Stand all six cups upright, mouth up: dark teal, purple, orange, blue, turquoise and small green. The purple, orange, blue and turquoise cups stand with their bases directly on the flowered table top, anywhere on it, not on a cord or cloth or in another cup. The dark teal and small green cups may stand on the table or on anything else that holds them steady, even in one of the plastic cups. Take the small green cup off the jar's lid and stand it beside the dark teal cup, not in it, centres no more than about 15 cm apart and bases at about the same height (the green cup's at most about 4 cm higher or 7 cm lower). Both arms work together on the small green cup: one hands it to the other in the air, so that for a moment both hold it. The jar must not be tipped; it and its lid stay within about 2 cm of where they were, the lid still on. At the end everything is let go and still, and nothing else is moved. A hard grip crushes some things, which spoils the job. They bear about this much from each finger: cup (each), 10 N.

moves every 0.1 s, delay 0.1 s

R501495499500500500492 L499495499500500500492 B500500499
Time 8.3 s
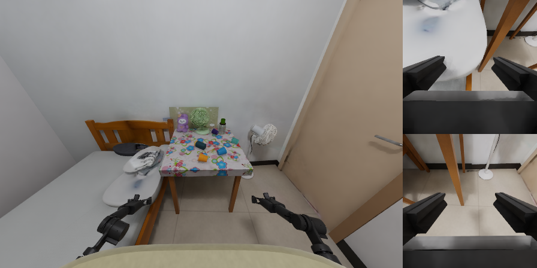C529 R604698378501567575600498501079e606642242 L397700378500567574600499500079e391642243 E500528

R500490497499499500492 L498490498499500499492
R500489497499499500495 L498488497499500499494
R501489497 L498488497
R500489496 L498489497
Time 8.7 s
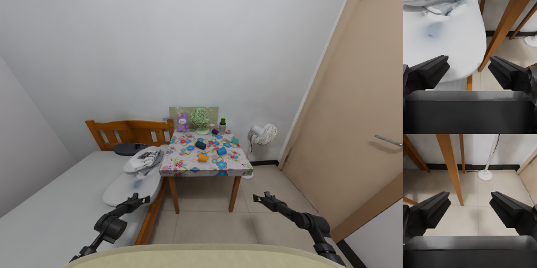C529 R605693377501567575600497501069e607642242 L396694377501567574600499500070e390642243 E500528

R500489497 L498489497499500500500
R500489497499499500507 L498489497499501500506
R500489497499499500507 L498489498500500499506
R501488497499499500506 L498489497499500499505
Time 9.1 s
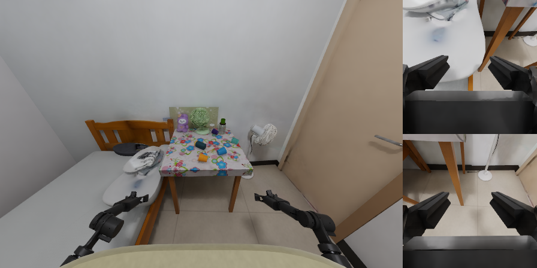C529 R605688376500567574600497502074e608642242 L395689376501568574600500499073e387642243 E500528

R501488497 L498488497
R500489497 L498488498
R500489497 L498489497
R501489496499499500500 L498488497499500500496
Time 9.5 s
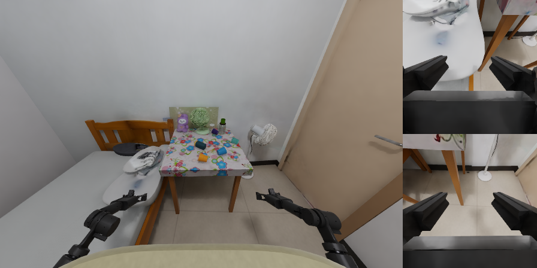C529 R606682374500568574600497503075e610641242 L394684374501569573600500499073e385641243 E500528

R501489496 L498489497
R500489497 L498488498
R500489497 L498488497500501499500
R500488497499499500500 L498488497e491493501
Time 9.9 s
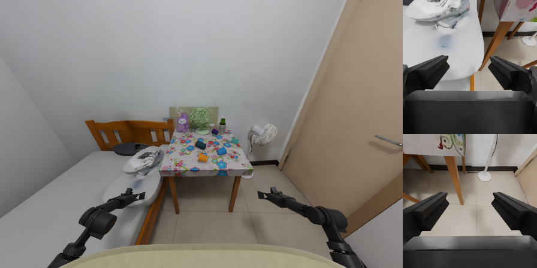C529 R607678373500568573600497503075e612640242 L393678373502569572600500497071e383640244 E500528

R500488497 L498489497
R501487496 L498487497499500500495
R501486497499499500500 L498487497498500499495
R500487497 L499486497
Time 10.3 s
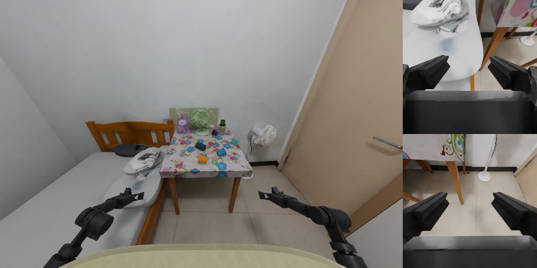C529 R610675369499569573600497504075e616638240 L394676369502570572600500497066e383638241 E500528

R500486497 L498486497
R500487496 L498486497500500500500
R500487496499499500500 L498486497
R500487496 L498486497499501500500
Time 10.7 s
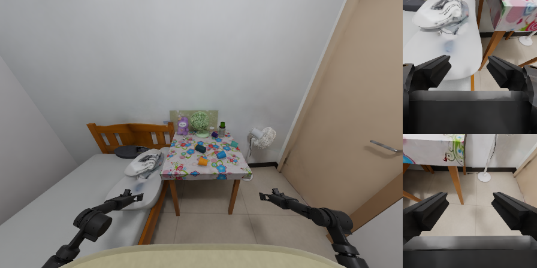C529 R606677370498569572600497505075e614639241 L390678369502570571600500497065e379638240 E500528

R501487496 L499486497
R500487496499499500500 L499487497
R500486497 L498487497
R500487497 L498486497
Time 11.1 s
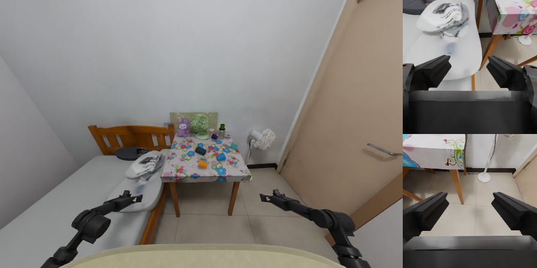C529 R610682365498569572600497506075e617643235 L391684364502571571600501496065e380642236 E500528

R500487496499499500500 L498486497499500499500
R500487496 L498487497
R500487496 L499486497
R501488499498498499500 L499487500498501500500
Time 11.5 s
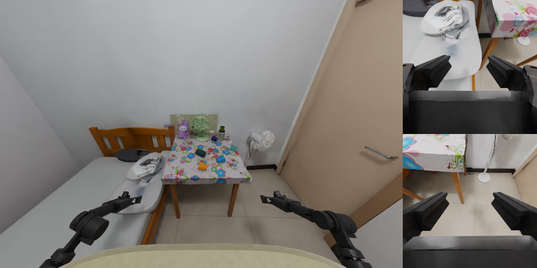C529 R608681365497570571600497507075e617640236 L388682363503571570600501496065e376640236 E500528

R501488503498497499500 L498488503
R501488506498497500500 L498488506498502500500
R501490507496497500500 L498489507497504500500
R501490506496497499500 L498488507496504500500
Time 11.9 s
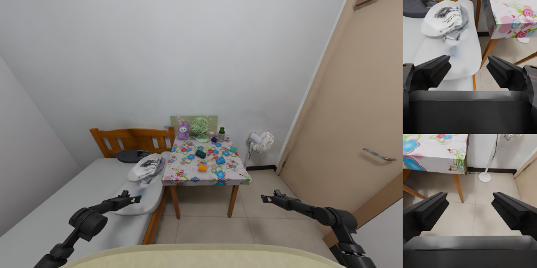C528 R610680367495573568599497511075e621639241 L388681366505574567600501491065e374638241 E500528

R501489505496496499500 L497488506496503500500
R502488504496496499500 L497487505497503500500e510502520
R502487503496496499500 L497487503497504500500e520505520
R502487501496496500500 L499486503496503499500
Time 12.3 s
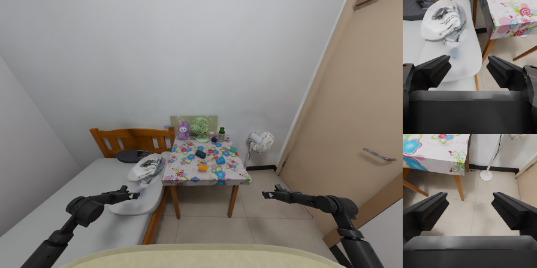C528 R611675369493577564599496516075e626636250 L386676368508577563599502485065e372636249 E500528

R502487500496496500500 L499486502496503500500
R502488499496496499500 L497486500496504500500e506499520
R503488499496496499500 L497487499496504500500e506498519
R502488498496496499500e517488516 L498486499497503500500
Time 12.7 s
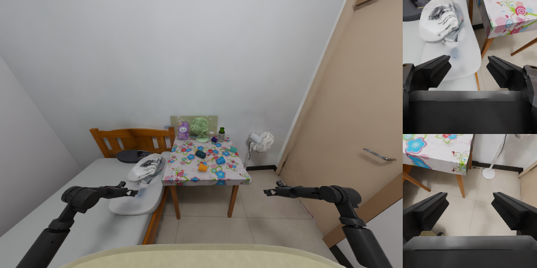C528 R612670369489580559598497522075e631633257 L385670368511581558598502479065e373635257 E500528

R502487497496496499500e517488514 L498487498497503500500
R503488496496496499500 L498487496496503500500
R503488495496496499500 L497487496496504500500
R503488494496497499500 L497488496497504500500
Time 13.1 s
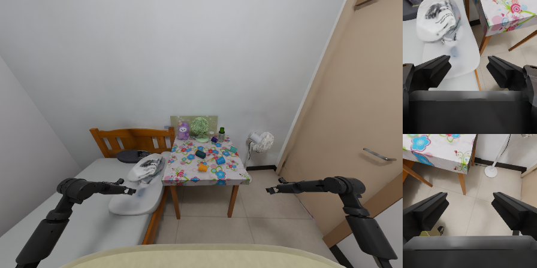C528 R613664367487584553596497528075e636628262 L383665366513584553596502473065e372633263 E500528

R503488495497497499500 L497488495497503500500e499495514
R503489494497496500500 L498487495497503500500e501496515
R503489493497497500500 L498487495497503500500
R503489493496497499500 L498488494497503500500
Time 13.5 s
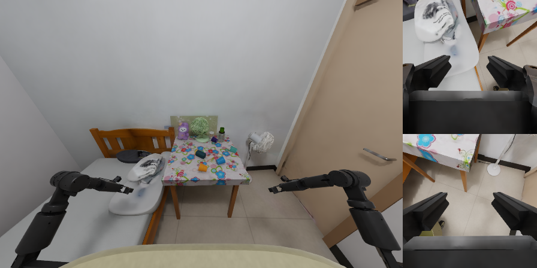C528 R615660365485586549595498532075e640624266 L382660364514587548595502468065e370630268 E500528

R502490493496497499500 L497488494497503500500
R503489493497497499500 L498489493497503500500
R503489492497497499500e513488506 L498489493497502500500e500495512
R503490492497497499500e513488506 L498488493497502500500e502495512
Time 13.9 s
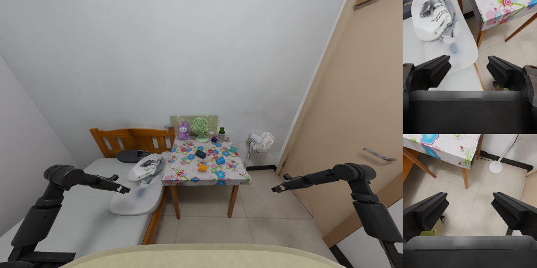C528 R616655362484588544593498537075e643620270 L380655361515589543593502463065e367626272 E500528

R503490492497497500500 L498488493497503500500
R503490492497498500500 L498489493498503500500
R503490492497498499500 L497489493498502500500
R502494495 L499494496
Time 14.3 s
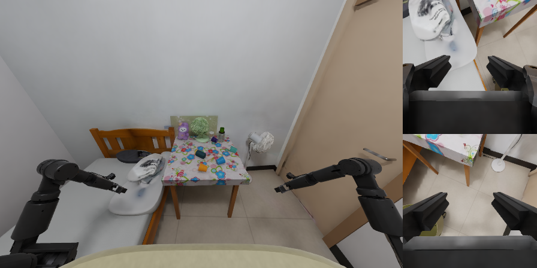C528 R617650359483590540592499540075e646617271 L379651358516591539591501460065e367624276 E500528

R501498498 L500497499
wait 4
B505499503
B510498505
B515496508
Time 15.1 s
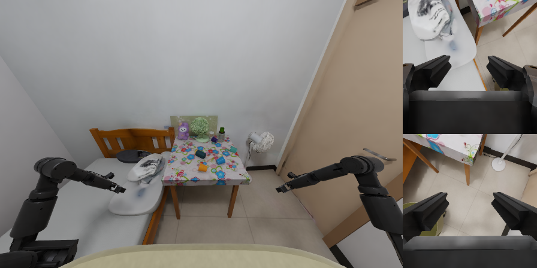C528 R617650359483590540591499540075e647616274 L379650358517591539591501459065e366623277 E500528

B518495508
B519495510
B519495510
B519495510
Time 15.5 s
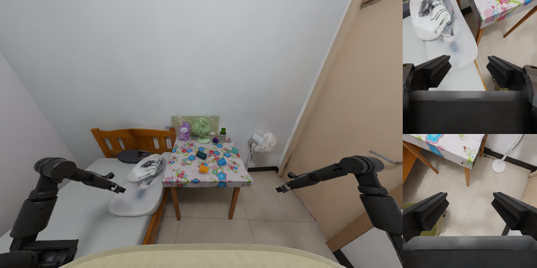C529 R619653360483590540591499541075e649618274 L380653358517591539592501460065e368626277 E500528

B519495510
B519494510
B519494510
B519494510
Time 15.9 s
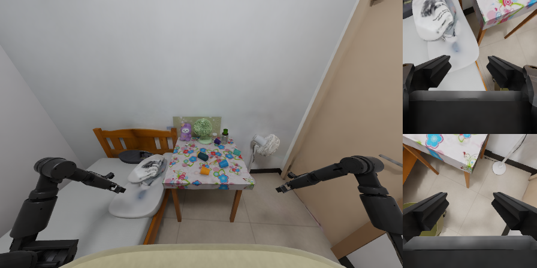C529 R614651361483590540591499541075e644617275 L376651359517591539592501460065e363624279 E500528

B519495510
B519495510
B519495511
B518494511
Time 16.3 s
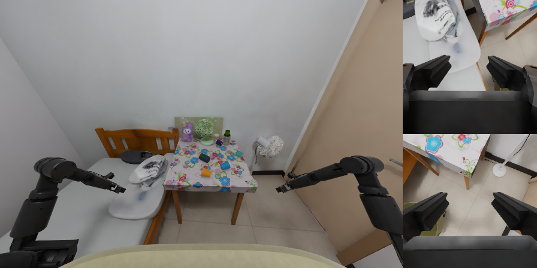C529 R619651362483590539591499542075e650616276 L380651357516591539592501461065e369624277 E500528

B518494510
B518494510
B519495510
B519495510
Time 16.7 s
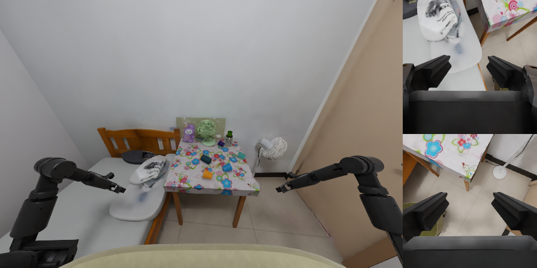C529 R619651360483590540591499541075e649617274 L381651358517591539591501460065e369624278 E500528

B519495510
B519495510
B519494510
B519494510
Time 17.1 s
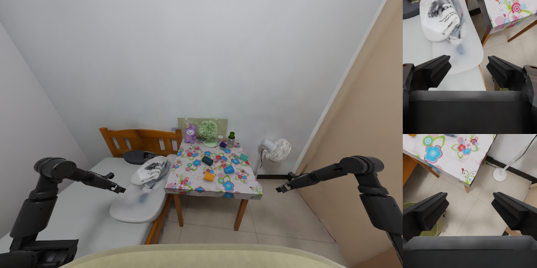C529 R618653358484590540592499539075e647618271 L380653359517591539591501458065e366626279 E500528

B519494511
B519494510
B519495510
B519495510
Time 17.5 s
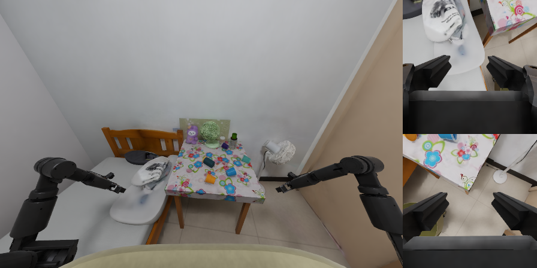C529 R619652362483590540591499541075e649618276 L380652359517591539592501460065e368625279 E500528

B519495510
B518495510
B518494511
B518494511
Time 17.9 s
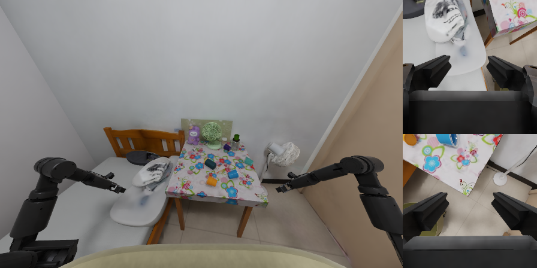C530 R618659359483590540591499541075e648625274 L380659357516591539592501460065e368632276 E500528

B519494510
B519494510
B519495510
B519495510
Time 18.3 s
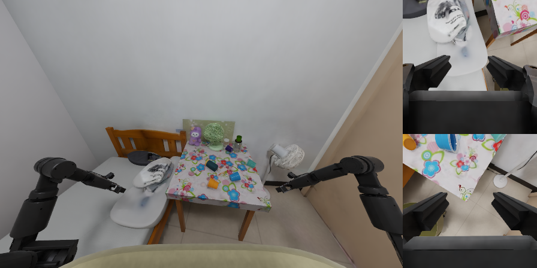C529 R618648359484590540592499540075e647614273 L380648360517591539591501459065e367622279 E500528

B519495510
B519494510
B519494510
B518494510
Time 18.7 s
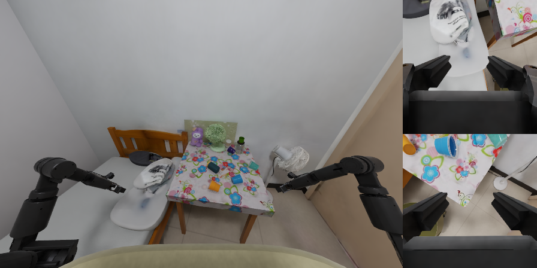C529 R622652357483590540591499541075e652618271 L383652354517591539592501460065e371626274 E500528

B518494510
B518495510
B519495511
B519495511
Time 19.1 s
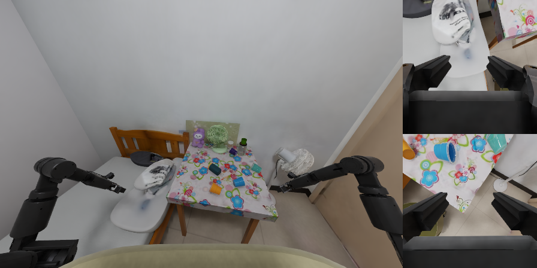C529 R622655360483590539591499541075e652620274 L383655356516591539592501460065e372628275 E500528

B519494511
B519494510
B518494510
B518494510
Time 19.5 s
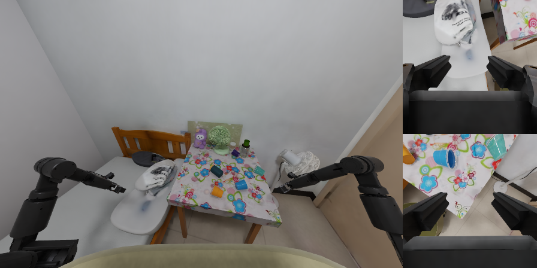C528 R618647360483590540592499540075e647613273 L380647360517591539591501459065e367620279 E500528

B518495510
B519495510
B519495510
B519494510
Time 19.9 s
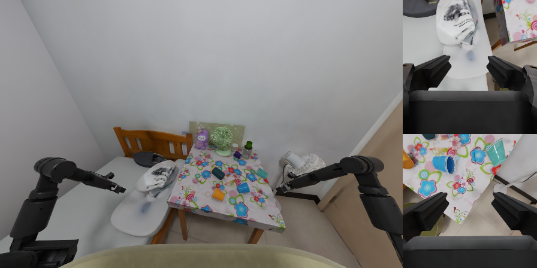C529 R616650356484590540592499540075e645615270 L378650357517591539591501459065e365623276 E500528

B519494510
B519494510
B519495510
B519495510
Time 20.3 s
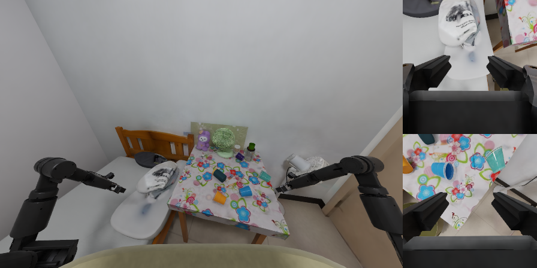C528 R617651361483590540591499540075e646616275 L378651360517591539591501459065e366624279 E500528

B518495510
B518495510
B518495511
B519495510
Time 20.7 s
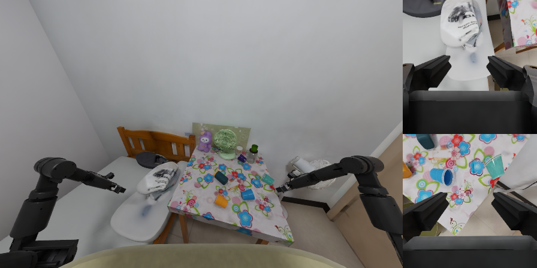C529 R618651360483590540591499541075e647617273 L379651358517591539591501459065e367624278 E500528

B519495511
B519495510
B519495510
B519495510
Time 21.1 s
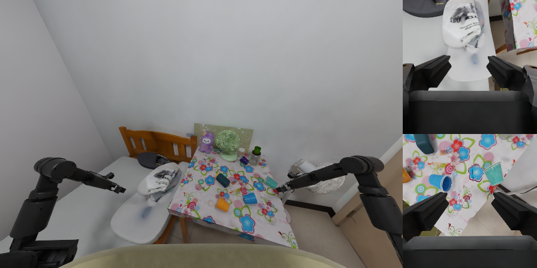C529 R621652357483590540591499541075e651618271 L382652355517591539592501460065e370625274 E500528

B519496510
B519496510
B519496510
B519496511
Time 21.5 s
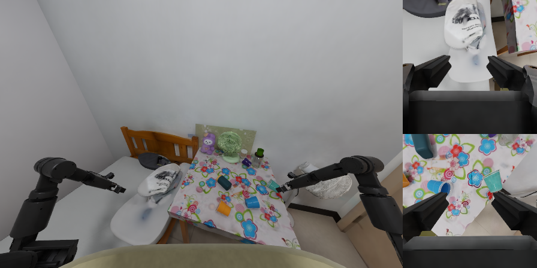C529 R618655359483590540591499541075e648621273 L380655357517591539592501460065e368628276 E500528

B519496510
B519496510
B519496510
B519496510
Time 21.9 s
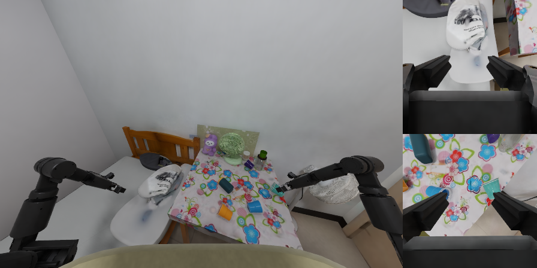C529 R620656355483590540591499541075e651621269 L382656352516591539592501460065e370629271 E500528

B519496510
B519496510
B519496511
B519496511
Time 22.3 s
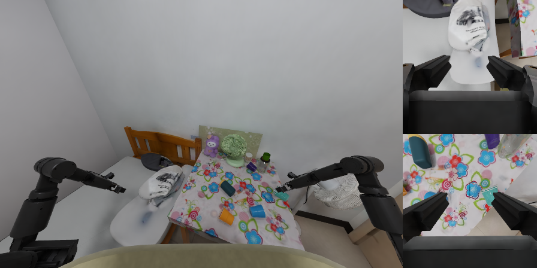C529 R618652360484590540592499540075e647618274 L380652361517591539591501459065e367626280 E500528

B519496511
B519496510
B519496510
B519496510
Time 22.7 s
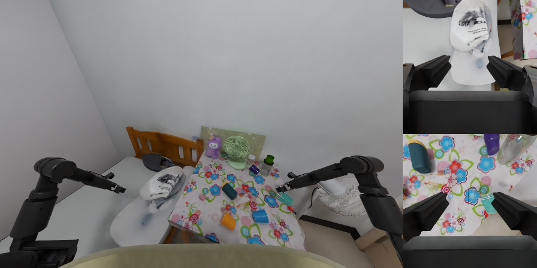C530 R619654359483590540591499541075e649620273 L380654357517591539592501460065e368627276 E500528

B519496510
B519496510
B519496510
B519496510
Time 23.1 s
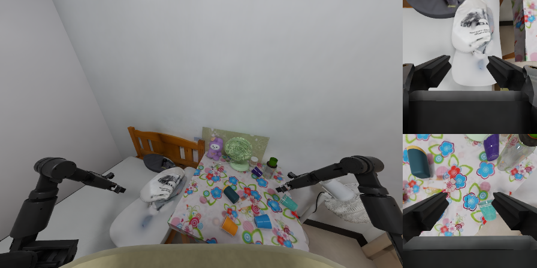C528 R616650361483590540591499541075e646616275 L378650359516591539592501460065e366623278 E500528

B520496510
B520496511
B520496510
B519496510
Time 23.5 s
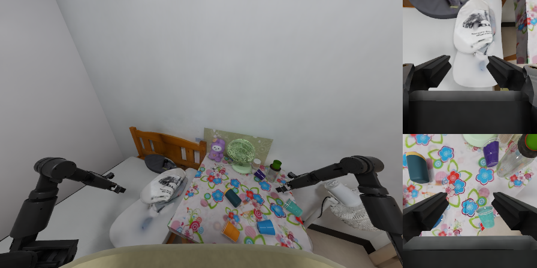C528 R619648363483590540591499541075e649614276 L380648360517591539592501460065e368621280 E500528

B519496510
B519496510
B519496510
B519496510
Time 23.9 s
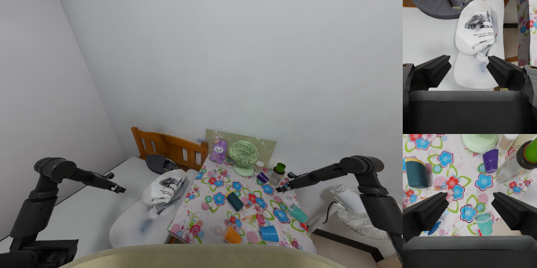C528 R619652362483590540591499541075e649617276 L381652359517591539592501460065e369625279 E500528

B519496510
B519496510
B519496511
B519496511
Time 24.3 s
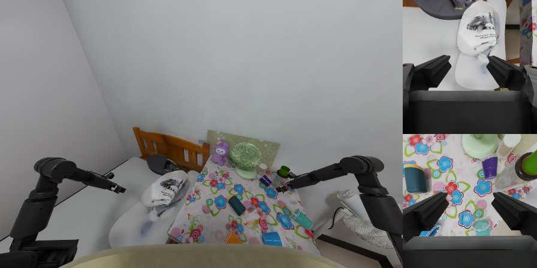C529 R619652361483590540591499541075e649617275 L380652359517591539592501460065e368625278 E500528

B519496510
B519496510
B519496510
B519496510
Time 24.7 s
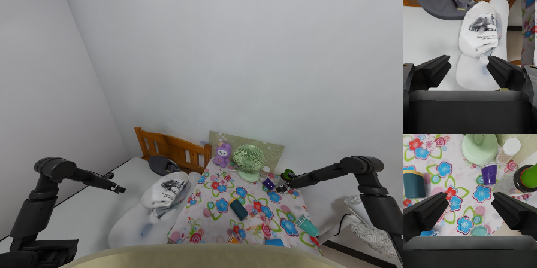C529 R616653358483590539591499542075e647618272 L378653354516591539592501461065e367626273 E500528

B519496510
B519496510
B519496510
B519496511
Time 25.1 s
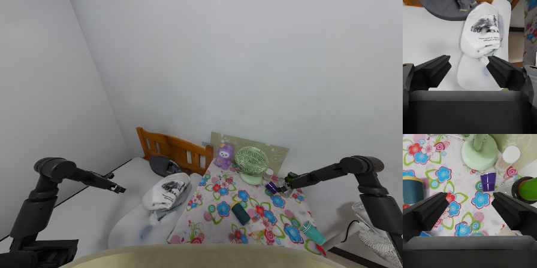C529 R620653360483590540591499540075e650619273 L382653359517591539591501459065e369626278 E500528

B515497508
B510498505
B505499503
hold
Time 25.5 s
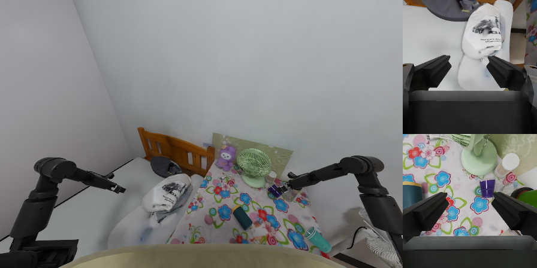C529 R618651360483590540591499541075e648616273 L380651358517591539591501459065e367624277 E500528

hold
hold
E405639
E405639
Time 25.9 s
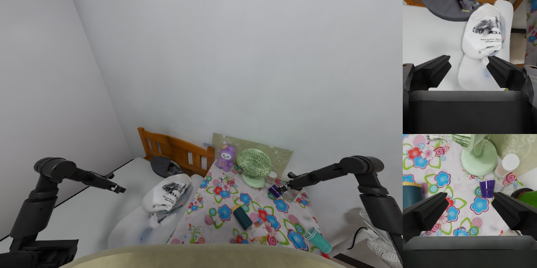C529 R618654357483590540591499541075e648620271 L380654355517591539592501460065e368627274 E495535

E451594
E490526
hold
hold
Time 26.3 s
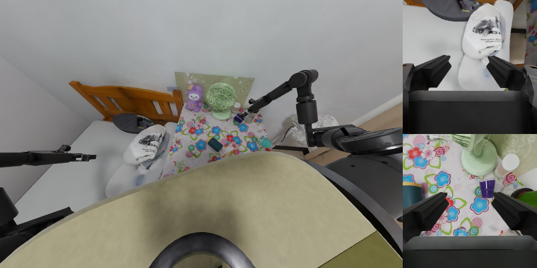C556 R573646390472590532574499567075e628611318 L347646313504591542600501490065e361619233 E481556

R499502500e499499501
R497507501498501498500e496499503
R495514502496502496500e491498508
R493519503496502494500e488497509
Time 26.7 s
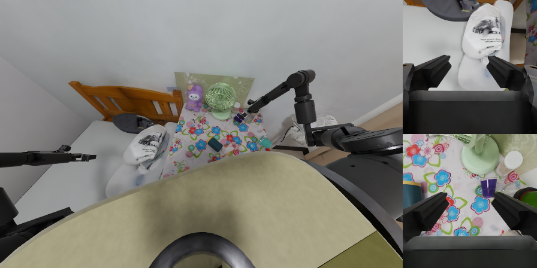C556 R571649390474592529574499567075e626611319 L347646313504591542600501491065e361619232 E481556

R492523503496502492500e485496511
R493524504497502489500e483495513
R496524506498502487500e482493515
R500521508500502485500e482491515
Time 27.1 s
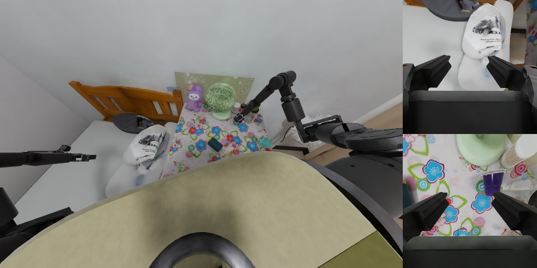C556 R569660391490596525576491564075e619609324 L347646313504591542600501491065e361619232 E481556

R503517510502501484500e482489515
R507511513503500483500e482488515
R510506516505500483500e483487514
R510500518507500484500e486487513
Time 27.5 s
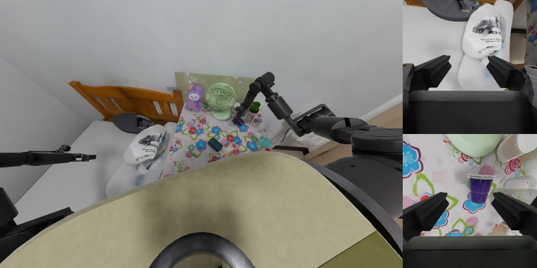C556 R572667396515595529572469563075e612604330 L347646313504591542600501491065e361619232 E481556

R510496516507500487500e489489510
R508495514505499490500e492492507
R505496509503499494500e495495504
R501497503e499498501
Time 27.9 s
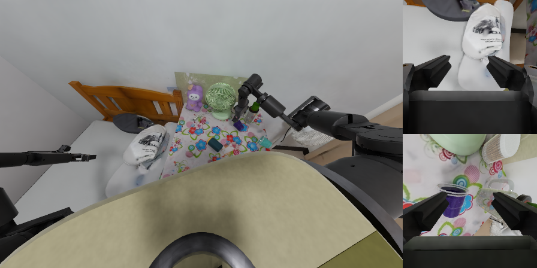C556 R575665402529589536565454560075e609601334 L347646313504591542600501491065e361619232 E481556

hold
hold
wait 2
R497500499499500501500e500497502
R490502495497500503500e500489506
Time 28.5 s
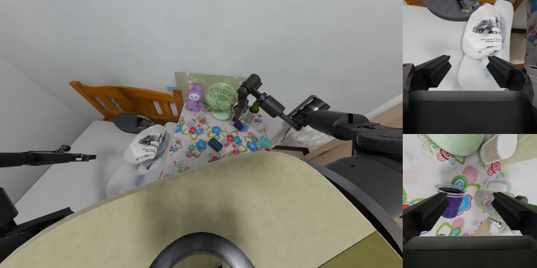C556 R575665402529589536565454560075e608599335 L347646313504591542600501491065e361619232 E481556

R484503490495501504500e501480511
R484502486492502504500e501472515
R488499483491504505500e502466516
R494495483491508505500e504462515
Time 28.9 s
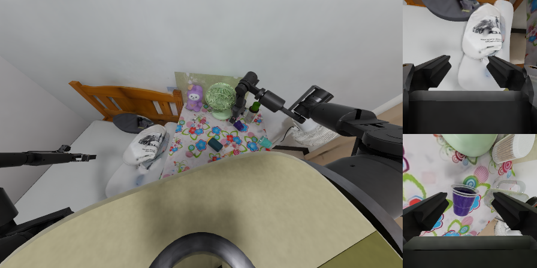C556 R569667396524594525571465562075e609589340 L347646313504591542600501491065e361619232 E481556

R501492485492510504500e504462513
R505490488493511503500e504466510
R506490492495510502500e503472507
R504493496497506501500e502483504
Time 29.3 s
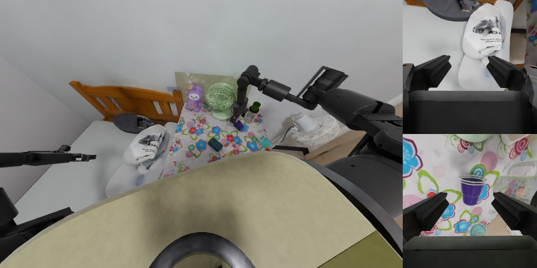C556 R570664390522597511581475553075e610577344 L347646313504591542600501491065e361619232 E481556

R501497499e501493501
hold
hold
hold
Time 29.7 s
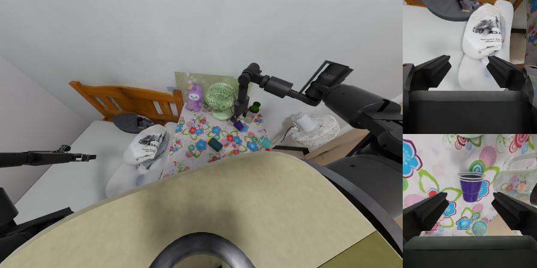C556 R571663390523597509582476551075e610575344 L347646313504591542600501491065e361619232 E481556

hold
R504516502500501501500e502507498
R513548504500503500500e502521494
R516554502500504499500e501523493
R510527500e501511496
R502505500
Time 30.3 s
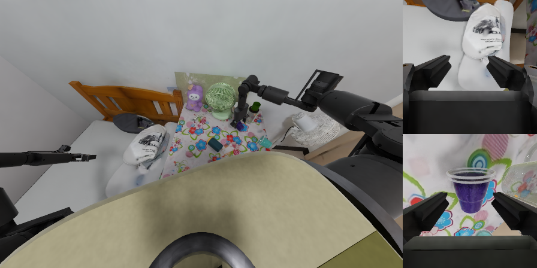C556 R575680390523597508585476547075e611580343 L347646313504591542600501491065e361619232 E481556

hold
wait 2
R501504500500500500496
R503508500
R503509501
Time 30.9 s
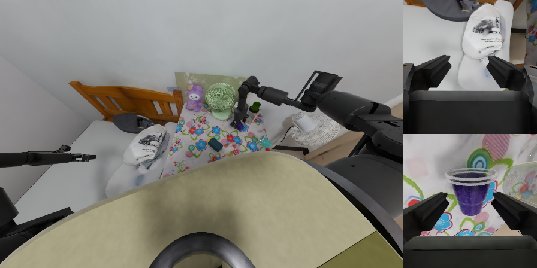C556 R575681391523597508585476547072e610581343 L347646313504591542600501491065e361619232 E481556

R502508501
R502506500500499500496
R502504500
R501502500
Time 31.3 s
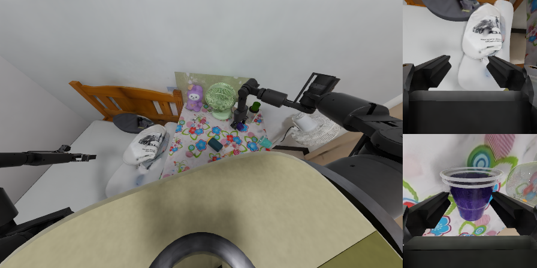C556 R576684391522597508584476548067e610582342 L347646313504591542600501491065e361619232 E481556

hold
R500500500500500500495
R500500500500500500495
hold
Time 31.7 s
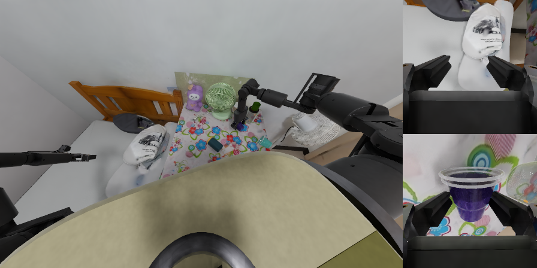C556 R576684391522597508584476548062e611582342 L347646313504591542600501491065e361619232 E481556

hold
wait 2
R500494500501501500500
R500489501
R501488500506503501500
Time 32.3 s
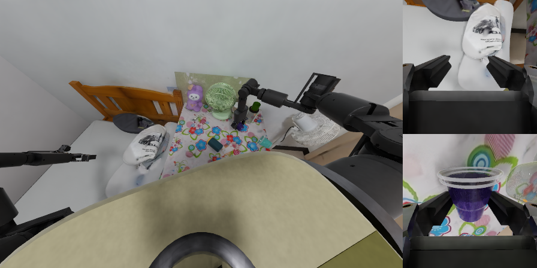C556 R576682391523597509585476548062e613582342 L347646313504591542600501491065e361619232 E481556

R501488500511505502500
R502490499513506502500
R503492499515507502500
R503494499515507502500
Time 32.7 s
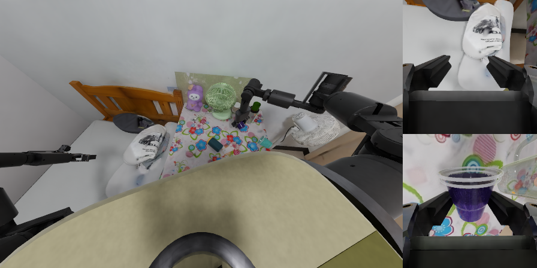C556 R576677391521594526590471533062e620581340 L347646313504591542600501491065e361619232 E481556

R502495498515507502500
R504496498515507502500
R504496498515507501500
R504497497515507501500
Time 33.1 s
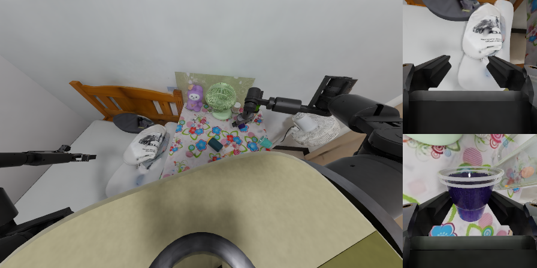C557 R578675391523587545594468514062e624583337 L347646313504591542600501491065e361619232 E481556

R503498497515507502500
R503499497515507502500
R503499497514506501500
R502500497509503500500
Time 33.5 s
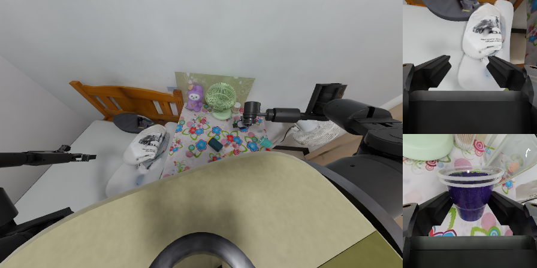C557 R579675389526575560595470496062e624588335 L347646313504591542600501491065e361619232 E481556

R501500498508504501500
R502499498511506502500
R502500498509504501500
R501501497510504501500e489510499
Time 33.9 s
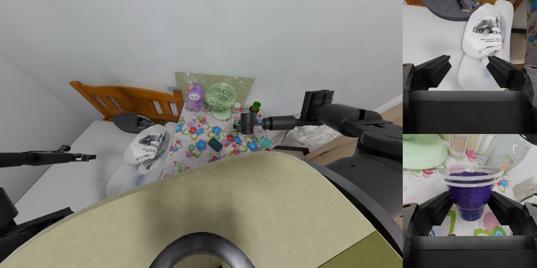C557 R580675389529567568595472486062e621594333 L347646313504591542600501491065e361619232 E481556

R502499497513506502500e485514498
R501499498509504501500
R501500498510505501500
R503500497514507502500
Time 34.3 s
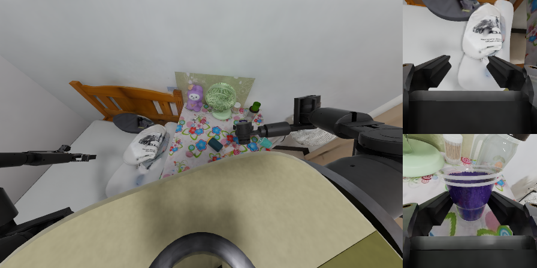C557 R581675388534555576594478473062e615600331 L347646313504591542600501491065e361619232 E481556

R502500497515507501500
R501500497515508502500
R500500497515508502500
R501500498515507501500
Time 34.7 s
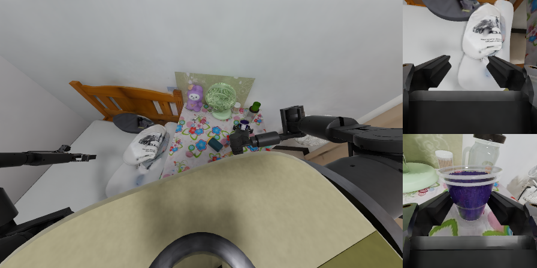C556 R582675387543538582590489458062e607610326 L347646313504591542600501491065e361619232 E481556

R499499499515507502500
R500499498515507502500
R499500499509504501500
hold
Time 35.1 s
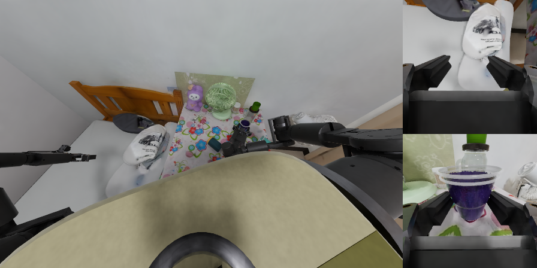C556 R583675386550523584586499449062e599617321 L347646313504591542600501491065e361619232 E481556

hold
hold
hold
R500504500
R500509500
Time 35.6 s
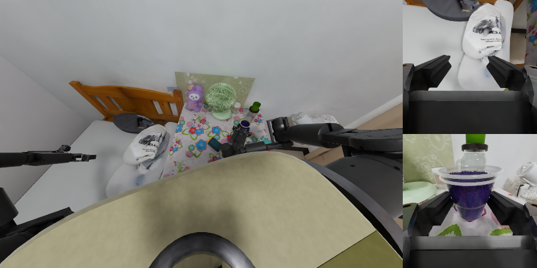C556 R583676387550522584586500449062e597618319 L347646313504591542600501491065e361619232 E481556

R500511499
R499511499
R500508500
R500505500
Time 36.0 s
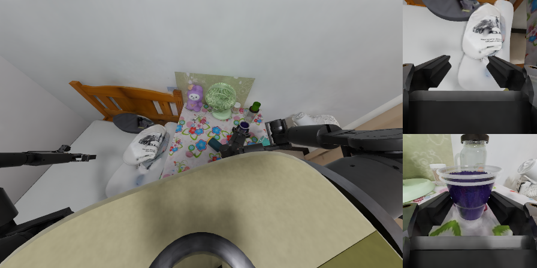C556 R583680386550523584586499449062e596619318 L347646313504591542600501491065e361619232 E481556

R500502500500500500515
R500500500500500500515
R500500500500500500512
hold
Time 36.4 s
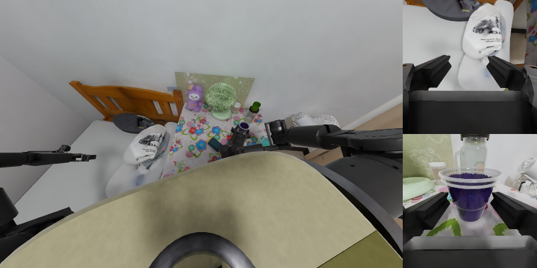C556 R583681386550522584586499449075e596620318 L347646313504591542600501491065e361619232 E481556

hold
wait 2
R497498495
R495497491
R494496490
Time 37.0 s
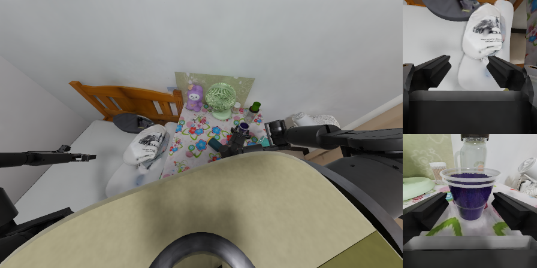C556 R582680385550523583586500449075e595620317 L347646313504591542600501491065e361619232 E481556

R494495490
R494494490
R494494490
R494493491
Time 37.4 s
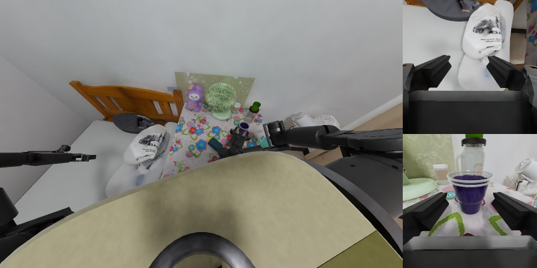C556 R579678380550523583586500448075e594620317 L347646313504591542600501491065e361619232 E481556

R494493491
R495492491
R495491492
R495490493
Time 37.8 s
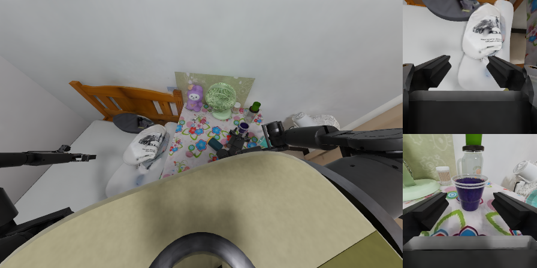C556 R577675376550523583586500448075e593620316 L347646313504591542600501491065e361619232 E481556

R496490493
R496490494
R496489494
R497488494
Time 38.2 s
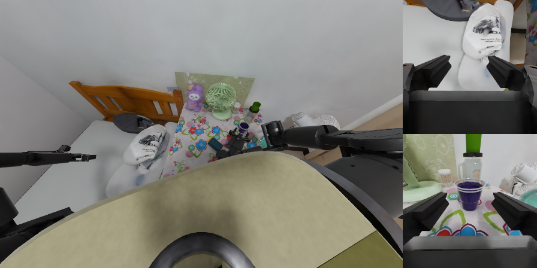C556 R575671373550523583586500449075e592620317 L347646313504591542600501491065e361619232 E481556

R498488495
R498488496
R498488497
R498488497
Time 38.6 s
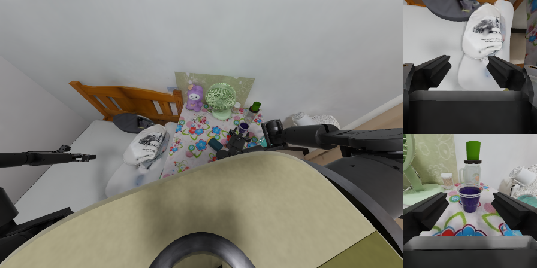C557 R574666372550523584586500449075e592619318 L347646313504591542600501491065e361619232 E481556

R498487497
R499492499
R500498500
hold
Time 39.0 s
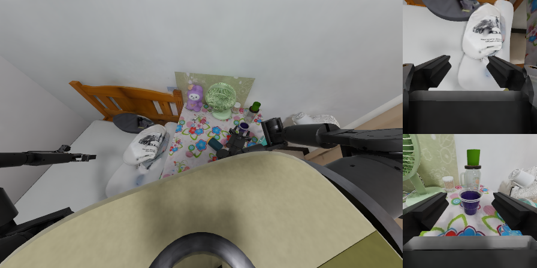C557 R573662371550523584586501449075e591618320 L347646313504591542600501491065e361619232 E481556

hold
R500499501e500499501
R499498502499501499500e498499501
R497498503497502498500e496499500
R496497505496502497500e494499500
R495496507496503496500e491499501
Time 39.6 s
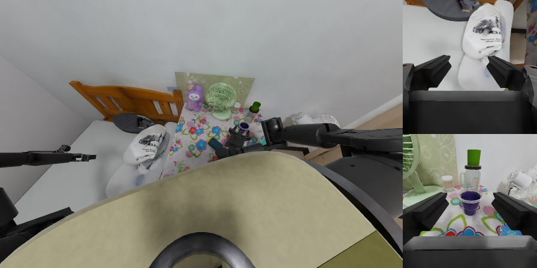C557 R573661372552524582585495447075e590618320 L347646313504591542600501491065e361619232 E481556

R494496508495504496500e488499501
R492495508493505496500e487498501
R492495508491505495500e485498501
R492495508490505495500e484497501
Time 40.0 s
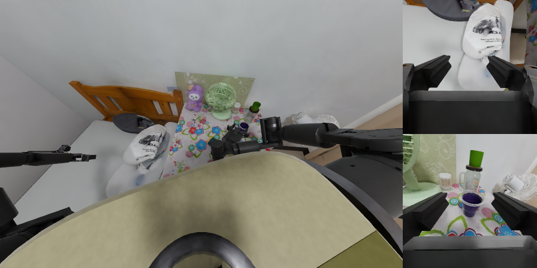C557 R570660376560528575580482443075e585617320 L347646313504591542600501491065e361619232 E481556

R491495508488505495500e483497501
R490496508486505495500e481496501
R490497506484504495500e480495501
R489497505483503496500e480494501
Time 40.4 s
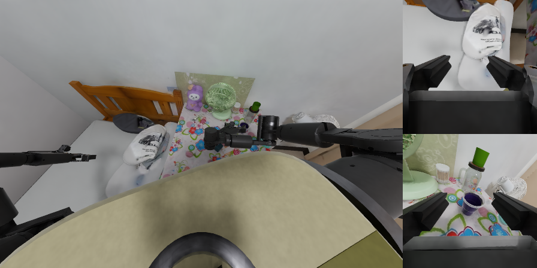C557 R566658379567537564574463444075e577616321 L347646313504591542600501491065e361619232 E481556

R489498504481503497500e478493501
R488500502479503498500e477492501
R487501500478501499500e477491501
R485502498477499500500e478490501
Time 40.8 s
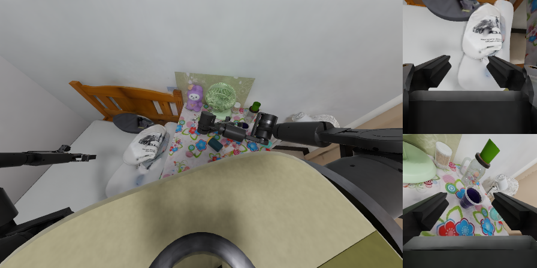C557 R561658380571552548570443457075e567613321 L347646313504591542600501491065e361619232 E481556

R484503495477498501500e478489501
R482504493476497503500e478489501
R480505491475495504500e478488500
R478505489475493505500e479488500
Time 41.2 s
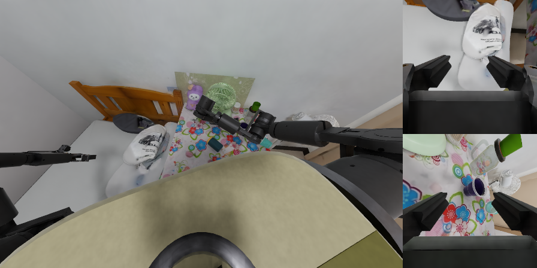C556 R554660377567568529574434486075e558608321 L347646313504591542600501491065e361619232 E481556

R477505487476492507500e480487500
R475505486476491508500e482487500
R474505485477490508500e481486500
R472504483478490510500e483486500
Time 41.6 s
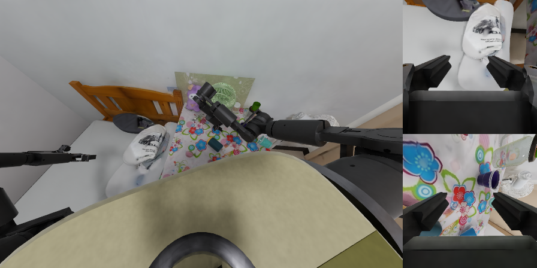C556 R544663371556582509580443521075e550603321 L347646313504591542600501491065e361619232 E481556

R472503482480489511500e485487500
R472502482481489511500e486488499
R473501482483489510500e486487499
R474500483485489510500e488489499
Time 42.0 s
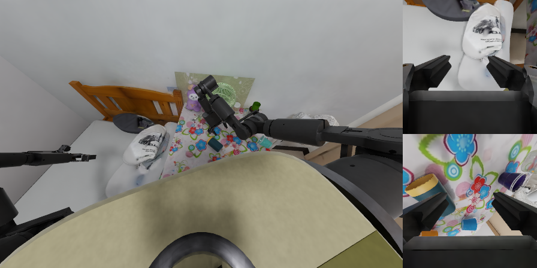C556 R532664363542590492581466549075e544598321 L347646313504591542600501491065e361619232 E481556

R476499483486489511500e490490499
R477498485488490510500e491491499
R480498486490492509500e492491500
R483498488491493508500e494493500
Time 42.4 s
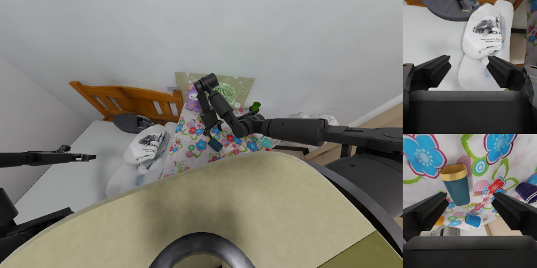C556 R523664356531593480575489565075e540594321 L347646313504591542600501491065e361619232 E481556

R486499490493494506500e495493500
R490498494496496504500e496495500
R494498497498498502500e498497500
R498499499e499499500
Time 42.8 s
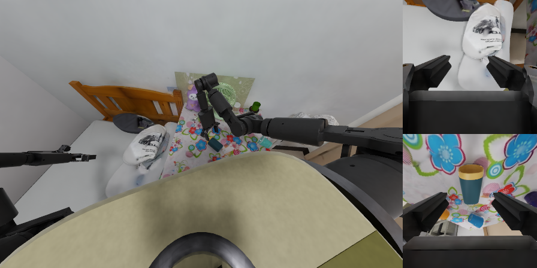C557 R518663353526593475571499570075e538592321 L347646313504591542600501491065e361619232 E481556

hold
hold
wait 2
R505517498e505511497
R514550492e515531489
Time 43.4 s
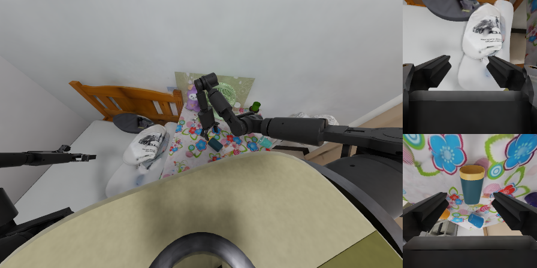C557 R518666353525594475571499570075e539595320 L347646313504591542600501491065e361619232 E481556

R517555489e517534487
R510527493e509517492
R503505497
hold
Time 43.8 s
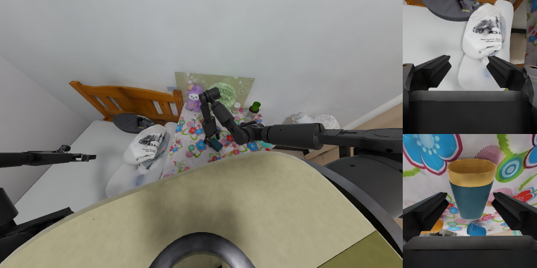C557 R523680350525593475571500571075e543603317 L347646313504591542600501491065e361619232 E481556

hold
hold
R501504499500500500496
R502508498
R502508498
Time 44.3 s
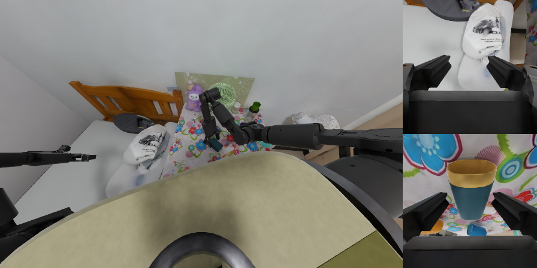C557 R523682350526593475571500571072e544603316 L347646313504591542600501491065e361619232 E481556

R503507498
R502506498500500500495e509504503
R502505499500500500495e509503505
R502502500
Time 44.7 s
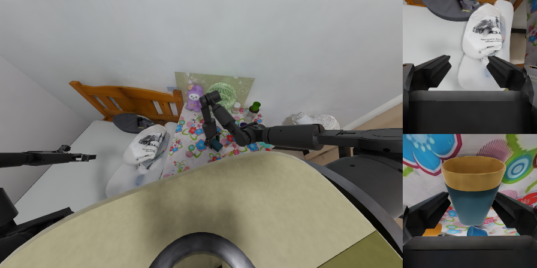C557 R524685349526593475571500571066e546605316 L347646313504591542600501491065e361619232 E481556

hold
R500500500500500500496
hold
hold
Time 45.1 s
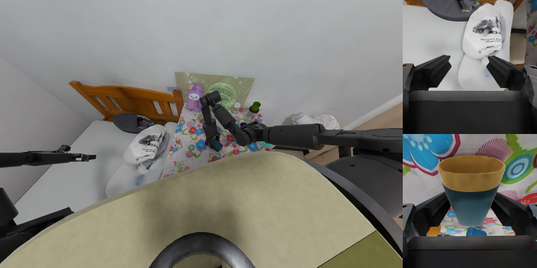C557 R524685349526593475570500571061e546605317 L347646313504591542600501491065e361619232 E481556

hold
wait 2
R500493500
R500487500
R500487500500499502500
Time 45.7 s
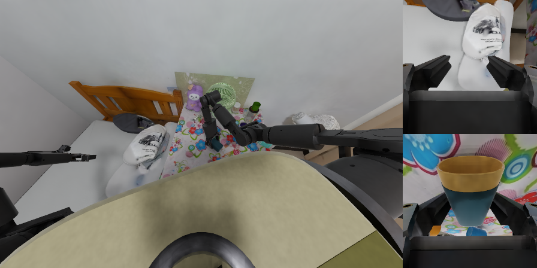C557 R524683349525593475571500571061e547606316 L347646313504591542600501491065e361619232 E481556

R499487500501499504500
R498487499503497507500
R496488498504495510500e521520494
R494489498506495513500e526524492
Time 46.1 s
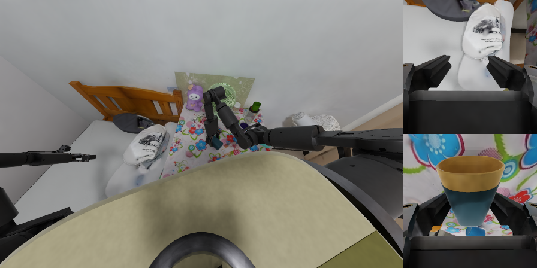C557 R523676349516597480567504574061e551611314 L347646313504591542600501491065e361619232 E481556

R494491497506494515500
R493493496506493516500
R491493497507494516500
R490495495507494516500
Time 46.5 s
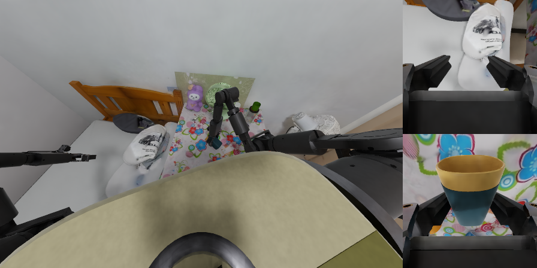C557 R519673348494599491558511581061e561621308 L347646313504591542600501491065e361619232 E481556

R489496495507493516500
R488497495506493516500
R488498495506494516500
R488499494506494515500
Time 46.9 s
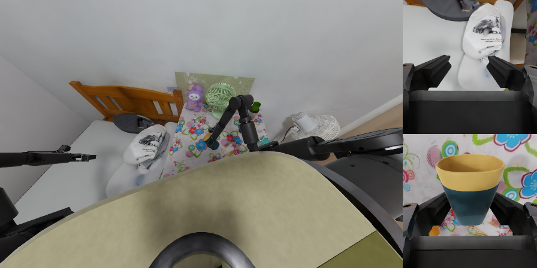C557 R514671347470595499546515587061e569629299 L347646313504591542600501491065e361619232 E481556

R489500494506494514500
R493500497504496509500e519508488
R494500497503497508500e519506491
R493500497504496510500
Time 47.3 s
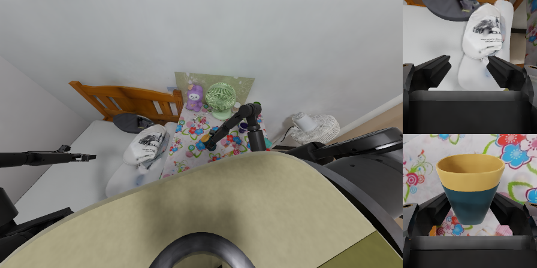C557 R509671345454589504537515591061e576633291 L347646313504591542600501491065e361619232 E481556

R492500496504496510500
R493500497504496510500
R494500497504496509500
R494501497503497508500
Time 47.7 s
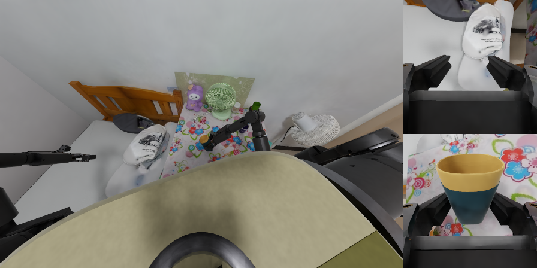C557 R506671344441581506529514595061e582636285 L347646313504591542600501491065e361619232 E481556

R495500498502497507500e515503490
R496500498503497507500e516502491
R496500498503497507500
R496501498502498507500
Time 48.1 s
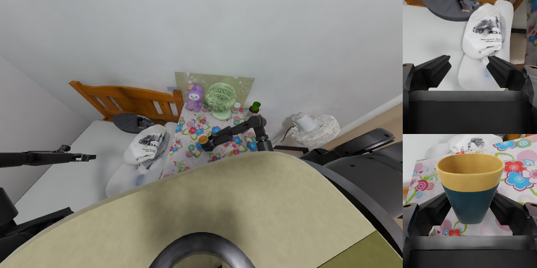C557 R504671343433574506523513596061e587637280 L347646313504591542600501491065e361619232 E481556

R496500499503498506500
R496500498502498506500
R498500499501499504500
R498500499502498504500
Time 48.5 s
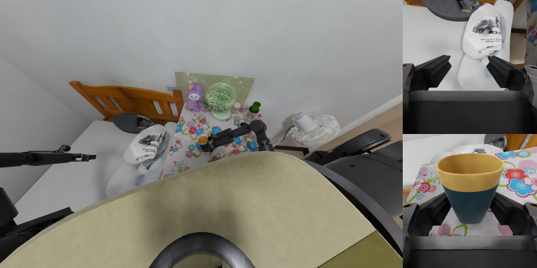C557 R503671342427568506520512597061e590638276 L347646313504591542600501491065e361619232 E481556

R497499499503497507500e511500494
R497500498503497508500e512500493
R496500498503497508500
R498500499501499504500
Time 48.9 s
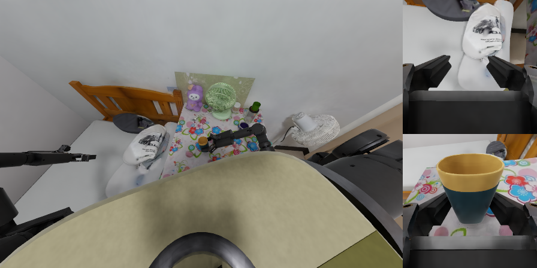C557 R501671342419559506513509599061e593638273 L347646313504591542600501491065e361619232 E481556

R498499499503497507500
R497499499506495513500
R498500499503497510500
R498499499503496510500
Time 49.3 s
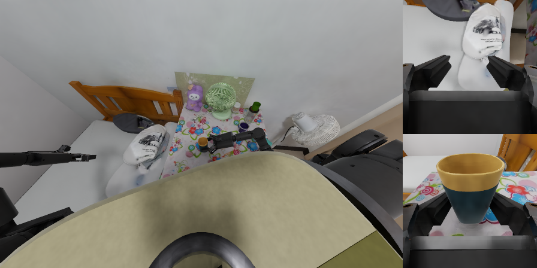C557 R500672341412548504508505600061e595638271 L347646313504591542600501491065e361619232 E481556

R498497500506494515500
R500499500503497509500
hold
hold
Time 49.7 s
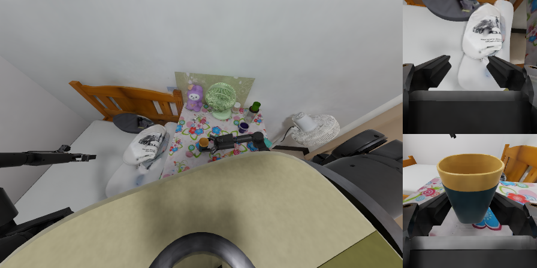C557 R500671341407536502502499600061e595638271 L347646313504591542600501491065e361619232 E481556

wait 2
R500505500
R500510500
R500511500
R500510500
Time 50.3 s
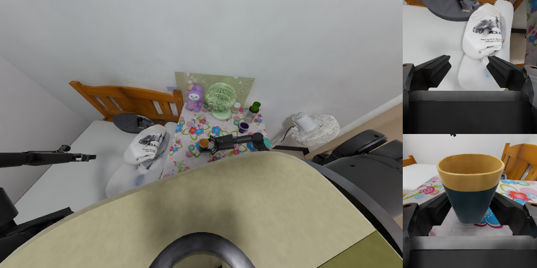C557 R500674341407536502502500600061e595638271 L347646313504591542600501491065e361619232 E481556

R500507500
R500505500
R500502501500500500516
R500500501500500500516
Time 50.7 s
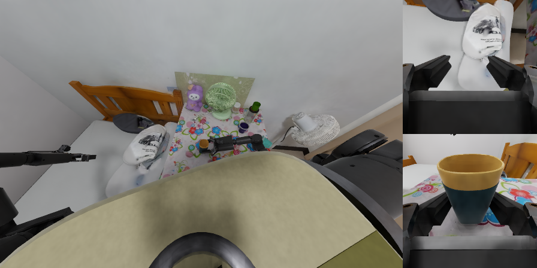C557 R500676341407536502502500600064e594638271 L347646313504591542600501491065e361619232 E481556

R500500500500500500512
hold
hold
hold
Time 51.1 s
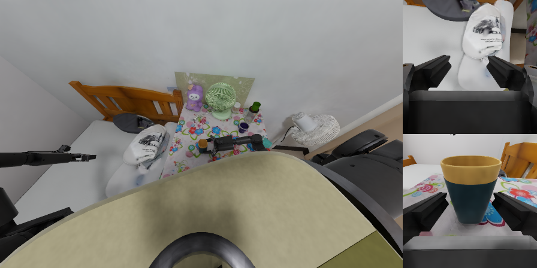C557 R500676341407536502502500600076e595638272 L347646313504591542600501491065e361619232 E481556

hold
R505497500
R510495500
R512495499
R512494500
R511494500
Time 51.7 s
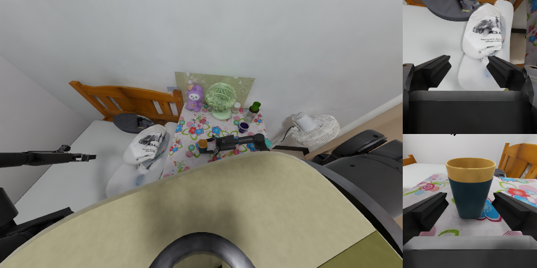C557 R504675342407536502502499600076e597638271 L347646313504591542600501491065e361619232 E481556

R512494500
R511493500
R511493500
R511492500
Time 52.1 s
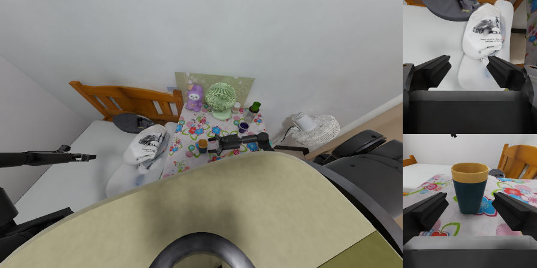C557 R509672342407536502502499600076e600638271 L347646313504591542600501491065e361619232 E481556

R511492500
R510492500
R509491499
R509490500
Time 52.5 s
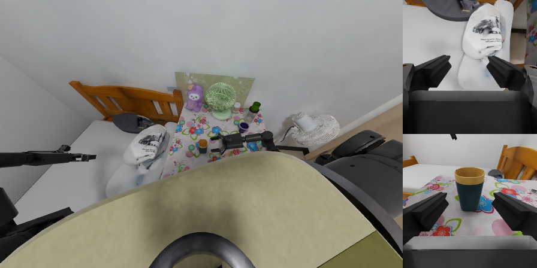C557 R513668341407536502502499600076e604637271 L347646313504591542600501491065e361619232 E481556

R509490500
R507489500
R506488500
R504493500
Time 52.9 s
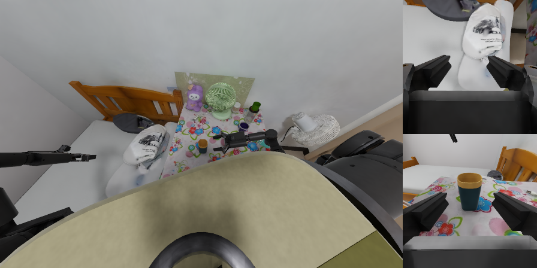C557 R517664342407536502502499600076e606637271 L347646313504591542600501491065e361619232 E481556

hold
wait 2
R498499500e500499501
R495496500501498500500e502499505
R491492500503496499500e505498511
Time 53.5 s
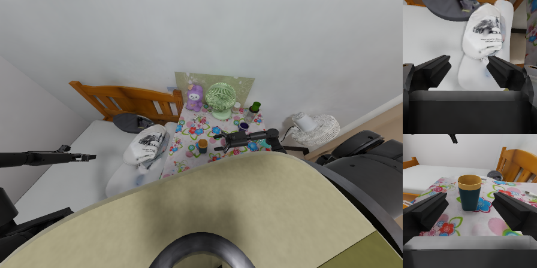C557 R516663341407536501501499600076e607637272 L347646313504591542600501491065e361619232 E481556

R487489500504494499500e507497516
R484487499505493498500e509495521
R482485498506492498500e511493525
R482485495507490497500e513491529
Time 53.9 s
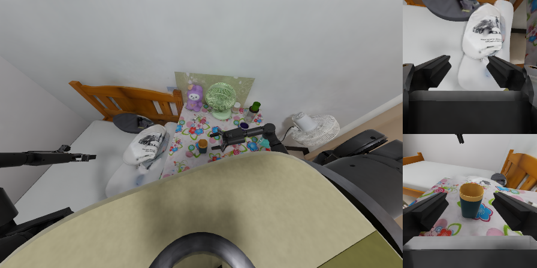C557 R509658340408538494490492599076e611635281 L347646313504591542600501491065e361619232 E481556

R483486493508489496500e515487533
R485488491508489495500e518484535
R489490489508489494500e520480536
R495494487508489493500e521476536
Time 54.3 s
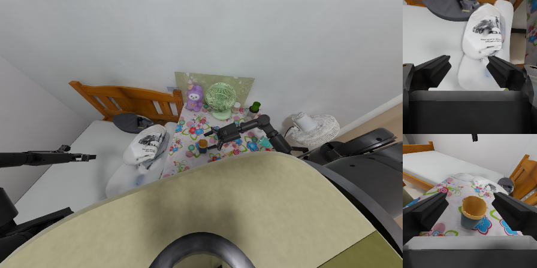C557 R503652336413546484473482594076e618628295 L347646313504591542600501491065e361619232 E481556

R501498486508490492500e523472536
R508503486508490491500e525467535
R515507487507491490500e525463533
R523509489506493489500e526459529
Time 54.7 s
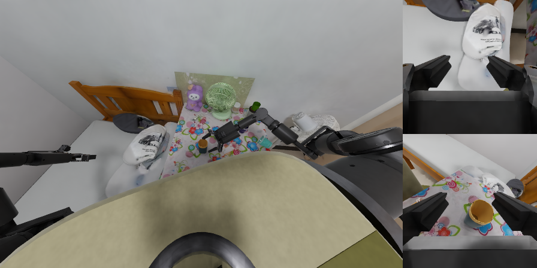C557 R505654330423560477456477587076e628615310 L347646313504591542600501491065e361619232 E481556

R530512491505495488500e527456525
R537513494504497487500e528453520
R543513496504499488500e528452514
R547513498503501488500e529451507
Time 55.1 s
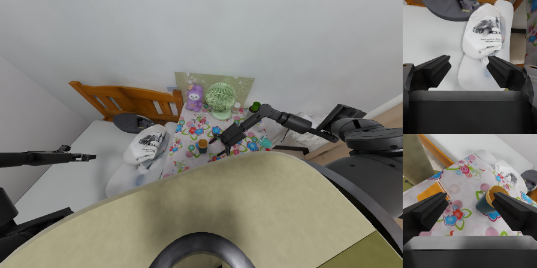C557 R520659326436574477448480583076e640596318 L347646313504591542600501491065e361619232 E481556

R550512498502504488500e527452502
R551509499501505489500e527453496
R551507498500506490500e525456491
R549504497500508492500e524459486
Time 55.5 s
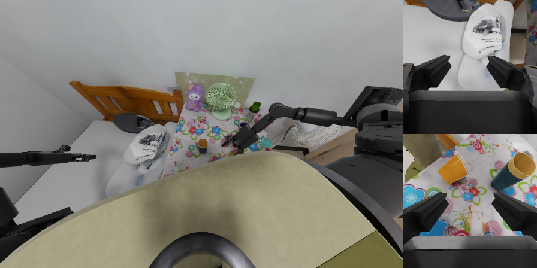C557 R542664324449584482451488586076e651576318 L347646313504591542600500491065e361619232 E481556

R546502496499509493500e522462482
R542501495498510494500e519466480
R537499493498511495500e517470478
R532498492498511496500e515476478
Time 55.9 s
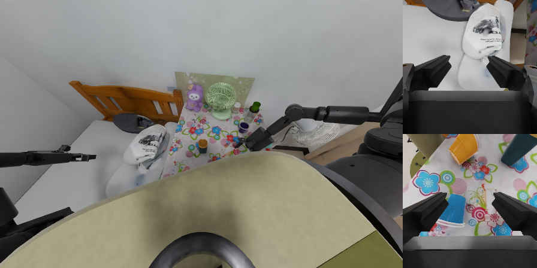C557 R560665321454588487463495593076e660562310 L347646313504591542600500491065e361619232 E481556

R526498492499510497500e513480478
R521498492499509498500e510484480
R517498493499507499500e508487483
R512498495499506499500e506491486
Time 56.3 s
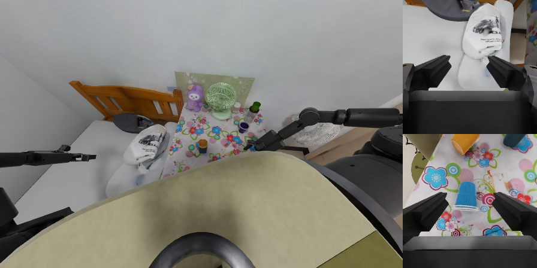C557 R570664318456589491476498597076e665554302 L347646313504591542600500491065e361619232 E481556

R507499496499505499500e504494491
R504499497e502496495
R502499499e501498497
hold
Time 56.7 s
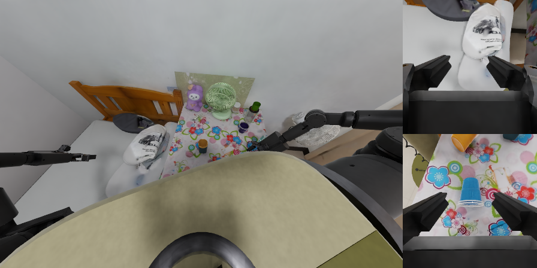C557 R572664316456590492481499598076e666552298 L347646313504591542600500491065e361619232 E481556

hold
hold
hold
R497510501e497504509
R490532502500501500500e488514528
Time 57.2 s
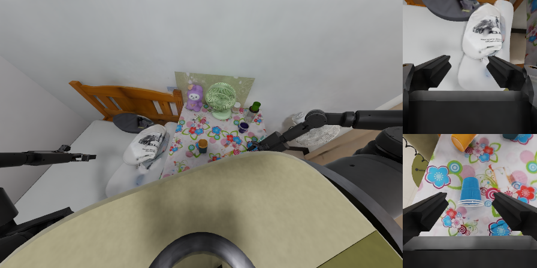C557 R572665317456589493481499598076e665554301 L347646313504591542600500491065e361619232 E481556

R483547497e481522539
R484538493e482521532
R492516496e492509513
R498503499
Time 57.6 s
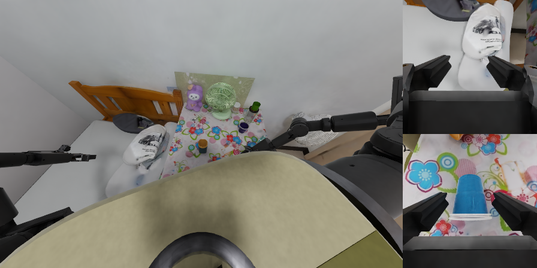C557 R566680316456589492481499598076e660559311 L347646312503591542600500491065e361619232 E481556

hold
hold
hold
R499504500500500501496
R498508499
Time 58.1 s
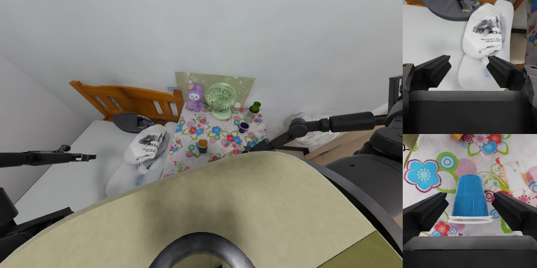C557 R566680316455589493481498598076e659560312 L347646313504591542600500491065e361619232 E481556

R498508499
R498507499
R498506499500500499495
R498505499500500499495
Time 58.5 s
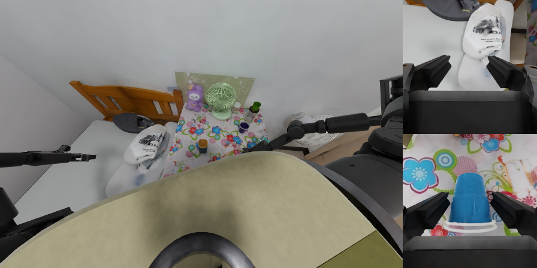C557 R565684316455589493482499598071e658562313 L347646313504591542600500491065e361619232 E481556

R499502499
hold
R500500500499500500495
R500500500499500500495
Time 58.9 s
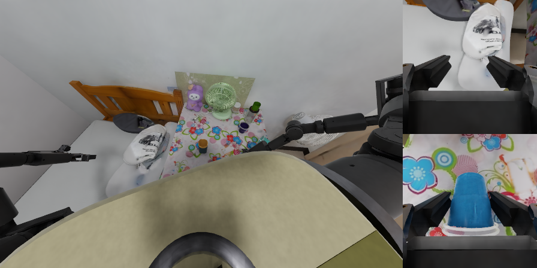C557 R565684315456589493482499598065e657562314 L347646313504591542600500491065e361619232 E481556

hold
hold
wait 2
R500495500
R500489500500500499500
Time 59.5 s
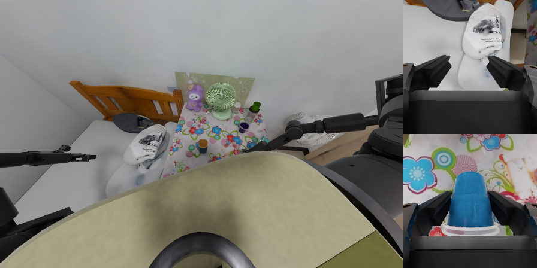C557 R565684315456589492481500598062e657562315 L347646313504591542600500491065e361619232 E481556

R501488500500503492500e492492513
R501490501500504486500e482495525
R500491502500502485500
R500493503500504484500
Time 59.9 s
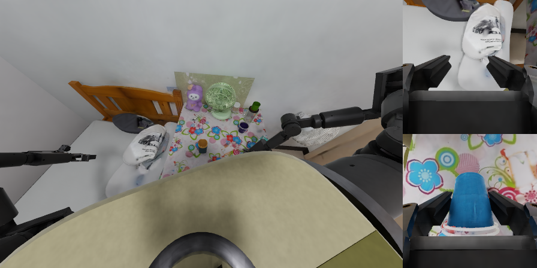C557 R566680314471596492489505599062e650561323 L347646313504591542600500491065e361619232 E481556

R501495502499504484500
R500495500499503484500
R500496499499504483500e447500537
R500497500499504484500e445498533
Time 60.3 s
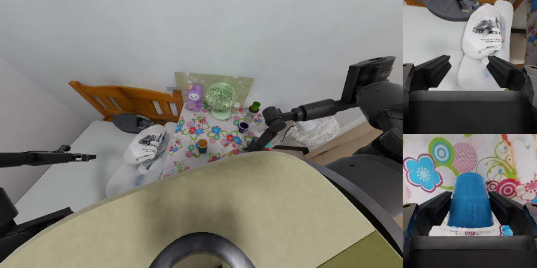C557 R566678315495600492498508600062e633564336 L347646313504591542600500491065e361619232 E481556

R499497500499503484500
R501498499498504484500
R501499499498504484500
R500500499498505483500
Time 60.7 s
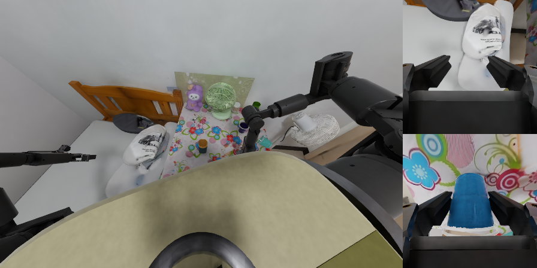C557 R567678315520597489507509599062e611567346 L347646313504591542600500491065e361619232 E481556

R500500498498505483500
R500500498498505484500
R501499499499505484500
R501500499499505483500e456512497
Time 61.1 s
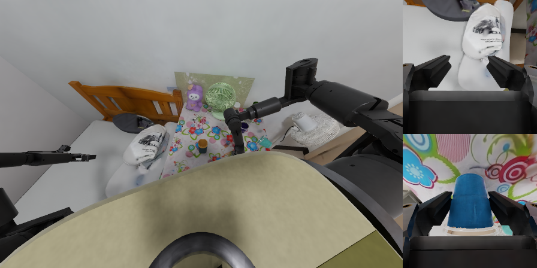C557 R568678315542589485518508598062e592572347 L347646313504591542600500491065e361619232 E481556

R500500498498505483500
R500499498498505484500
R500499497498505484500
R500500498498505483500
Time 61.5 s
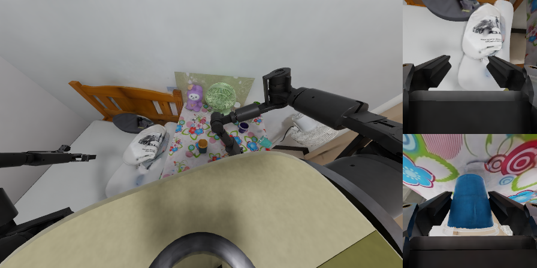C557 R568678315562576478528504596062e575580344 L347646313504591542600500491065e361619232 E481556

R500499498498505484500
R500499499499505484500
R500499498499503491500
R499499498
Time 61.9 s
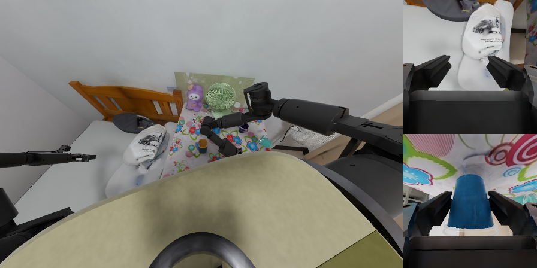C557 R568678314574561473535500594062e563587338 L347646312503591542600500491065e361619232 E481556

hold
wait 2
R500505500
R500510500
R500510499
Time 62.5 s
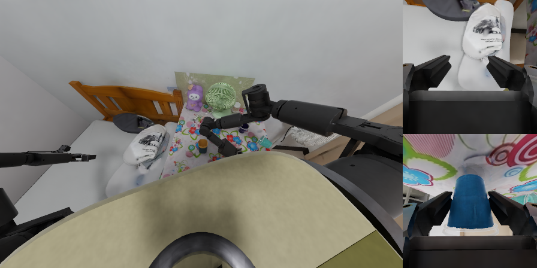C557 R568679314574561472535500594062e562588337 L347646313503591542600500491065e361619232 E481556

R500511499
R500508499
R500505500
R500502500500499500515
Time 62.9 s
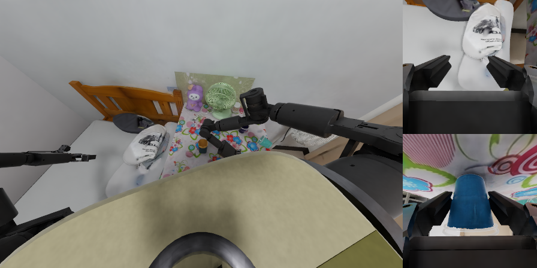C557 R569683314574561472535500594062e561590335 L347646313503591542600500491065e361619232 E481556

R500501500500500500515
R500500500500500500512
hold
hold
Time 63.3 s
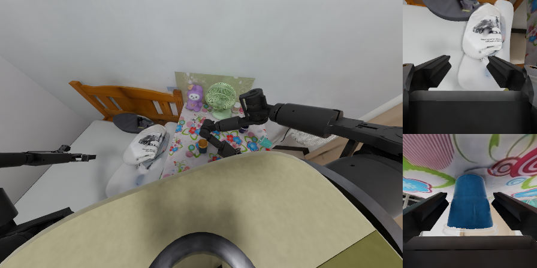C557 R569683314574561472535500594075e560590335 L347646313503591542600500491065e361619232 E481556

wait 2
R495497502
R491494503
R490493503
R490493504
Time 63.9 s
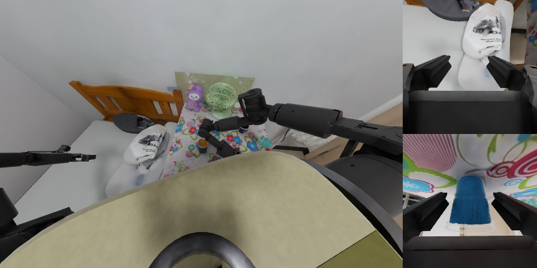C557 R566682315575561472535500594075e558590334 L347646313503591542600500491065e361619232 E481556

R491493504
R491492503
R491492503e496501497
R491492503e496501497
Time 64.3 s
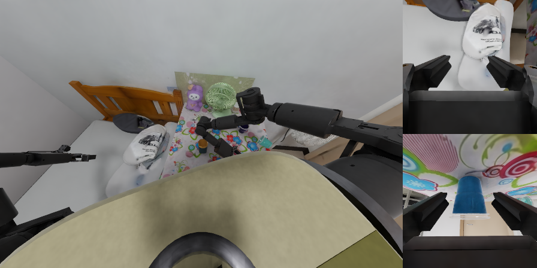C557 R562678316574561473534500594075e555588334 L347646313503591542600500491065e361619232 E481556

R491491502
R492491503
R492491503
R492490503
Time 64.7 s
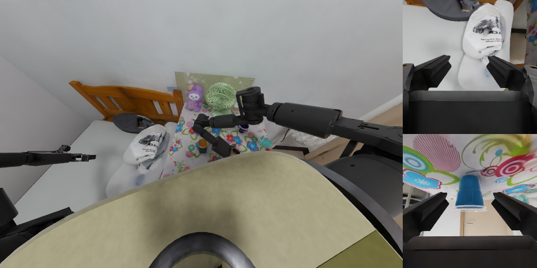C557 R559675318575561473535500594075e553587333 L347646313503591542600500491065e361619232 E481556

R493489503
R494489502
R494489502
R494489502
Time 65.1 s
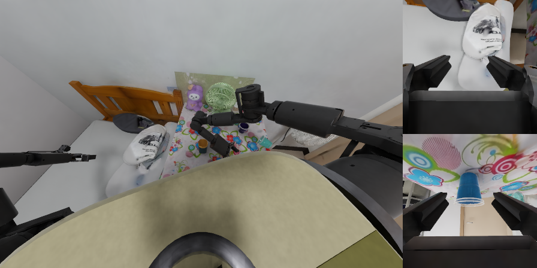C557 R556671319575561473534500594075e552585333 L347646313503591542600500491065e361619232 E481556

R495489502e500500500
R495488501e501500500
R497488501
R497489501
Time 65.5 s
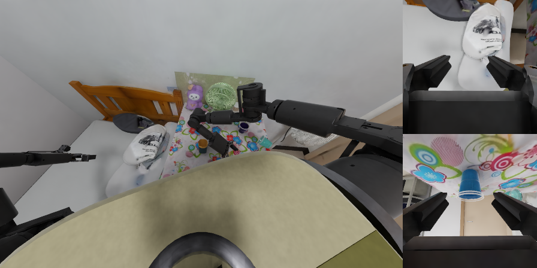C557 R554666319575561473534500594075e551584333 L347646313503591542600500491065e361619232 E481556

R498493501
R499498500
hold
hold
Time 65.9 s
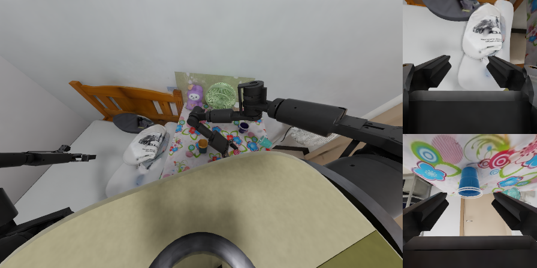C557 R554664320575561473534500594075e551583334 L347646313503591542600500491065e361619232 E481556

R493502498501500502500e499499500
R473506492505499509500e498496500
R450508482509499517500e497492501
R435504472509500522500e496490501
R432498465507500524500e496490501
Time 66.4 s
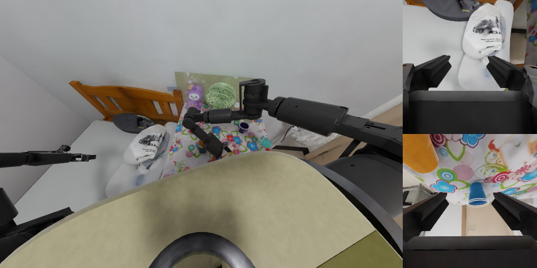C557 R535667312559578481535497594075e550580334 L347646313503591542600500491065e361619232 E481556

R443492466505502521500e497491501
R464492477502502513500e498494501
R487496492500500505500e499498500
R498499499
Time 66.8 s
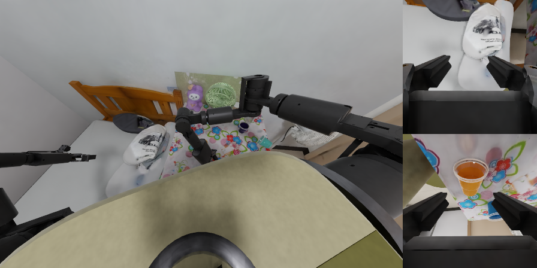C557 R518664302541589483537501593075e549578334 L347646313503591542600500491065e361619232 E481556

hold
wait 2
R504516499e503509499
R514547496500502500500e511525497
R518552495e514528496
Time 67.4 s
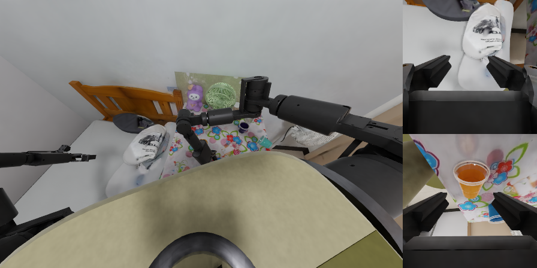C557 R520673301540590483538501592075e550581334 L347646313503591542600500491065e361619232 E481556

R510525497e507514497
R502505499
hold
hold
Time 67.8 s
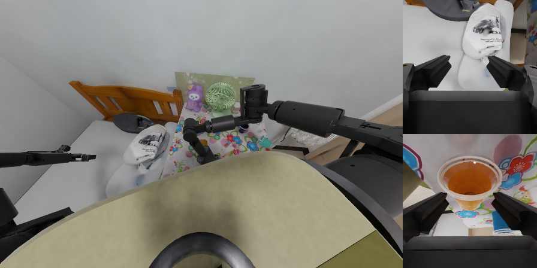C557 R523680301541589482539500592075e553587333 L347646313503591542600500491065e361619232 E481556

hold
R501504499500500500496
R502508498
R502509498
R502508499
R501506499500500500495
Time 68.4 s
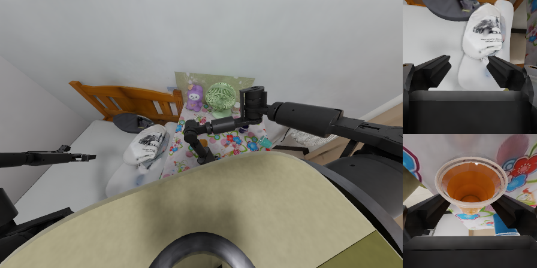C557 R523683300541590482539501592071e553588332 L347646313503591542600500491065e361619232 E481556

R501505499500500500495
R501503500
Re501505498
R500500500500500500496e501504498
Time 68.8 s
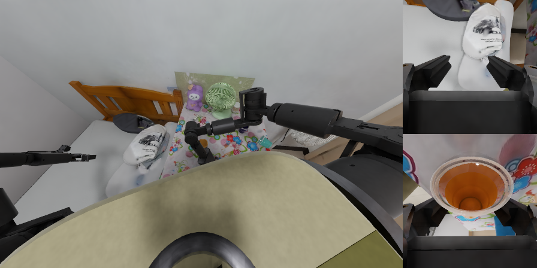C557 R523685300540590482539500592065e554589332 L347646313503591542600500491065e361619232 E481556

hold
hold
hold
hold
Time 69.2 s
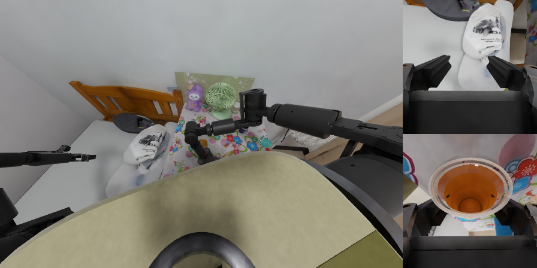C557 R523685300540590482539500592062e555590332 L347646313503591542600500491065e361619232 E481556

hold
R500494500500499501500
R500488500
R499488501499496508500
R499490500498492514500
R500492501498491515500
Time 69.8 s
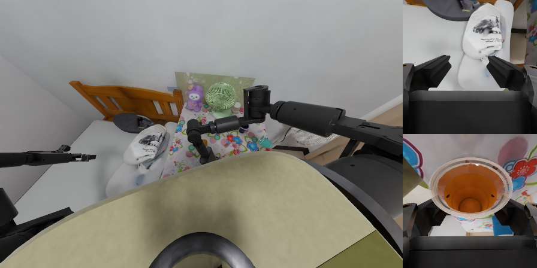C557 R524680300532594484532506595062e561588336 L347646313504591542600500491065e361619232 E481556

R499493500498490515500
R499495501498491515500
R500496501498491515500
R500497501498491515500
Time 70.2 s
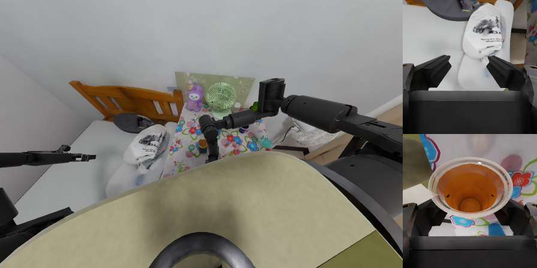C557 R523678299512598483515515598062e576585342 L347646313503591542600500491065e361619232 E481556

R499498501498491515500
R500498501498491515500
R500499501498491515500
R499499501498491515500
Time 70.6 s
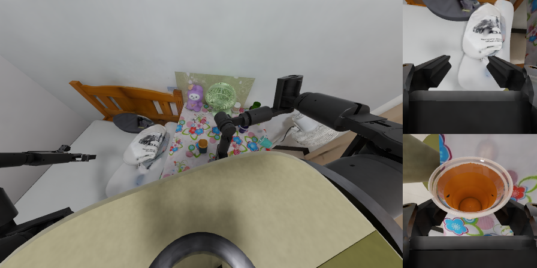C557 R522677300491598481496519598062e594584344 L347646313503591542600500491065e361619232 E481556

R500499501497492515500
R500500500497492515500
R500501500498492515500
R500501500498491515500
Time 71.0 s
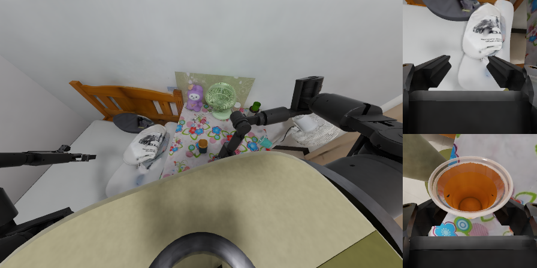C557 R521677300471593475476518595062e612584341 L347646313503591542600500491065e361619232 E481556

R500501500497491515500
R500500500497492515500
R500500500497492515500e528499486
R500500500497492515500e523502486
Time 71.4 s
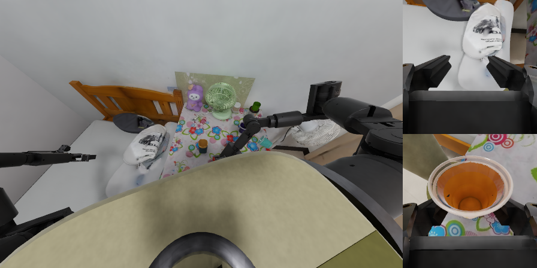C557 R520677300454582466457513590062e626586334 L347646313504591542600501491065e361619232 E481556

R500500500497492515500
R501501498496492514500
R500500498496492514500
R499499499496492514500
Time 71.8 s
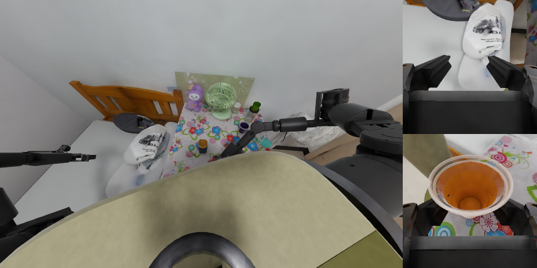C557 R521677300443569456443504582062e634590328 L347646313503591542600501491065e361619232 E481556

R500499499497492514500
R500500500498496508500
hold
hold
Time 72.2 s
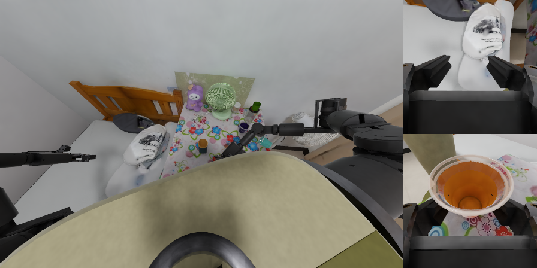C557 R521677300438560450437499577062e635595324 L347646313503591542600501491065e361619232 E481556

hold
hold
R500504500
R500509500
R500511500
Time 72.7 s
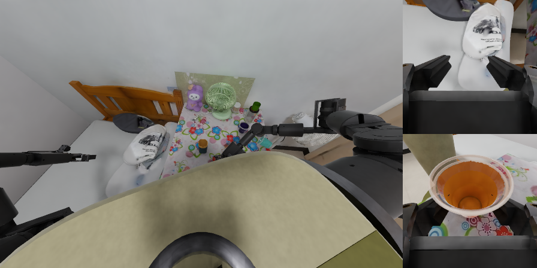C557 R521679300438560450437499577062e634596324 L347646313503591542600501491065e361619232 E481556

R500511499
R500508499
R500505500
R500502500500500500515
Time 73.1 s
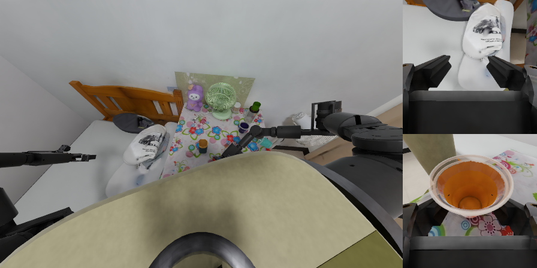C557 R521683300438560450437499578062e633598323 L347646313503591542600501491065e361619232 E481556

R500500500500500500515
R500500500500500500512
hold
hold
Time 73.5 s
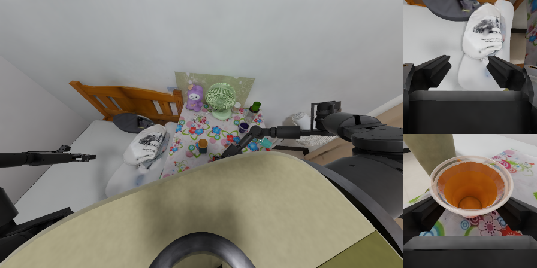C557 R521683300438560450437499578076e633598323 L347646313503591542600501491065e361619232 E481556

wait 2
R503497503
R507494506
R508493507
R508493507
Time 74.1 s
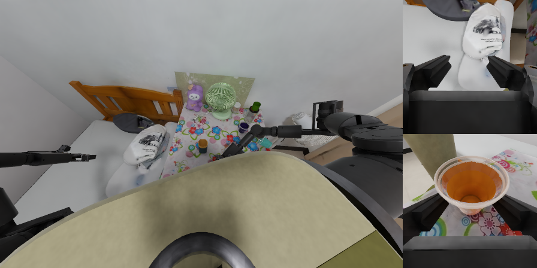C557 R523682301438560450437500578076e634596323 L347646313503591542600501491065e361619232 E481556

R507493507
R507492507
R507491506
R507492506
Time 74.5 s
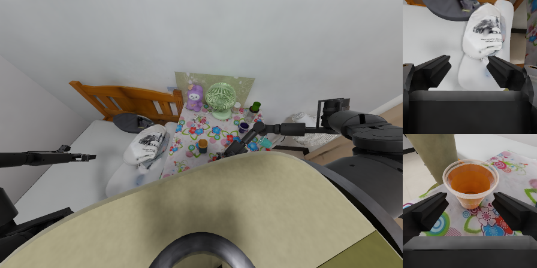C557 R526678304438560450437500578076e637594323 L347646313503591542600501491065e361619232 E481556

R507491506
R506491506
R506491506
R506490505
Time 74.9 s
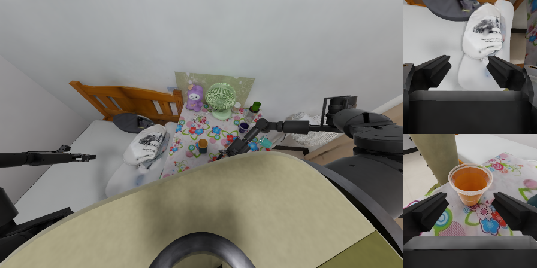C557 R529675306438560450437500577076e639591323 L347646313503591542600501491065e361619232 E481556

R505489505
R505489505
R505489505
R504489504
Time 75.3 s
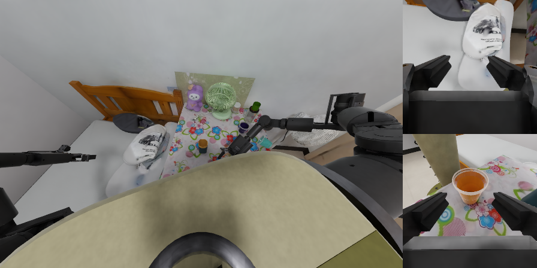C557 R531670308438560450436499577076e641588323 L347646313503591542600501491065e361619232 E481556

R504488503
R504488503
R503489503
R502488503
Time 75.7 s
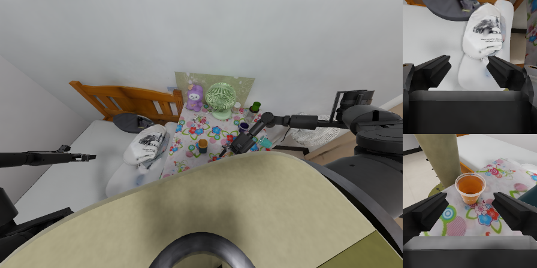C557 R533665309438560450436499577076e643585323 L347646313503591542600501491065e361619232 E481556

R501493502
R501498501
hold
hold
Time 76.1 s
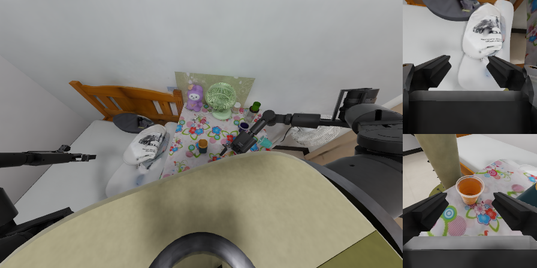C557 R533664310438560450437499577076e643584323 L347646313503591542600501491065e361619232 E481556

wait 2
Re500500500
R500498501499500499500e500502499
R500497501499501499500e500504498
R501497501499501498500e501506496
R502497502498502496500e500508496
R504497504498502495500e500509495
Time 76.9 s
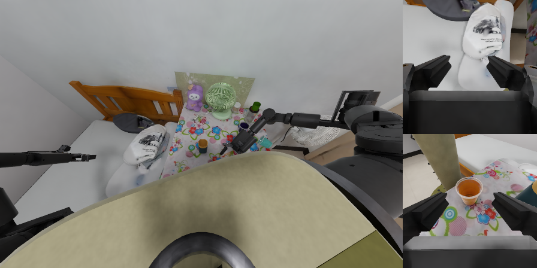C557 R533662311439561450439503579076e644586322 L347646313503591542600501491065e361619232 E481556

R507498507499503494500e500510494
R510500510499504493500e501511492
R513502512499505492500e501512492
R517504515500507490500e501511491
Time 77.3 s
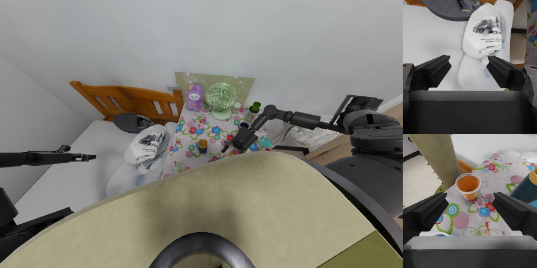C557 R537661315442566452444512582076e644591319 L347646313503591542600501491065e361619232 E481556

R522506519500508487500e502511491
R526507524501510486500e501511491
R532509526501512485500e503510489
R537510528501514484500e504510489
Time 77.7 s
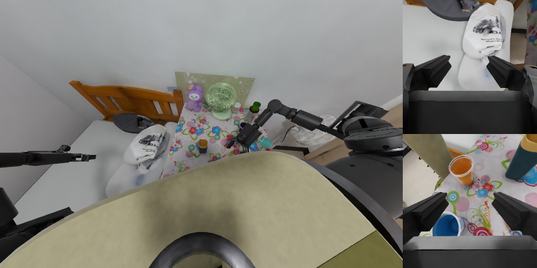C557 R549664325451578460462522590076e645596315 L347646313503591542600501491065e361619232 E481556

R542510530502517483500e505509488
R547508530503519482500e505508488
R551506530503520481500e505507489
R553504530503521482500e504505491
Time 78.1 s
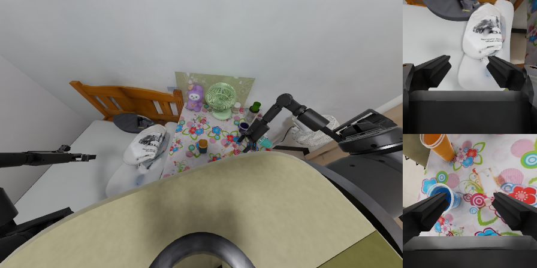C557 R568668338465590475495525597076e647599310 L347646313503591542600501491065e361619232 E481556

R555501527503522482500e505504491
R556499522503522483500e505503491
R555496519503522484500e506503491
R552495516503522485500e505502492
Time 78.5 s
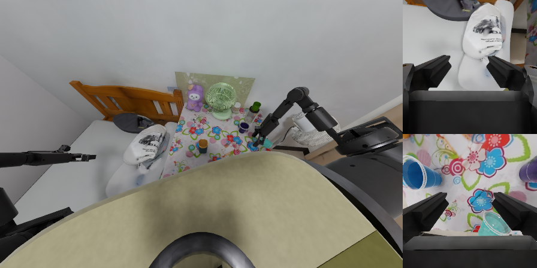C557 R592668348483598488534517593076e649601306 L347646313503591542600501491065e361619232 E481556

R548493512504520487500e505501492
R543492509504518489500e505501492
R537491507503516491500e504500495
R530492504502512493500e503500496
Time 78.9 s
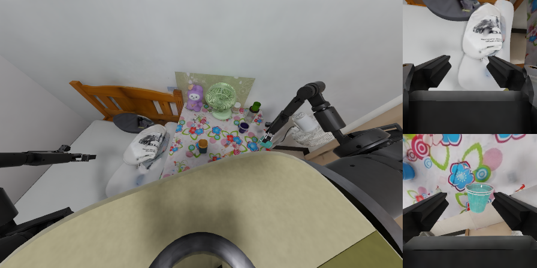C557 R611664353498600496560505580076e651602303 L347646313503591542600501491065e361619232 E481556

R521494503502509495500e502500497
R512497501501505497500e501499499
R505499500e500499500
hold
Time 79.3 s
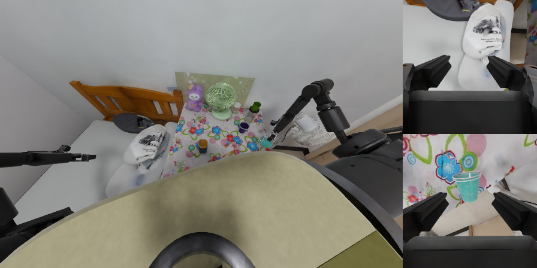C557 R617663353502600498567500574076e652602302 L347646313503591542600501491065e361619232 E481556

hold
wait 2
R500517499500499500500e499505494
R500549496500495500500e497516480
R501555493500494500500e496517478
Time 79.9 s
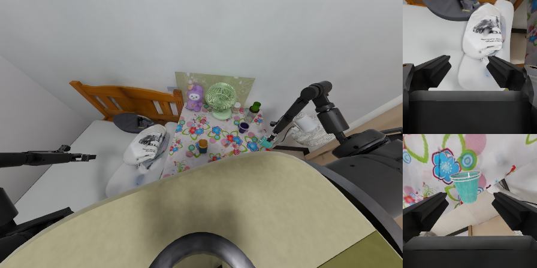C557 R617672353503600498564499577076e651604299 L347646313503591542600501491065e361619232 E481556

R500527495e498508488
R500506498
hold
hold
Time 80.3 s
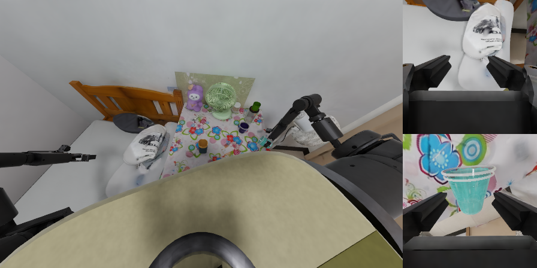C557 R617680351503600498563500578076e650607295 L347646313503591542600501491065e361619232 E481556

hold
R500504500500500500496
R499509500
R499509500
R499508500
R500506500500500500495
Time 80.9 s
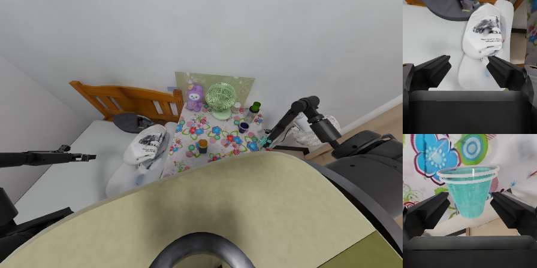C557 R617683351503600498563500578071e650608294 L347646313503591542600501491065e361619232 E481556

R500505500500500500495
R499502500
hold
R500500500500500500495
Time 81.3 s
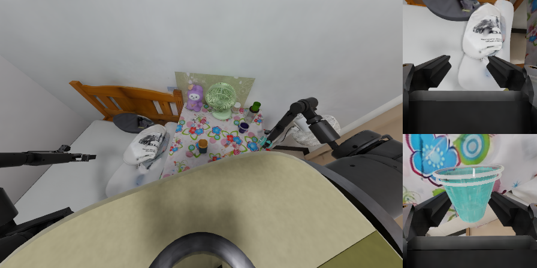C557 R617685351503600498563500578066e650609294 L347646313503591542600501491065e361619232 E481556

R500500500500500500495
hold
hold
hold
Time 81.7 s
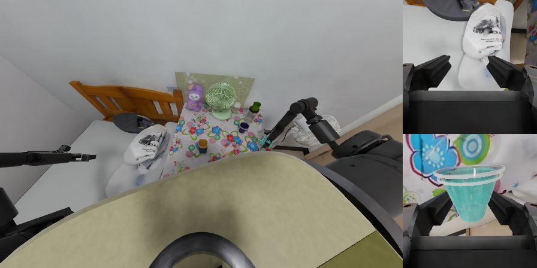C557 R617685351503600498563500578061e650609294 L347646313503591542600501491065e361619232 E481556

hold
R500494500
R500488500
R498487501504500505500
R496487502508501509500
R495490500510501512500
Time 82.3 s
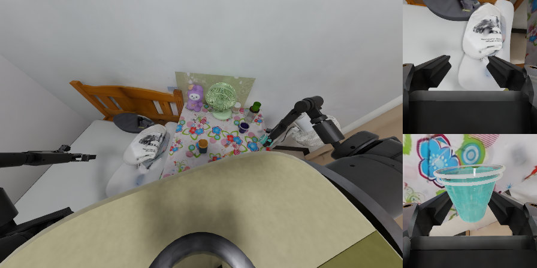C557 R617679352497600504563499577061e651609288 L347646313503591542600501491065e361619232 E481556

R494493500511500514500
R491495500511501514500
R489495500511502514500
R488496501511501514500
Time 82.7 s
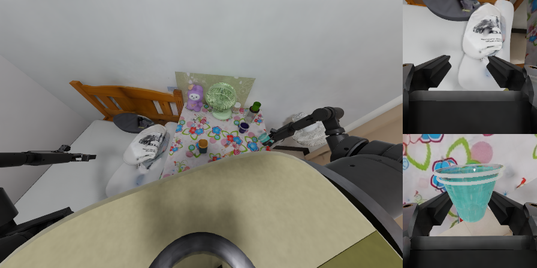C557 R613677353476595522564499577061e650615271 L347646313503591542600501491065e361619232 E481556

R488497502511501514500e488509460
R493498502507501509500e495502476
R494499501506501508500
R490499501508500510500
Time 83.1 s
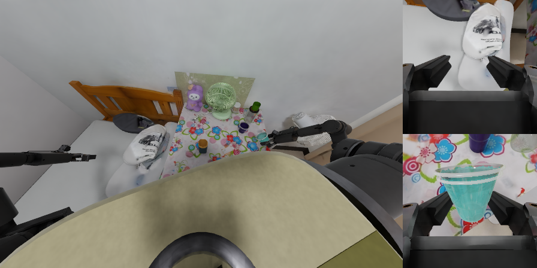C557 R609675355462586534564498577061e645619258 L347646313503591542600501491065e361619232 E481556

R491500500506501509500
R493499502506501508500
R493499502507500508500
R492500501506501508500e493501485
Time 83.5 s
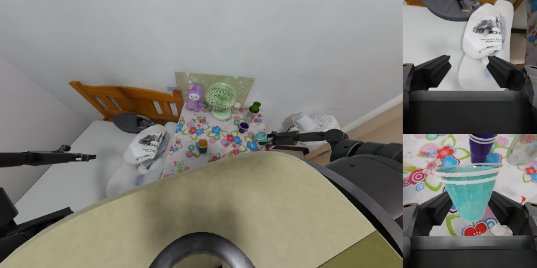C557 R605675355451576543564498577061e640621250 L347646313503591542600501491065e361619232 E481556

R494500501505501507500e497498489
R495500501504500506500
R495499501504500506500
R495499501505500506500
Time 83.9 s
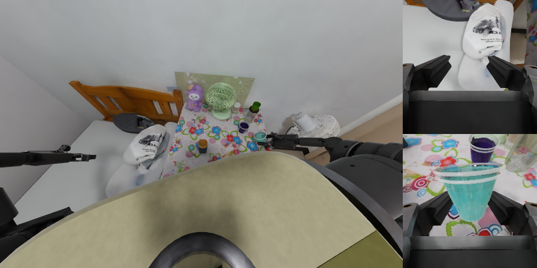C557 R603676355444568548564499577061e636622246 L347646313503591542600501491065e361619232 E481556

R495499501505501506500
R495499501504501506500
R498500501502500503500e501498497
R498499501503500503500e501497497
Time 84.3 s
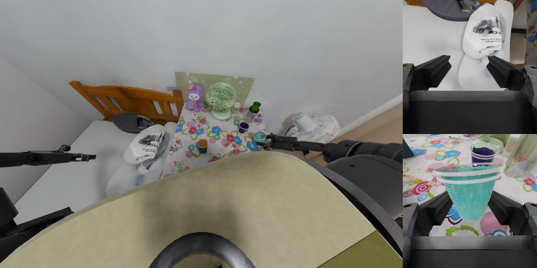C557 R601676356440561552565499576061e632624244 L347646313503591542600501491065e361619232 E481556

R496499501504500505500
R495500501504501507500
R496499501505500507500
R497499501505500505500
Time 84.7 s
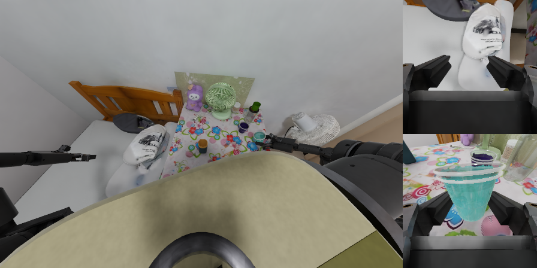C557 R600676356435552556565499576061e630625243 L347646313503591542600501491065e361619232 E481556

R496499501506501507500
R495499501507501510500
R496499501507500510500
R497497501509500512500
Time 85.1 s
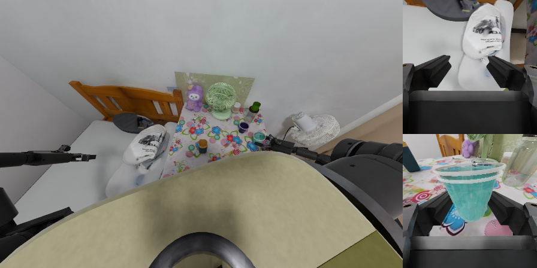C557 R598676357430538561565499576061e625628245 L347646313503591542600501491065e361619232 E481556

R498497502511501514500
R499498502506501508500
R499498501
hold
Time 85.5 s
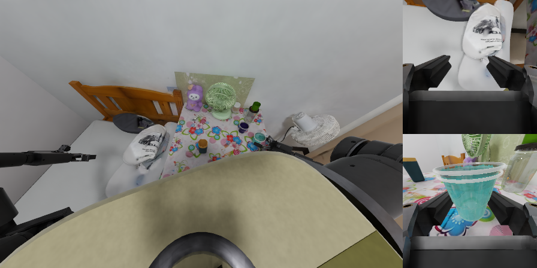C557 R597676357427523564566500575061e621631249 L347646313503591542600501491065e361619232 E481556

hold
hold
R501504500
R501509500
R500510500
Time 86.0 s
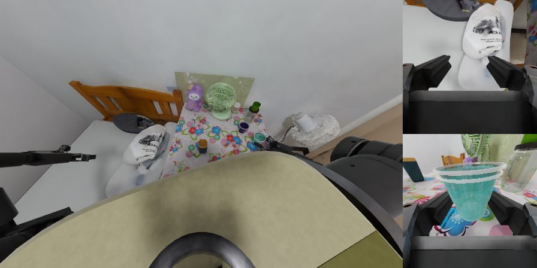C557 R598677357427523565566500575061e621631250 L347646313503591542600501491065e361619232 E481556

R499510500
R499508500
R500505501
R500502501501500500516
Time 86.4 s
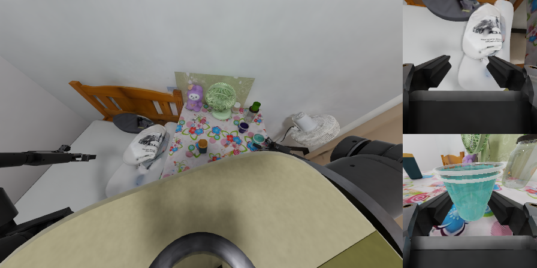C557 R598681357427523565566500575061e621632252 L347646313503591542600501491065e361619232 E481556

R500500500501500500516
R500499499500499500512
hold
hold
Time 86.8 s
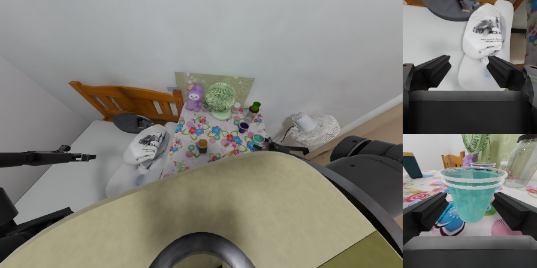C557 R598681357427523564566499575076e621632253 L347646313503591542600501491065e361619232 E481556

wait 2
R504498497
R508497494
R509496492
R509495492
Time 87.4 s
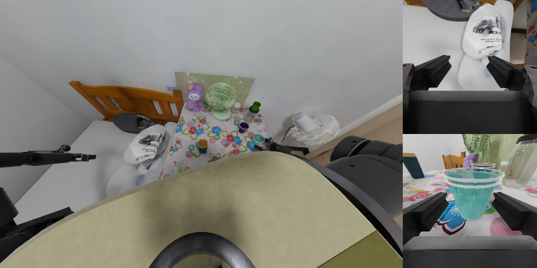C557 R600680355426523564566500576076e623631252 L347646313503591542600501491065e361619232 E481556

R509495492
R509494492
R508493493
R508493493
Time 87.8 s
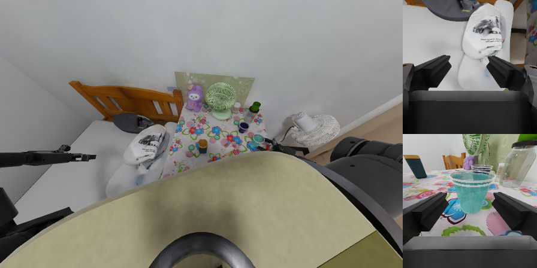C557 R603678352427523564565499576076e624630249 L347646313503591542600501491065e361619232 E481556

R508492493
R508491494
R507490494
R506490494
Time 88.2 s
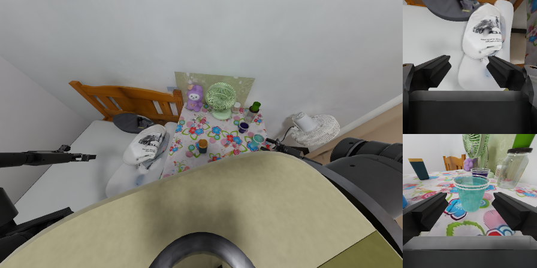C557 R607674349427523564566499576076e626628247 L347646313503591542600501491065e361619232 E481556

R506490495
R506489495
R505489496500500500496
R504489496
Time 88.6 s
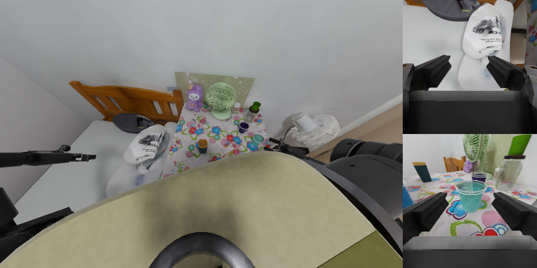C557 R609670347427523564566499576075e628627244 L347646313503591542600501491065e361619232 E481556

R504488496
R504488497
R503488497500500500495
R503487497500500500495
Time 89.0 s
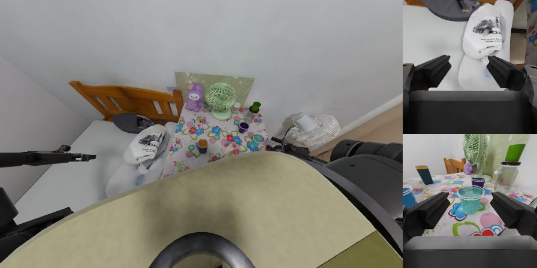C557 R611664346427523564565499576071e629625242 L347646313503591542600501491065e361619232 E481556

R502493499e507493493
Re505495495
hold
hold
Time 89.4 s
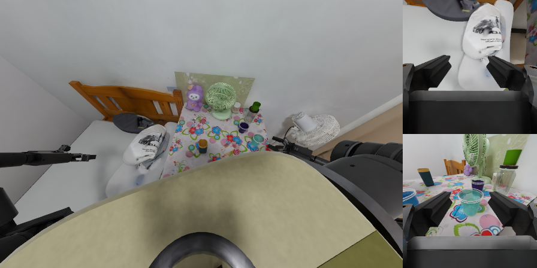C557 R611663345427522564566500575066e631624240 L347646313503591542600501491065e361619232 E481556

hold
R499497507501501500500e501500501
R499492525503503501500e504500508
R498485547506505502500e508500517
R497479564507507503500e511500523
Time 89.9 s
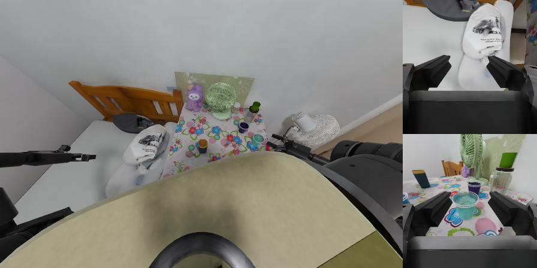C557 R611660356429519568569497572066e633624244 L347646313503591542600501491065e361619232 E481556

R498476572506509504500e513499527
R498476571505510504500e514497527
R498479565503510504500e513496526
R500484554501509505500e511495524
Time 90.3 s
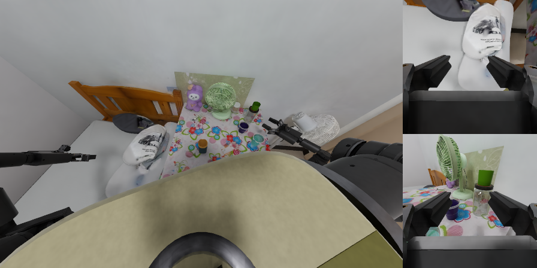C557 R610650386439509579579497561066e638623255 L347646313503591542600501491065e361619232 E481556

R501489540500507504500e509495520
R501494524499504502500e506496512
R500497509e502498505
hold
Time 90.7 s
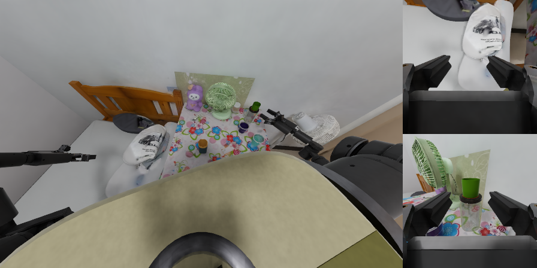C557 R610647397444507583583500556066e641622261 L347646313503591542600501491065e361619232 E481556

hold
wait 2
R492502513e495504511
R475505537e488509532
R472503541e488507535
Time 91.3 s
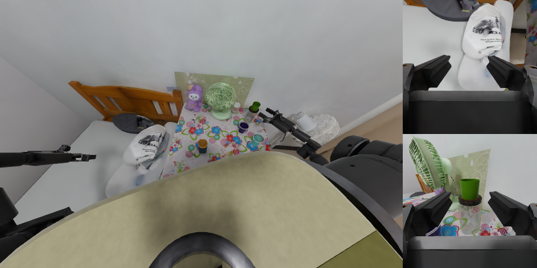C557 R606648404444507583583500556066e639623265 L347646313503591542600501491065e361619232 E481556

R485498522e494503519
R497498504
hold
hold
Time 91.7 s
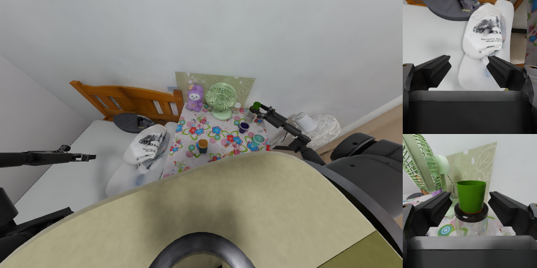C557 R602648410444507583583500556066e636625272 L347646313503591542600501491065e361619232 E481556

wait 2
R499500503500500500495
R497501506500500500495
R496501506e489506505
R496500505e488507505
R498500504501500500496
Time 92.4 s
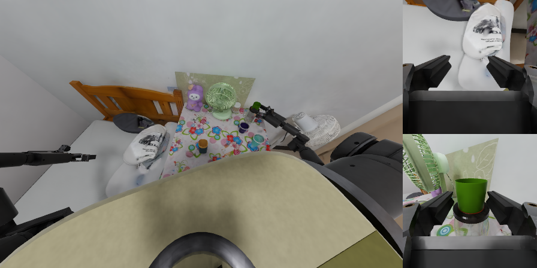C557 R600649412444507583583500556060e634626274 L347646313503591542600501491065e361619232 E481556

R499500503
R499499502
hold
R500500500500500500495
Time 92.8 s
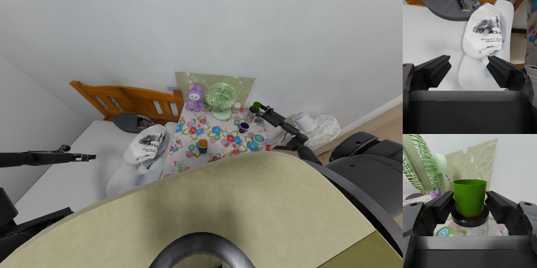C557 R601649413444506583583500556055e633627275 L347646313503591542600501491065e361619232 E481556

R500499500500500500495
hold
hold
hold
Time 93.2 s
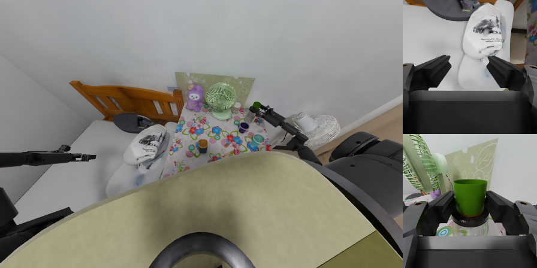C557 R601649413444506583583500556051e633627275 L347646313503591542600501491065e361619232 E481556

hold
R500494500
R500489500
R500487500
R500487500
R500487500
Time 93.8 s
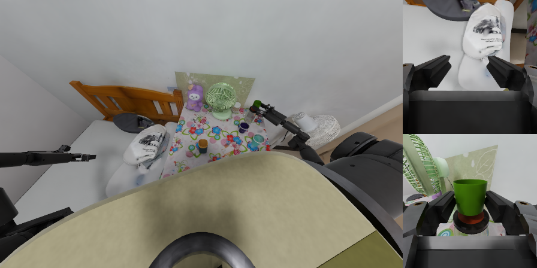C557 R600644413444506583583500556051e635626274 L347646313503591542600501491065e361619232 E481556

R500487500
R500493500
hold
hold
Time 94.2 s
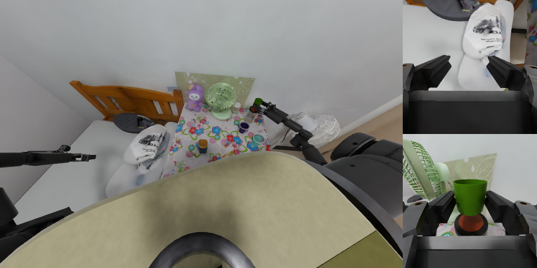C557 R600640413444506583583500556051e637625273 L347646313503591542600501491065e361619232 E481556

hold
R496498498e499501498
R482494492501498502500e492505495
R466489485502495503500e481512492
R453484479502493504500e471516489
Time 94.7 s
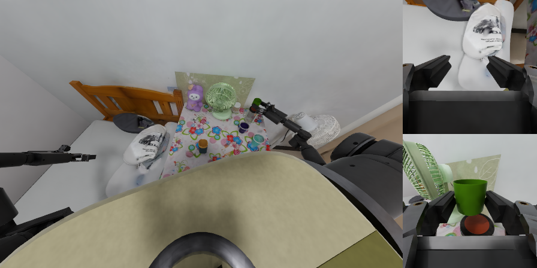C557 R592638410441504581581501559051e632628271 L347646313503591542600501491065e361619232 E481556

R445480475503493504500e464519486
R442477472503494503500e456519484
R445477471502495502500e451517484
R449478472502496501500e446515485
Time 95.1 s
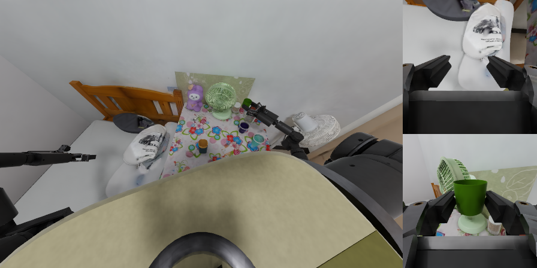C557 R568629398433498575575502567051e615635265 L347646313503591542600501491065e361619232 E481556

R456482476e444511487
R463487481499500498500e446506489
R470490485497502498500e448503490
R478494489496503497500e453499492
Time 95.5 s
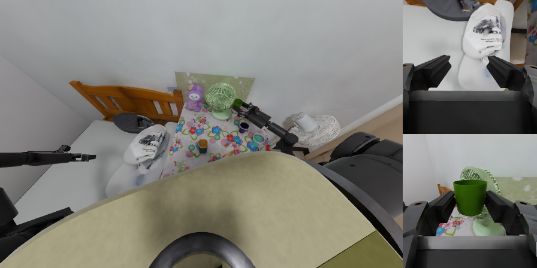C557 R551623389433500574574502567051e593638260 L347646313503591542600501491065e361619232 E481556

R486496492496504497500e461497494
R492499495497503498500e471497495
R496500497498502499500e483497498
Re494499498
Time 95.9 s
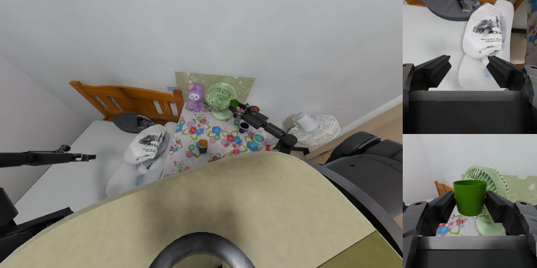C557 R547622387436506577577503564051e581638258 L347646313503591542600501491065e361619232 E481556

hold
hold
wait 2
R497499500e500499499
R490498500502499501500e501499497
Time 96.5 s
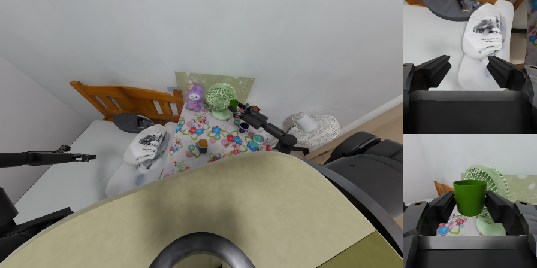C557 R547622387436506577577503564051e579638257 L347646313503591542600501491065e361619232 E481556

R480496500504498501500e502498493
R471496498505498502500e503498490
R464497495506498502500e504497486
R460501492505499502500e505496484
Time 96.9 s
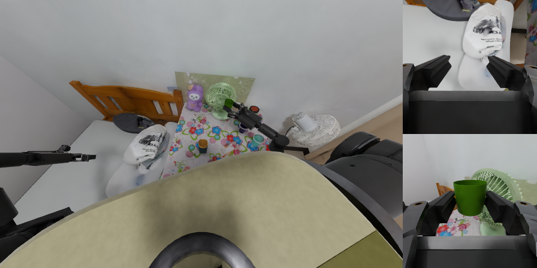C557 R535620386434499575575499566051e581637253 L347646313503591542600501491065e361619232 E481556

R456504488503499502500e506495482
R454510483e508495482
R455515479e509494482
R455520474498499500500e510494482
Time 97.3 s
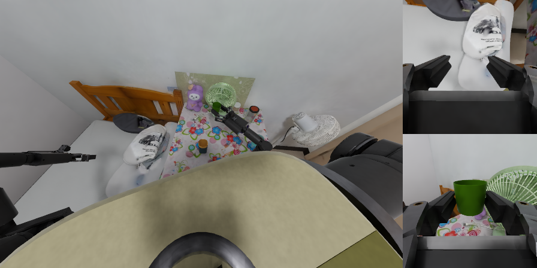C557 R516624380434496575575498566051e583635246 L347646313503591542600501491065e361619232 E481556

R457523470496499500500e510494484
R462525468496499498500e509494485
R467524468495498497500e509494487
R473521471495498497500e508495490
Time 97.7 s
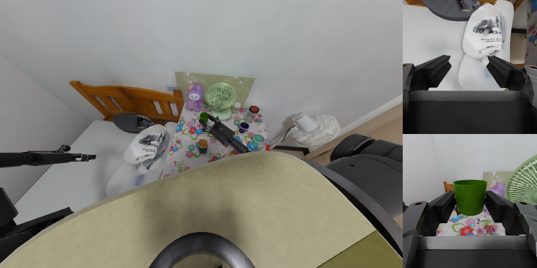C557 R499635367432502574574500568051e587632239 L347646313503591542600501491065e361619232 E481556

R481517477497499497500e506496492
R489510485e503497495
R496504495e501499498
hold
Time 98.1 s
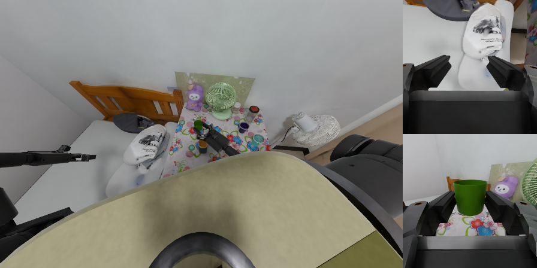C557 R493640360432506573573500569051e589631237 L347646313503591542600501491065e361619232 E481556

hold
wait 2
Re506501504 L505500504500501499500e501499502
Re506501504 L517501514501503498500e504499508
L534501527501505497500e508499515
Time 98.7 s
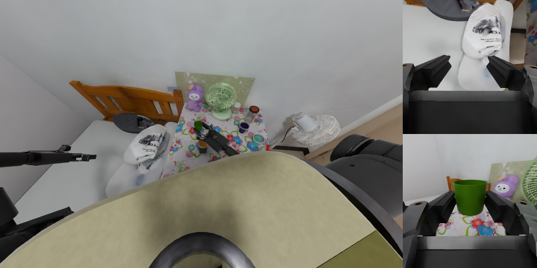C557 R493640360432506573573500568051e590631237 L350646315505590542599499489065e362618235 E481556

L550499538502507496500e512497523
L566496546503510495500e516496528
L581493550503512494500e520494533
L594488550504513494500e523491537
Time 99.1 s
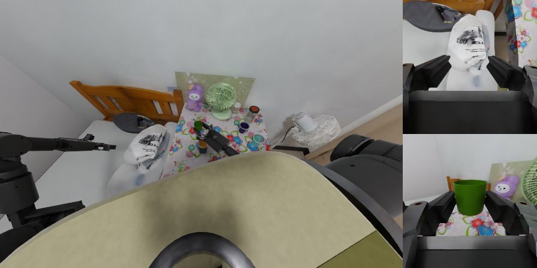C557 R493640360432506573573500568051e590631237 L377645334518588544597492475065e368617246 E481556

L603484546505514495500e526488538
L610480539505516497500e529485539
L614477530505516498500e532481540
L612474521505516499500e533478537
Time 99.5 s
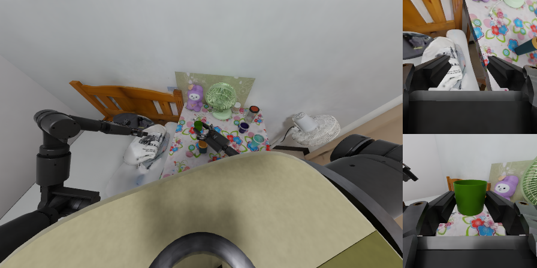C557 R493640360432506573573500568051e591631237 L424638351533584544588489454065e380611262 E481556

L607475512506516500500e533476534
L599476504506514501500e532476528
L588479497506512502500e530476525
L575482493506511502500e527478519
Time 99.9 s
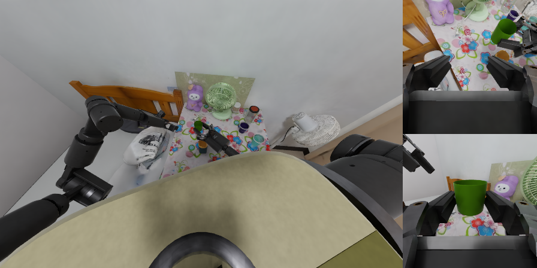C557 R493640360432506573573500568051e591631237 L468628353542580543576494435065e393602274 E481556

L560486492505509502500e523482515
L543490492504507502500e517485510
L524494495503504501500e509491505
L509497498e504496502
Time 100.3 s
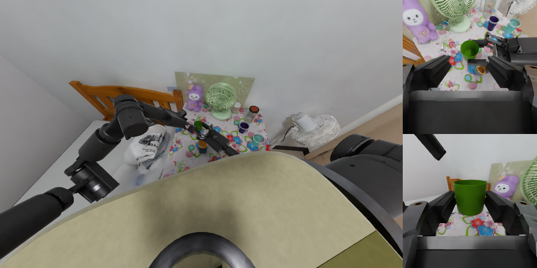C557 R493640360432506573573500568051e591631238 L488623350545578543569500428065e401596279 E481556

hold
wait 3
Re506501504 L506508506e504499501
Re507501504 L517527518e512500500
L523541525e518502500
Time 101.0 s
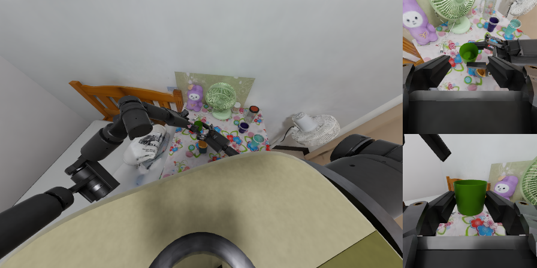C557 R493640360432506573573499568051e592632238 L490629354544579543570501428065e403595280 E481556

L517535520e515501500
L506516508e507500500
L502502501
hold
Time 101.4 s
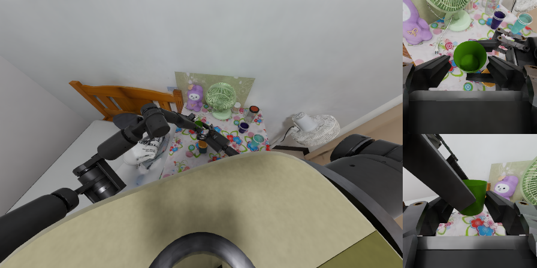C557 R493640360432506573573500568051e592632238 L495638358544579543570500428065e406596279 E481556

hold
hold
hold
Re507501504 L501501501500500500495
Re506501504 L502502501500500500495
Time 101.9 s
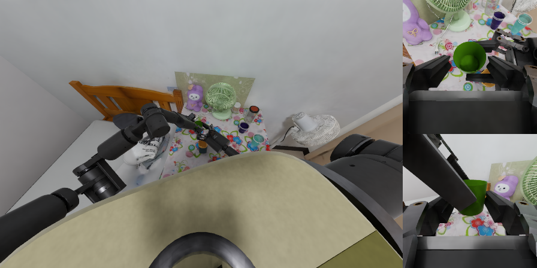C557 R493640360432506573573499568051e593632239 L495638359544579543569500428065e407596279 E481556

L502502501
L502502501
L501501500500500500495e508504497
L500500500500500500495e507503498
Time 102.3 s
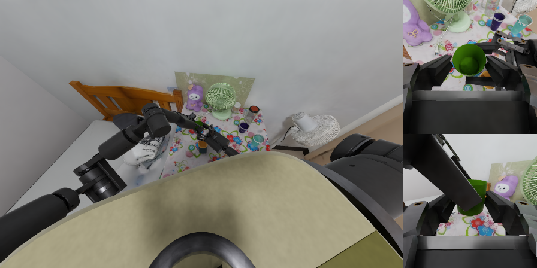C557 R493640360432506573573500568051e594632239 L496639359544578543569501428060e407596279 E481556

hold
hold
hold
hold
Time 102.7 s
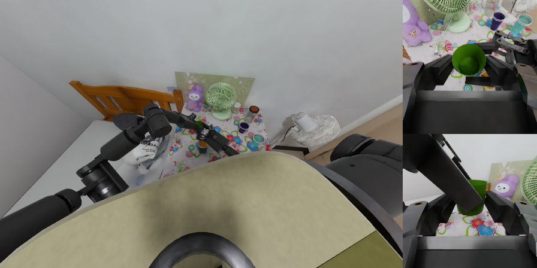C557 R493640360432506573573500568051e594632240 L496639359544578543569501428055e408598279 E481556

L500499500500500500495
L500499500500500500495
hold
hold
hold
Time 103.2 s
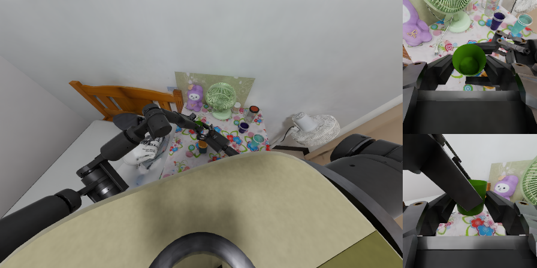C557 R493640360432506573573500568051e594632240 L496639359544578543569501428052e408598279 E481556

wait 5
R500499500500500500515e506501504
R500499500500500500515e506501504
R500500500499500500512
hold
hold
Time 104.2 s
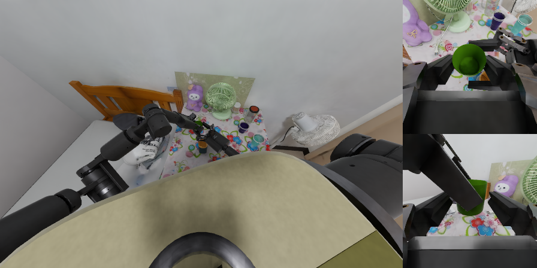C557 R493640360432507573573500568065e595632241 L496639359544579543569501428052e408598279 E481556

hold
hold
hold
hold
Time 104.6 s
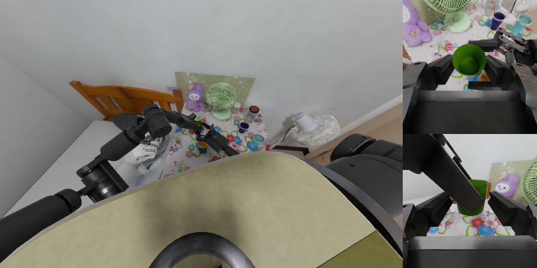C557 R493640360432507573573500569065e596632241 L496639359544579543569501428052e408598278 E481556

hold
hold
R509500492e505495489
R527499473499500501500e513484464
R538497460e518473447
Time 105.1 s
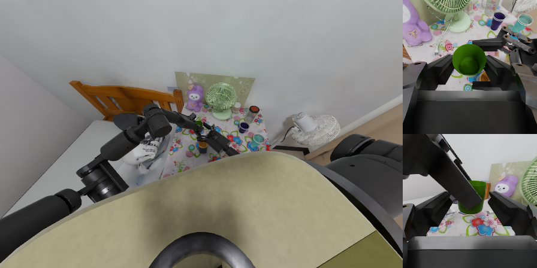C557 R498639355431506573573500569065e598630236 L496639359544578543569501428052e409598279 E481556

R531499465499500499500e514475457
R514499484e506487481
R502501496
hold
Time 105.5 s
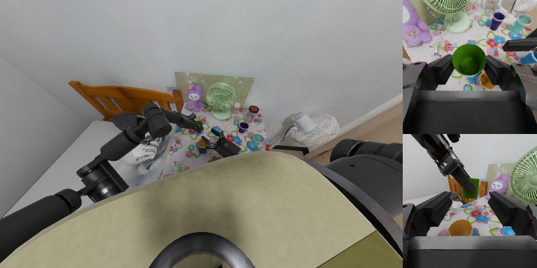C557 R506639346432507573573501568065e602623224 L496639359544578543569501428052e408598278 E481556

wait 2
L495497496500498501500e500502498
L482490487499493501500e497512493
L471485483500489500500e494518488
L474488486500490499500e494516489
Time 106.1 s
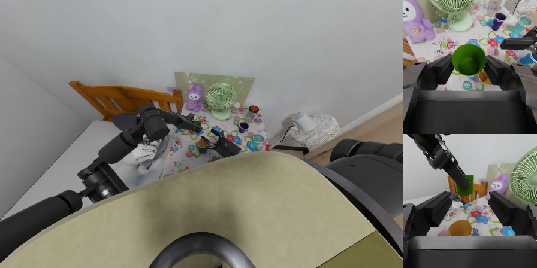C557 R506638346432507573573501568065e602623224 L490634355540579547576501435052e408600277 E481556

L488494494500496500500e497506495
L498499499
hold
hold
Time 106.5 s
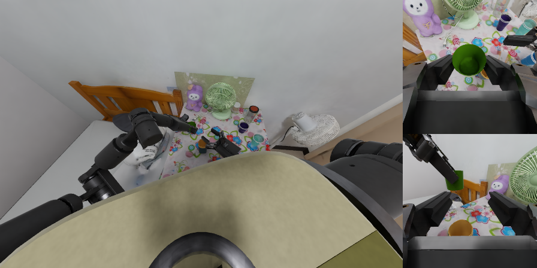C557 R506638346432507573573501568065e602623224 L486634353538579548578500438052e407605274 E481556

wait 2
L498508501500499499500e499507494
L492532504500496498500e500524481
L486560502500493498500e501541465
L481578495500492499500e503548452
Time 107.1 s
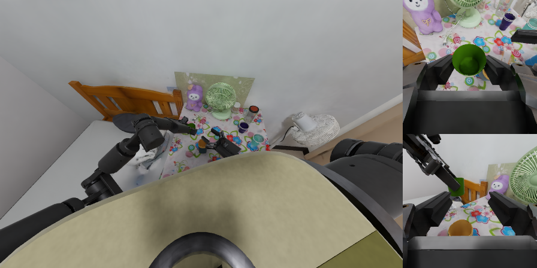C557 R506639346432507573573501568065e602623224 L483646355537578551582499442052e407612266 E481556

L480584484499493501500e505546445
L484573478499495502500e506536450
L491547481499497501500e504521466
L497519491e501508486
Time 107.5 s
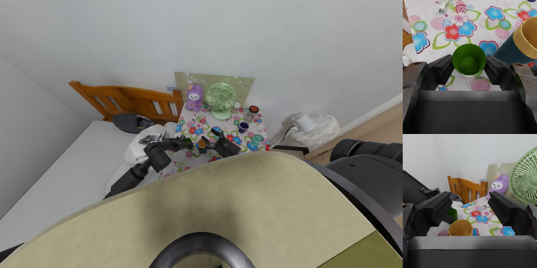C557 R506639346432507573573501568065e602623224 L476677347531579553586500449052e409627250 E481556

L500503498
hold
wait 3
L500504500
L500509500
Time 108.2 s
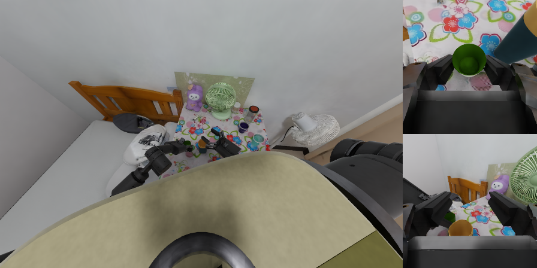C557 R506639346432507573573501568065e602623224 L476677347531579553586500449052e409629247 E481556

L500511500
L500511500
L500508500
L500505500e506502495
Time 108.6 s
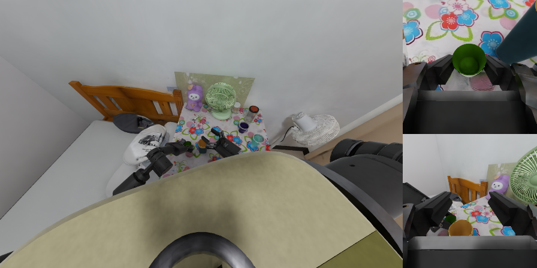C557 R506639346432507573573501568065e602623224 L476681347531579553586500449052e409629246 E481556

L500502500500500500518e506501496
L500501500500500500518
L500500500500500500515
L500500500500500500505
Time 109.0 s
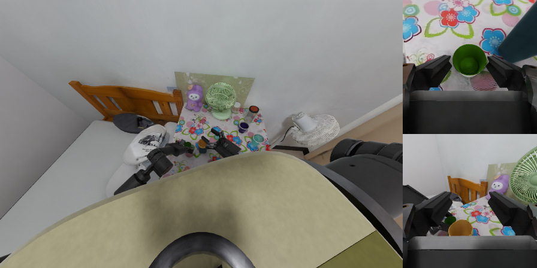C557 R506639346432507573573501568065e602623224 L476682347531579553586500449068e410630244 E481556

hold
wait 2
L499495497
L497490494
L496489493
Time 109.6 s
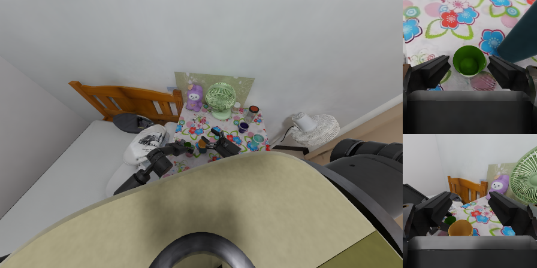C557 R506639346432507573573501568065e602623224 L476680347531578553586500449068e410630244 E481556

L496491493
L496490494
L496490494
L496490493
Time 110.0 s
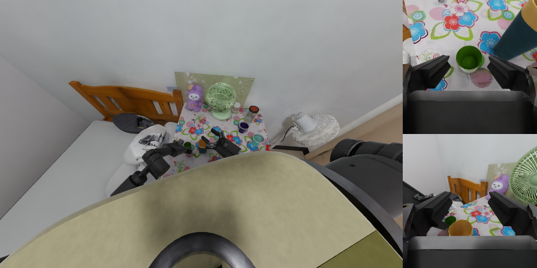C557 R506639346432507573573501568065e602623224 L474676344531578554586500449068e408631243 E481556

L496490493
L497490494e504502496
L497489494e505501496
L497488494
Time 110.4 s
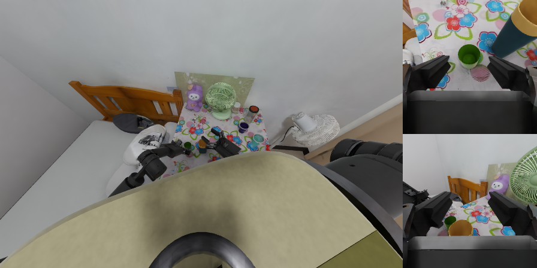C557 R506639346432507573573501568065e602623224 L472672341531579553586500449068e408631242 E481556

L497489495
L497489495
L497489495
L497488496
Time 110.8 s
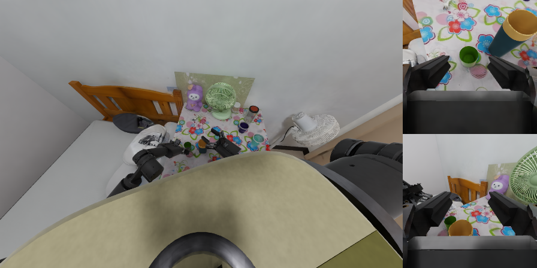C557 R506639346432507573573501568065e602623224 L471667339531579553586500449068e408631241 E481556

L498488496
L499493498
hold
hold
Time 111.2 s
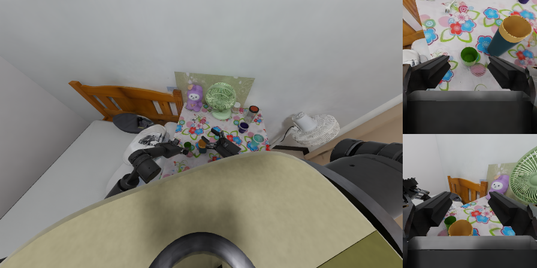C557 R506639346432507573573501568065e602623224 L470664338531579553586501449068e408631242 E481556

hold
hold
hold
hold
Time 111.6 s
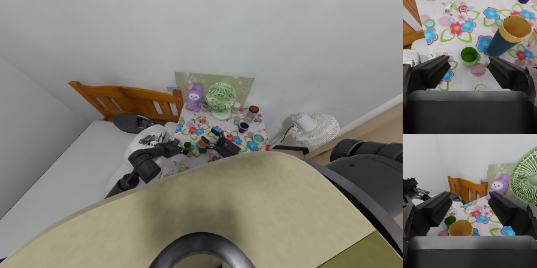C557 R506639346432507573573501568065e602623224 L470664338531579553586501449068e408631242 E481556

hold
hold
hold
hold
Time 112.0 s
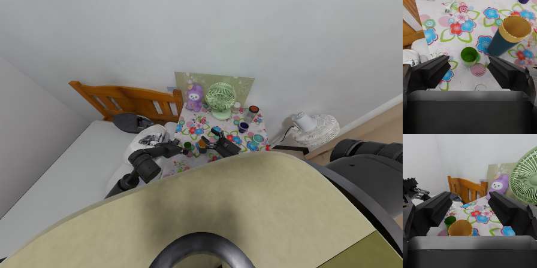C557 R506639346432507573573501568065e602623224 L470664338531579553586501449068e408631242 E481556

hold
hold
hold
hold
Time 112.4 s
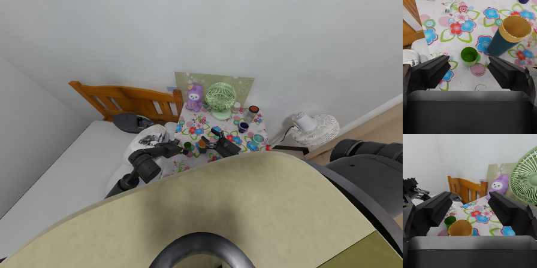C557 R506639346432507573573501568065e602623224 L470664338531579553586501449068e408631242 E481556

done
